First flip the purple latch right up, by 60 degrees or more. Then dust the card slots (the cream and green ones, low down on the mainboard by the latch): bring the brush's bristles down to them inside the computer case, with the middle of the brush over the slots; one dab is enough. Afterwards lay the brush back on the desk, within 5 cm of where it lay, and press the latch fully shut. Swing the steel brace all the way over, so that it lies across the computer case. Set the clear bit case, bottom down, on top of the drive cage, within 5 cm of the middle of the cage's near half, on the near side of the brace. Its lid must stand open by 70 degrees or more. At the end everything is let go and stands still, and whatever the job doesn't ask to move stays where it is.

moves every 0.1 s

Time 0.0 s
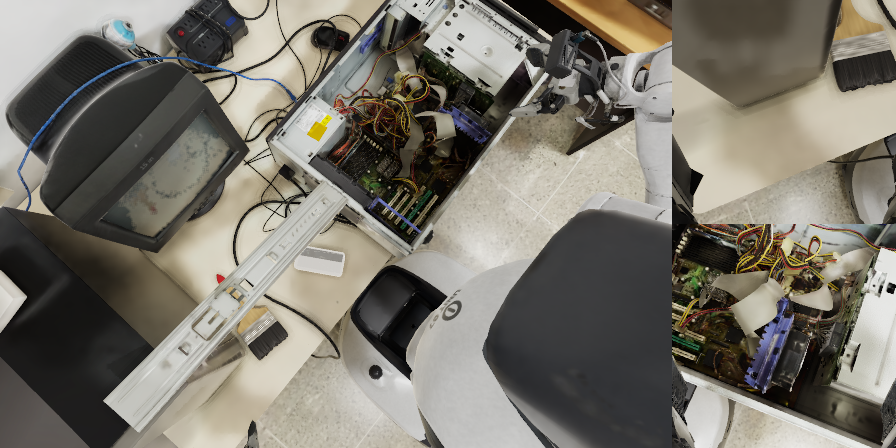C582 R586684347421556526530497595121e661689270 L446714174460558571588501548120e549679116

R498499501e500499502
R491498502501498501500e502497507
R481496503502495501500e504494513
R472495504503492501500e505491521
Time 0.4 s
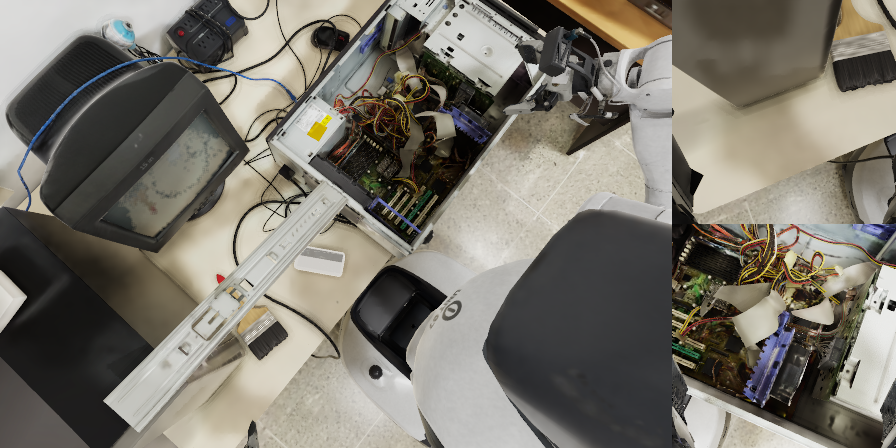C582 R581682348419554524525495597121e662687274 L446714174460558571588501548120e549679116

R464494503504490502500e505487527
R456495500504488503500e505484531
R451497496504486502500e504480536
R447500491504484501500e502477540
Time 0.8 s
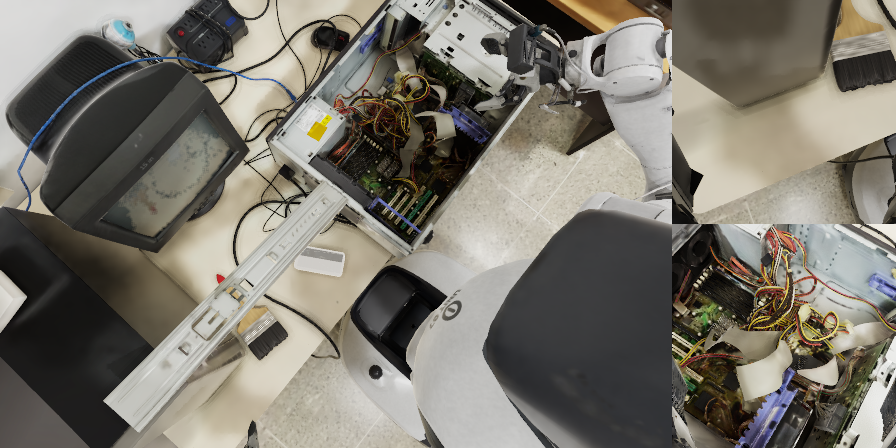C582 R562679348413549512508490599121e664681287 L446714174460558571588501548120e549679116

R445504485504483501500e499473542
R445509478503481501500e496470543
R448515471503480500500e492468544
R453521466502480498500e488465543
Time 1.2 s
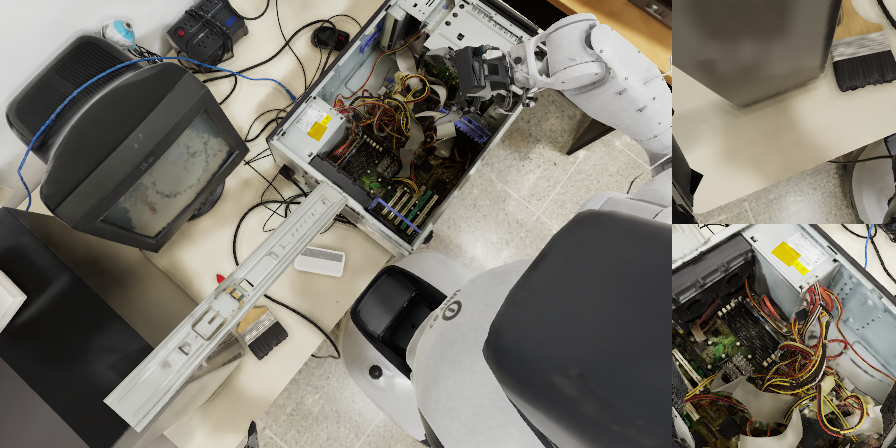C582 R540682338412546491482484597121e661668304 L446714174460558571588501548120e549679116

R459526461501479497500e484463542
R467531458501479496500e480463539
R477535457500480495500e477463535
R487536457499480495500e475463531
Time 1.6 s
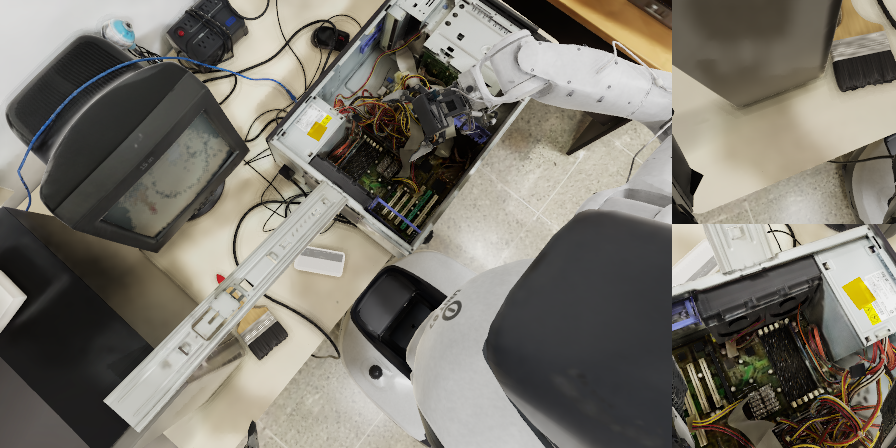C582 R527693321419549467454484587121e653653320 L446714174460558571588501548120e549679116

R496538459499481494500e473464527
R505539462498483493500e471467523
R511536465497484493500e471469520
R515530474499486493500e472472515
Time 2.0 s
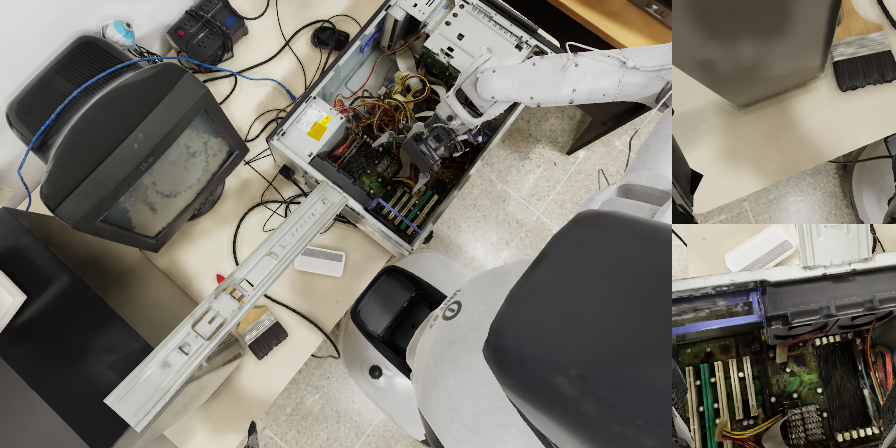C582 R529707305434553447433491574121e642640328 L446714174460558571588501548120e549679116

R517526478499487493500e474476512
R519523482498489493500e477480509
R517518487498492494500e481484506
R513513492499494495500e486488504
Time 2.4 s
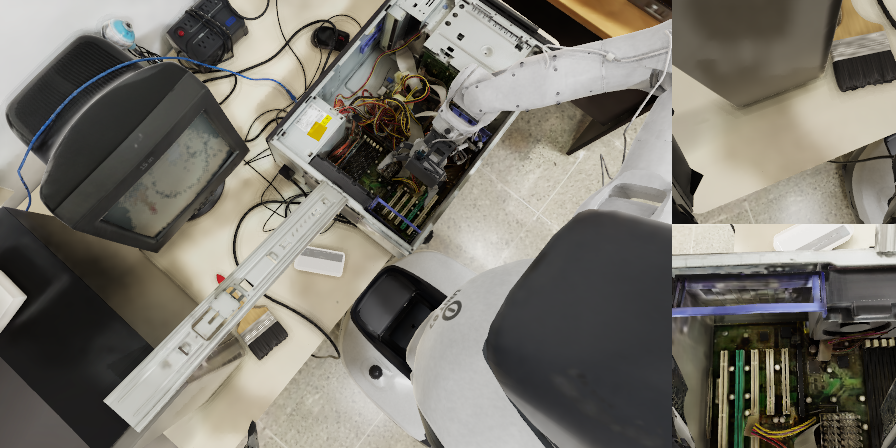C582 R536715299447556437423498564121e633633332 L446714174460558571588501548120e549679116

R509508496500497497500e491493502
R504504499e497497501
hold
hold
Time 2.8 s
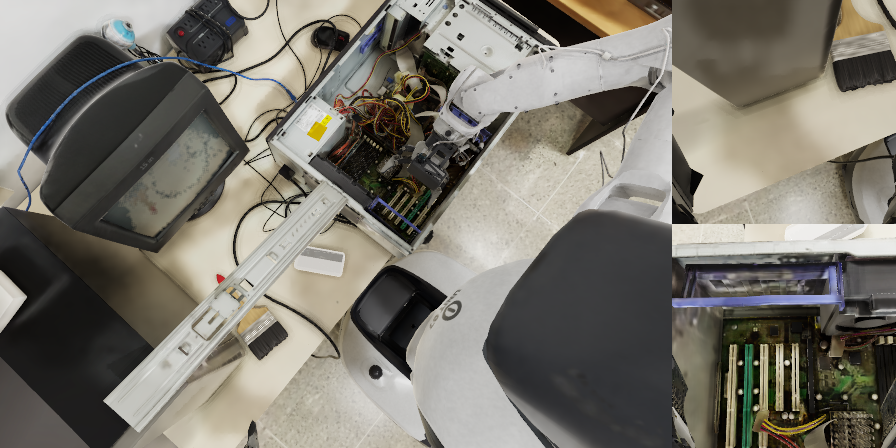C582 R537716298449557436422500562121e631631332 L446714174460558571588501548120e549679116

hold
hold
R500506498500500500468
R500512497500499500468
R501511497500499500479
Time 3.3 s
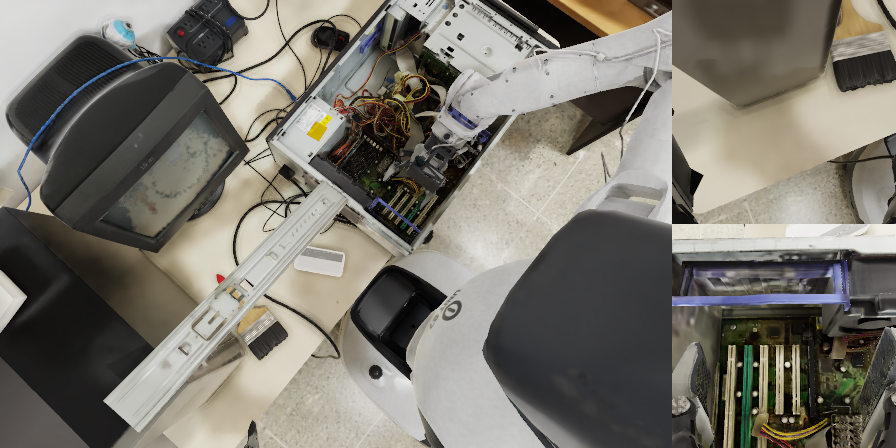C582 R537719297449557436421500562092e629632333 L446714174460558571588501548120e549679116

R501511498500500500464
R500513497500500500468
R501511497500500499480e490499503
R501511497500500499464
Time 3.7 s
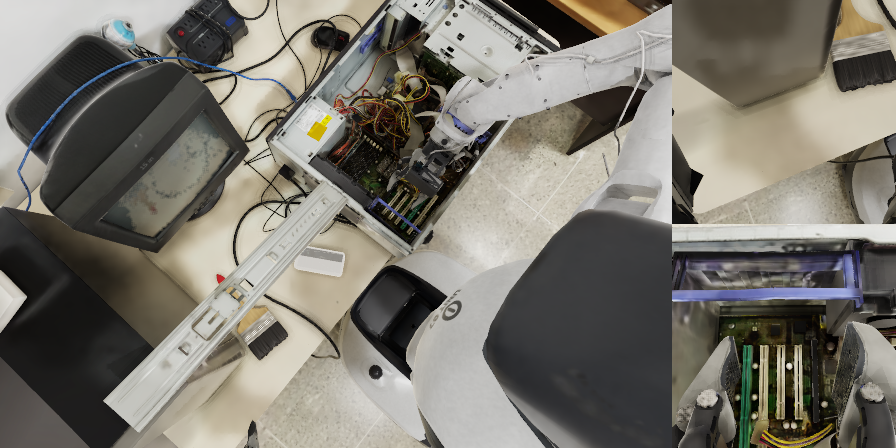C582 R537723296449557436421499562053e626632334 L446714174460558571588501548120e549679116

R501513497500500499467
R502511498500500499480
R500511497500500500469
R499513497500500500473
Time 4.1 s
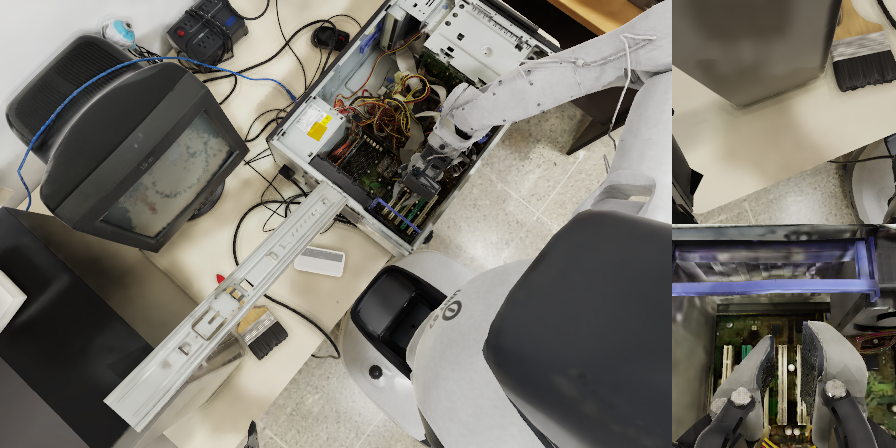C582 R537728295449558436422499562007e623633335 L446714174460558571588501548120e549679116

R500511497500500500486
R499510497
R497511495
R498510496
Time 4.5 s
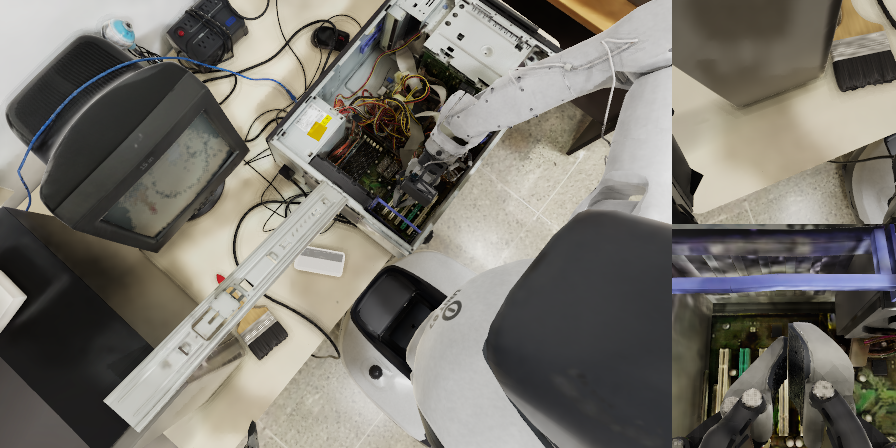C582 R537732293449558436422499562000e619635336 L446714174460558571588501548120e549679116

R497508495
R495507495
R495499493
R495492494
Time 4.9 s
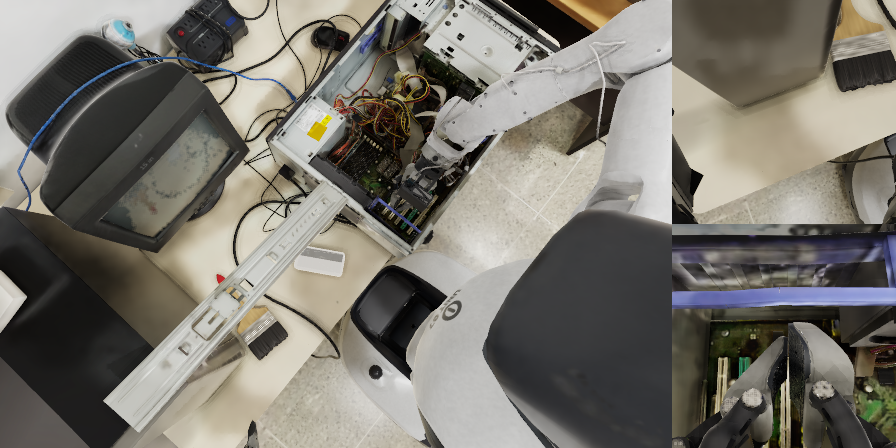C582 R535733291449558436422499562000e617635337 L446714174460558571588501548120e549679116

R495485495
R496483496
R496483496
R496483496
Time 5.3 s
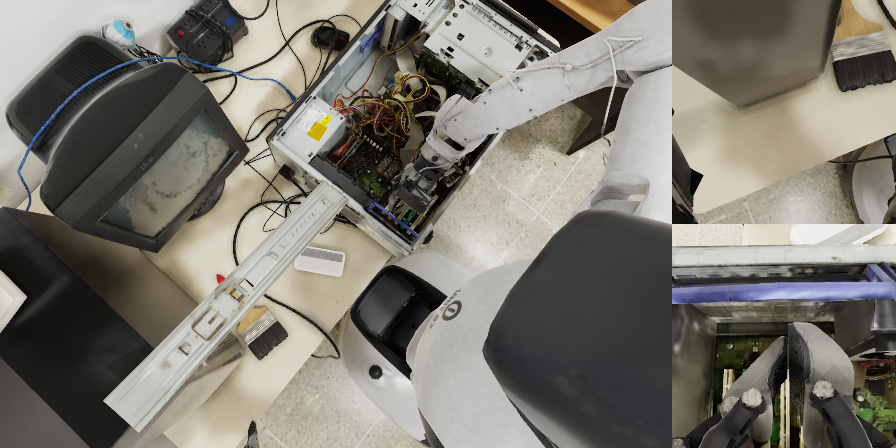C582 R534727289449558436422499562000e619633336 L446714174460558571588501548120e549679116

R495484494
R494485493
R493488491
R491489489
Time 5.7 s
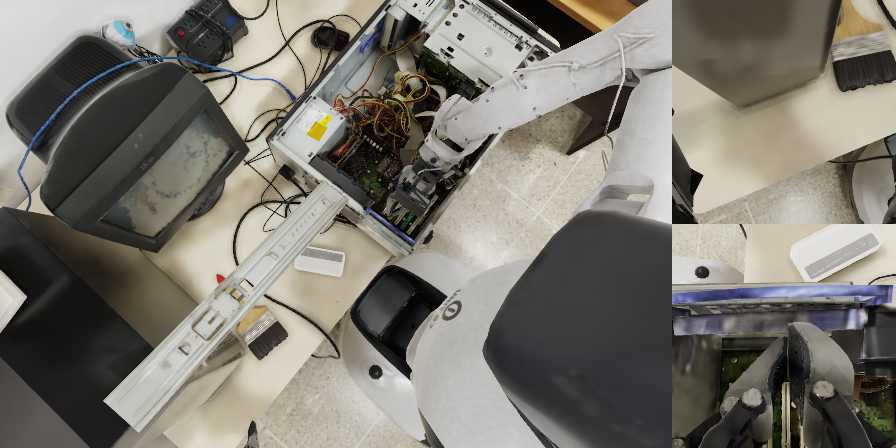C582 R531722286449558436422500562000e620631336 L446714174460558571588501548120e549679116

R494493493
R498497497
R502497504
R505495507
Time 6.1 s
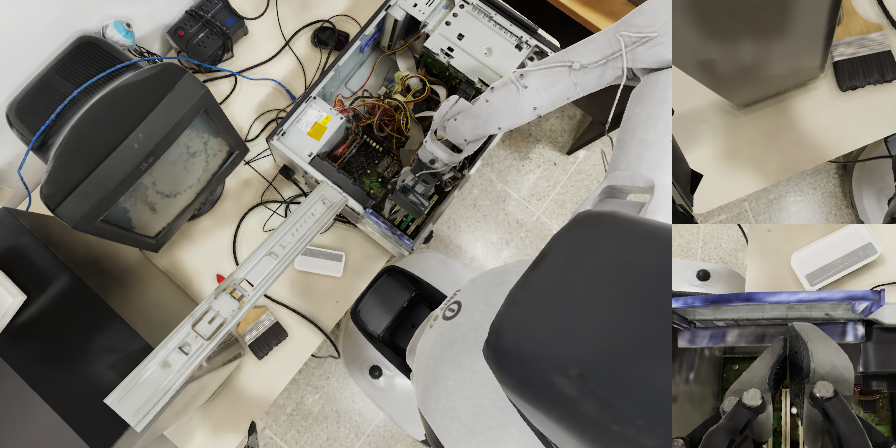C582 R531720285449558436421499562000e620630335 L446714174460558571588501548120e549679116

R506495509
R506496508
R505496508
R503497506
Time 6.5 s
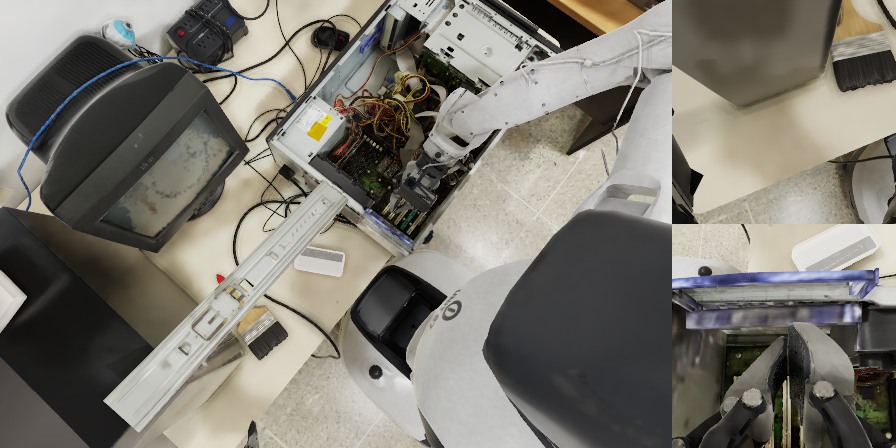C582 R533719288449558436421499562000e625630334 L446714174460558571588501548120e549679116

R506487511
R512476516
R506482512
R499493505
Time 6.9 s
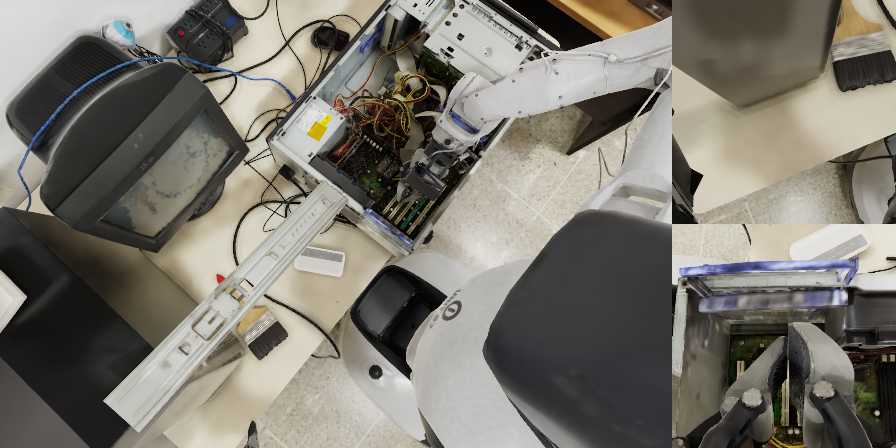C582 R536713292449558436422499562000e632630332 L446714174460558571588501548120e549679116

hold
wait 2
R501500501e499498500
R504500503499501499500e498494500
R506501506499502498500e497489499
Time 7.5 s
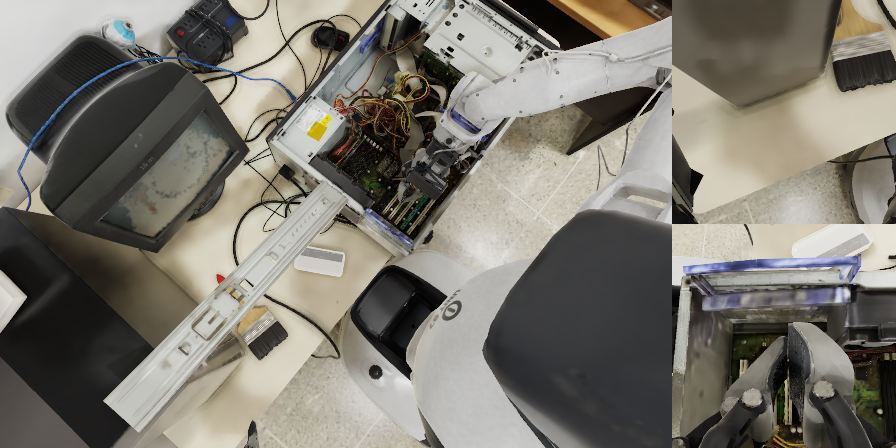C582 R537713293449557436422501563000e632628331 L446714174460558571588501548120e549679116

R509501511499503497500e497484497
R512500517499504497500e497479495
R515498524499507497500e498475493
R518496530500509496500e500472489
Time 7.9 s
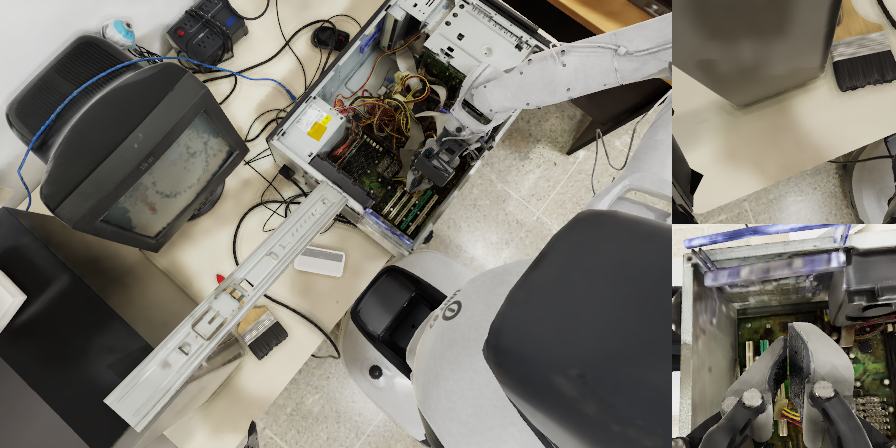C582 R542712300447558438427505568000e631620329 L446714174460558571588501548120e549679116

R520494536501511497500e503470486
R522490541502513498500e505470483
R525487545503514499500e507471481
R525483545503515500500e509473479
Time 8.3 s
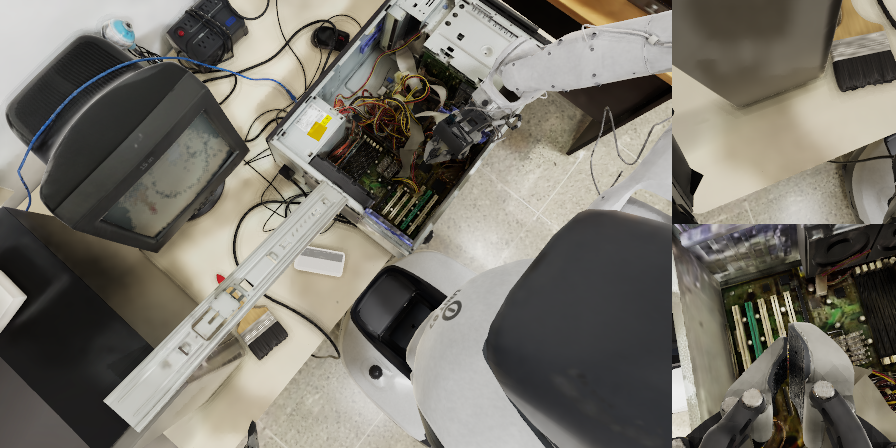C582 R551708316438560450441506580000e633608323 L446714174460558571588501548120e549679116

R526482543503516501500e510476478
R525481539504515502500e510479479
R522482533504512501500e509484481
R517485525503509501500e508489485
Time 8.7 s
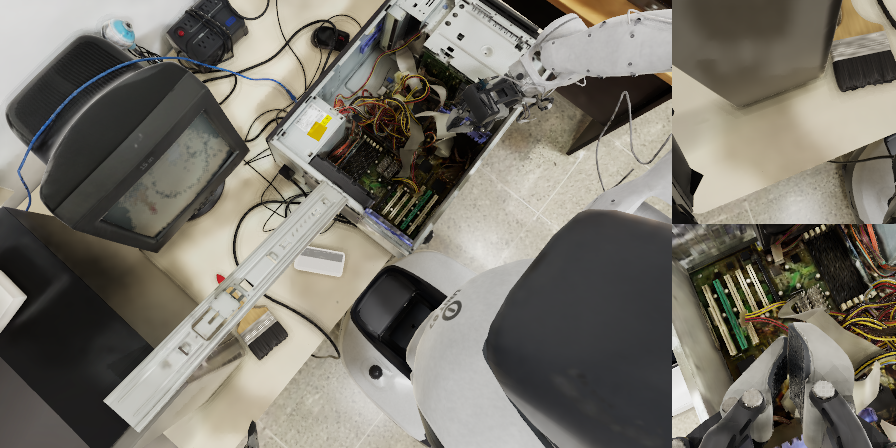C582 R560701330429561465456501590000e636601315 L446714174460558571588501548120e549679116

R511490516501506502500e505494491
R505496507500503501500e502498497
R501499502
hold
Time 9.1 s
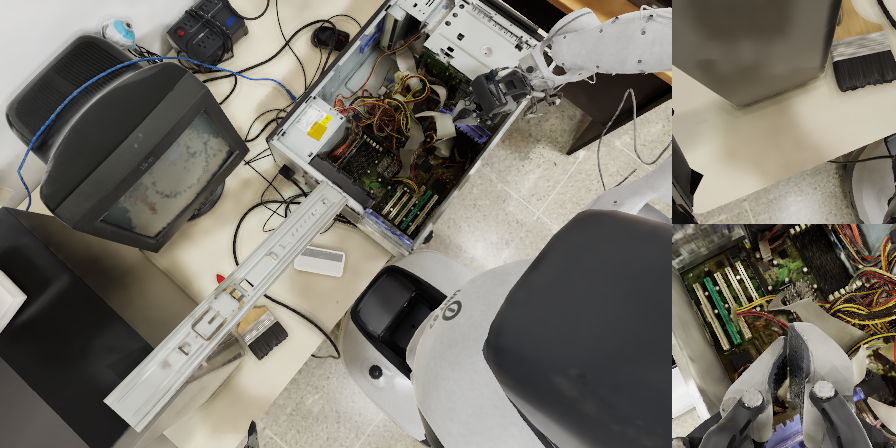C582 R562699333427560468460500592000e637599314 L446714174460558571588501548120e549679116

hold
hold
L508508510500499500481
L517516519499499499481
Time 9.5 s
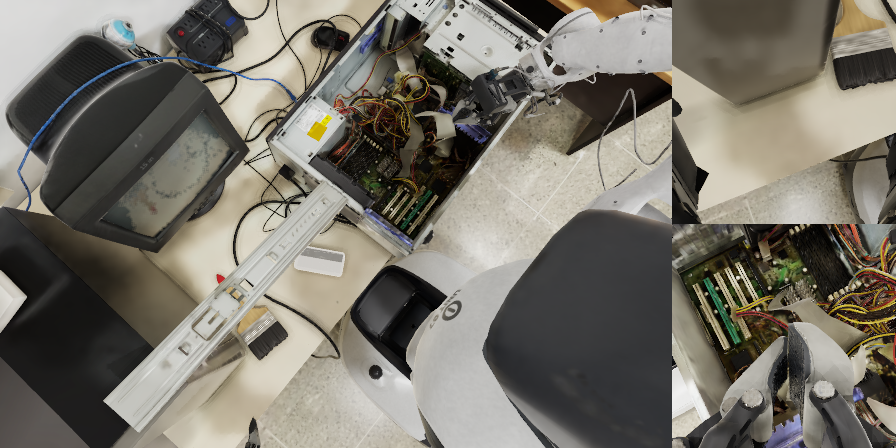C582 R562699333427560468460500592000e637599314 L448716176460559570587502549109e551680117

L521517526501499499488e516498505
L520516526501499499479e515494502
L524520524499500498481
L522519524500499499488
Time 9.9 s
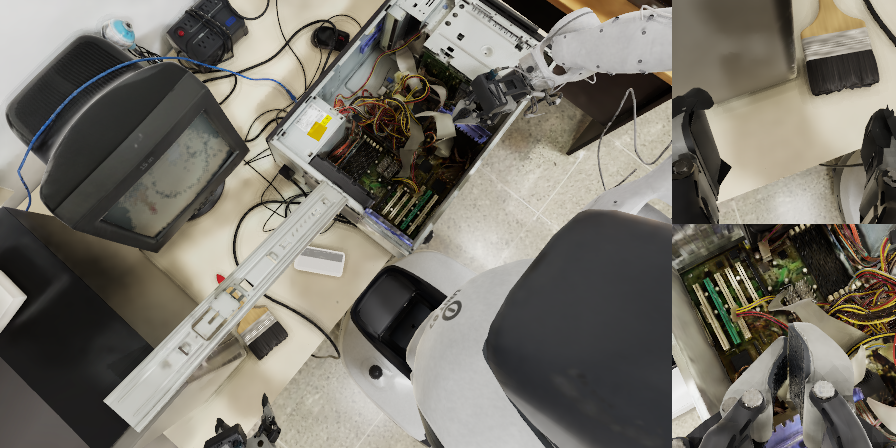C582 R562699333427560468460500592000e637599313 L456724186459560568586501551085e557680121

L522518525501499499479
L521517526501499499481e511497505
L519515525501499499488e508495501
L516511515
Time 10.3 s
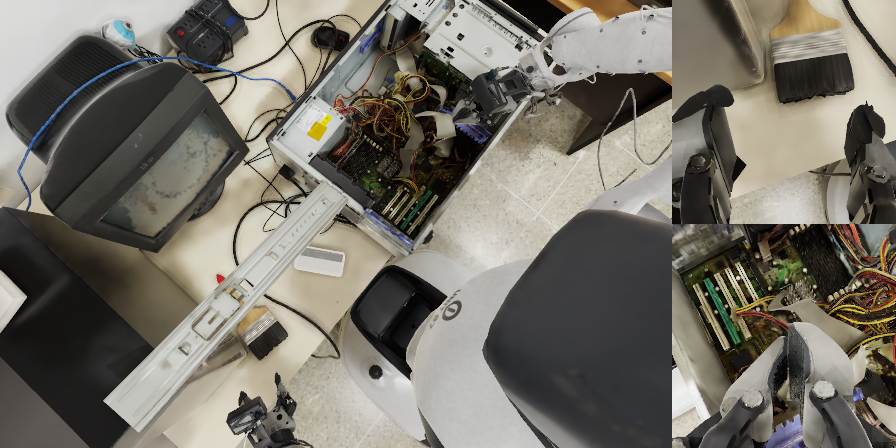C582 R562699333427560468460500592000e637599313 L463730195458560568585501552065e563681124

L512508512500500498481
L510509511499499499481
L510508512500500499488
L508506511
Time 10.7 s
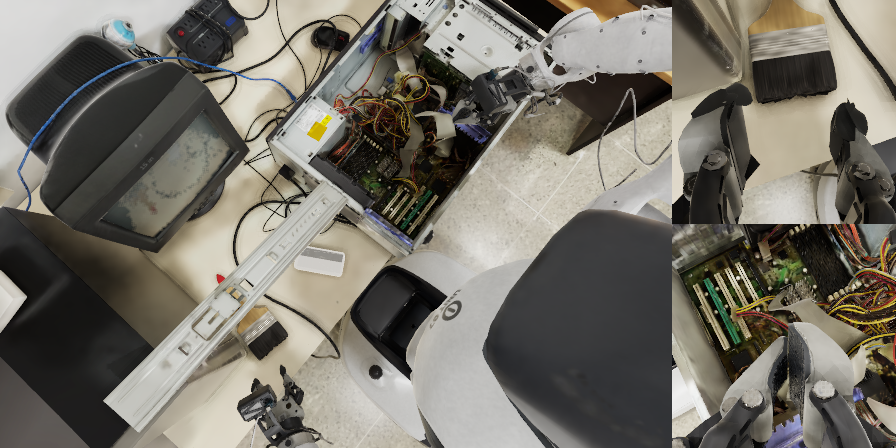C582 R562699333427560468460500592000e637599313 L467734199459562567585500552046e565681126

L506505508
L505504507
L504503505
L503503505
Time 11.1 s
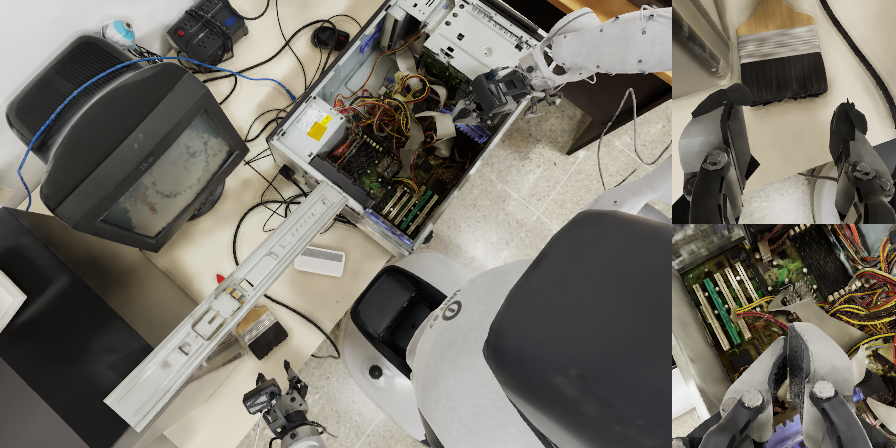C582 R562699333427560468460500592000e637599313 L469736201459562567585500552046e566681127

L503503504500499500500
L503502504
L503502505
L503501503
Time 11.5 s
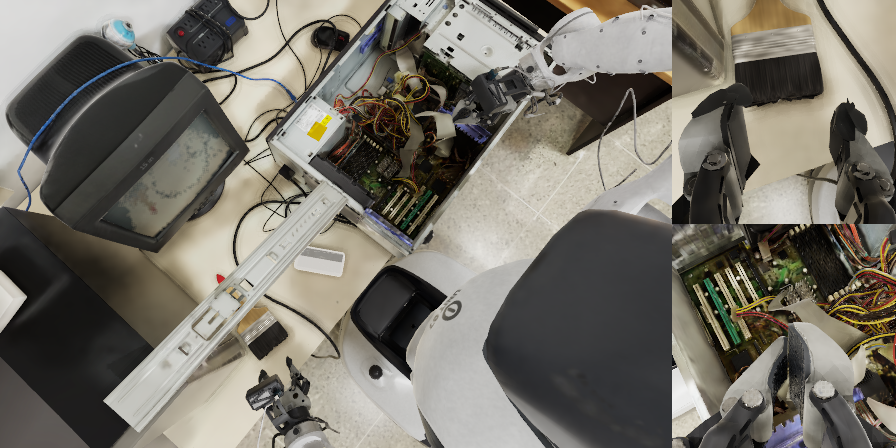C582 R562699333427560468460500592000e637599313 L470737202458562567585500553046e567682128

L501500502
hold
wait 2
L499501503e499502501
L495504510502499499500e492508502
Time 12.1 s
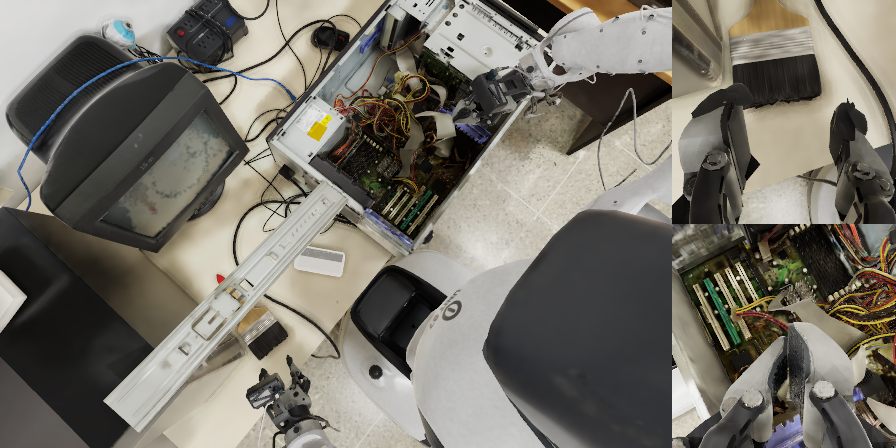C582 R562699333427560468460500592000e637599313 L470737204458561567585499553046e565683129

L490508521503498498500e483516504
L486512532504499496500e474524506
L483514542505499496500e465529509
L480515548504499496500e458530512
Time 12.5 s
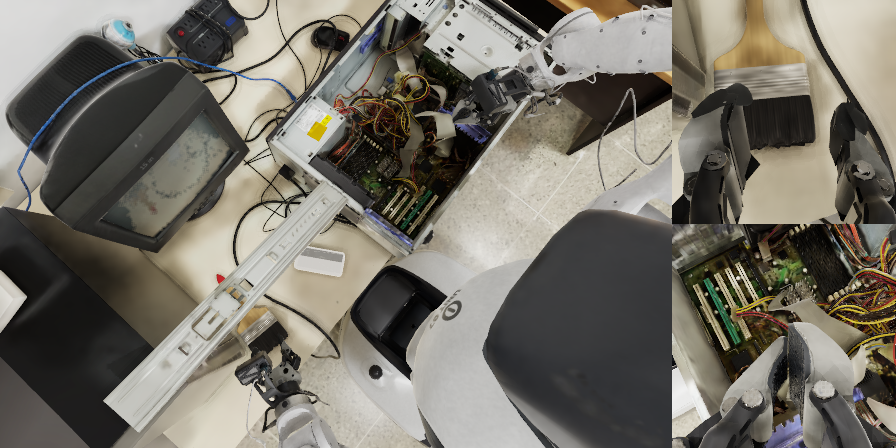C582 R562699333427560468460500592000e637599313 L463743216459560569582492556046e554692131

L481516553502501494500e451530516
L480515555500502494500e444528519
L478514553498501495500e441523521
L477514548495501496500e439516523
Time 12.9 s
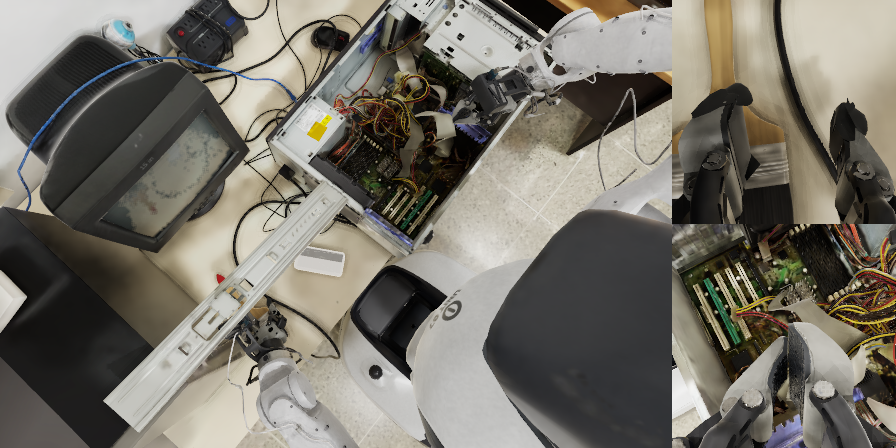C582 R562699333427560468460500592000e637599313 L455750237465565567581485556046e533702138

L475513541492501497500e439510524
L472511533490500499500e441504524
L470508524490499500500e445498522
L469505515490498500500e451493520
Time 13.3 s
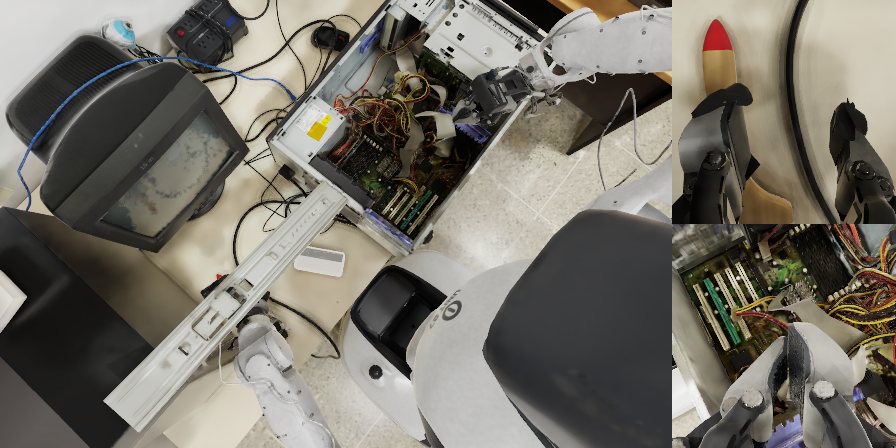C582 R562699333427560468460500592000e637599313 L444755248466575557580491560046e510703147

L468503507490497501500e458491517
L471500503491496502500e466490514
L477499501493497502500e475491510
L486498500496498501500e485494506
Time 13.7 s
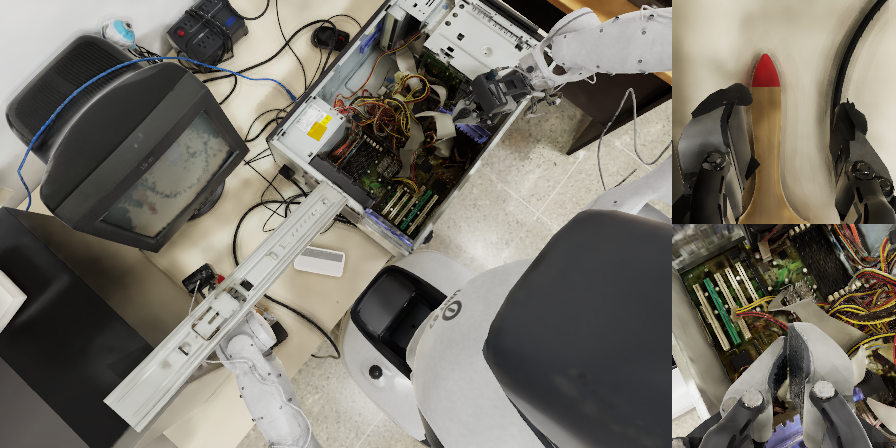C582 R562699333427560468460500592000e637599313 L434755249463581546577499564046e498700152

L494499500e494497502
hold
hold
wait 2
L498507496494500497500
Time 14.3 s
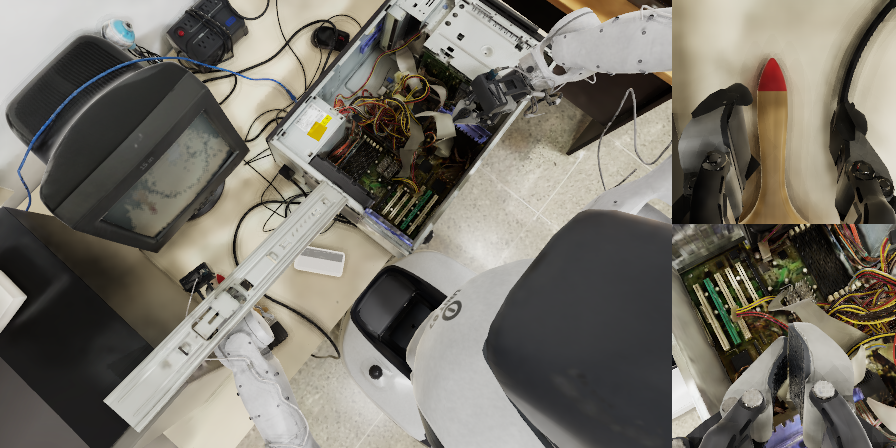C582 R562699333427560468460500592000e637599313 L433756248463582543576500565046e496699153

L496513492487499494500
L495507497492499497500
L496505501494500498500
L498510498492500495500
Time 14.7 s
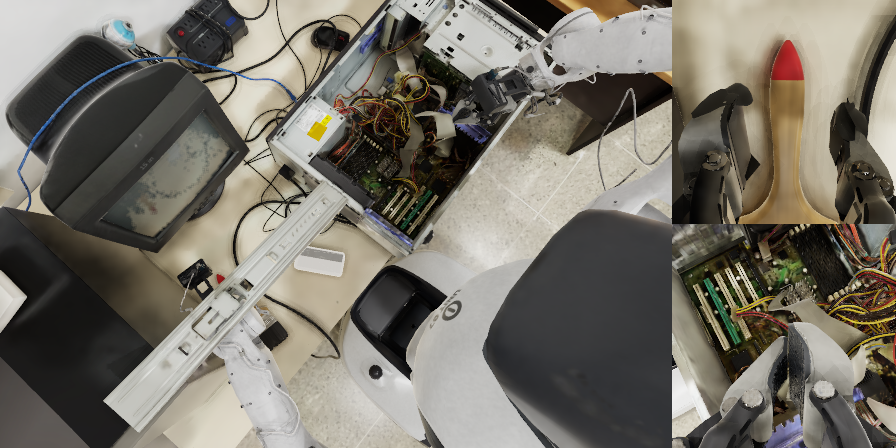C582 R562699333427560468460500592000e637599313 L432760246469590531576504565046e492698158

L498506501494500497500
L498504502496499498500
L500506501496500496500
L499506501496500497500
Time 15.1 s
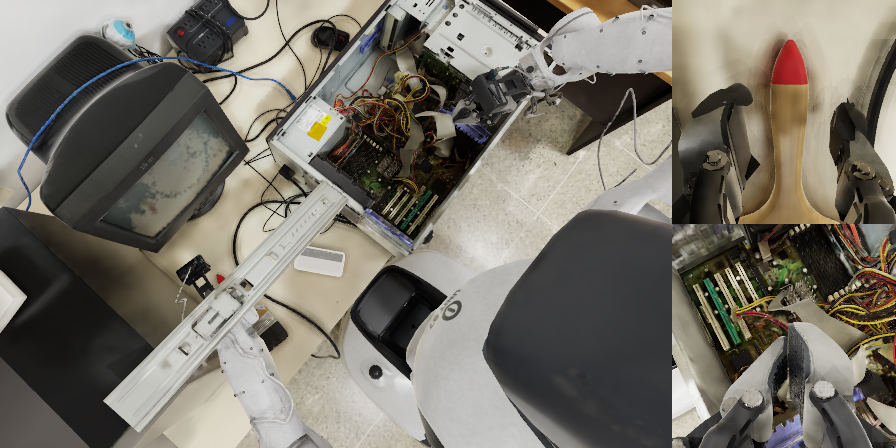C582 R562699333427560468460500592000e637599313 L432763246473593525576505565046e489698163

L499503501
L501503502498500498500
L500504501497500497500
L499504502497500497500
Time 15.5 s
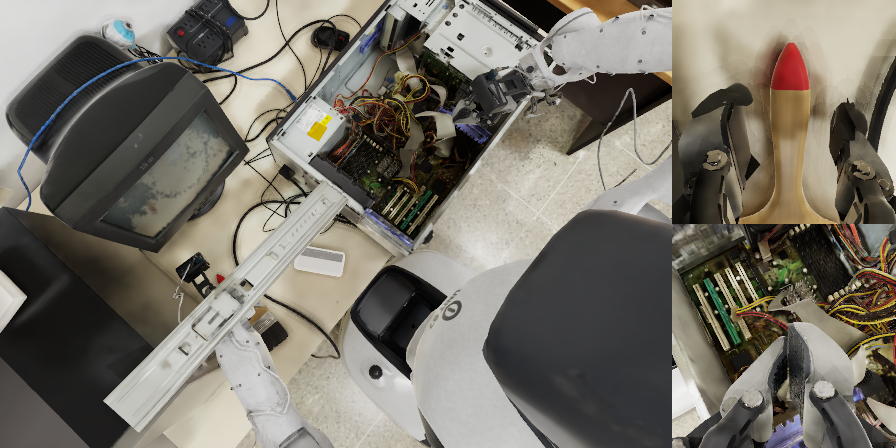C582 R562699333427560468460500592000e637599313 L431765246476595521576505565046e488697166

L499505502497500498500
L500503501499500499460e494496503
L501501501500500499460e495496499
L499500499499500500468
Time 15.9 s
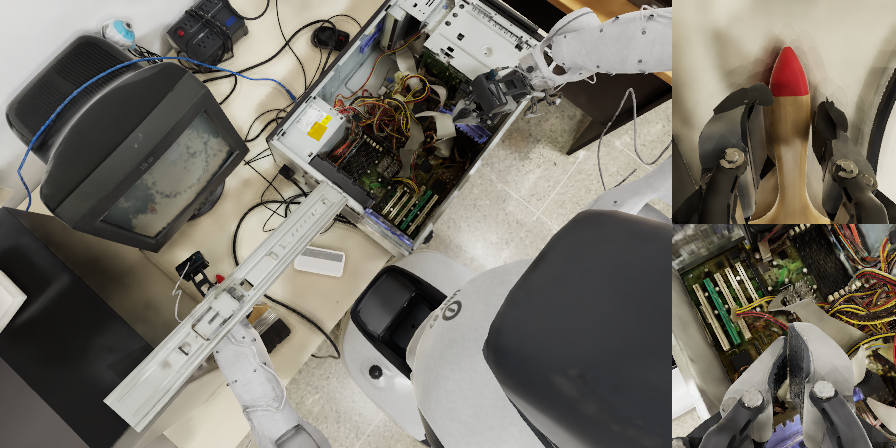C582 R562699333427560468460500592000e637599313 L431766246478596519576504565024e486696167

L500499501500500500476
L500499501500500500476
L500500500500500500477
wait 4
L504494497501500501490
L507489493502500502490
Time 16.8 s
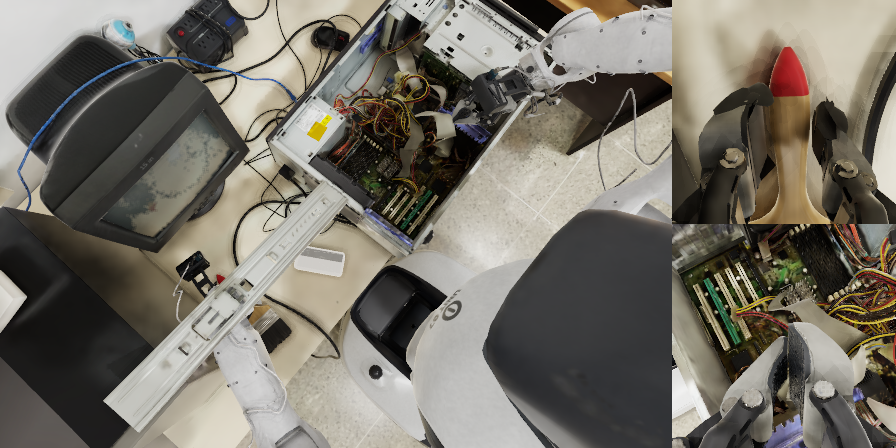C582 R562699333427560468460500592000e637599313 L432764246477595520575504565024e487696165

L515489482502500502490
L521491474502500502490
L524493473
L524493473502501501490e507491460
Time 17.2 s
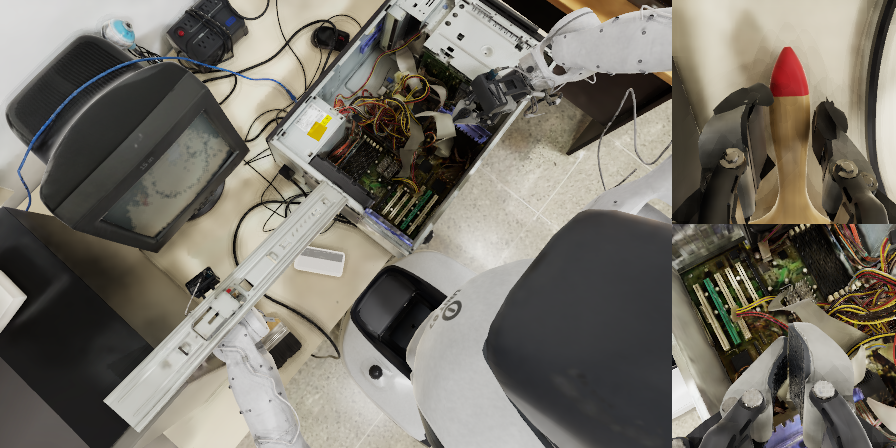C582 R562699333427560468460500592000e637599313 L440759237474594523575504566024e490695152

L524492473503500501490e506488458
L524493470502501500490
L516496483
L520487483504502502490
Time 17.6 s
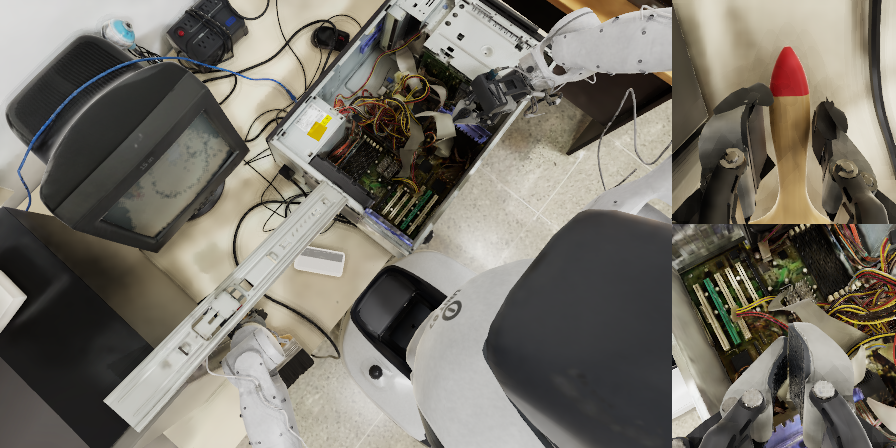C582 R562699333427560468460500592000e637599313 L448756228473592527576503565024e494690137

L532476479509505504490
L541469478511508505490
L542465483511510507490
L538465490512511507490
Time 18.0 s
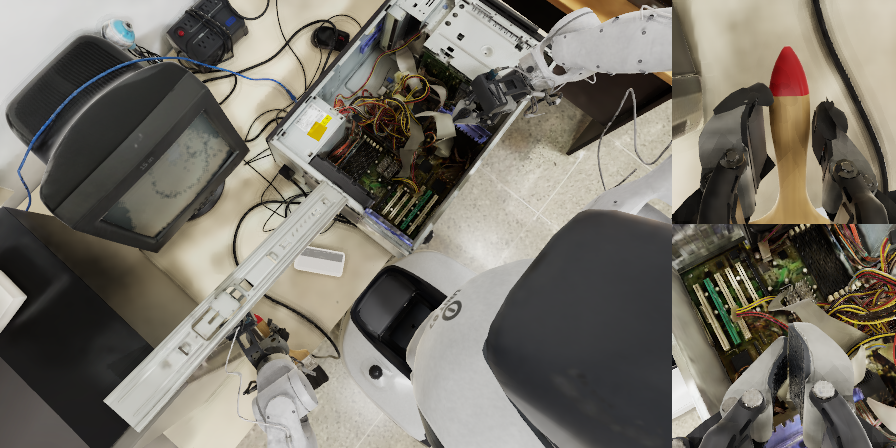C582 R562699333427560468460500592000e637599313 L462742223469583546583500556024e501678119

L535468494512512505490
L526474500510513504490
L519480504509515503490
L514482508510515503490
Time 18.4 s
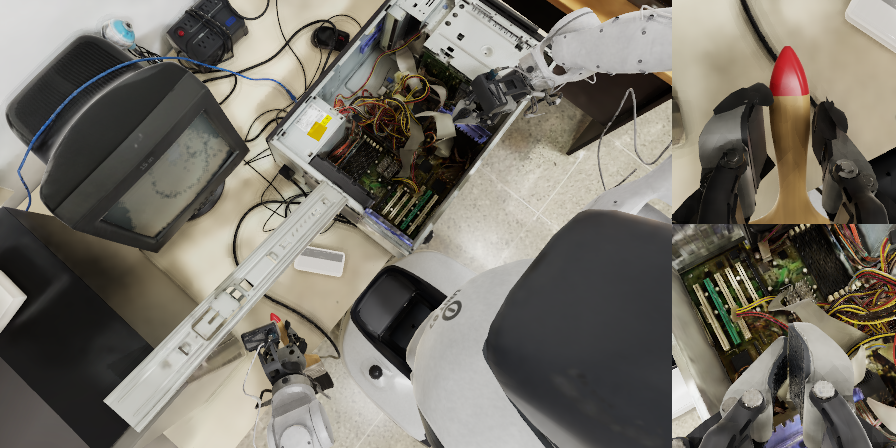C582 R562699333427560468460500592000e637599313 L472731225475572565593498537024e506665110

L512482509510514503490
L513482511510514503490
L512481512510515504490
L513480513511515503490
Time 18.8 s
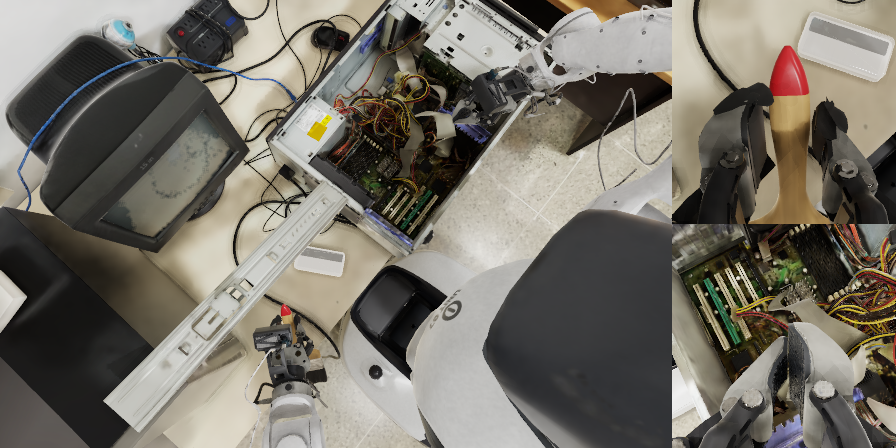C582 R562699333427560468460500592000e637599313 L477722231489559580599498515024e506661108

L514479514511514502490
L518477517510514500490
L520474520510515499490
L522471523511516499490
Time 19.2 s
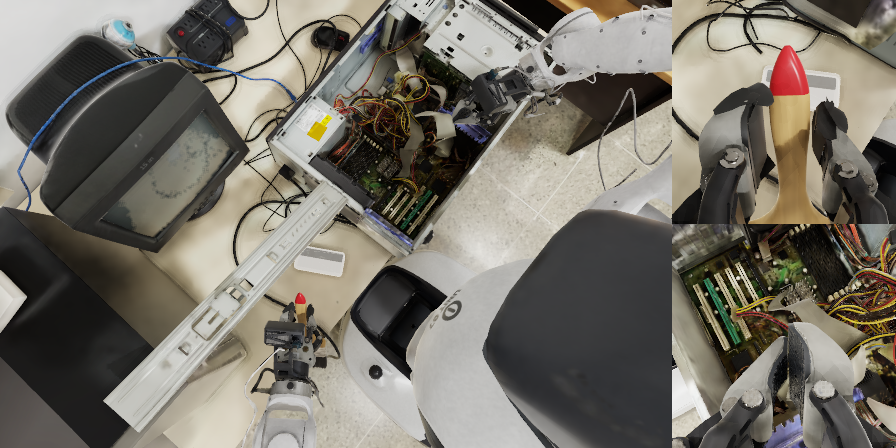C582 R562699333427560468460500592000e637599313 L486712238507545589600498493024e502661109

L522472523511515499490
L522472523511515499490
L522471522512516498490
L522469523511515498490
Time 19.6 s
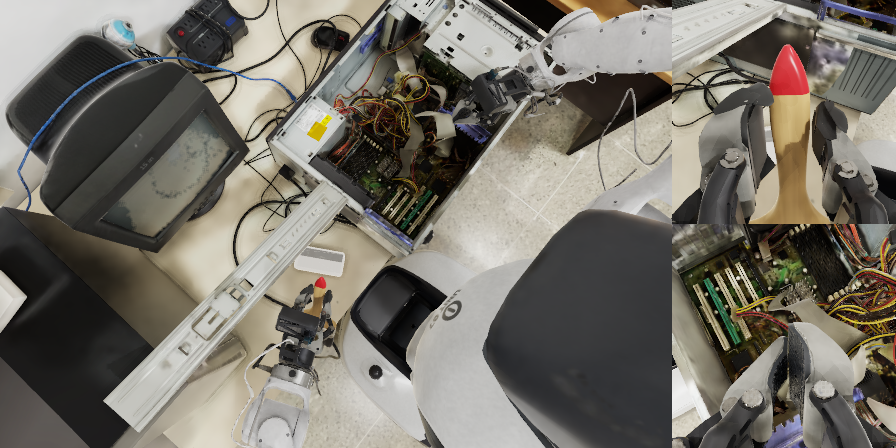C582 R562699333427560468460500592000e637599313 L496700247529530591595498470024e495665115

L521469525510513499490
L525464528509509499490
L527460530507506498490
L531456531506506497490
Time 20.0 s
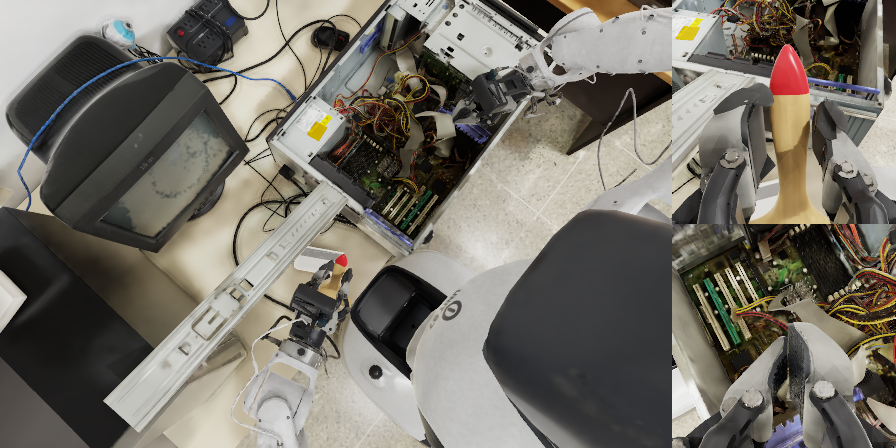C582 R562699333427560468460500592000e637599313 L506687259541520589591499459024e491676124

L530457531506506498490
L531457530506506498490
L531457530506506498490
L528466527506506499490
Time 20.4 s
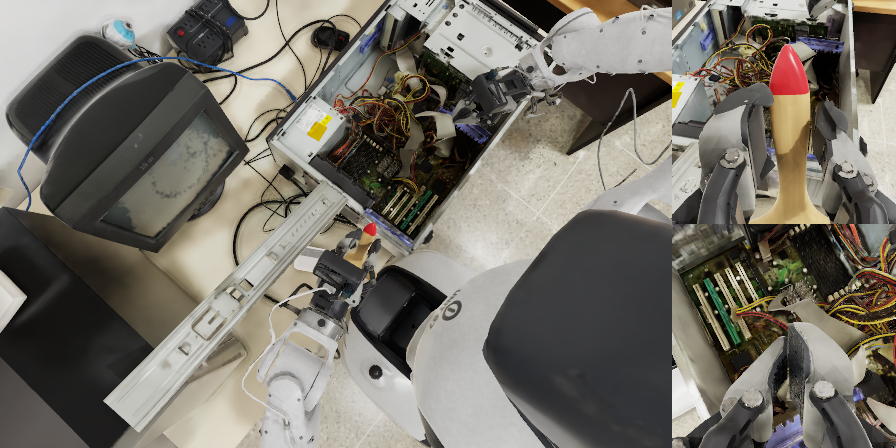C582 R562699333427560468460500592000e637599313 L517671271548513587588499452024e487687140

L525474524505505499490
L521481523503503498490
L522485524503502499490
L524489526
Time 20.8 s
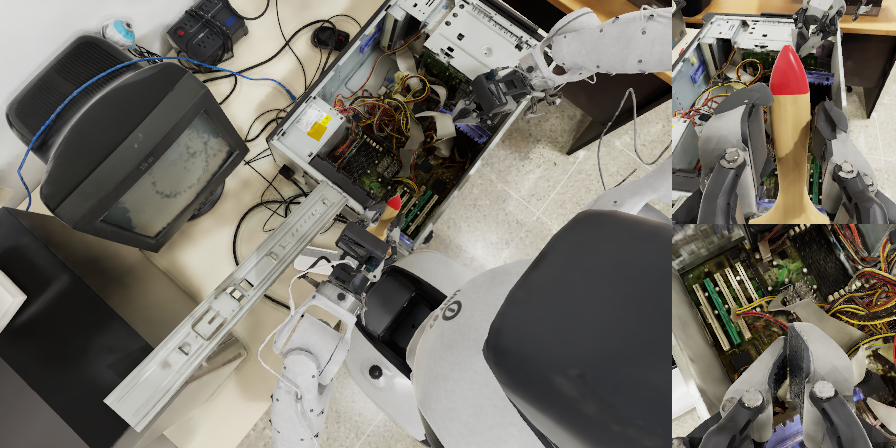C582 R562699333427560468460500592000e637599313 L526664281551509586586500449024e486693156

L525490526
L525492527502501500490
L525496527
L525498527
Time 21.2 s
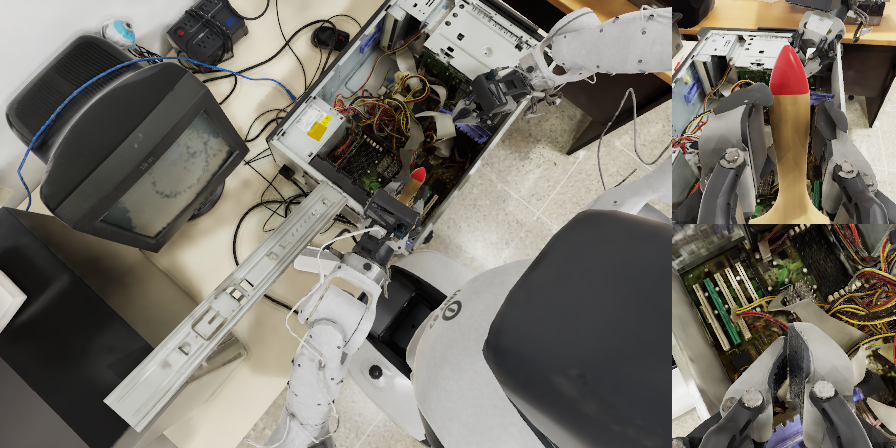C582 R562699333427560468460500592000e637599313 L535662292551508586586501449024e488697171

L516498517
L516499518501501500490
L520500524
L526499527502501499490
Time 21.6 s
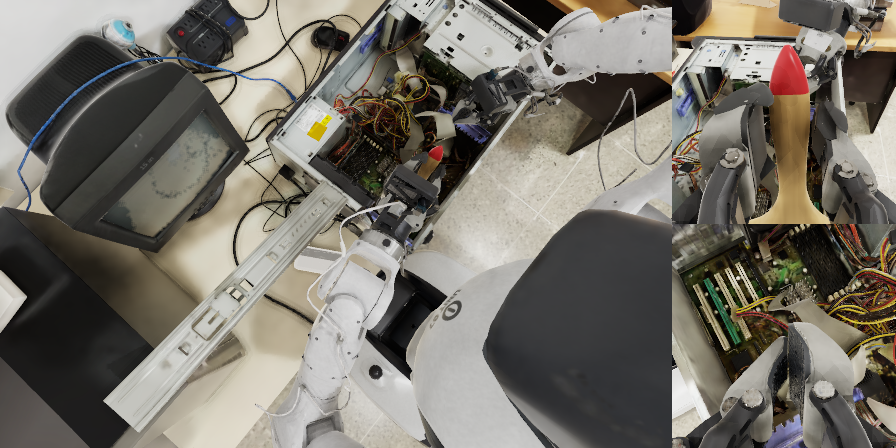C582 R562699333427560468460500592000e637599313 L543661301551506586586502449024e491698182

L523509525
L521519523
L514516514
L507522506
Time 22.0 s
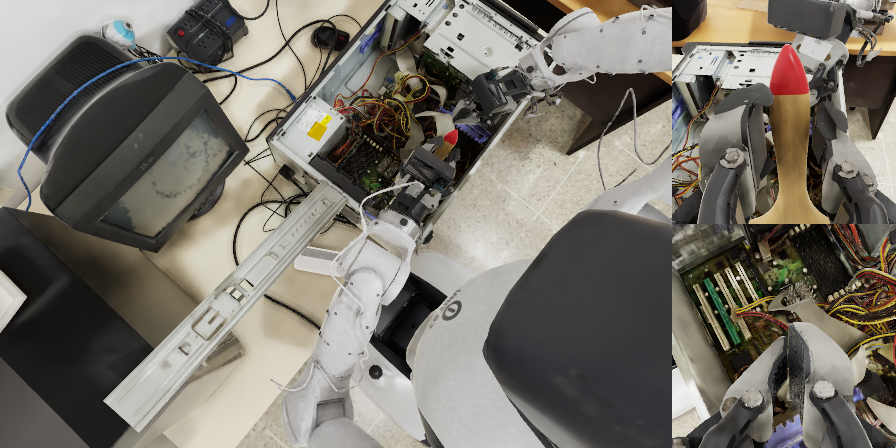C582 R562699333427560468460500592000e637599313 L549667309552505586585503448024e495700188

L503531503
L503539502
L502538501
L501538500
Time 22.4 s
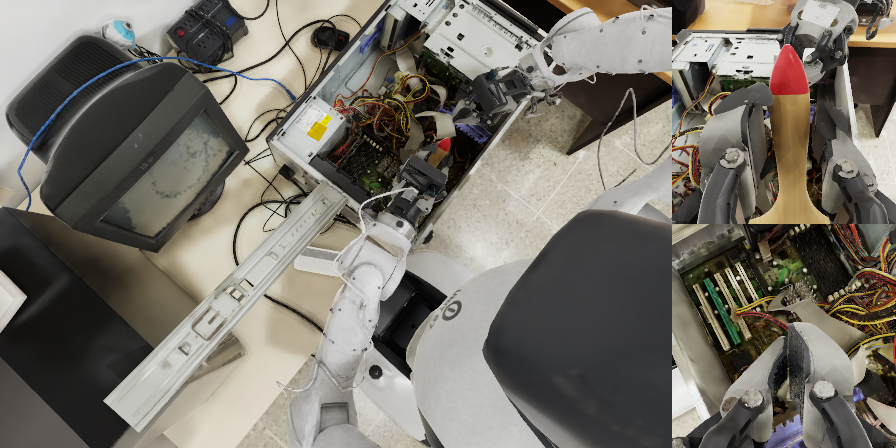C582 R562699333427560468460500592000e637599313 L550680310552505586586503448024e497701184

L501537499
L501526499
L501521499
L501519499
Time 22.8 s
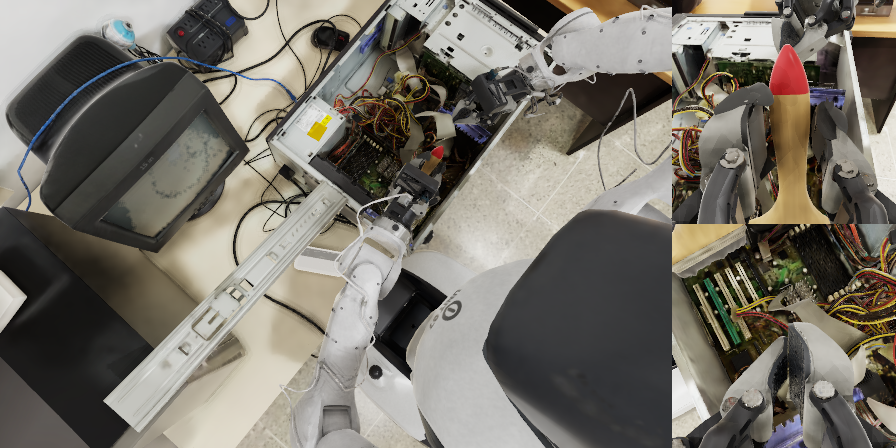C582 R562699333427560468460500592000e637599313 L550690310552505586586503448024e498703181

L501521499
L501517499
L501513499
L501510499
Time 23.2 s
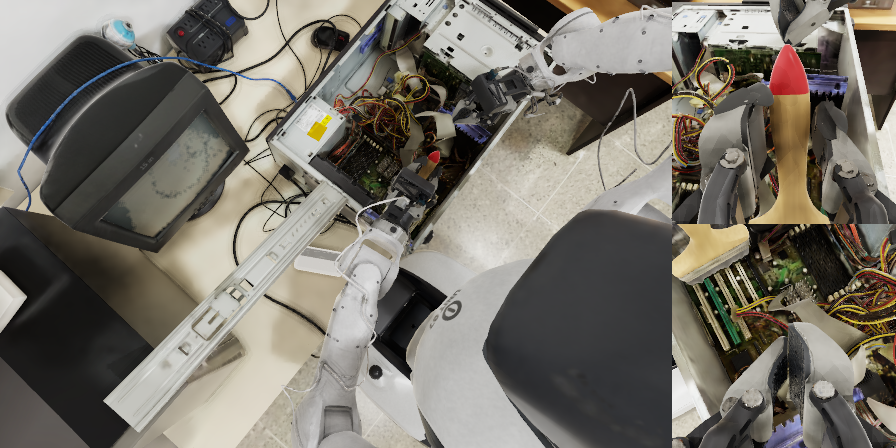C582 R562699333427560468460500592000e637599313 L549696310552505586586503448024e499703180

L501508499
L501507499
L501507500
L501507500
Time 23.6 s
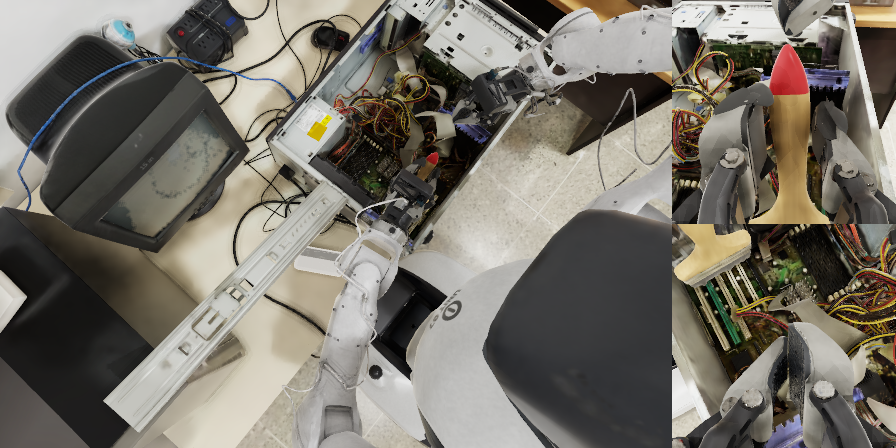C582 R562699333427560468460500592000e637599313 L549699310551505586586503448024e499703179

L501507499
L502505499
L501503499
hold
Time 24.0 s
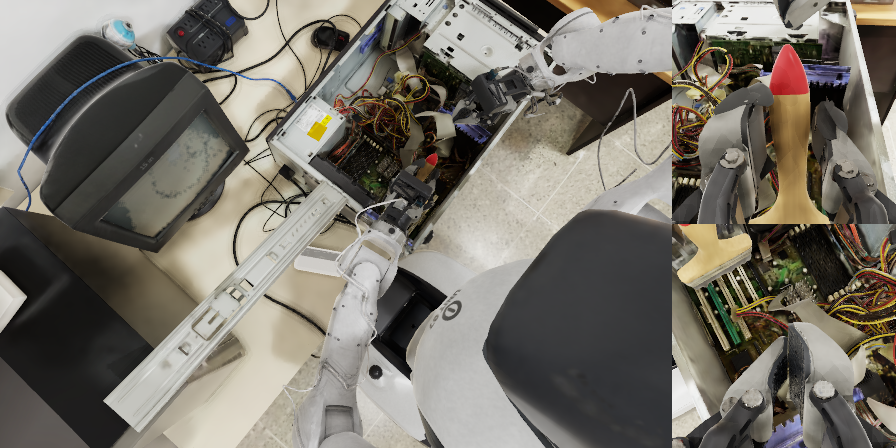C582 R562699333427560468460500592000e637599313 L549700310552505586586502448024e499703179

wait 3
L501503499
L501505500
L501506500
L500504500
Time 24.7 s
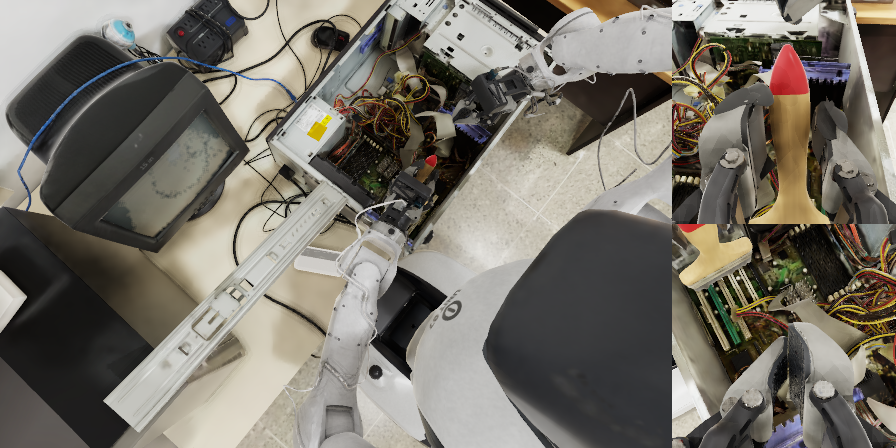C582 R562699333427560468460500592000e637599313 L550702310552505585586502448024e499704179

L501504500
L500505500
L501506500
L501505500
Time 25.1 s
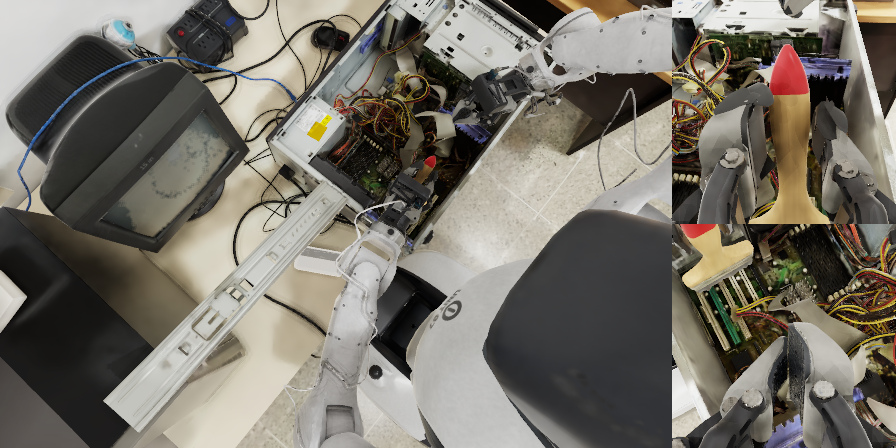C582 R562699333427560468460500592000e637599313 L549703310552505586586502448024e500704179

L501505500
L501504500
L501505500
L501504500
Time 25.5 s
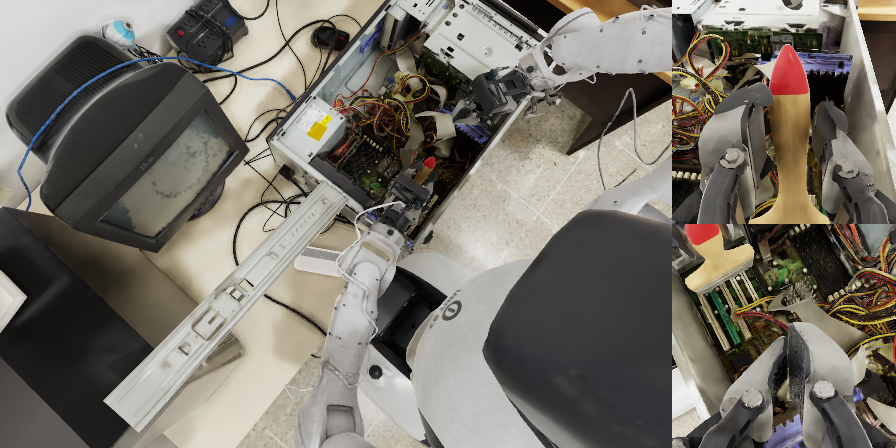C582 R562699333427560468460500592000e637599313 L550705310552505586586502448024e500704178

L501504500
L501505500
L501506500
L501504500
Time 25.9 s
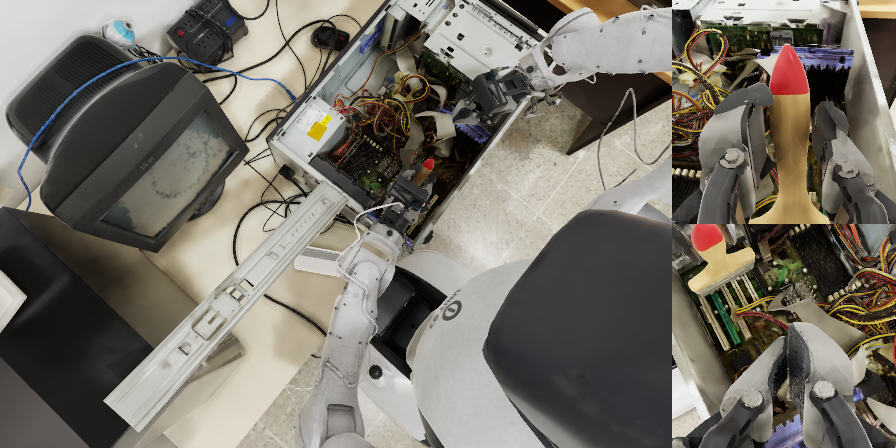C582 R562699333427560468460500592000e637599313 L549707310552505586586502448024e500704178

L501504500
L501504500
L500506500
L500500500
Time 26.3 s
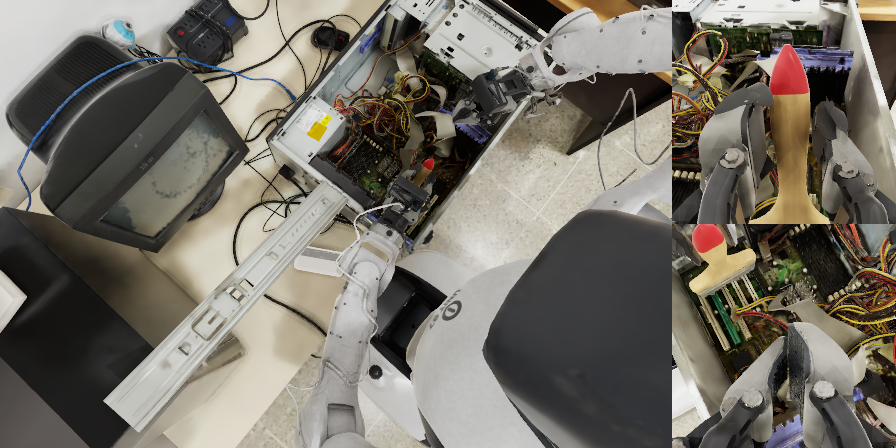C582 R562699333427560468460500592000e637599313 L550707310552504585585502448024e500704178

L500500500500500500490
hold
hold
hold
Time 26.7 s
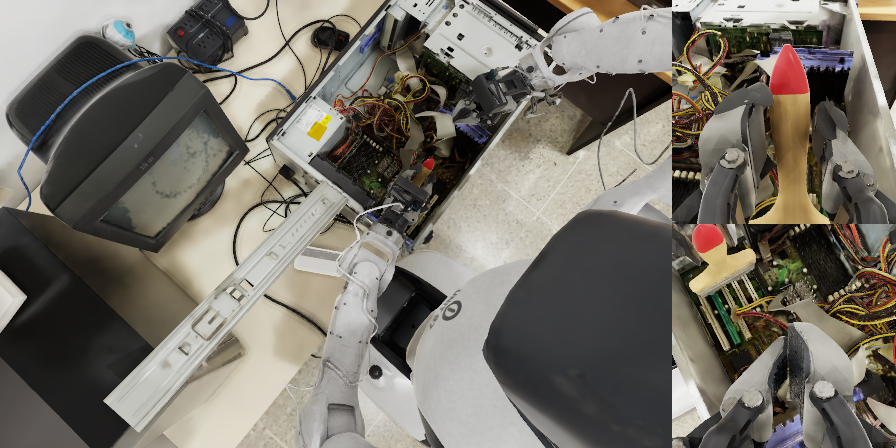C582 R562699333427560468460500592000e637599313 L550707310552504585585502448024e500704178

hold
L499477498
L497453496
L496435496
L495435496
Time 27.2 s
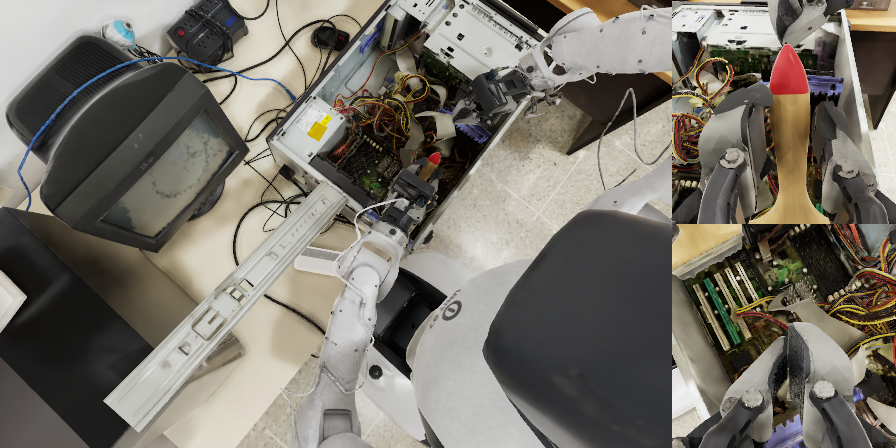C582 R562699333427560468460500592000e637599313 L549691308552506585585501448024e498703179

L496437495
L496436495
L493441492501500501490
L490447489
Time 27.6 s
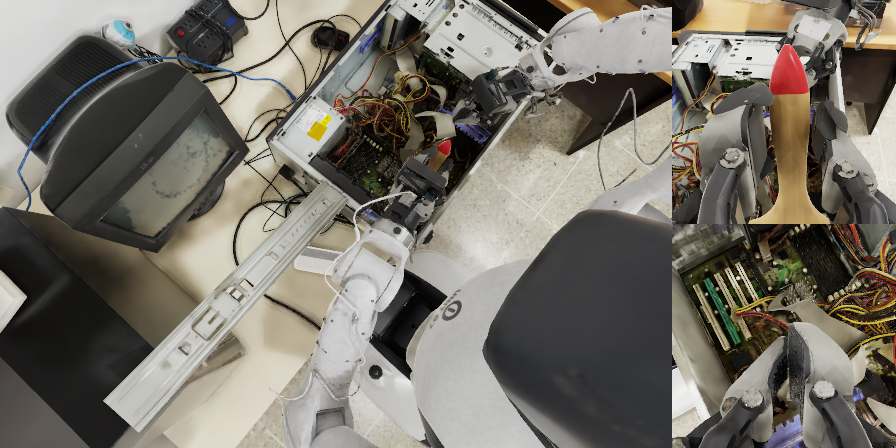C582 R562699333427560468460500592000e637599313 L547669305552507585585501448024e494700183

L483465482
L478480476501500500490
L479491479
L480495478
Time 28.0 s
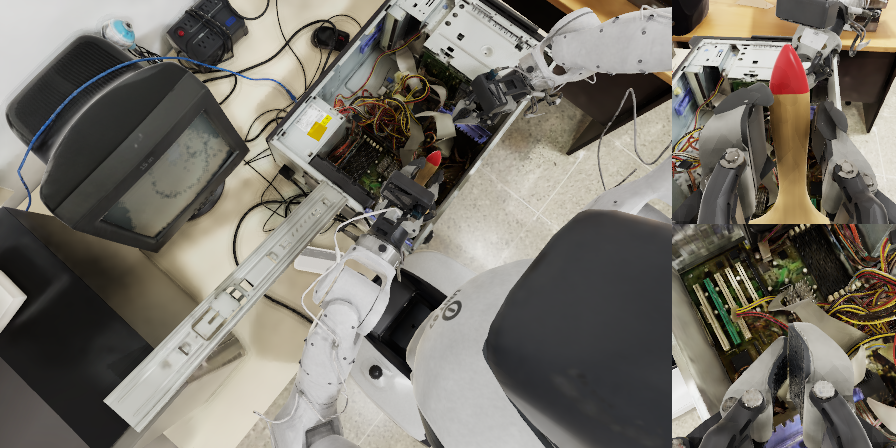C582 R562699333427560468460500592000e637599313 L540661296552506585585501447024e489698177

L478500474499499500490
L475502473
L483501482
L483503482
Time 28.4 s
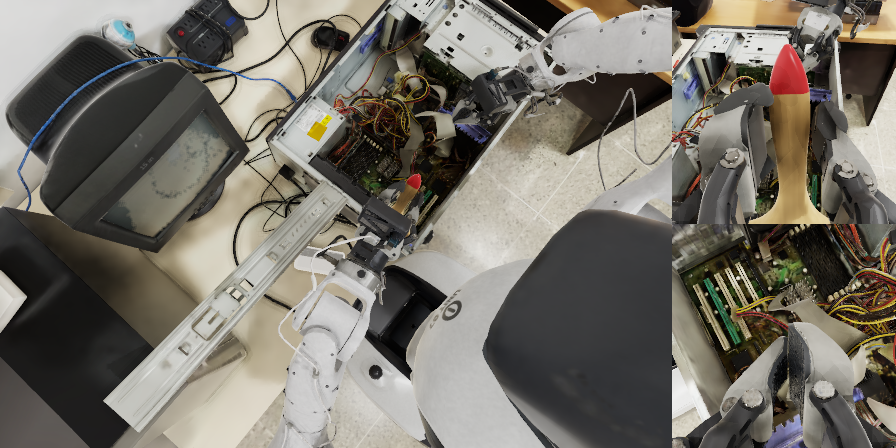C582 R562699333427560468460500592000e637599313 L532662287552507585585501448024e487696165

L480505476499500500490
L475507474
L484504484
L484509485498498500490
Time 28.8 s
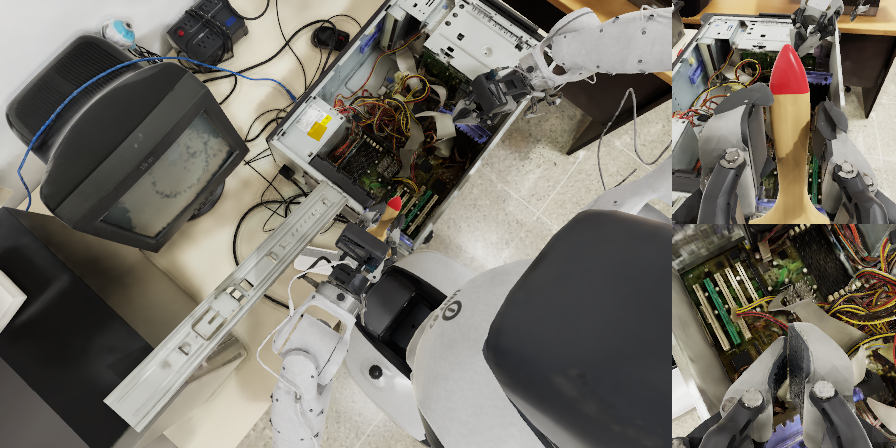C582 R562699333427560468460500592000e637599313 L524665278551509585586500448024e486693153

L481513480498498501490
L477517477497497502490
L487510486498498500490
L488513488498497500490
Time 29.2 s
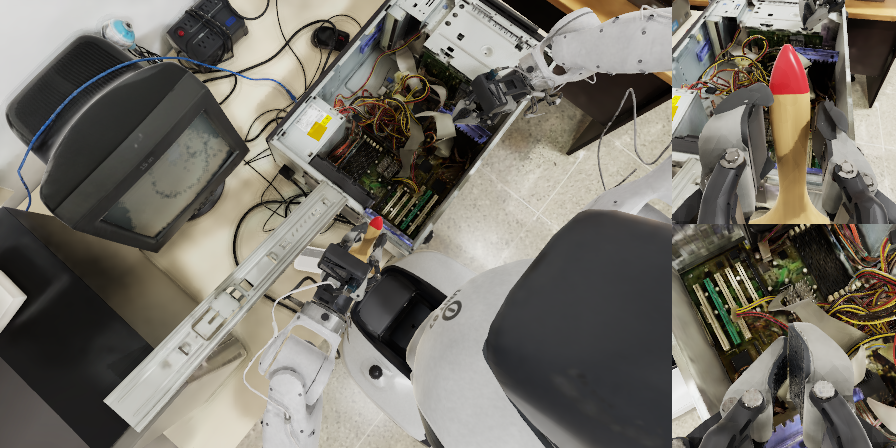C582 R562699333427560468460500592000e637599313 L518670271549512587587499451024e487688141

L484519483498497501490
L480525480496496502490
L487517487497497501490
L487517487498498501490
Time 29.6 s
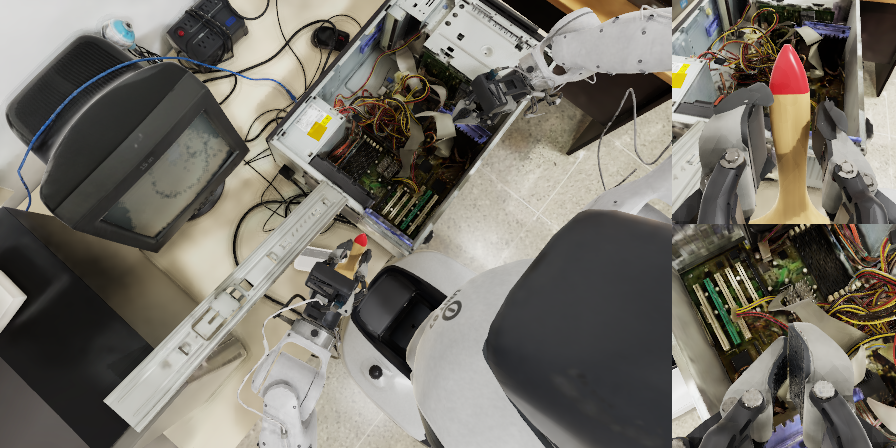C582 R562699333427560468460500592000e637599313 L512678265545516588589500454024e490683132

L484520484498497501490
L479527482496496501490
L487518487497497501490
L486518487497497501490
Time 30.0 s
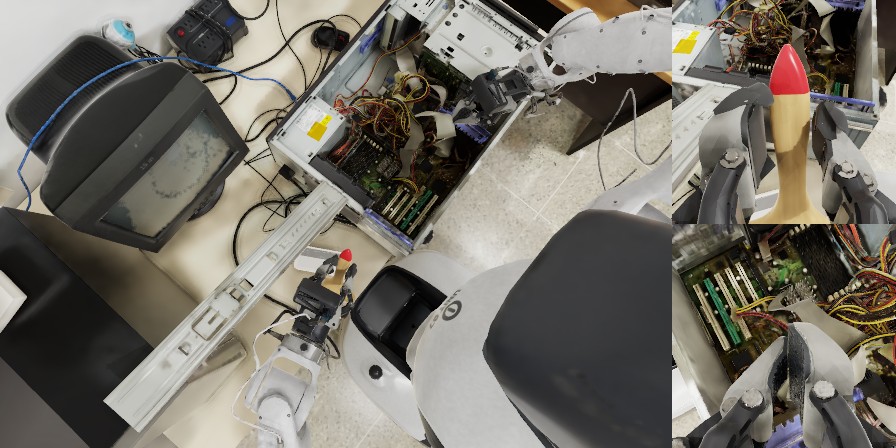C582 R562699333427560468460500592000e637599313 L506686259541520589591500458024e492677124

L484521483498497501490
L480527481497496501490
L486518487497497500490
L486517487495494501490
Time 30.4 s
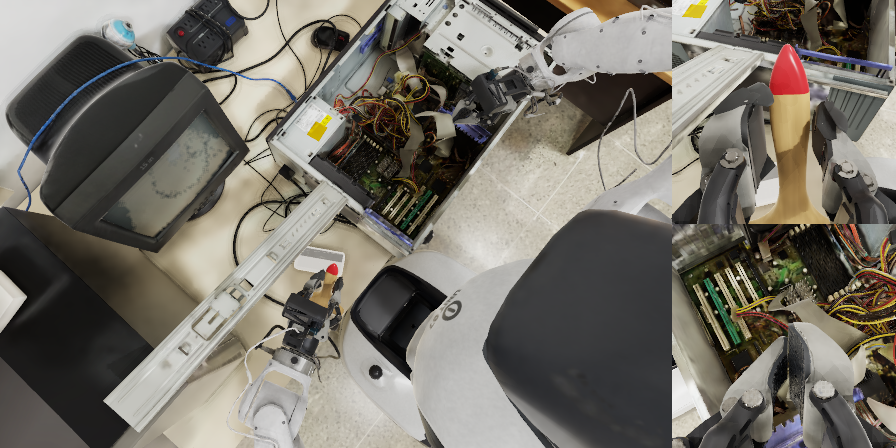C582 R562699333427560468460500592000e637599313 L499694252536524590593499463024e495672119

L482521483493491502490e509485485
L486520484493493501490
L485519484491491501490
L481522482489488502490
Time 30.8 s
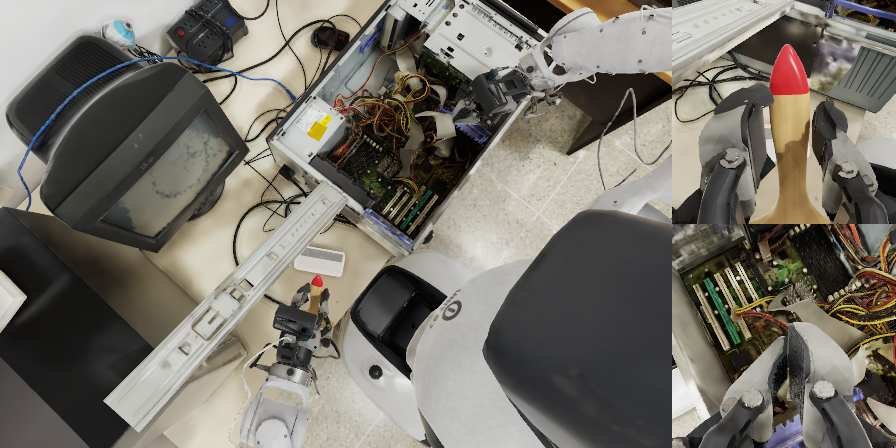C582 R562699333427560468460500592000e637599313 L492703246523536591597498476024e498666113

L488516486492492501490
L489516486492491500490
L483520484490488501490
L488515487493492501490
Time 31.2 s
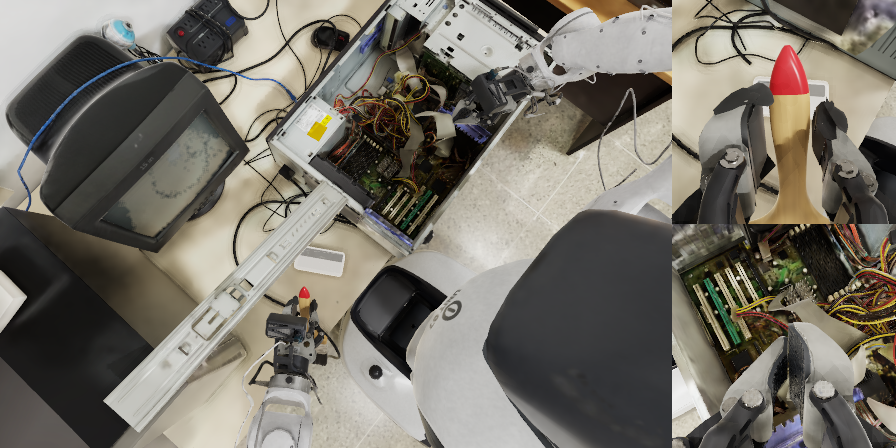C582 R562699333427560468460500592000e637599313 L486711239510548587600497491024e502663110

L488515487493491501490
L482520483490488502490
L488515487492491501490
L488515488492491500490
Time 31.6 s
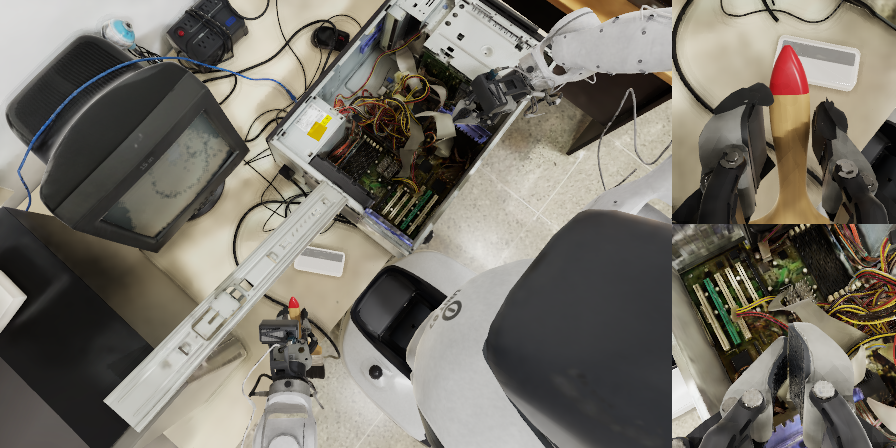C582 R562699333427560468460500592000e637599313 L480718233497558581600498505024e505662109

L484520484489487500490
L486522484488486498490
L491519487488486496490
L490517489489486496490e497513507
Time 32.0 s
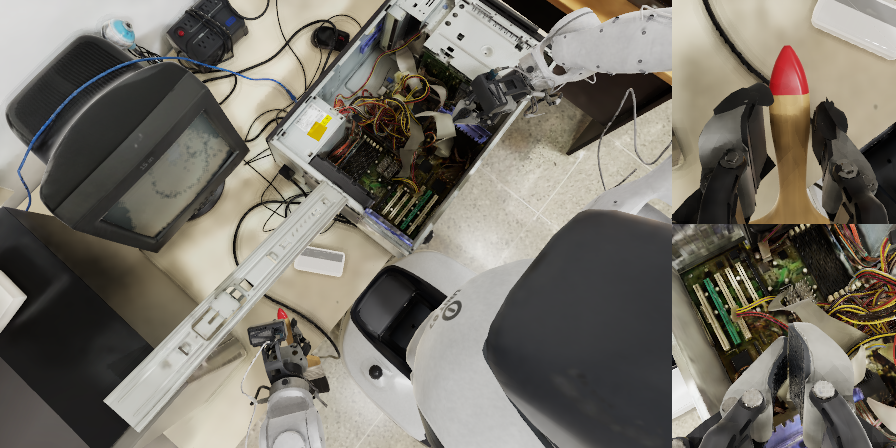C582 R562699333427560468460500592000e637599313 L474727226483573567596497527024e504664110

L490516490489486497490e495515509
L488517491489486497490
L488516492489487496490
L482519495489486496490
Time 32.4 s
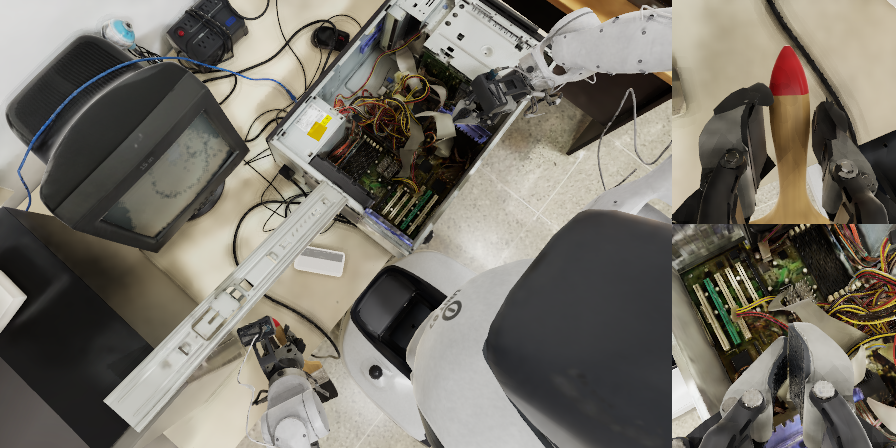C582 R562699333427560468460500592000e637599313 L470736221476585548588498547024e501671115

L477521499489486497490
L473520506491489497490
L470518511493492498490
L468518511493492499490
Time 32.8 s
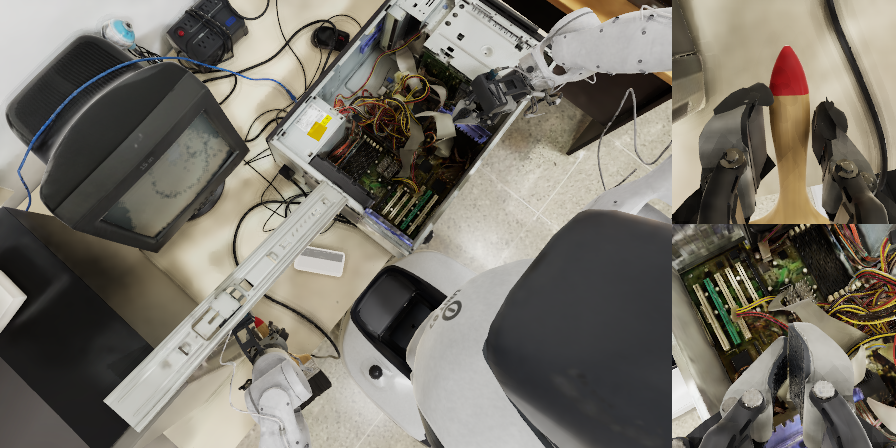C582 R562699333427560468460500592000e637599313 L459745221474591531580502560024e496682125

L479511508496495499490
L480510513498497499490
L476514516498496499490
L472515520498495499490
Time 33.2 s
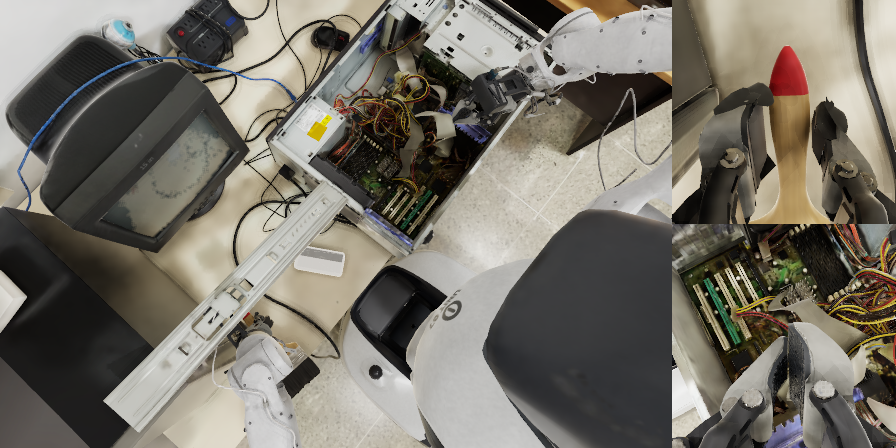C582 R562699333427560468460500592000e637599313 L450751226474593525576504565024e492688135

L482509513e488503518
L484506517501499501490e489501516
L479509522502500502490
L477510527503500501490
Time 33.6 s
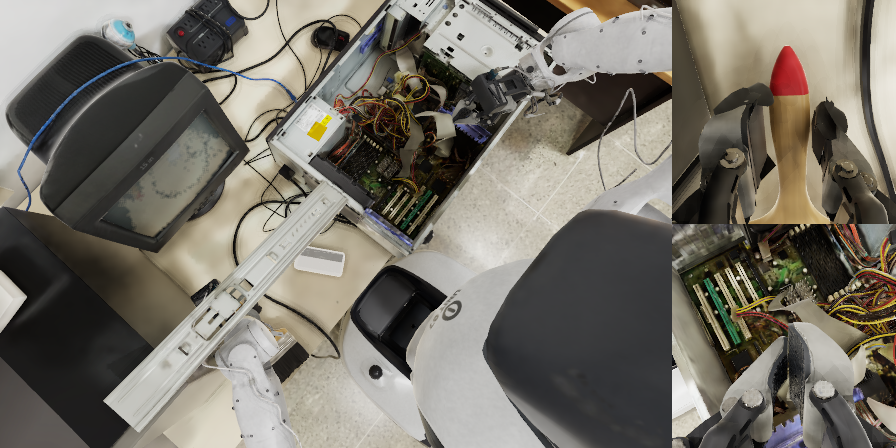C582 R562699333427560468460500592000e637599313 L443755234473593526575503566024e488690144

L484506518
L486506515
L486507516499500501490
L486507516
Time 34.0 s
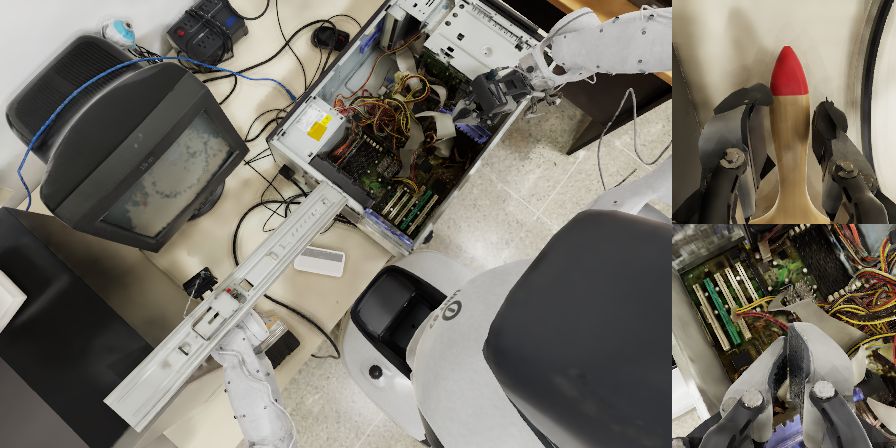C582 R562699333427560468460500592000e637599313 L437759240473592526575504566024e487693152

L489505514499500500490
L491504510
L493502508
L495503505
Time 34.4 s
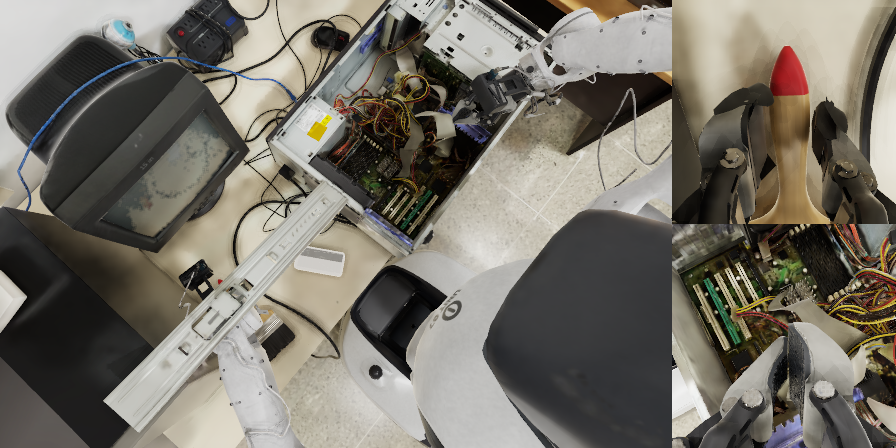C582 R562699333427560468460500592000e637599313 L434761243473593525575504566024e485693157

L496504504499500500490
L497504503
L497503503
L498503503
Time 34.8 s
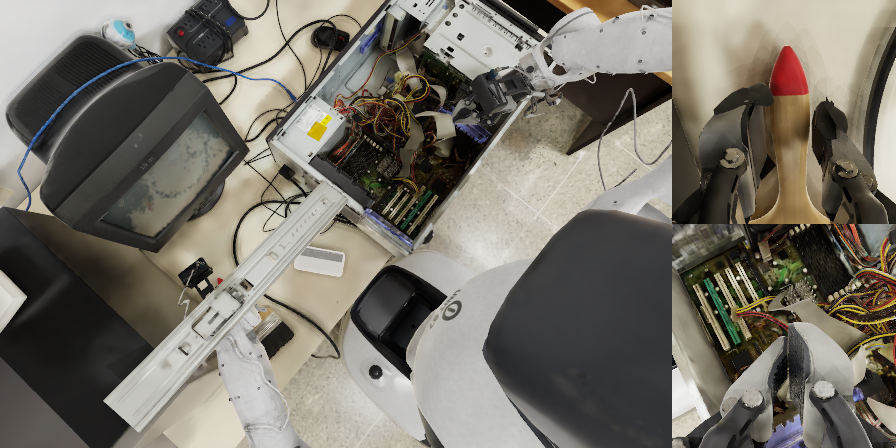C582 R562699333427560468460500592000e637599313 L433763244473593524575504566024e485694159

L498503503
L498503503
L498502503500500500522
L499500502500500500522e496497502
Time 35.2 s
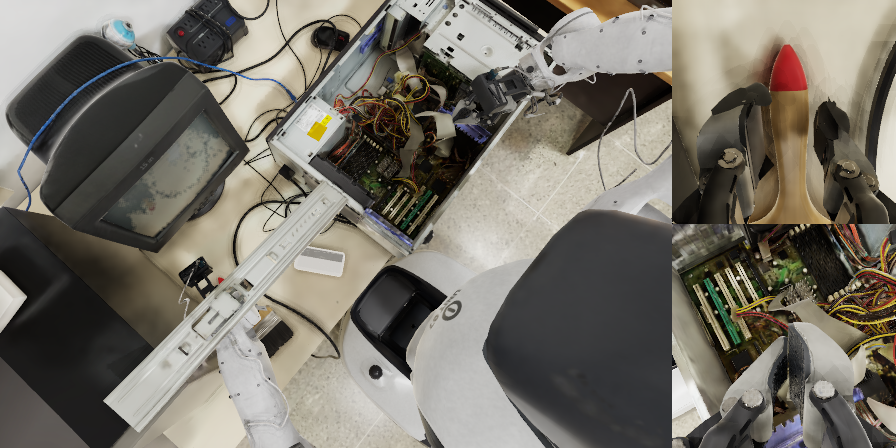C582 R562699333427560468460500592000e637599313 L433764245473593524575504566034e485694160

L499499502500500500518
L498499500
hold
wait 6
R498500499e499500500
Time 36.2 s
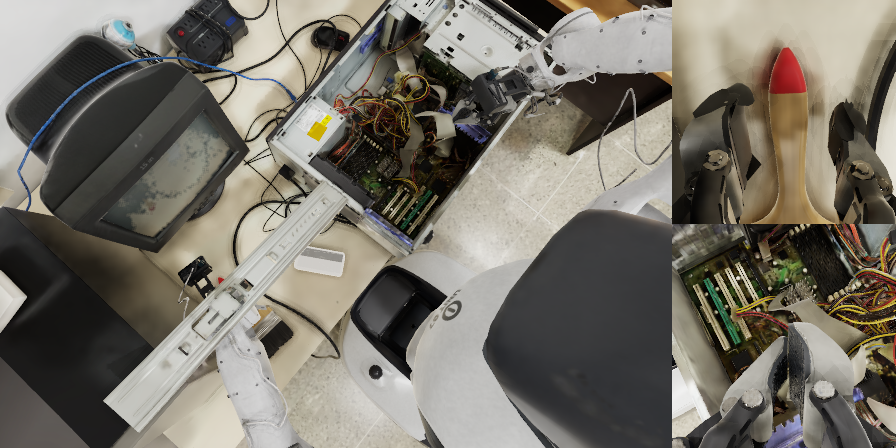C582 R562699333427560468460500592000e637599314 L433764245473593524575504566045e484693160

R492501497502498499500e495499502
R484503493503496498500e490498505
R476504488503493498500e484498508
R470506483504491498500e480499510
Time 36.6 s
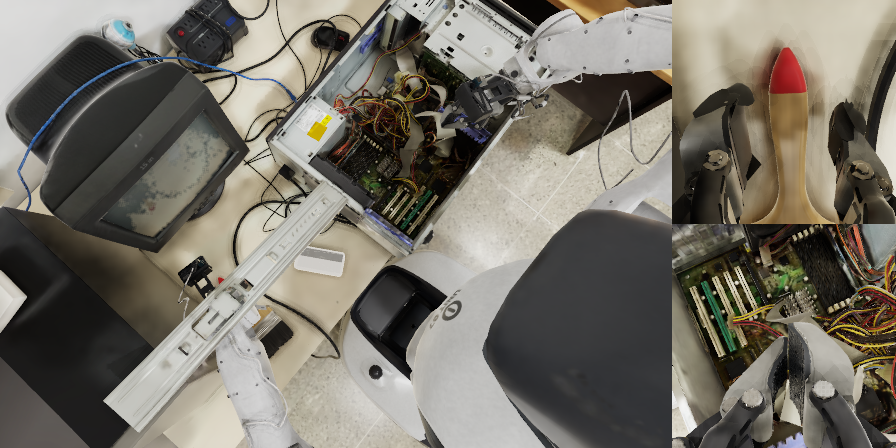C582 R554700330431564466454497589000e632599316 L433764245473593524575504566045e484693160

R464508477504491497500e476499511
R461510469504490497500e473500512
R460511461503488497500e471502513
R461511453502488497500e469505514
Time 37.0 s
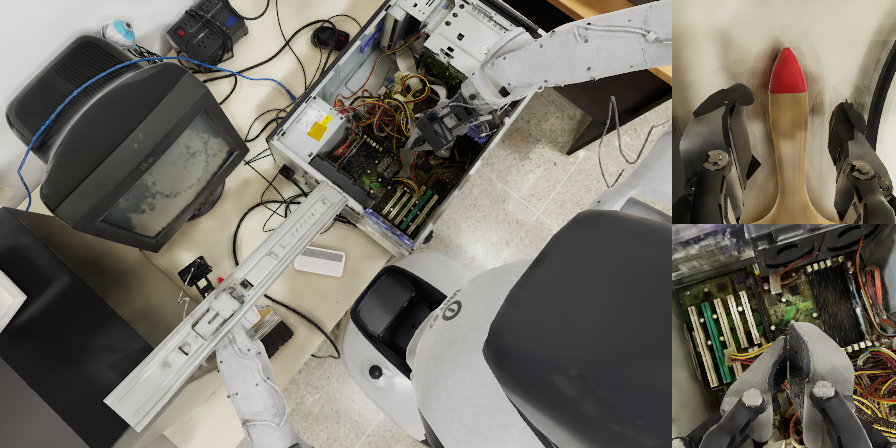C582 R539704317439569461442494581000e622599320 L433764245473593524575504566045e484693160

R463511448501488497500e469507513
R467511443500488497500e468509513
R471509441499488498500e469511512
R477507440498489498500e472512511
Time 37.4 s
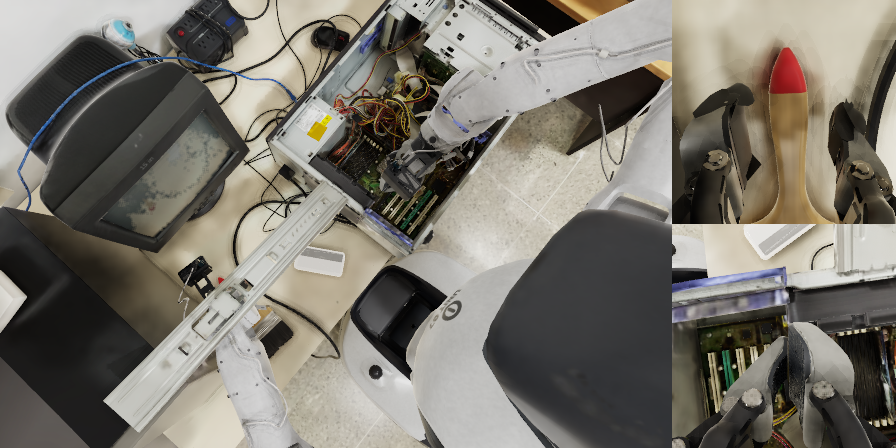C582 R526708295448571453430496571000e610603325 L433764245473593524575504566045e484693160

R482505443498491498500e475513509
R488503449498492498500e479512508
R492501457498493499500e483511506
R495500468498495499500e487508504
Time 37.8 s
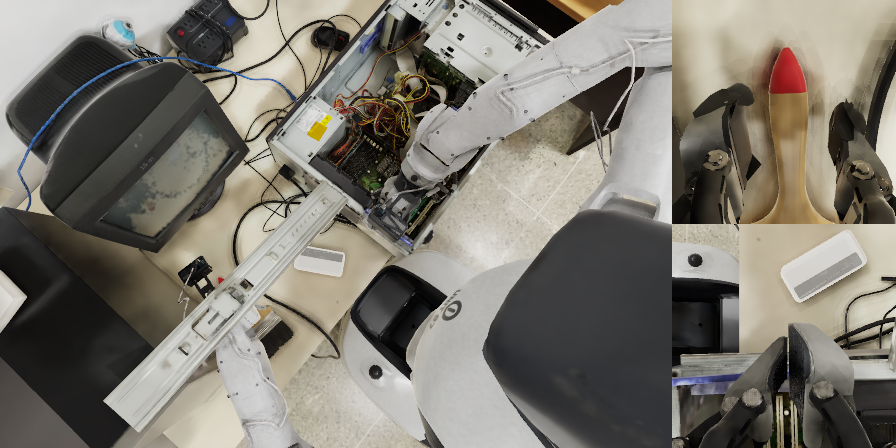C582 R521709276455571446423499563000e602607328 L433764245473593524575504566045e484693160

R497499480498497499500e492505502
R499499492e497502501
R500500498
hold
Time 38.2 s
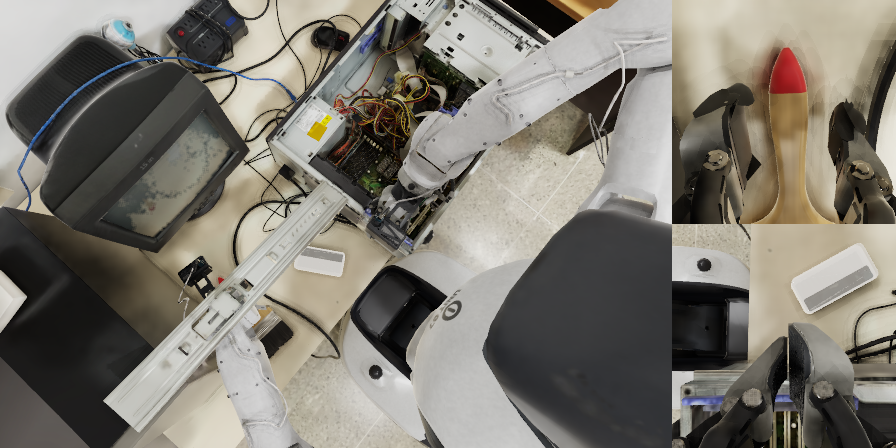C582 R521709273456571444421500562000e600608328 L433764245473593524575504566045e484693160

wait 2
R502505502
R504510505
R503508505
R504507506
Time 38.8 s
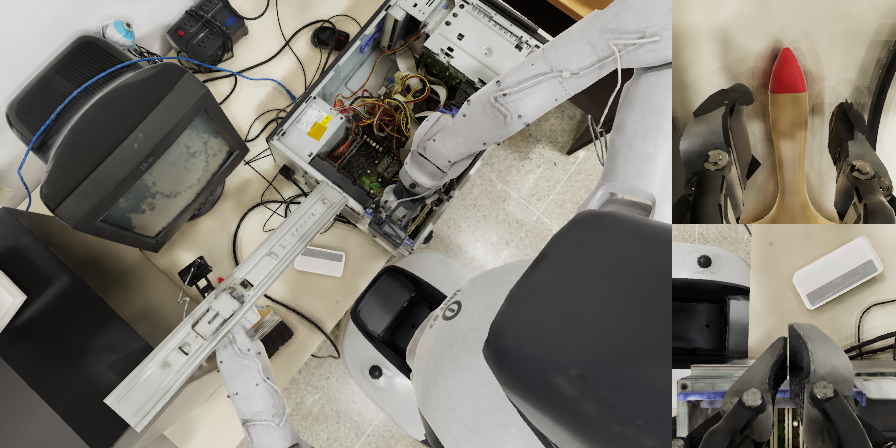C582 R522712274457571444421500562000e600609329 L433764245473593524575504566045e484693160

R505508508501501501500
R507507511
R509503511
R507502508
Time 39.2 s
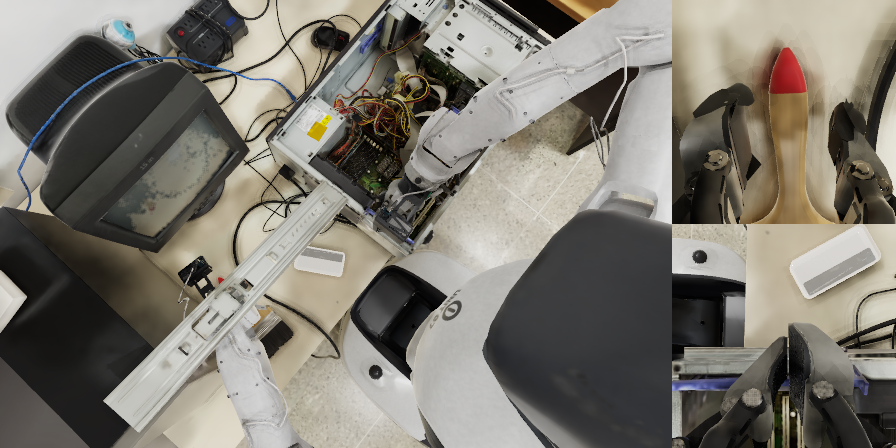C582 R525714278455571445422499562000e603611330 L433764245473593524575504566045e484693160

R507504508
R508504510
R505502508
R504503509
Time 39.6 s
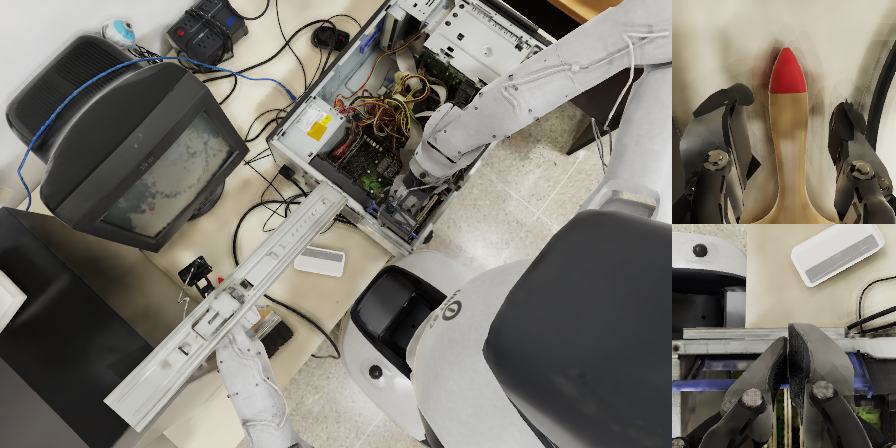C582 R527715280456571445422499562000e606611330 L433764245473593524575504566045e484693160

R506505510
R507508511
R506509510
R504507506
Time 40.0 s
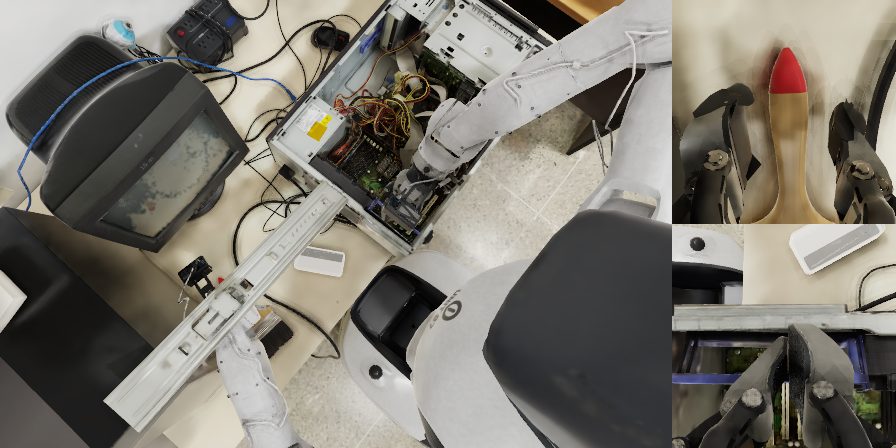C582 R529718284455571445422499562000e608613331 L433764245473593524575504566045e484693160

R504509504
R504512504
R502509504
R501503502
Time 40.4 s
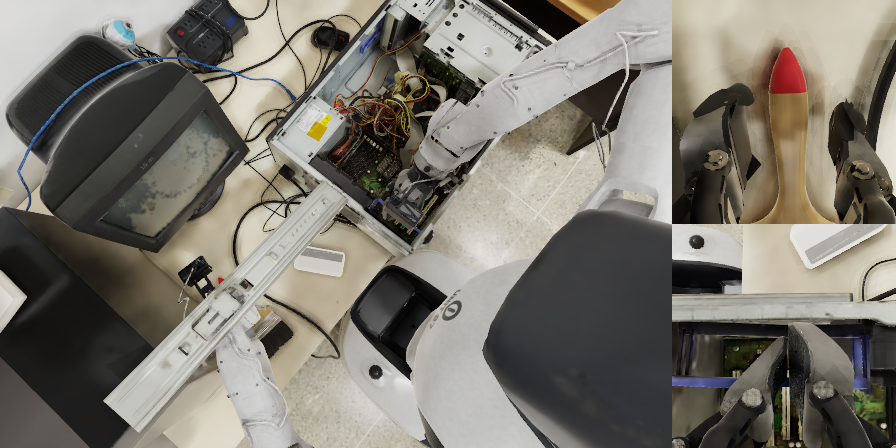C582 R530720285455570445422499562000e608614332 L433764245473593524575504566045e484693160

R501502502
R504490505
R506477508
R509466514500500501540
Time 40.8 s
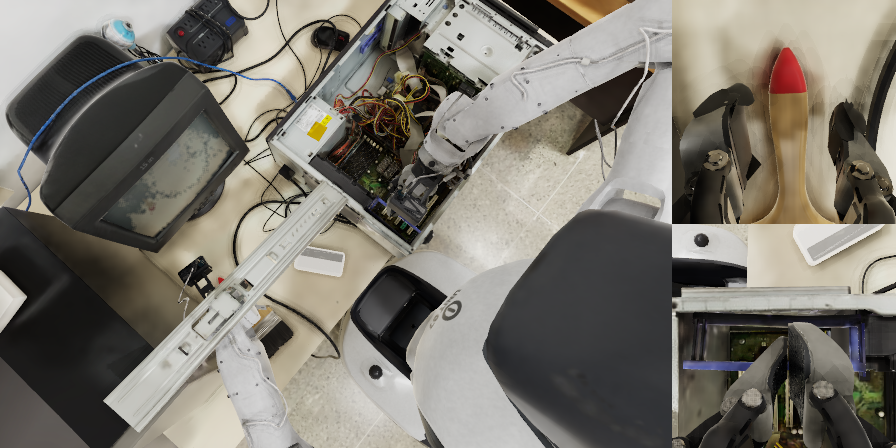C582 R533715287457571444421500562005e612612330 L433764245473593524575504566045e484693160

R513463520500500501540
R507477515501501501540
R499492507501501501540
R500499501500501500540
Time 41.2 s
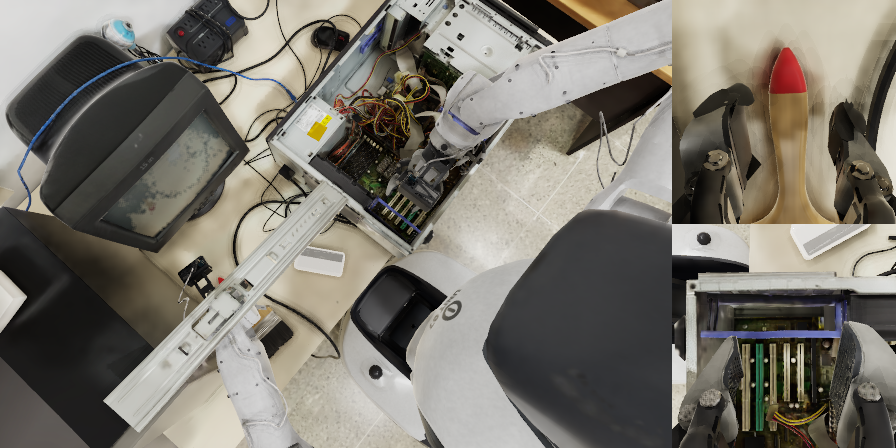C582 R535707291456571445422499562064e620608327 L433764245473593524575504566045e484693160

R500500500500500500540
R500500500500500500524
R500500500500500500510
hold
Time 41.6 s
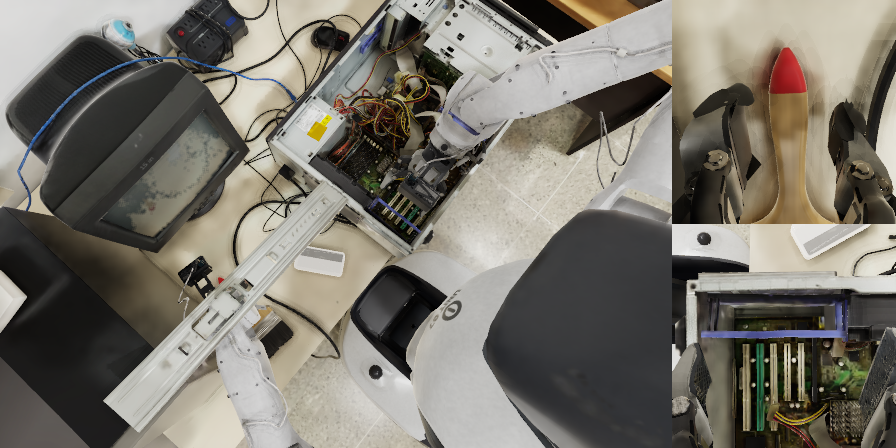C582 R535707291456571445422499562095e620608327 L433764245473593524575504566045e484693160

hold
hold
R500500504e502500500
R501499514500503501500e504499498
R504499528499506502500e508497496
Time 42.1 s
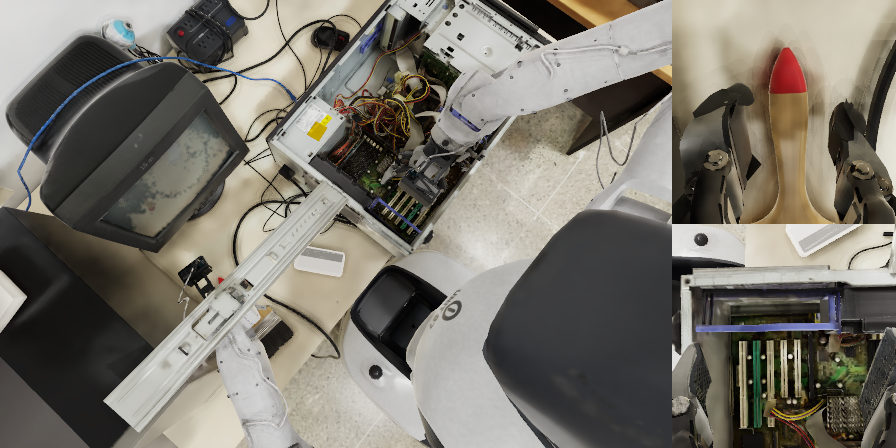C582 R535707295454570446423499564095e621608327 L433764245473593524575504566045e484693160

R509499541499508502500e512496494
R515498552499510503500e515496493
R521496559499512503500e517495491
R529495562499513502500e519495490
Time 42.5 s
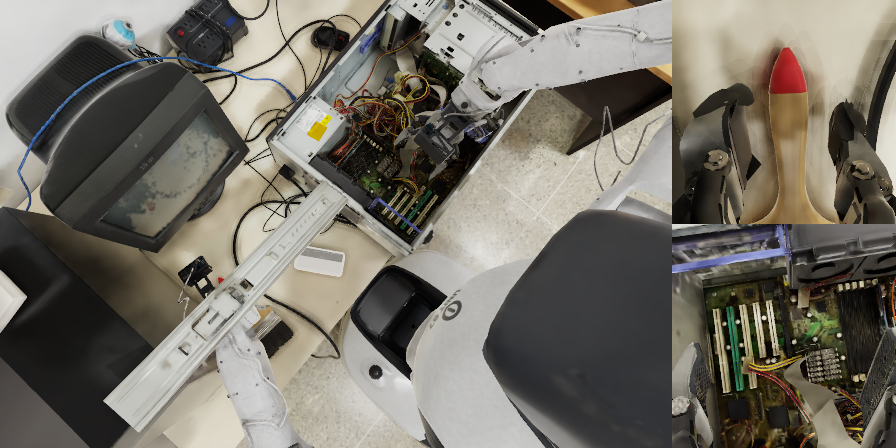C582 R542705315444566451433498574095e627606324 L433764245473593524575504566045e484693160

R537493562499514503500e520496489
R543492559499514503500e520497489
R547492553498514502500e519498489
R547492545498513502500e518500490
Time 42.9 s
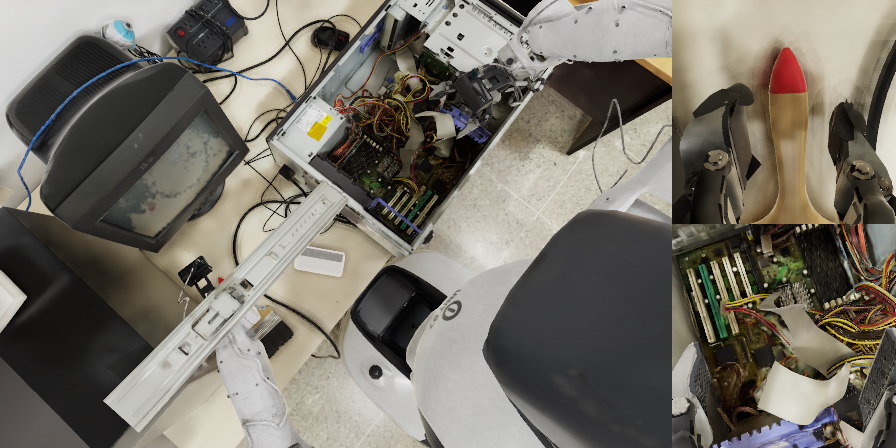C582 R559702337432562461448498585095e635605320 L433764245473593524575504566045e484693160

R545493537498512501500e517500491
R539493529498510501500e514501492
R530494520498507501500e510501494
R519497511499505500500e506501497
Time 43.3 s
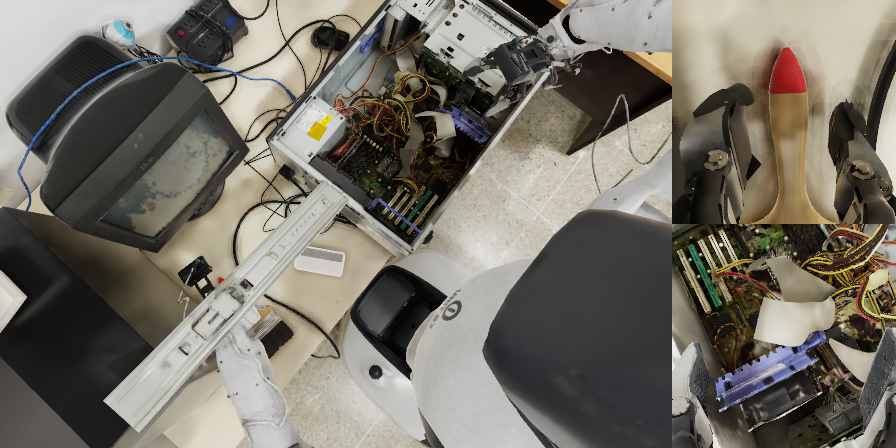C582 R573699348427560467459500591095e639605317 L433764245473593524575504566045e484693160

R508500505e503500498
R502500501
hold
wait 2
L502490499506501505500
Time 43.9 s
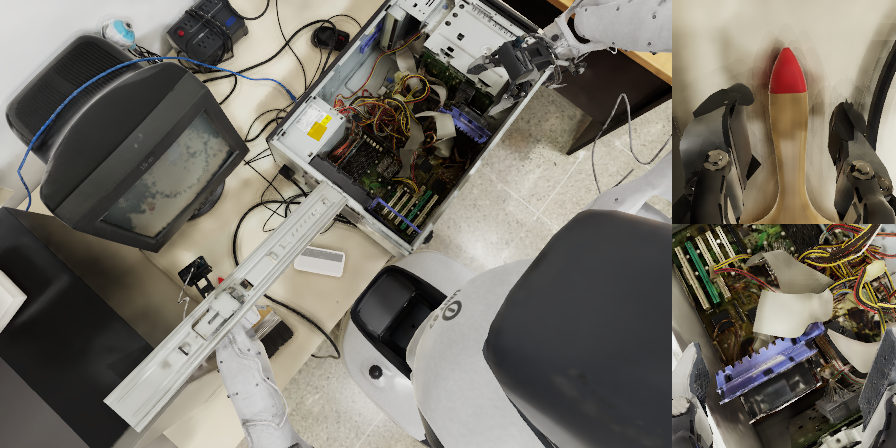C582 R574699349427560468460500592095e640605317 L432763245472592526575504566045e485693158

L503480497512501511500
L514480488513501511500
L522482483512501509500
L528488479508501505506
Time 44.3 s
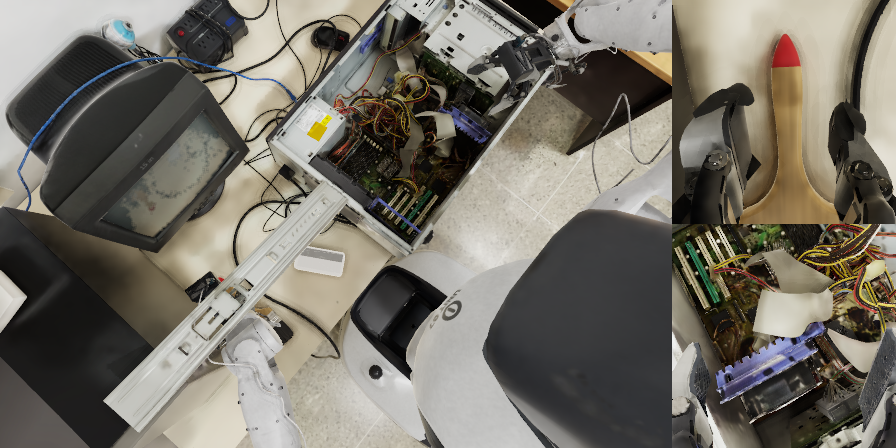C582 R574699349427560468460500592095e640605317 L437754241459581542575504566046e491692142

L531492477505501503506
L531493477505500502500
L521497485503500501500
L521497485503501501500
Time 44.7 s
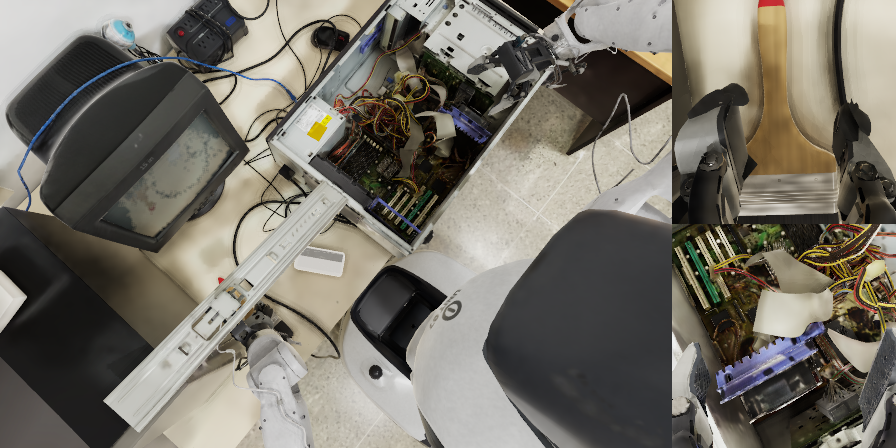C582 R574699349427560468460500592095e640605316 L447751234456576547575503566050e498687130

L525492481505500502500
L531493476505500502500
L521497484
L522494489505500501506
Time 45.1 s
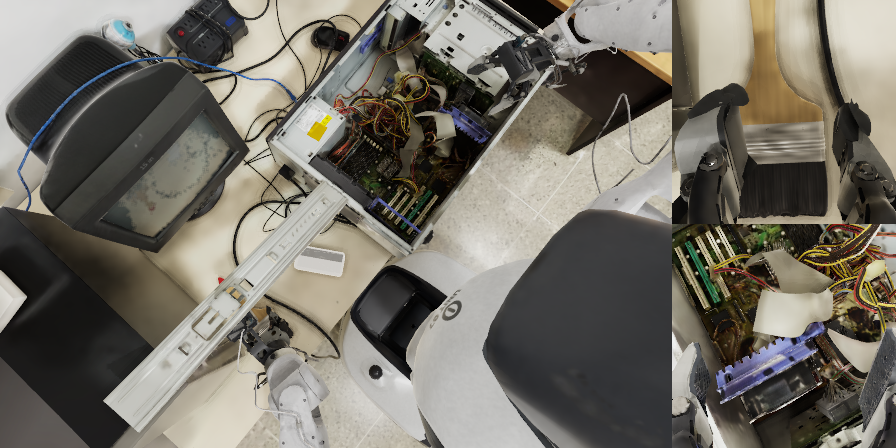C582 R574699349427560468460500592095e640605316 L456748228453571553575501566051e504682121

L527486491509499503506
L526492490506499501500
L523490498510498502500
L522482506516497505500
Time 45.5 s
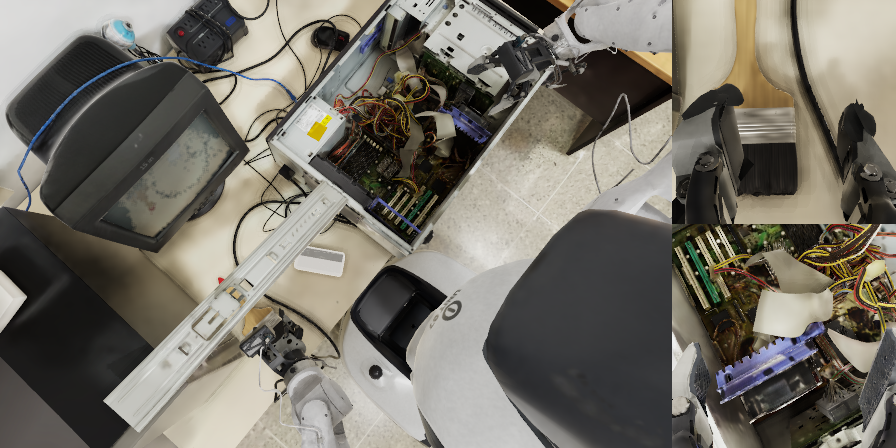C582 R574699349427560468460500592095e640605316 L465742227448559562574495567055e511678115

L528482507517496504500
L527482509517496504500
L527482511517496504500
L526482511517496504500
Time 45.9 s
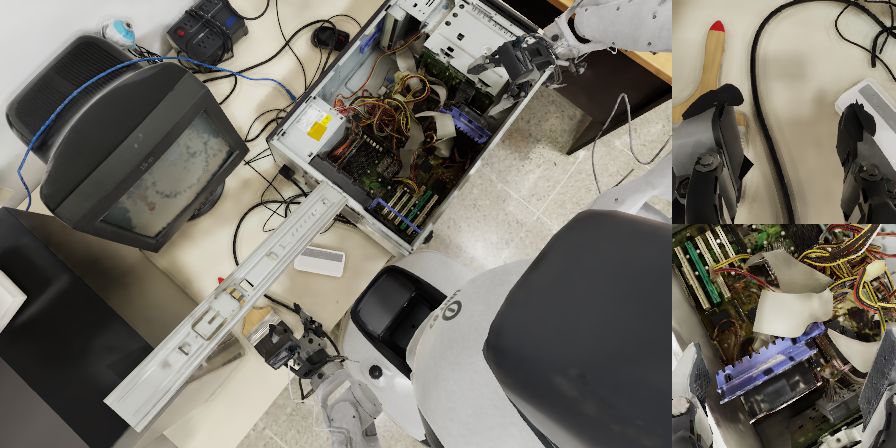C582 R574699349427560468460500592095e640605316 L474732232440536571571483569055e524681114

L523482512517497504500
L519482514517497503500
L514485514517500500500
L511487513517504498500
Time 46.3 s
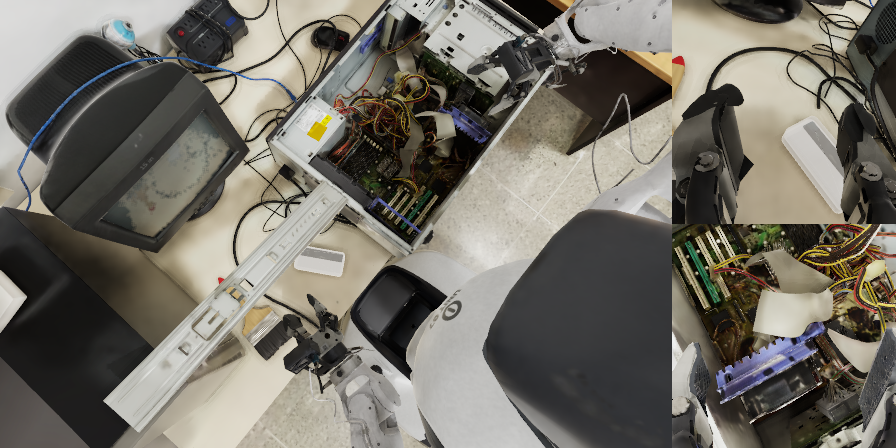C582 R574699349427560468460500592095e640605316 L481724238438514577571468563055e533685117

L507487512517505498500
L505486513518505498500
L504486514518505497500
L503486515517505497500
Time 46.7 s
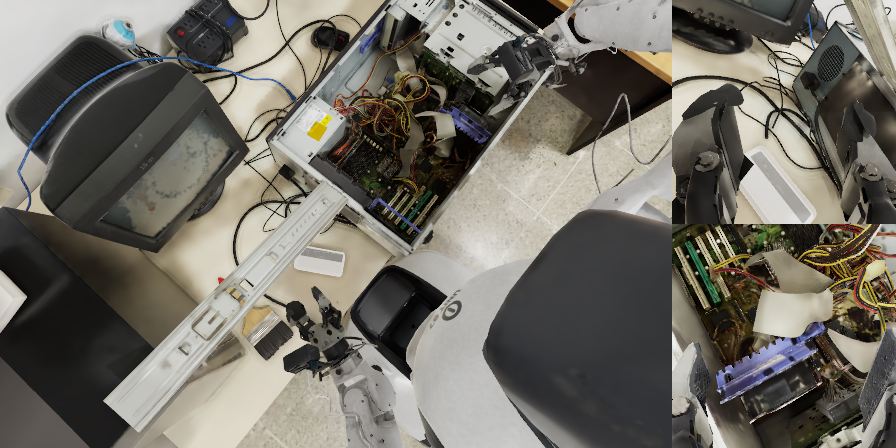C582 R574699349427560468460500592095e640605316 L484718243445495583574451546055e533688120

L502485516518505498500
L502485517518505498500
L502485517518505498500
L502484516518505498500
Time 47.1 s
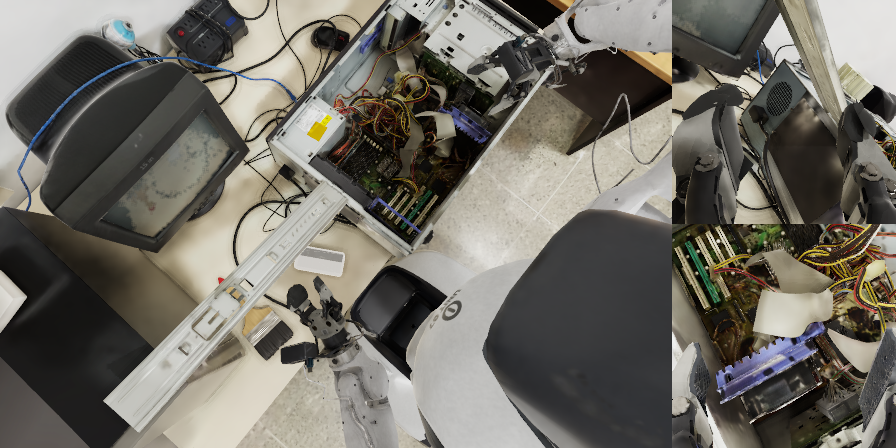C582 R574699349427560468460500592095e640605316 L485711250451473583575439525055e532695127

L502485516518505498500
L503485517518505498500
L503485517518505497500
L502485517518505497500
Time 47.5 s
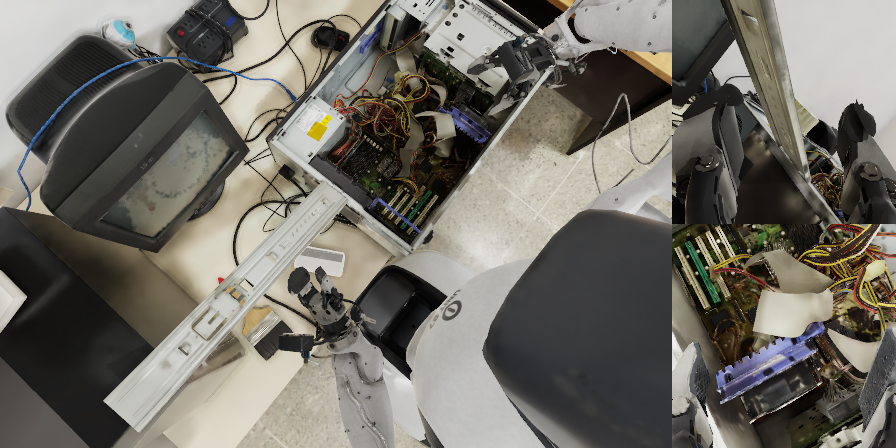C582 R574699349427560468460500592095e640605316 L486705256455453576574432502055e530701137

L500486517518505498500
L499487517518505498500
L495491517511504499500
L491494517505502500500
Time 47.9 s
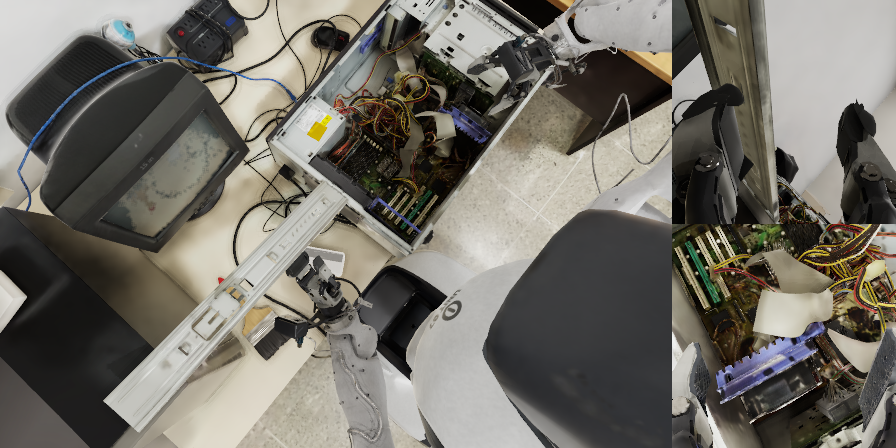C582 R574699349427560468460500592095e640605316 L485700262458440568572432484055e527706148

L487496514
L487498513
L488499510
L493499505
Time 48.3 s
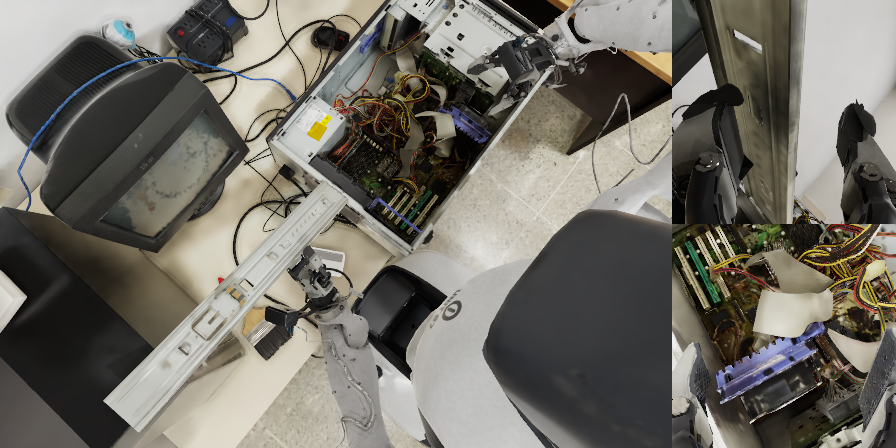C582 R574699349427560468460500592095e640605316 L480700267459439567572433483055e525708153

L494499504
L494500505
L494499505
L495499504
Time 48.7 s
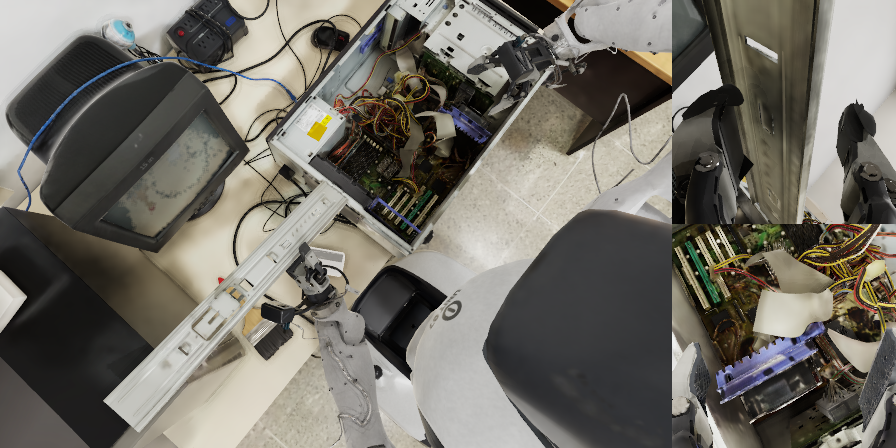C582 R574699349427560468460500592095e640605316 L478700268459439567572433483055e524708155

L495499503
L495499503
L495499504
L496499504
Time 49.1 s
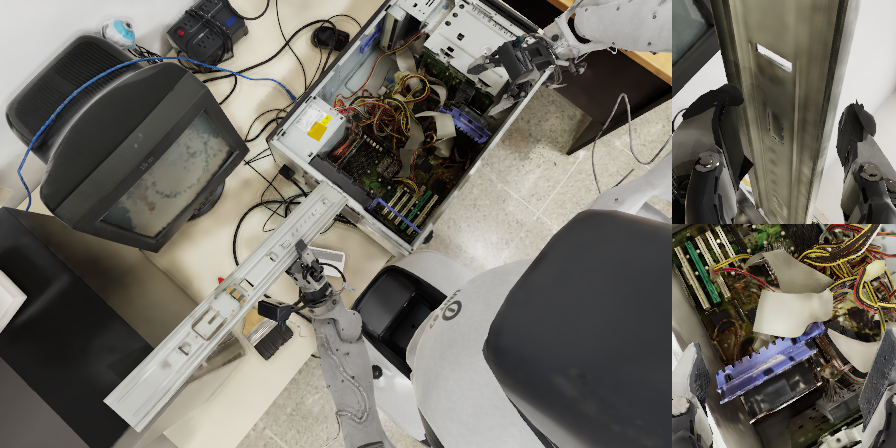C582 R574699349427560468460500592095e640605316 L477700270459439567572433483055e523708156

L497499502
hold
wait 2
L504489505494500505500
L509478511488500510500
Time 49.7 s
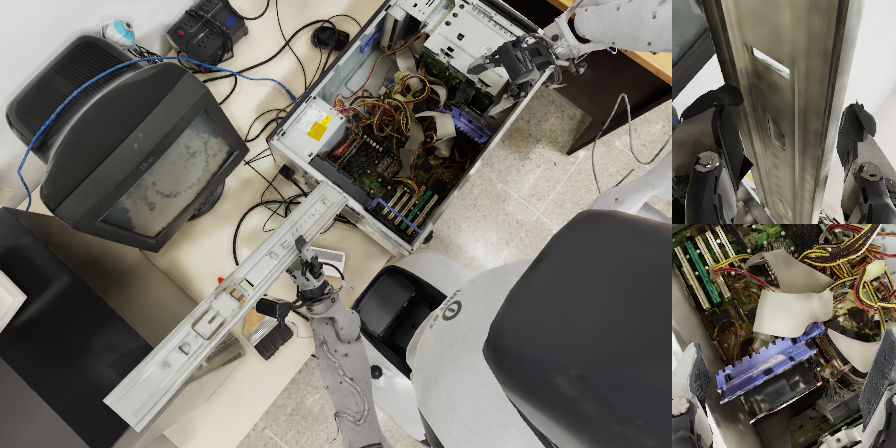C582 R574699349427560468460500592095e640605316 L477698272461443572575435488056e522708155

L513471512487500511500
L516467515488501512500
L517470516488501512500
L518473517488501512500
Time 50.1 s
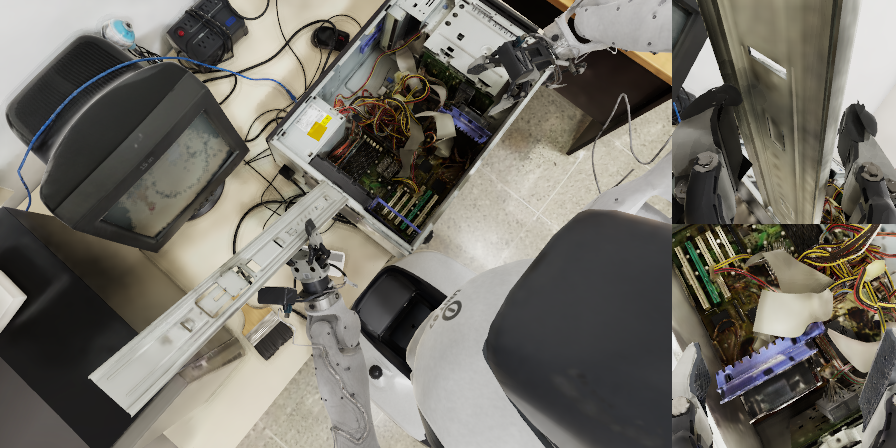C582 R574699349427560468460500592095e640605316 L481689278469454583585447502057e519706150

L519475518488502512500
L521476520488502512500
L522479521488502512500
L523481521488502511500
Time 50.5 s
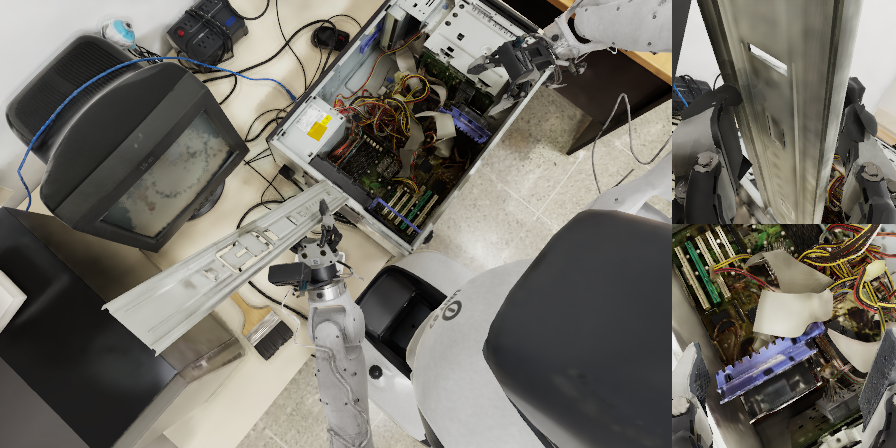C582 R574699349427560468460500592095e640605316 L488682287476468591592463511057e515706151

L523484522487502511500
L524486523487502511500
L525488523487502511500
L525490524487502511500
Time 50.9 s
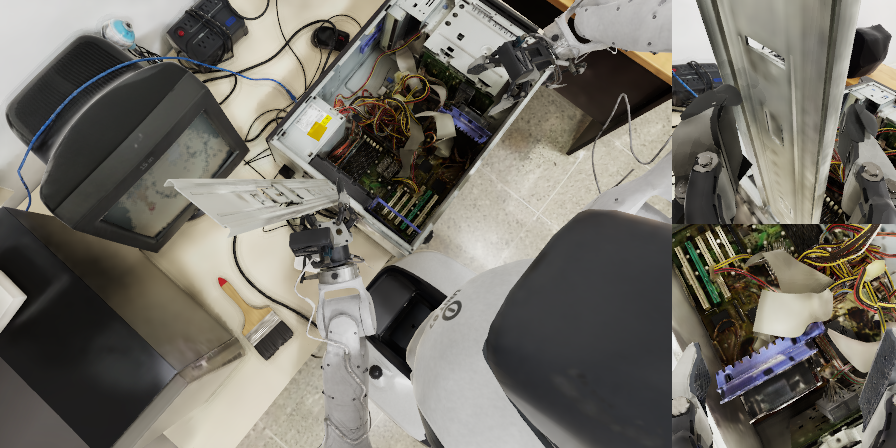C582 R574699349427560468460500592095e640605316 L495679296480485597597481517057e510706158

L525493524488502511500
L524495524488502512500
L524498523487502512500
L523499523486501511500
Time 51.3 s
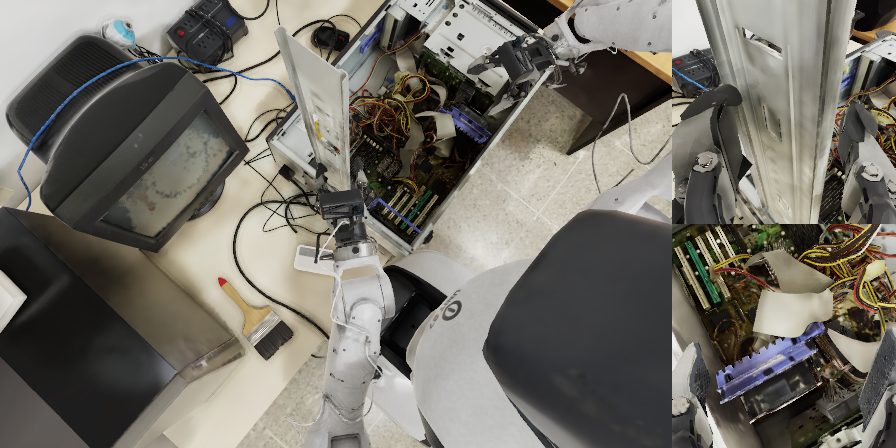C582 R574699349427560468460500592095e640605316 L503678306482502598598502518057e504705171

L524502524487501511500
L524504525488502512500
L524507525489502514500
L523509526490503515500
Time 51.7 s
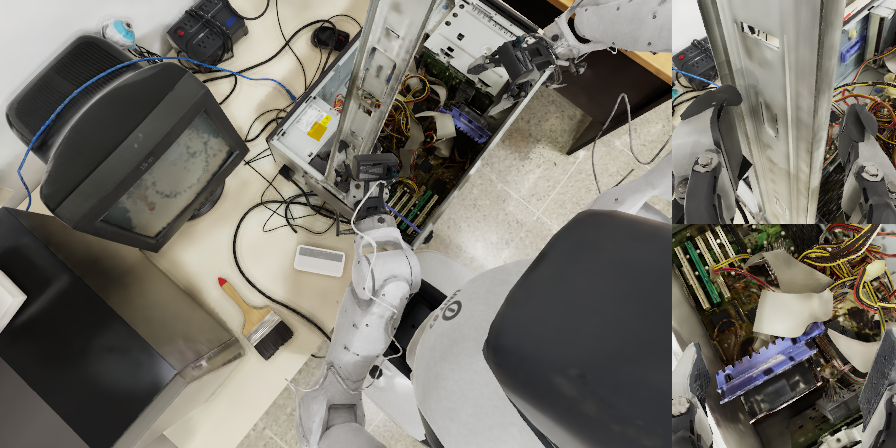C582 R574699349427560468460500592095e640605316 L511681316481517597596523515057e500703186

L523513526489503515500
L522516525489503515500
L521518523490503515500
L518521521489503514500
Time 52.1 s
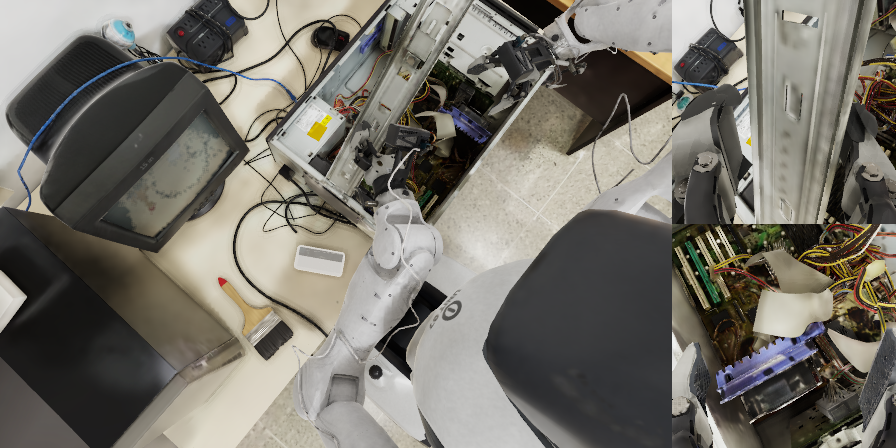C582 R574699349427560468460500592095e640605316 L520689325480529594590544505057e500698200

L516523519489504514500
L514523519489504515500
L512526517489504514500
L511528515489504514500
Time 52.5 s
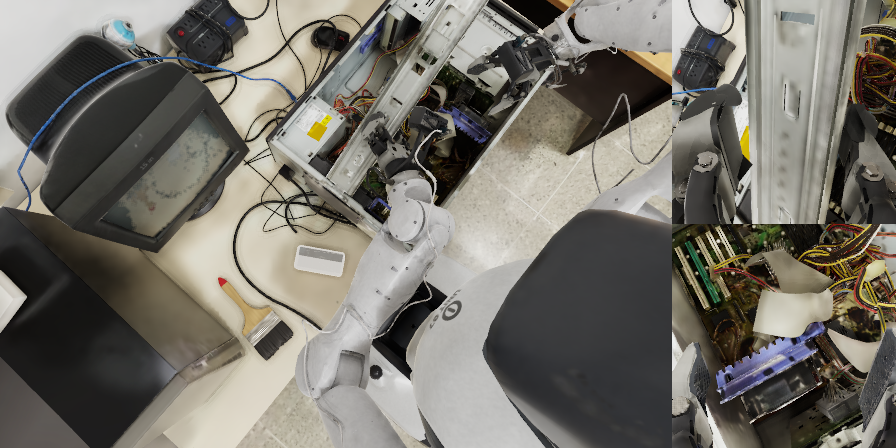C582 R574699349427560468460500592095e640605316 L526700333479540589579561491057e501693209

L509529512488504514500
L508530510488504513500
L503516506493502508500
L501514505494502507500
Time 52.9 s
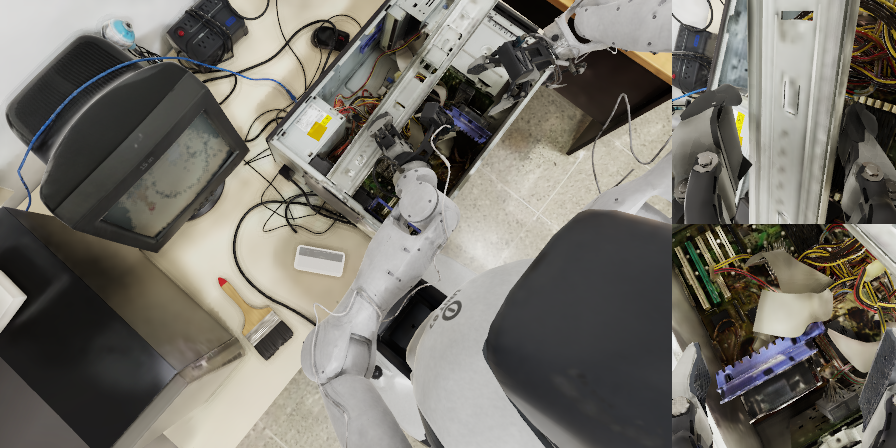C582 R574699349427560468460500592095e640605316 L529711336477550583568569477057e504690216

L501516505493503508500
L501518504493503508500
L500509503497501504500
L499507502497501503500
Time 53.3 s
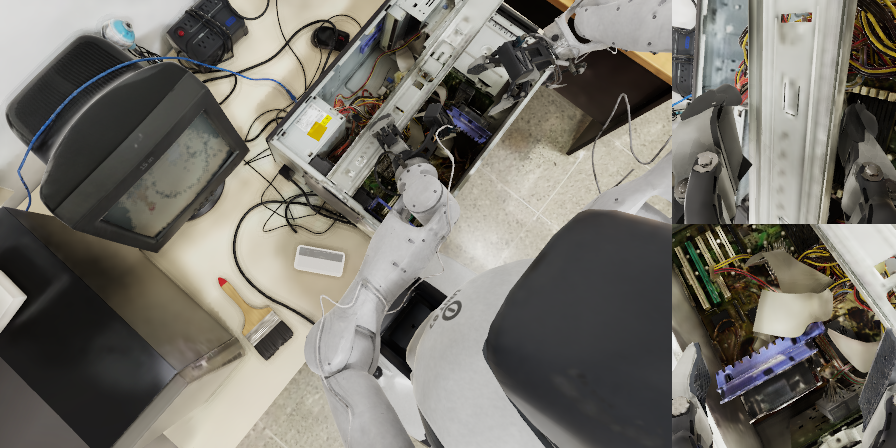C582 R574699349427560468460500592095e640605316 L530717337476556580562572468057e505688219

L499507502496501504500
L498507502497501504500
L498506501498501504500
L498505501498501503500
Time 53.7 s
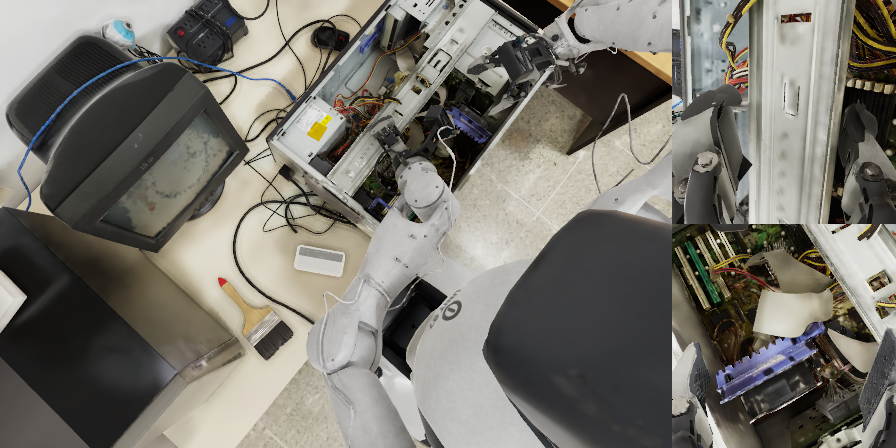C582 R574699349427560468460500592095e640605316 L530721337475558577558573463057e506687220

L498503501498500503500e497493505
L499503501e497493506
L500504501498501502500
L501505500498502502500
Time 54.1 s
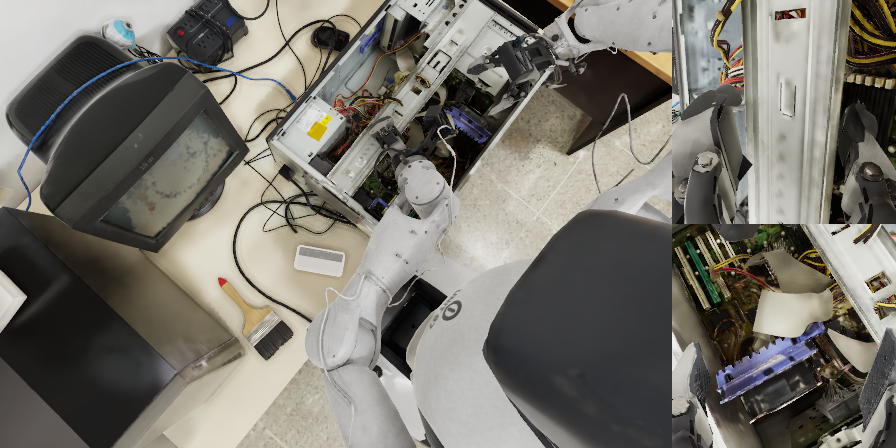C582 R574699349427560468460500592095e640605316 L529723337474560576556574461057e506685222

L501503501
hold
hold
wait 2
L511498492
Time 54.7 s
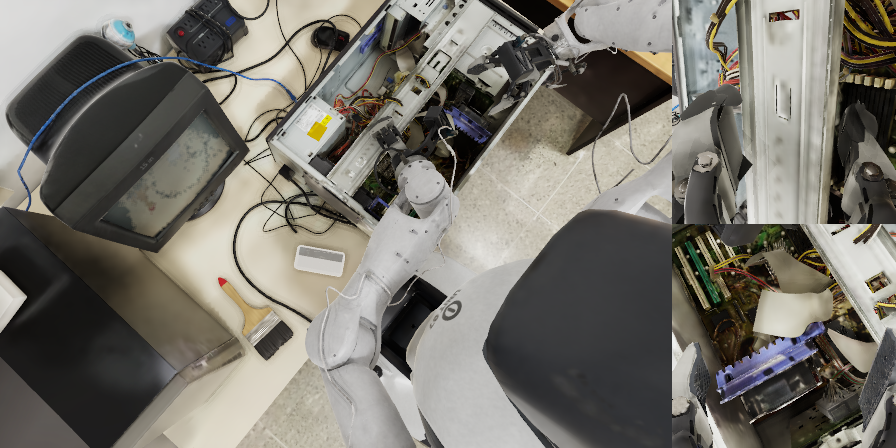C582 R574699349427560468460500592095e640605316 L530723337473560576554574461057e505685222

L522496483499500501500
L521489480499505500500
L514482481500509499500
L497472481500512500500
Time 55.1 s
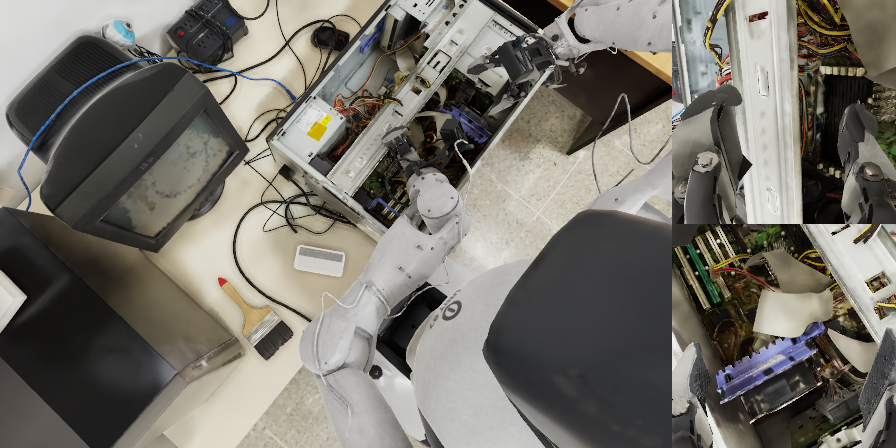C582 R574699349427560468460500592095e640605316 L536718329480561577550574454057e501686218

L489462482500516500500
L485464484503508493500
L487471485504500486500
L490479482503497482500
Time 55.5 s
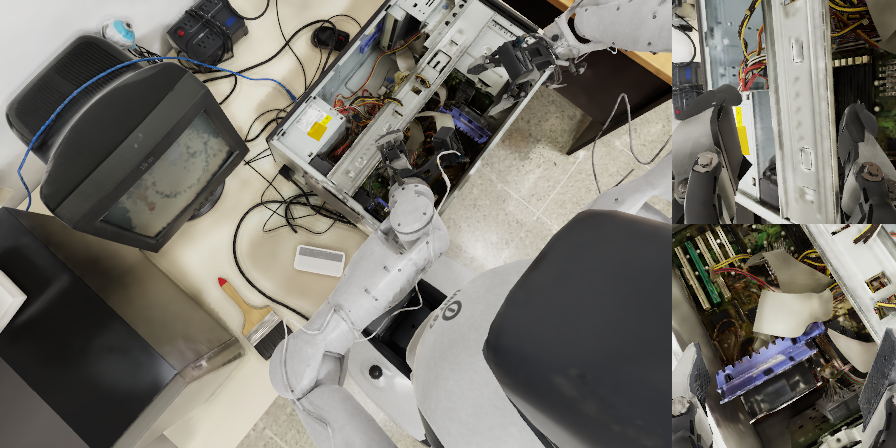C582 R574699349427560468460500592095e640605316 L532705322495560580555568452057e490685210

L489481481502496482500
L490482481502496482500
L490482481503496482500
L489482480503496482500
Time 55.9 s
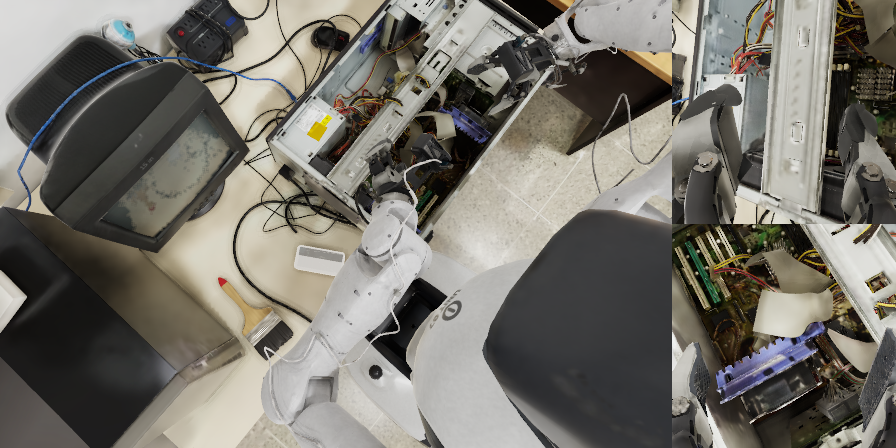C582 R574699349427560468460500592095e640605316 L528698314506557582573553457057e487689199

L489482480502496482500
L489482481502495482500
L489482481503495482500
L489482480503496482500
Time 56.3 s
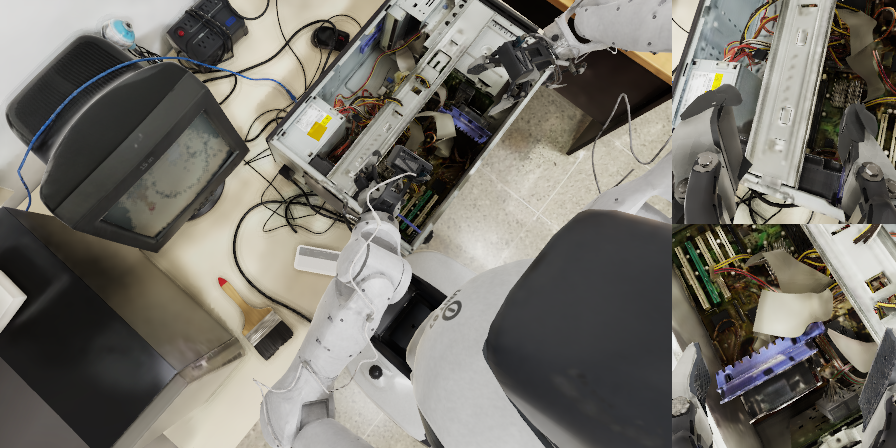C582 R574699349427560468460500592095e640605316 L524690306516551585587534463057e486693189

L488482480502496482500
L488482481502495482500
L488482481503495482500
L488483480503496483500
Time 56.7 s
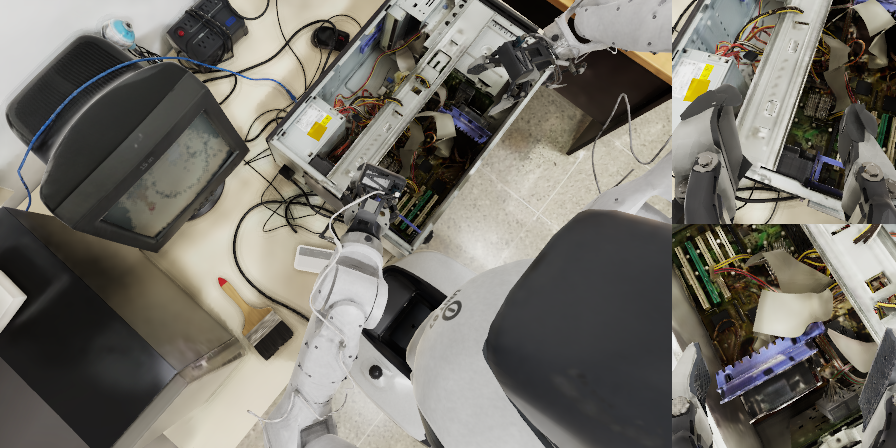C582 R574699349427560468460500592095e640605316 L520683299524542587594511469057e487696179

L488483480502496483500
L492490489501497490500
L496497497501498497500
hold
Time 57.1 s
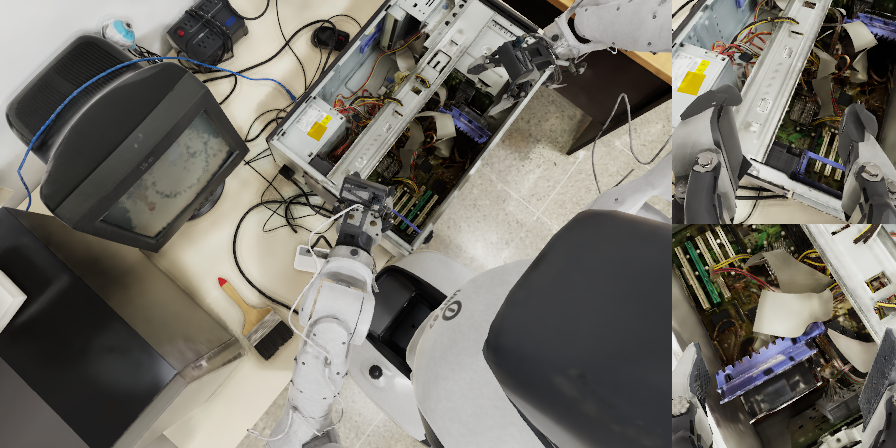C582 R574699349427560468460500592095e640605316 L518679295526538589596500472057e489698174

hold
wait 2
L497500499e501501498
L493499499501499498500e505503495
L486498498503497496500e510507489
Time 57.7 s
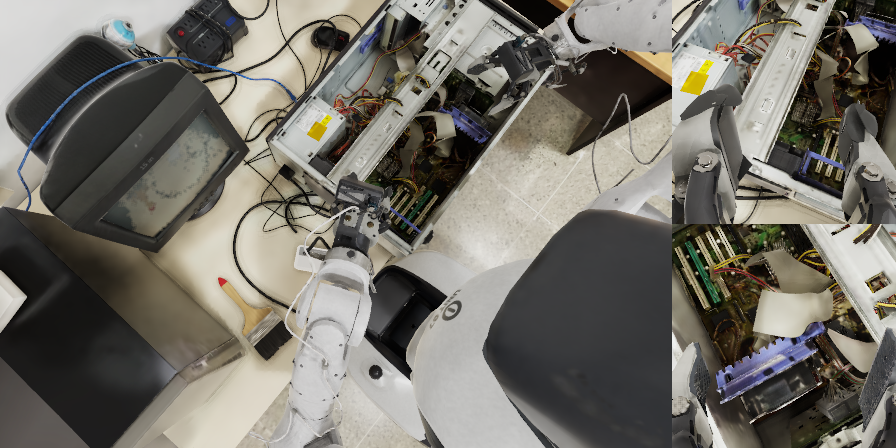C582 R574699349427560468460500592095e640605316 L516679294525536590596499473057e491699172

L478499496505495494500e516510483
L470500493507493493500e521511477
L463503488507491493500e526512473
L456508482507489493500e531511469
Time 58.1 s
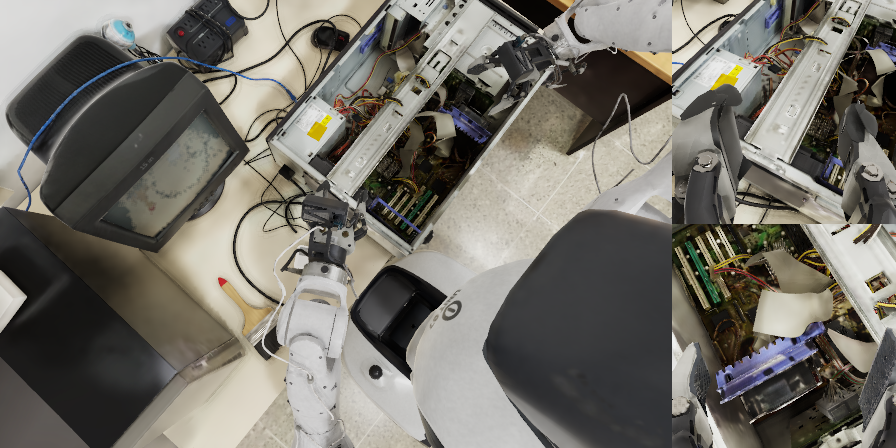C582 R574699349427560468460500592095e640605316 L503678291518523595598493483057e500703163

L451513474507488493500e535509465
L447519465506487493500e538505461
L446524456504486494500e541501459
L448529447503486496500e543495458
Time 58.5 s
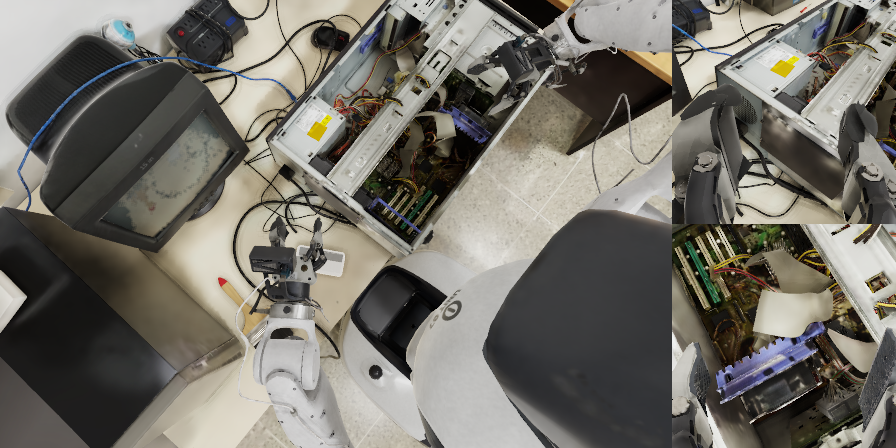C582 R574699349427560468460500592095e640605316 L482684276502513599599486500057e515704148

L452532439502486498500e545489456
L457535431499486499500e545483456
L465534425497487500500e544477458
L473530422495489502500e542471460
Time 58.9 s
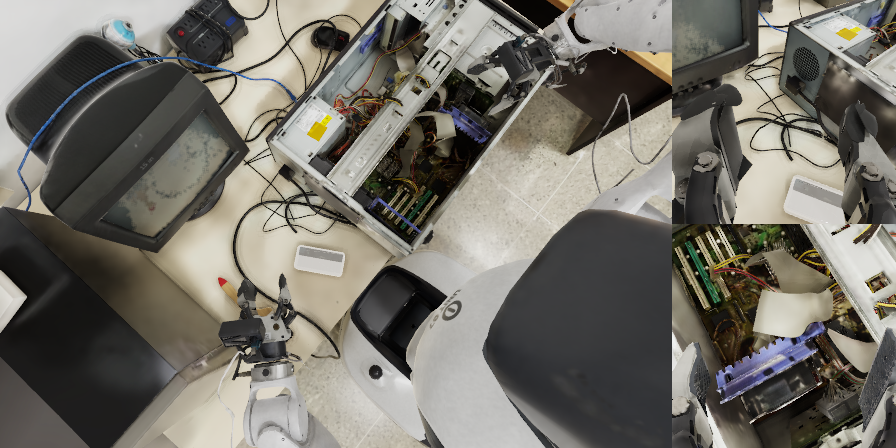C582 R574699349427560468460500592095e640605316 L467696247484512598598487517057e533697131

L482525422494492503500e538467463
L489520424493494503500e534463466
L495515428491495503500e531461470
L500510434491497503500e527460474
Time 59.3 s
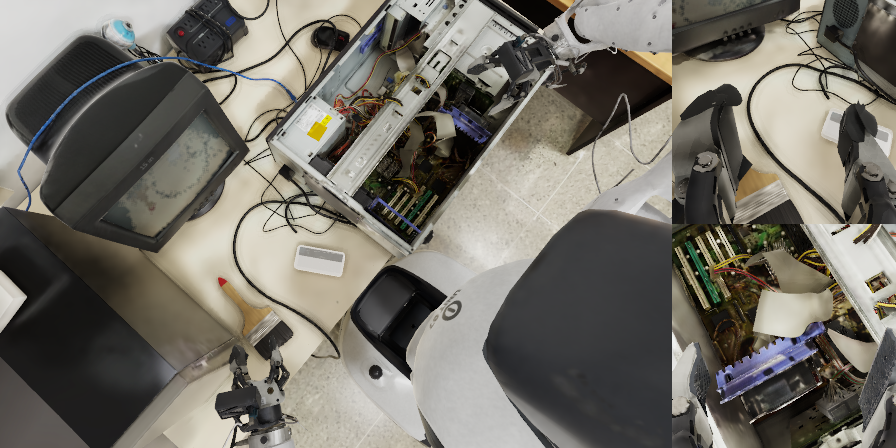C582 R574699349427560468460500592095e640605316 L463702218476520595597494525057e546683118

L505504442492499502500e522461478
L506502450492500502500e518464483
L507500459493501501500e514468487
L506499468494501501500e510473490
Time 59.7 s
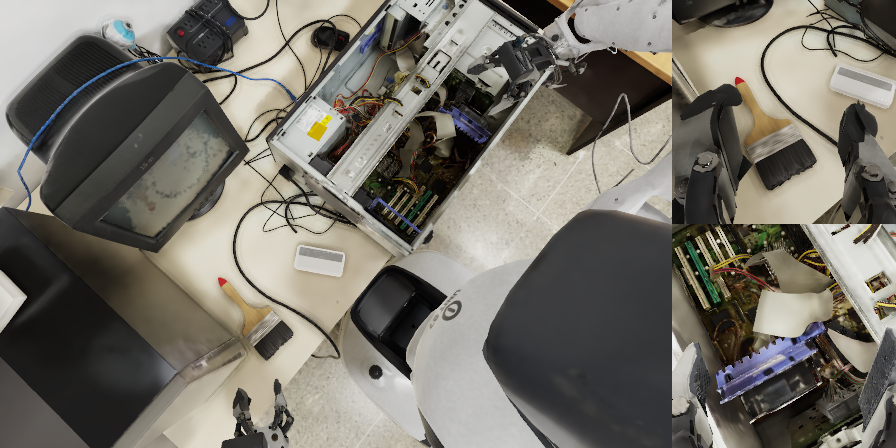C582 R574699349427560468460500592095e640605316 L466701199476528593597499525057e553670112

L505498477495501500500e507480493
L503499487e504488496
L501500495e502495499
hold
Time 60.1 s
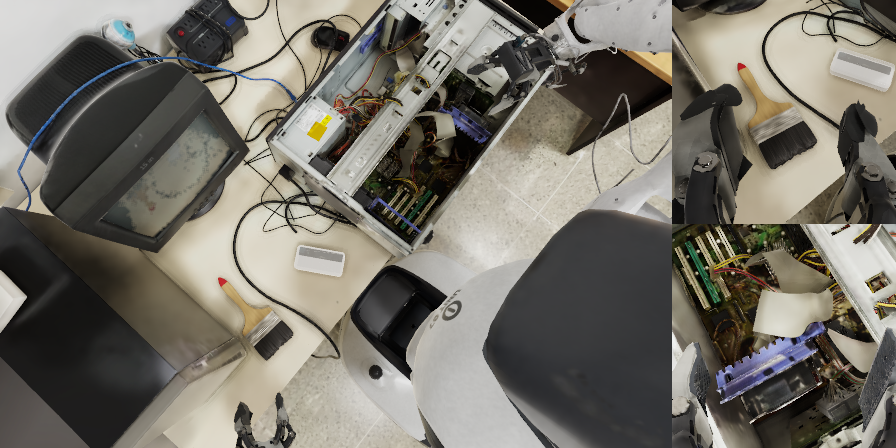C582 R574699349427560468460500592095e640605317 L467701195477531592597499524057e555665110

hold
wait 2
R499500501500500501500e502502501
R494499503500502504500e506506501
R488498505500506509500e511511500
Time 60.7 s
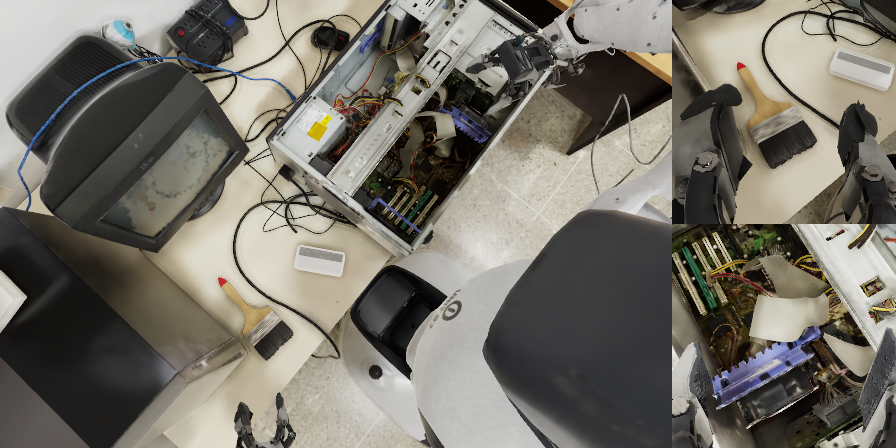C582 R572699349424557470463498593095e642607317 L467701195477531592597499524057e555665110

R482497507500509513500e516517500
R477496508499511516500e519524501
R471493511498513519500e521530502
R465491513497515522500e520537503
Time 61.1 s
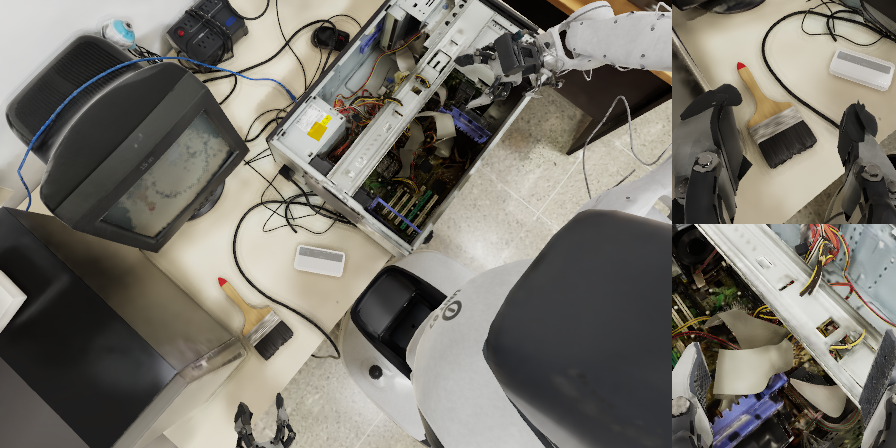C582 R562697354408537485481493598095e649617317 L467701195477531592597499524057e555665110

R459489514495516523500e517543505
R454488513492517524500e512548507
R448486511490517524500e505552509
R441486507486515522500e496554512
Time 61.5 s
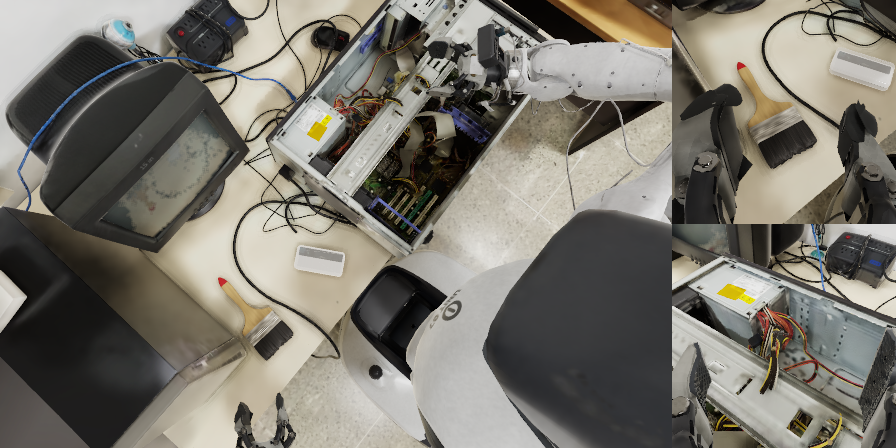C582 R543692360400505508509504600095e652636320 L467701195477531592597499524057e555665110

R433484501483513521500e486554515
R426483492481510518500e475551518
R418482480480506514500e464545520
R413480466479501510500e453538522
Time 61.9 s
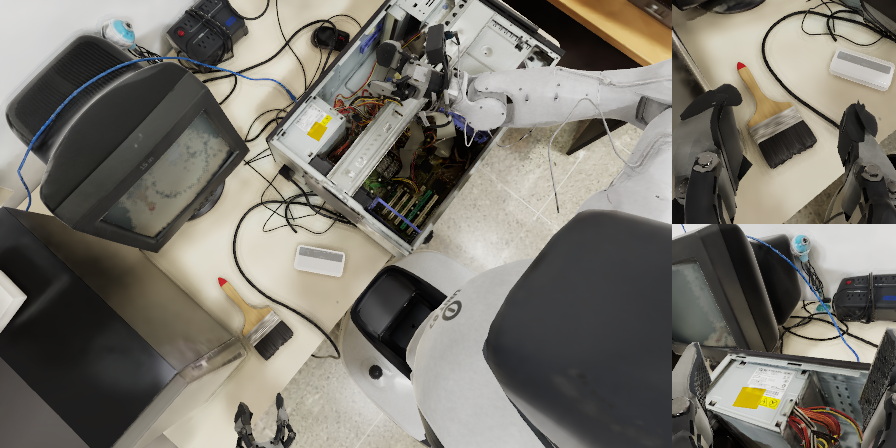C582 R513687357404489525520535592095e641655327 L467701195477531592597499524057e555665110

R409477449478496506500e444528522
R409475432480491501500e436516521
R415475414484486496500e431503519
R425478401488483491500e428491515
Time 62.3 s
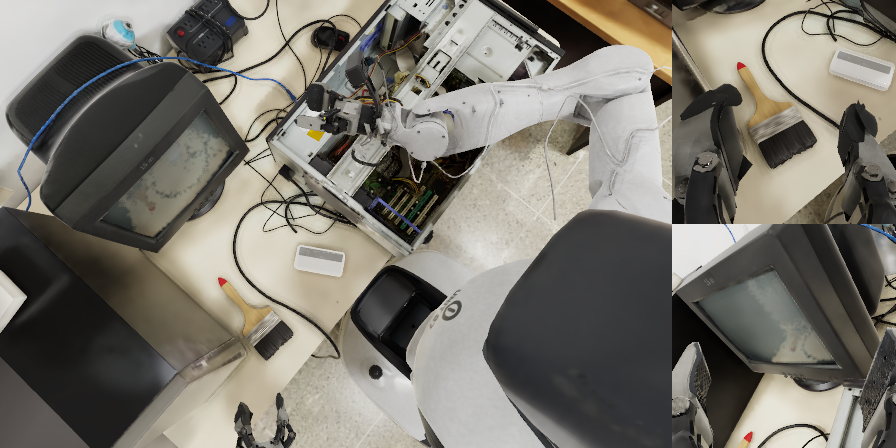C582 R478681328401499516512559580095e616660335 L467701195477531592597499524057e555665110

R440483392493481487500e428479510
R457491388498480483500e430468504
R476502391503481480500e435460498
R494512401508482478500e441453491
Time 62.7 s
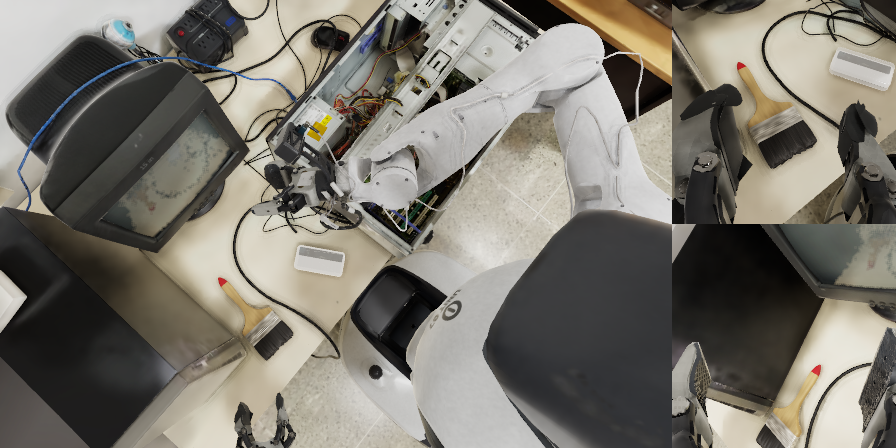C582 R464681285404528490509559580095e589648335 L467701195477531592597499524057e555665110

R510522416513484477500e448449485
R521528436516487477500e455448480
R529532455518490477500e463449476
R533533474520492479500e470452473
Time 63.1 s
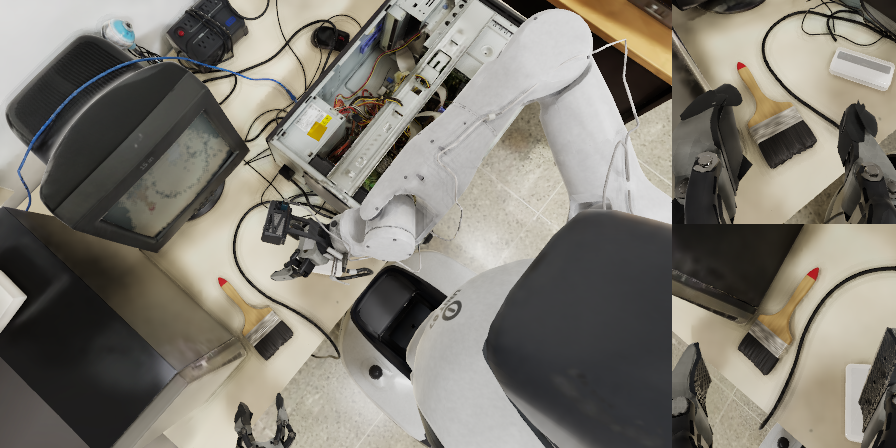C582 R474695261422561486511536593095e572629327 L467701195477531592597499524057e555665110

R534531489520495481500e476457472
R533526502519498484500e482462473
R529520508517499487500e487468475
R524515512515500489500e490475479
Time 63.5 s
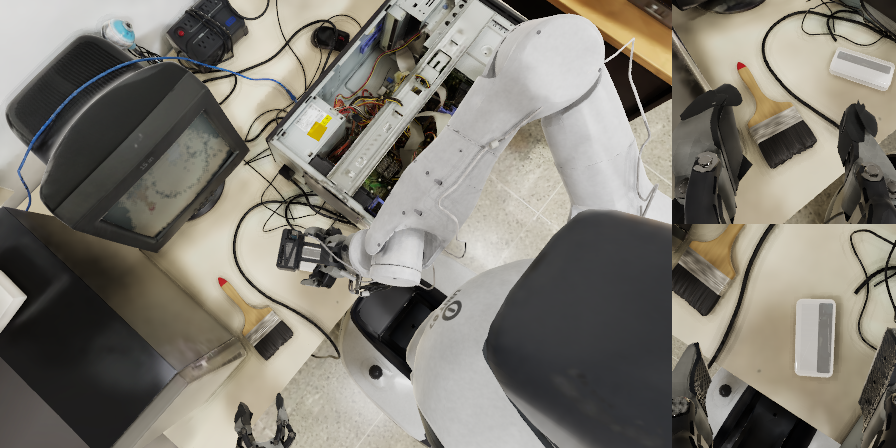C582 R487705262439579502514508599095e565615317 L467701195477531592597499524057e555665110

R517510511511500492500e494483484
R509505507506500496500e497490491
R504502503503500498500e499496496
hold
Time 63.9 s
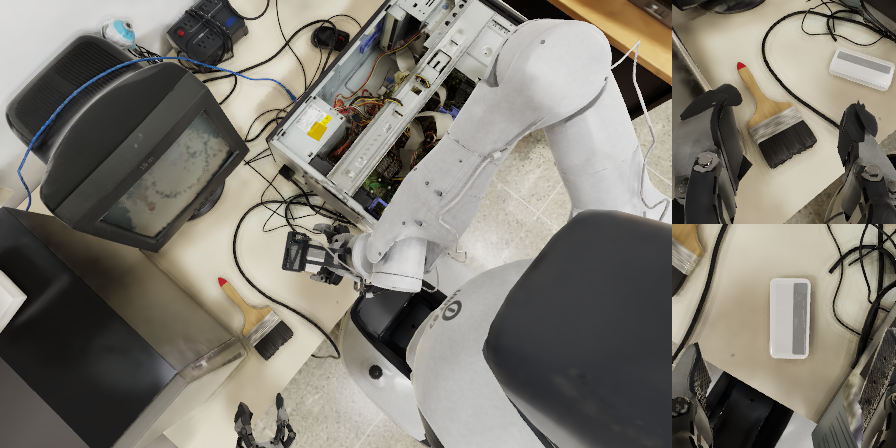C582 R491707264444582509515500599095e563611313 L467701195477531592597499524057e555665110

hold
hold
hold
R496508501499500499500e496507501
R490533503498501496500e485525502
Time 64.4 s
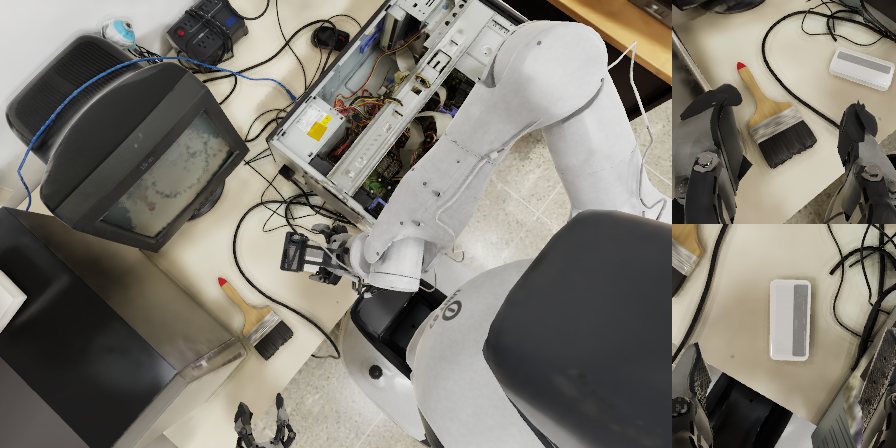C582 R489710265444583508515500599095e561614313 L467701195477531592597499524057e555665110

R489566504497502491500e473549501
R495591503497502487500e469566497
R503599500497502486500e473571493
R511589497499501487500e481564490
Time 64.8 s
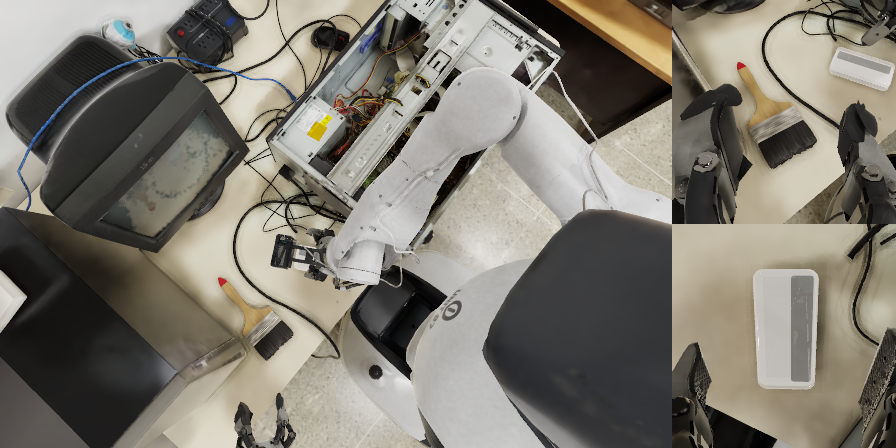C582 R487743266458590507516500599095e552635312 L467701195477531592597499524057e555665110

R512561496500500491500e490543491
R507527497499500496500e496519496
R502507499
hold
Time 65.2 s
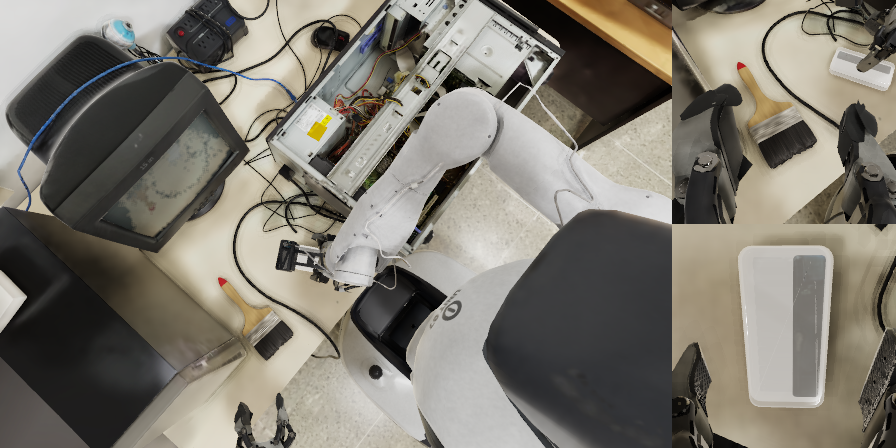C582 R489754265463593507516499599095e549645310 L467701195477531592597499524057e555665110

hold
hold
R501505501500500500487
R501509501500500500487
R502511500500500499491
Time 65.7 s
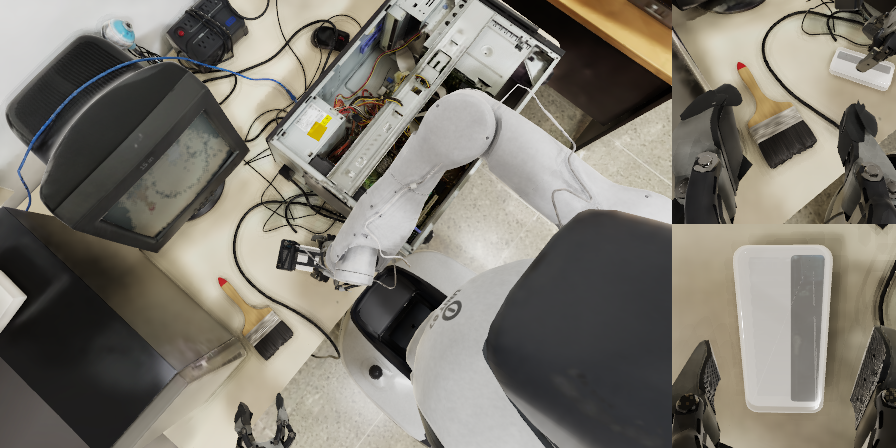C582 R489756265463593507516499599084e549646310 L467701195477531592597499524057e555665110

R501510499e494498492
R501508498e493496491
R500506501
R500506501
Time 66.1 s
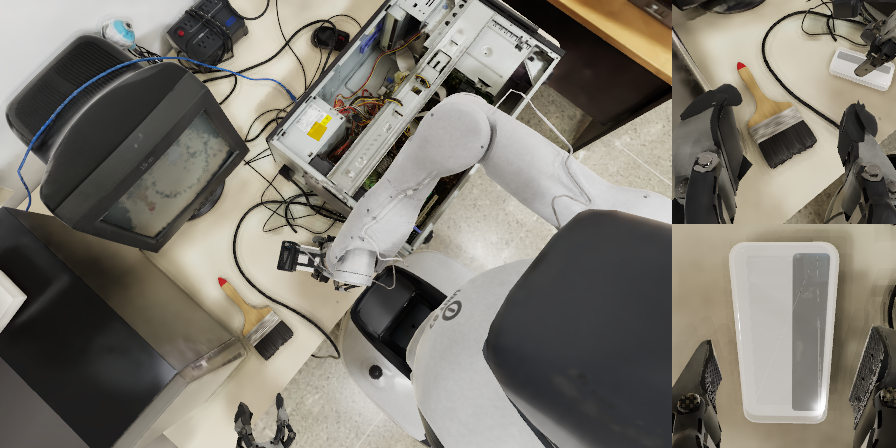C582 R490759265464593507516499599082e547646307 L467701195477531592597499524057e555665110

R501507500
R501506499
R501505499e495496493
R500505499e494495492
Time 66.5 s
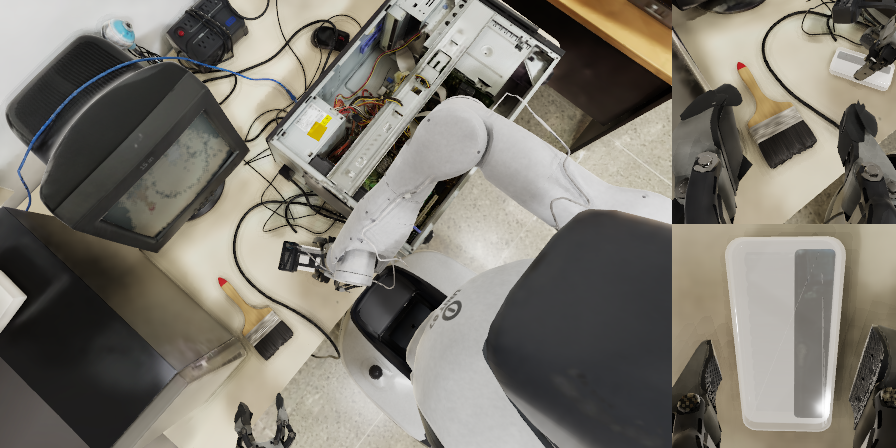C582 R490762265464593506516500599082e547647306 L467701195477531592597499524057e555665110

R499504501
R500504501
R501503500
R501503499
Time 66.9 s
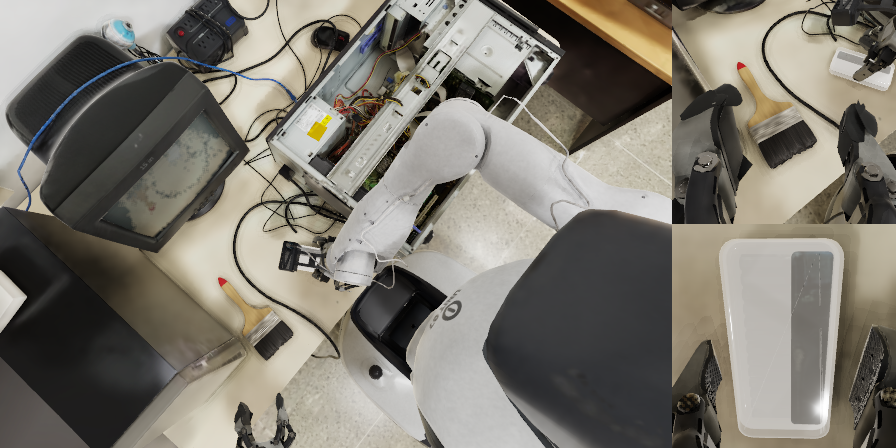C582 R490763265464593507516499599082e546647305 L467701195477531592597499524057e555665110

R500503499
R500504499e496498494
R500505499e496498494
R500504501
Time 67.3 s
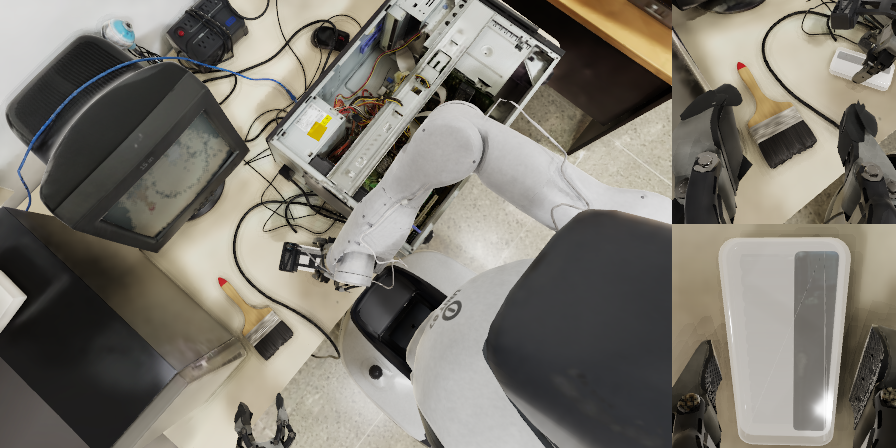C582 R490764265464593507516499599082e545647303 L467701195477531592597499524057e555665110

R500504501
R501504499
R501502499500500500460
R500501499500500500460
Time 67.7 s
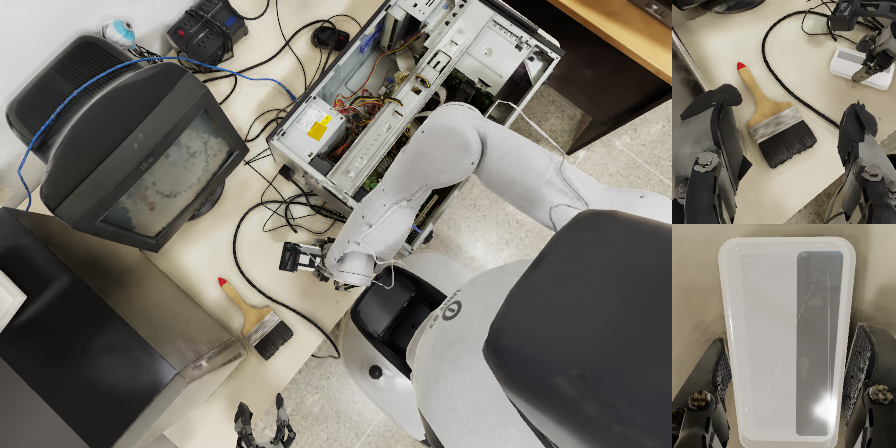C582 R490765265464593507516499599069e545647303 L467701195477531592597499524057e555665110

R500501500500500500460
R501501500500500500460
R501501500500500500460
R501501500500500500460
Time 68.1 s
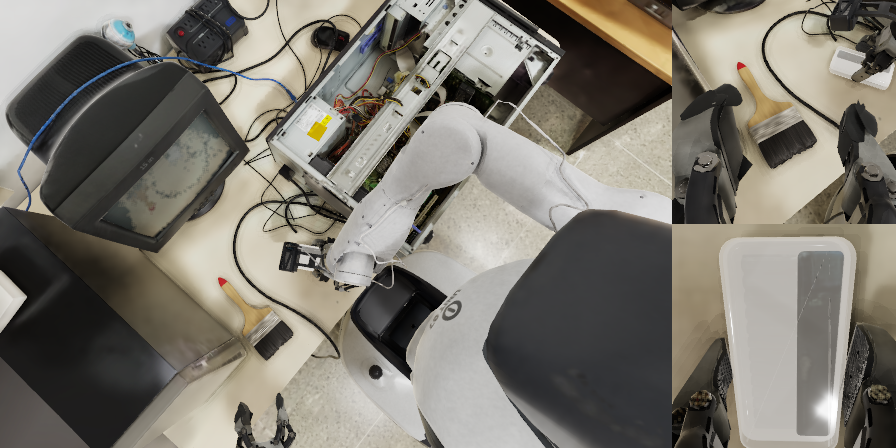C582 R490765265463593507516499599068e545647303 L467701195477531592597499524057e555665110

hold
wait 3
R501487500
R501473500
R501457503
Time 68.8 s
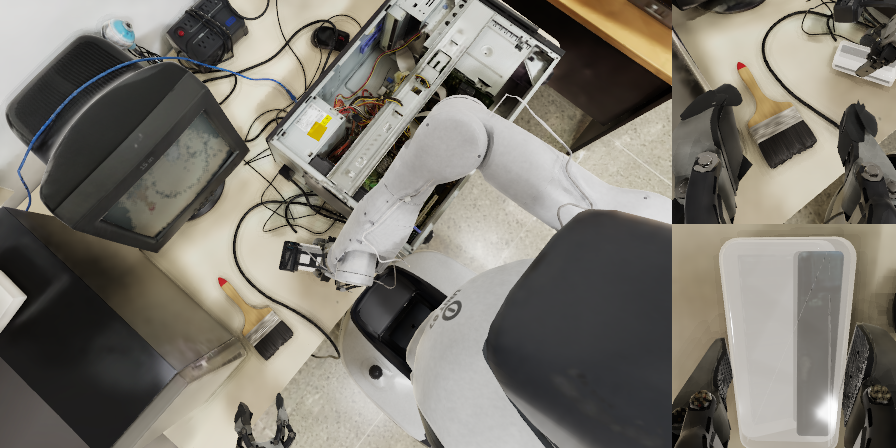C582 R491759265464593507516499599068e546642305 L467701195477531592597499524057e555665110

R503450506
R505446508
R506444508e517448505
R509444507e520447502
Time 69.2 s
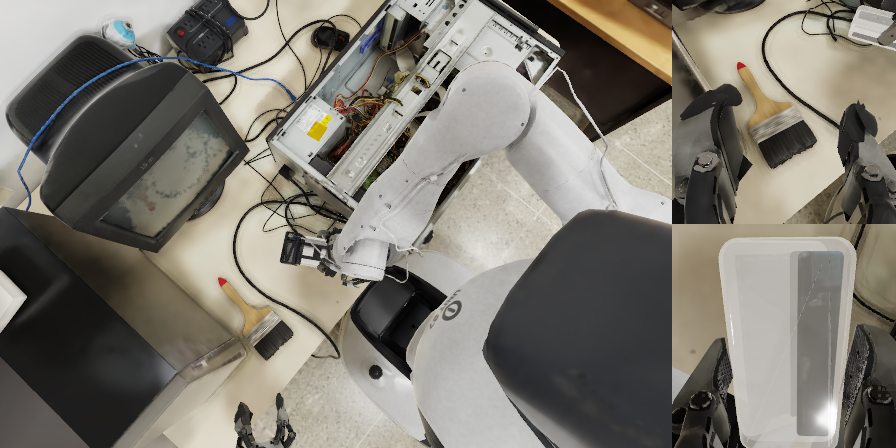C582 R494738268465593506517500599068e552624309 L467701195477531592597499524057e555665110

R511445507501499502490
R514447505501499502490
R516447504501499502490
R516446504501499503490e536455498
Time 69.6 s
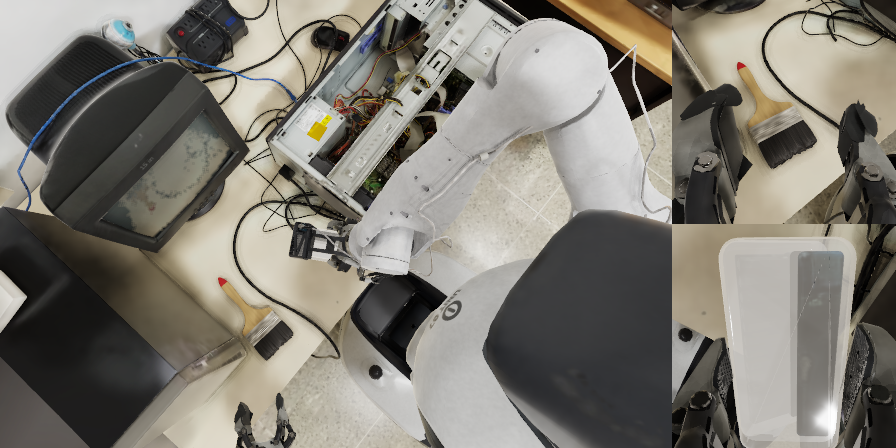C582 R501718270463593506516499599068e564607311 L467701195477531592597499524057e555665110

R516446504501499503490e540455494
R516446505501498503490
R516447505
R508467503
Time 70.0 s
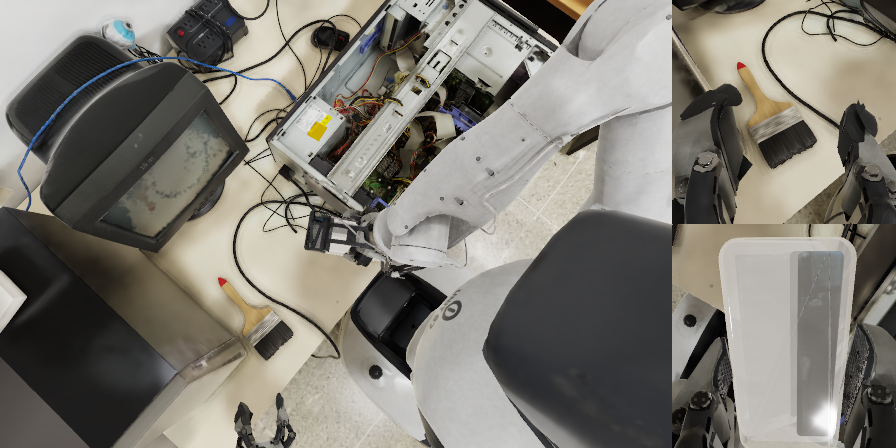C582 R508698272461592506514499599068e579594310 L467701195477531592597499524057e555665110

R500487500e510491495
R500498499
hold
hold
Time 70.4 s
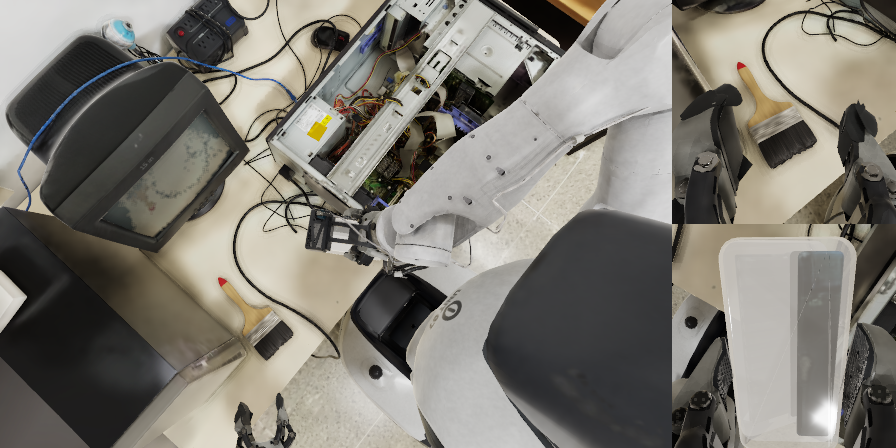C582 R508696272460592506514499599068e582592310 L467701195477531592597499524057e555665110

hold
R500499503e501499500
R498498513502502501490e505498500
R496496528504504502490e510497501
R495493543506505503490e516495502
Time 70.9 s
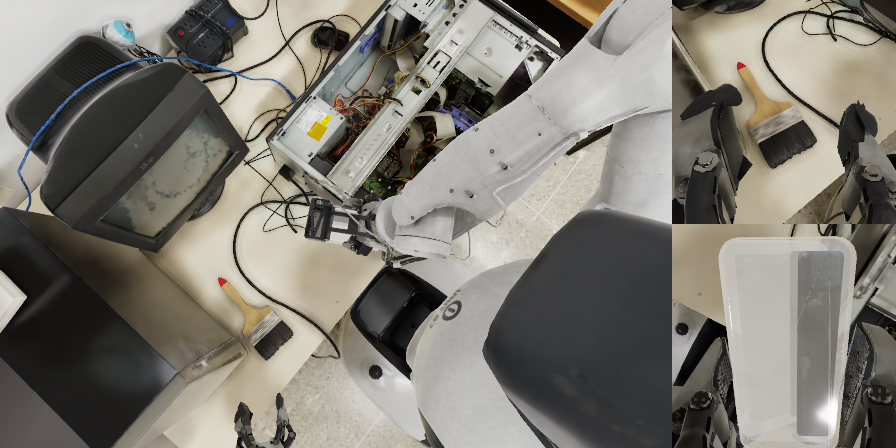C582 R507696279459591511517496599068e584591310 L467701195477531592597499524057e555665110

R497490555507507504490e521494502
R500487566509508504490e526493501
R505484576510509504490e530493501
R512482583510511504490e534494501
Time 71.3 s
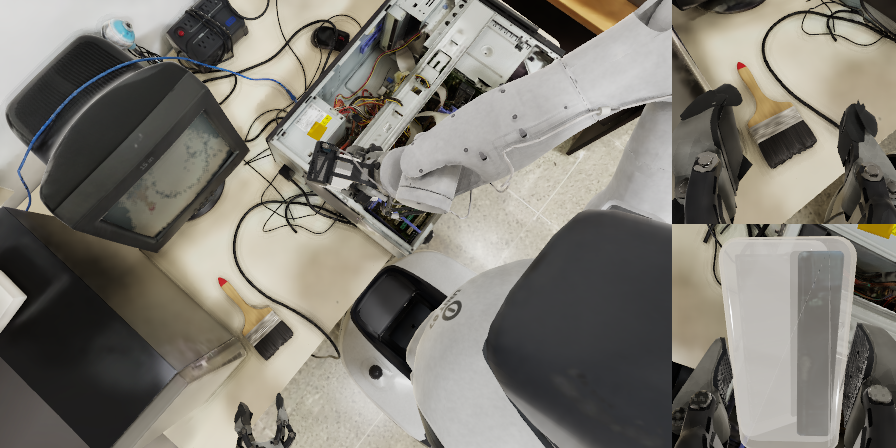C582 R508691307456586527527484595068e595588311 L467701195477531592597499524057e555665110

R521480588510512503490e537495501
R530480589510512502490e539497500
R540481589510512502490e541500500
R550484585509513501490e543502499
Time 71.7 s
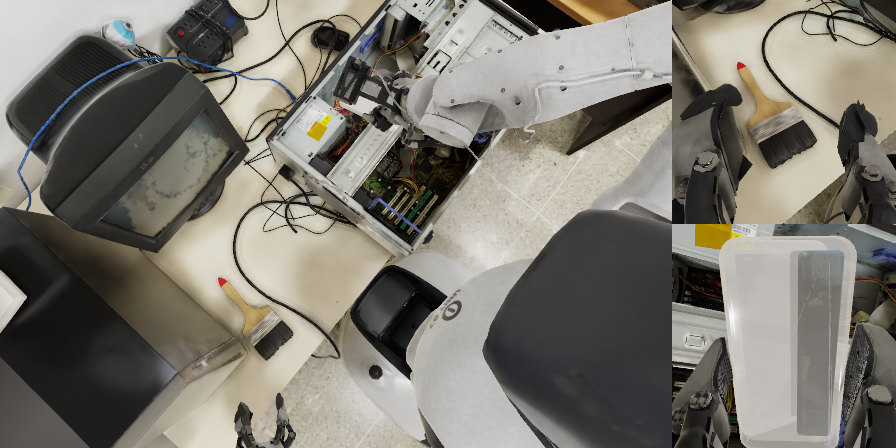C582 R521683343460579546542472586068e611588311 L467701195477531592597499524057e555665110

R558488580508513499490e543505499
R565493572506512498490e542508499
R570500563504512498490e542511498
R572507554503511497490e540514498
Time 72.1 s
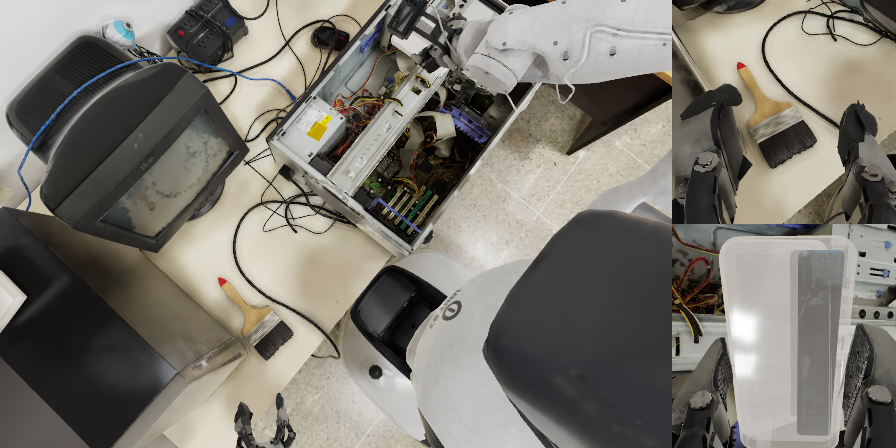C582 R547682371471576558553463576068e627591311 L467701195477531592597499524057e555665110

R572514544502510496490e537516498
R570520533500509495490e534518498
R566525524498508495490e531519499
R560528516497506495490e528520499
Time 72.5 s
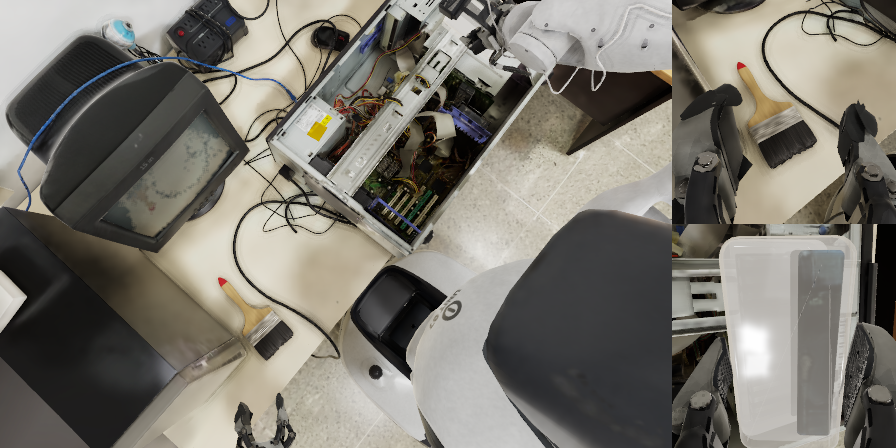C582 R575691384484578560558458570068e640598310 L467701195477531592597499524057e555665110

R554530510497505495490e524520499
R546531504496504495490e521519500
R539530500496502495490e517518500
R531526498497501496490e514515500
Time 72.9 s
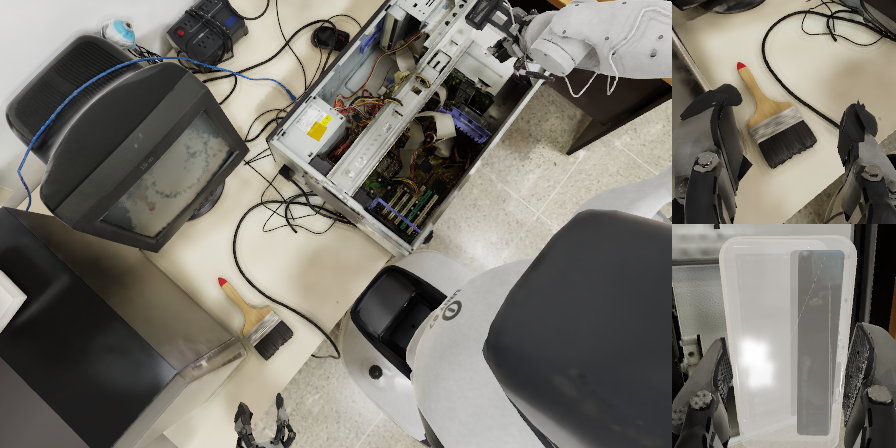C582 R593704386492582557557457570068e648606311 L467701195477531592597499524057e555665110

R524521497497501497490e510512500
R516515497497501498490e507509500
R509509499e504506500
R503503500e502503500
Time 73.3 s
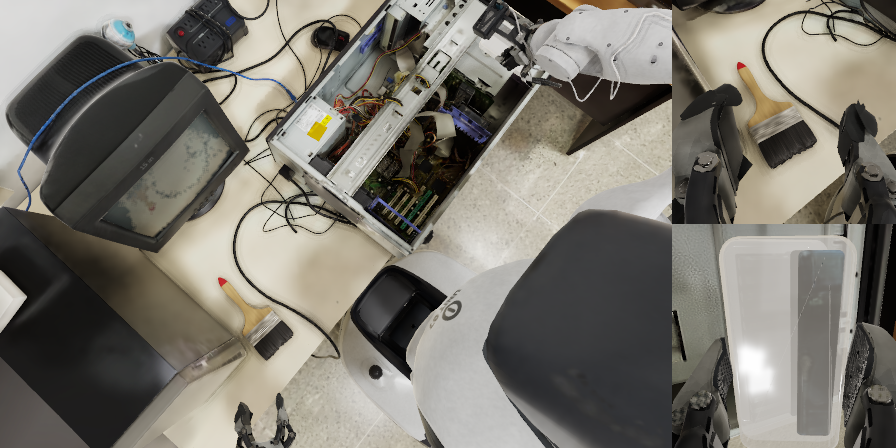C582 R599709384495584554557458571068e651609311 L467701195477531592597499524057e555665110

hold
hold
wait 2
R501505501
R501510501
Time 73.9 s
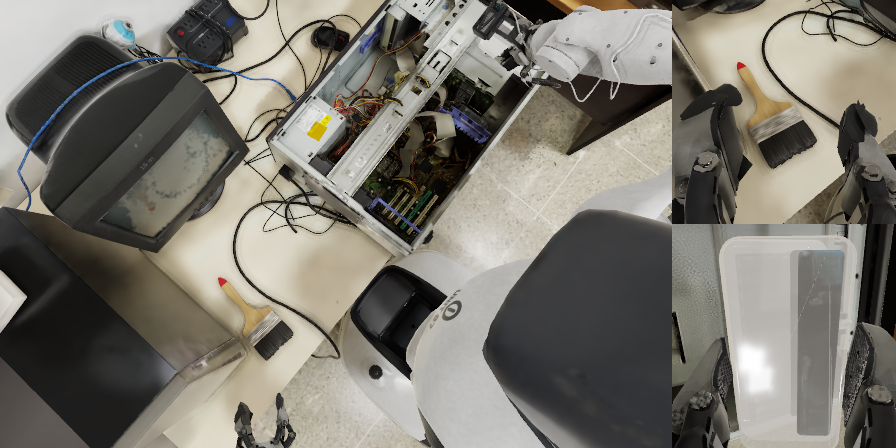C582 R599710385495584554557458571068e651610311 L467701195477531592597499524057e555665110

R501512500
R501511500
R501510501
R501509501
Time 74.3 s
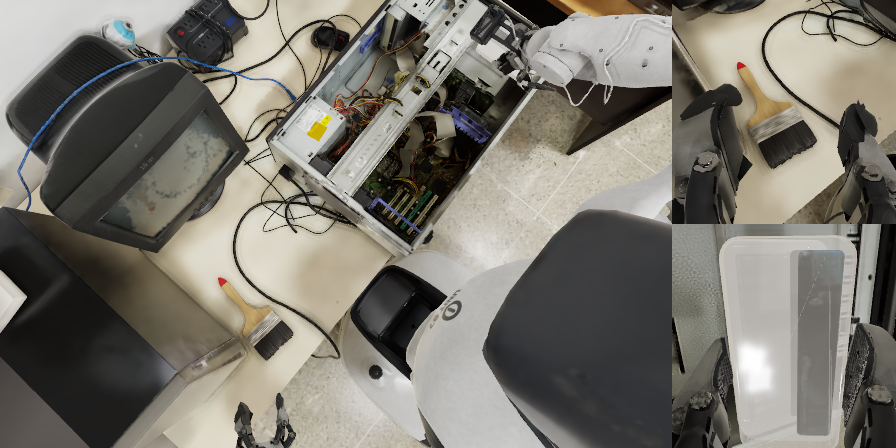C582 R599714385495584554557458571068e651612313 L467701195477531592597499524057e555665110

R501508500
R501507500
R501506501500500499490
R501505501
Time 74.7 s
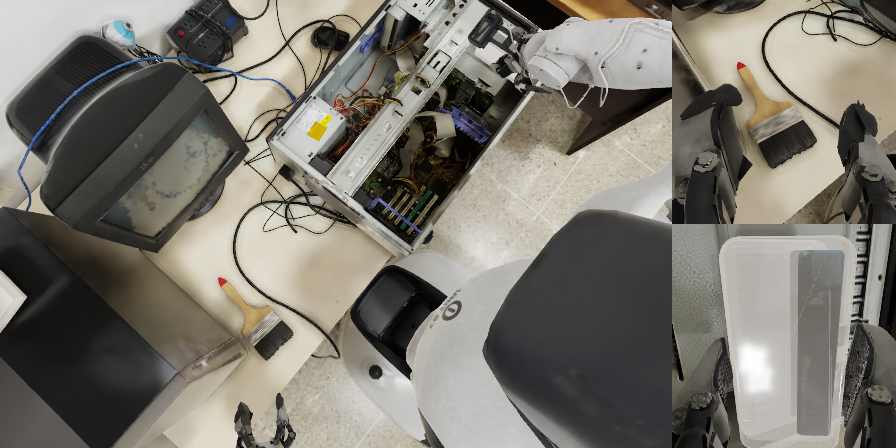C582 R599717385495584554556457571068e651614314 L467701195477531592597499524057e555665110

R500504501
R500504501
R500504501
R500504501
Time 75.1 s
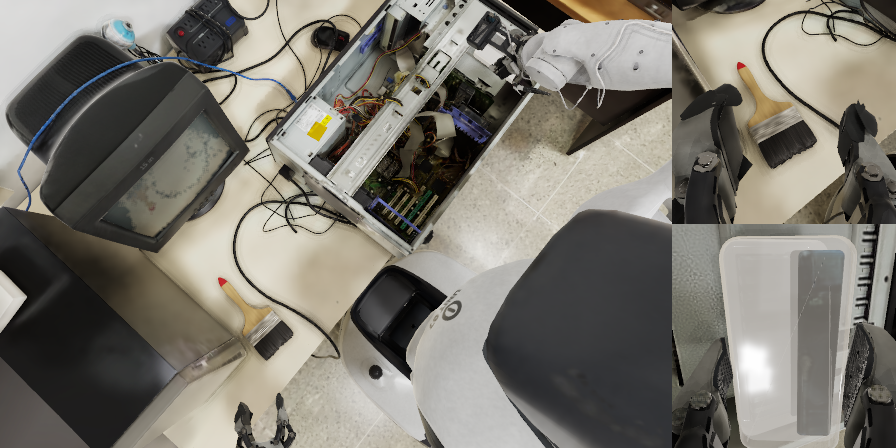C582 R599719385495584554556457571068e650615315 L467701195477531592597499524057e555665110

R500502501
R501502500
R501503501
R500504500
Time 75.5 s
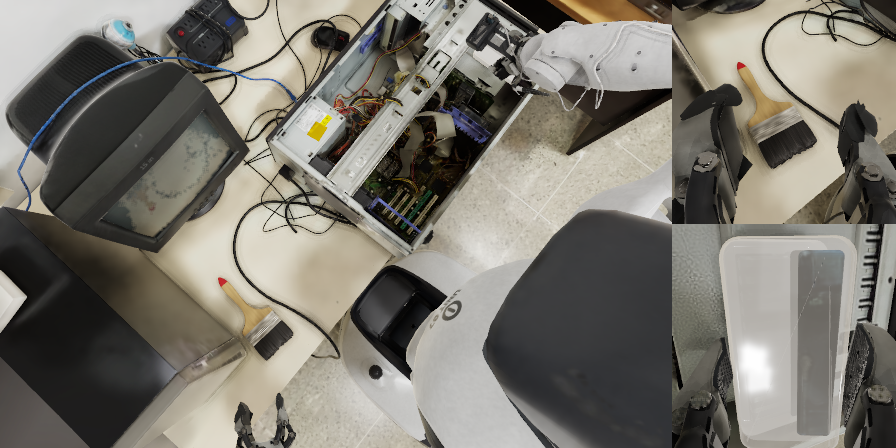C582 R599720385495584554556457571068e650615315 L467701195477531592597499524057e555665110

R500502500500500500514
R501501501500500500507
R501500501501500500505
hold
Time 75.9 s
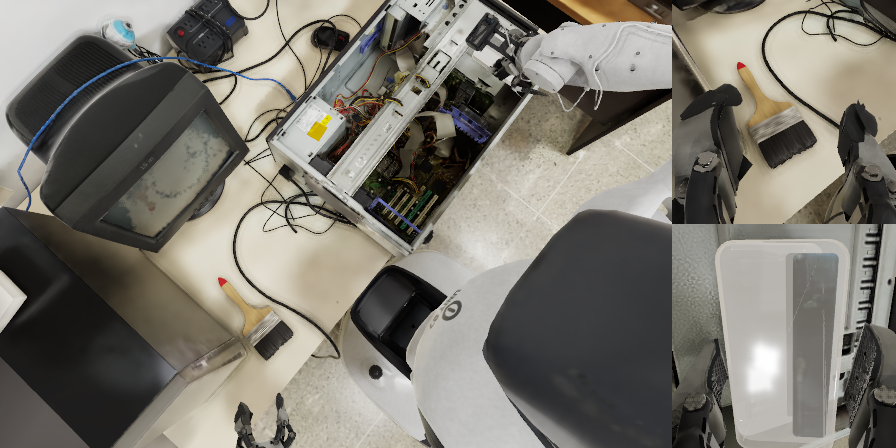C582 R599720385495583555556457571075e650616316 L467701195477531592597499524057e555665110

hold
hold
R501499501500500500507
R502498502500500500507
R503497503500500500518
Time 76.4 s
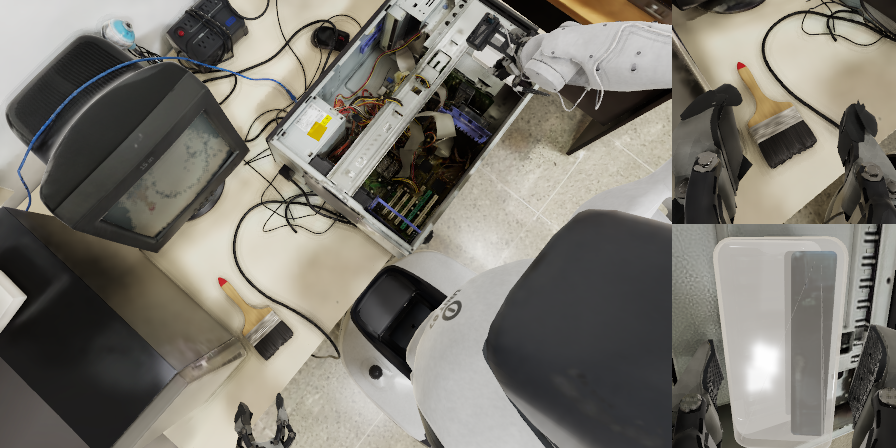C582 R599720385495584555556457571083e650615315 L467701195477531592597499524057e555665110

R503497504500500500514
R502498502500500500508
hold
hold
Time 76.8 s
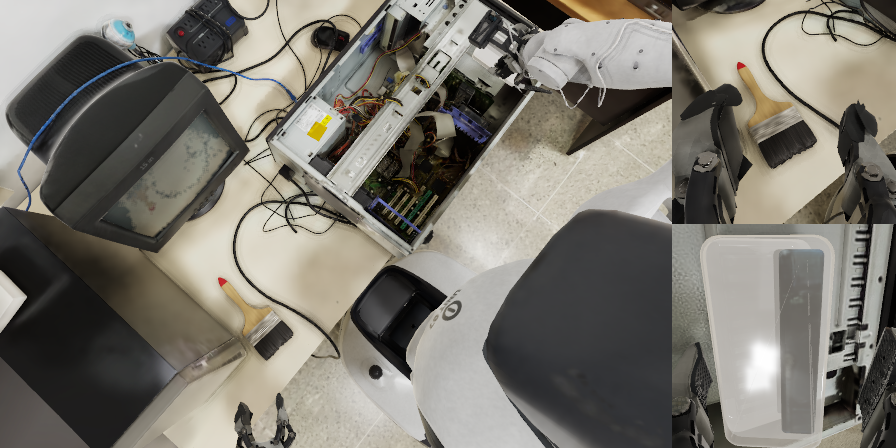C582 R600719386495584555556457571094e651615315 L467701195477531592597499524057e555665110

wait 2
R496500499494500505500
R493500497488500510500
R494498501487501511500
R495498501487501511500
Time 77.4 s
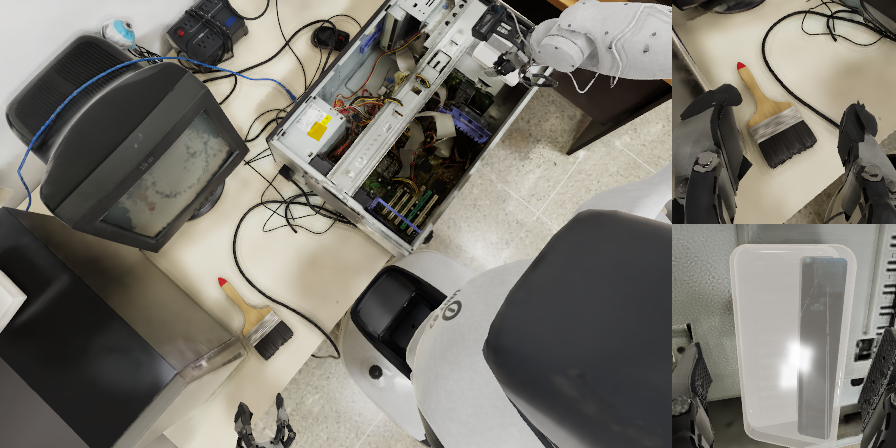C582 R597719384483591539560478577094e652616314 L467701195477531592597499524057e555665110

R496498501487501511500
R497498501487501511500
R498498502487501511500
R499497502486501511500
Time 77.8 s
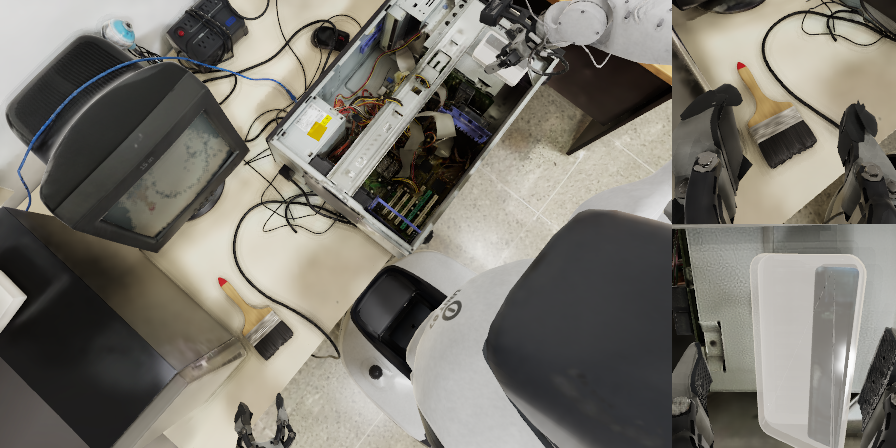C582 R595719383468593519561505579094e653620315 L467701195477531592597499524057e555665110

R500497502486501511500
R500496503487501511500
R500496503487501511500
R500496503487501512500
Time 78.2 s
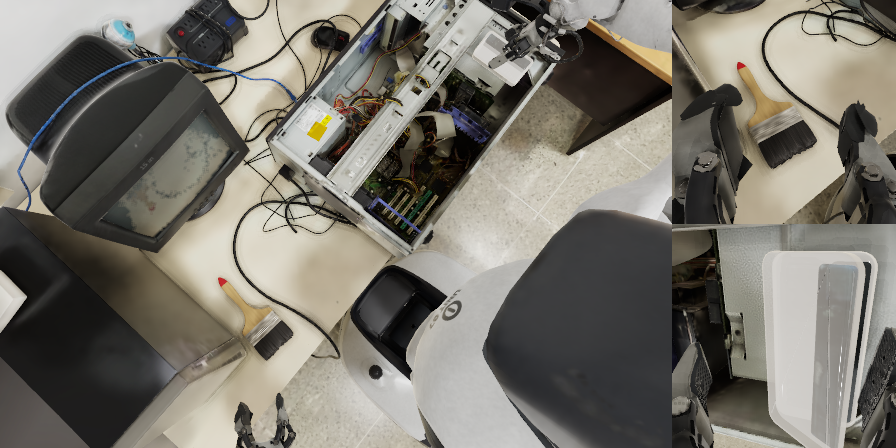C582 R595717383453588500558531575094e653626318 L467701195477531592597499524057e555665110

R498495501489501510500
R498493500492501507500
R495488497496501504500
R494485495
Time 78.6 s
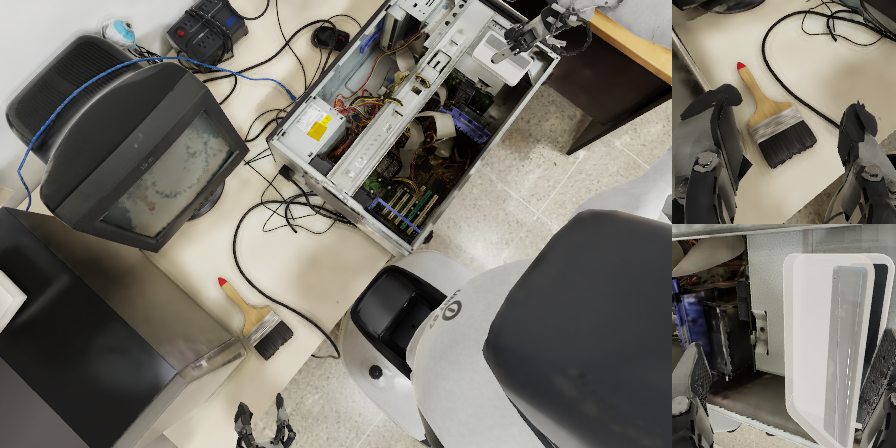C582 R594713382446584492556544570094e652630319 L467701195477531592597499524057e555665110

R492485492502500498500
R492486490505500496500
R492490489506499495500
R492493488506499494500
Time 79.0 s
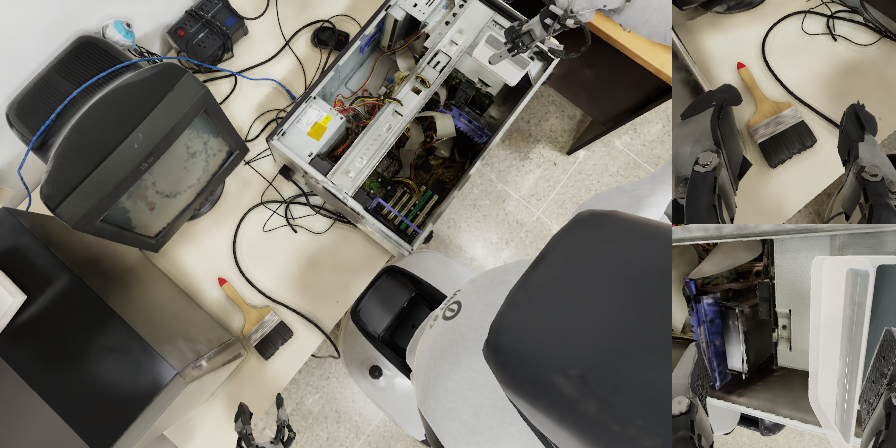C582 R590708378450587498559535573094e654622316 L467701195477531592597499524057e555665110

R492495489505500495500
R492496489505499496500
R492498489506499495500
R492498489505500495500
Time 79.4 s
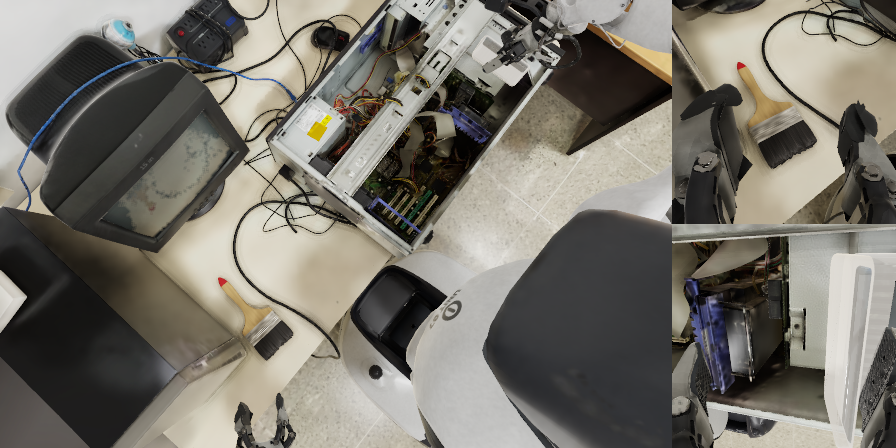C582 R587707374457590505561525575094e654616312 L467701195477531592597499524057e555665110

R491499489505499496500
R490500489506499496500
R491501489505499496500
R494500493503499498500
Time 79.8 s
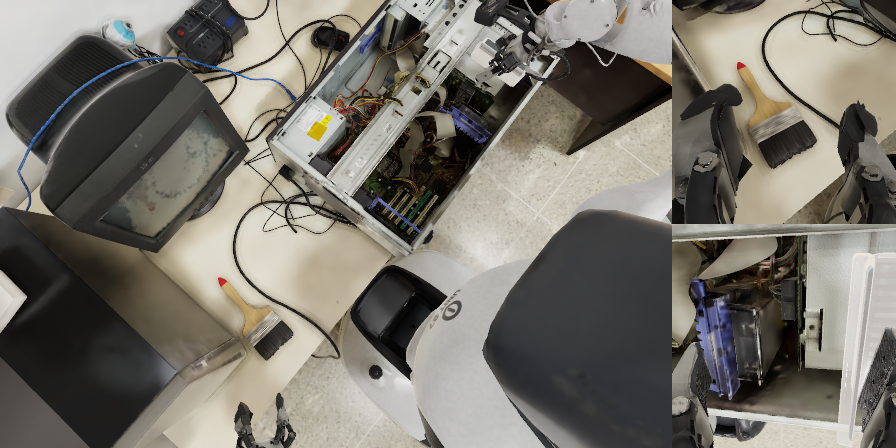C582 R584707370461592511561517577094e654613310 L467701195477531592597499524057e555665110

R498499498
R505490506
R510482512
R513465517506501498514
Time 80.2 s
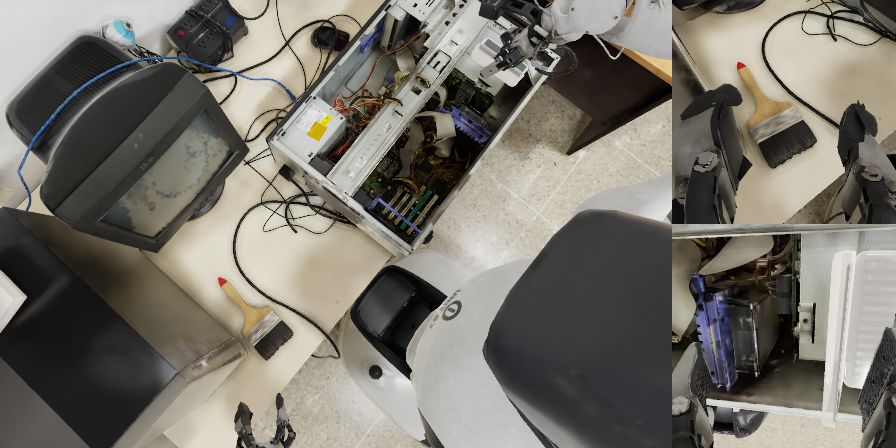C582 R587702372462592512561515578096e654611308 L467701195477531592597499524057e555665110

R514454516511501497514
R513448515513501497521
R513449514512500497514
R507469509507500498508
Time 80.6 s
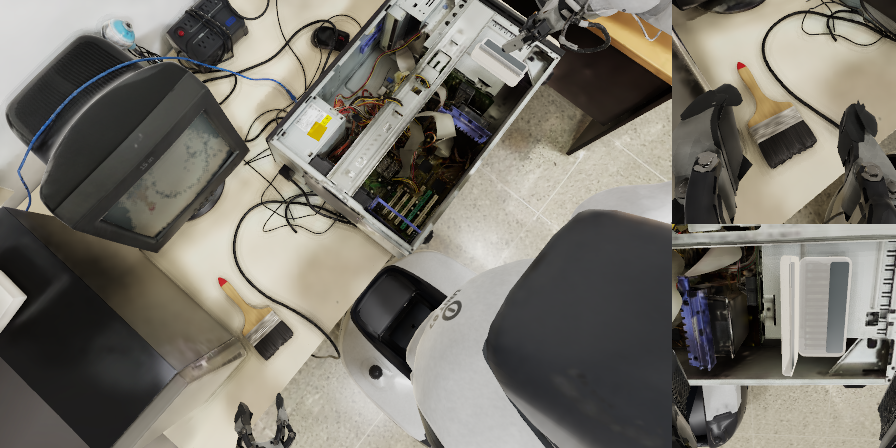C582 R592684378466590526562501578119e655603300 L467701195477531592597499524057e555665110

R502490503
hold
hold
hold
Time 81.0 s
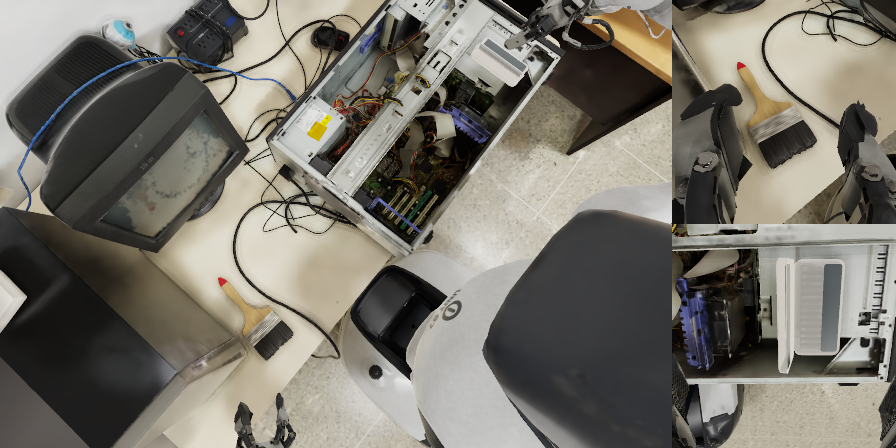C582 R592682378466590527562500578119e656603299 L467701195477531592597499524057e555665110

hold
hold
hold
hold
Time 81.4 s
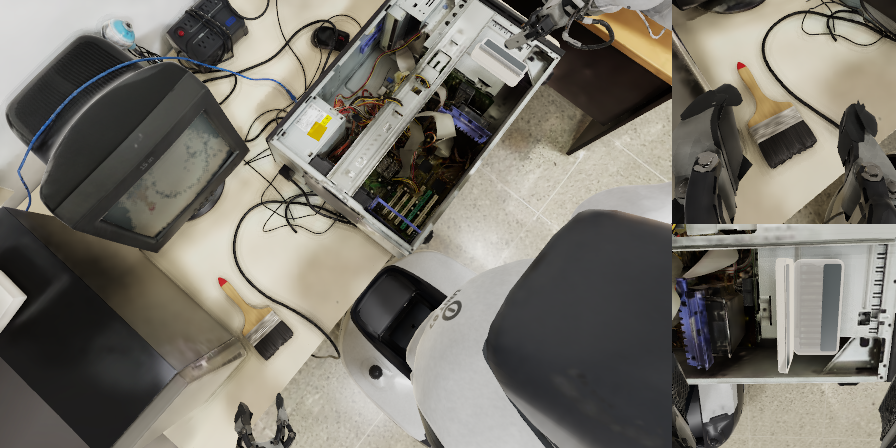C582 R592682378466590527562500578119e656603299 L467701195477531592597499524057e555665110

hold
hold
hold
hold
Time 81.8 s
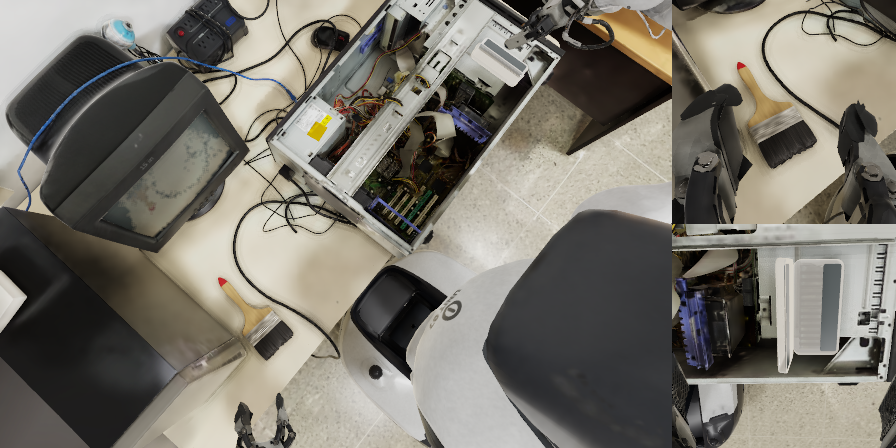C582 R592682378466590527562500578119e656603299 L467701195477531592597499524057e555665110

done
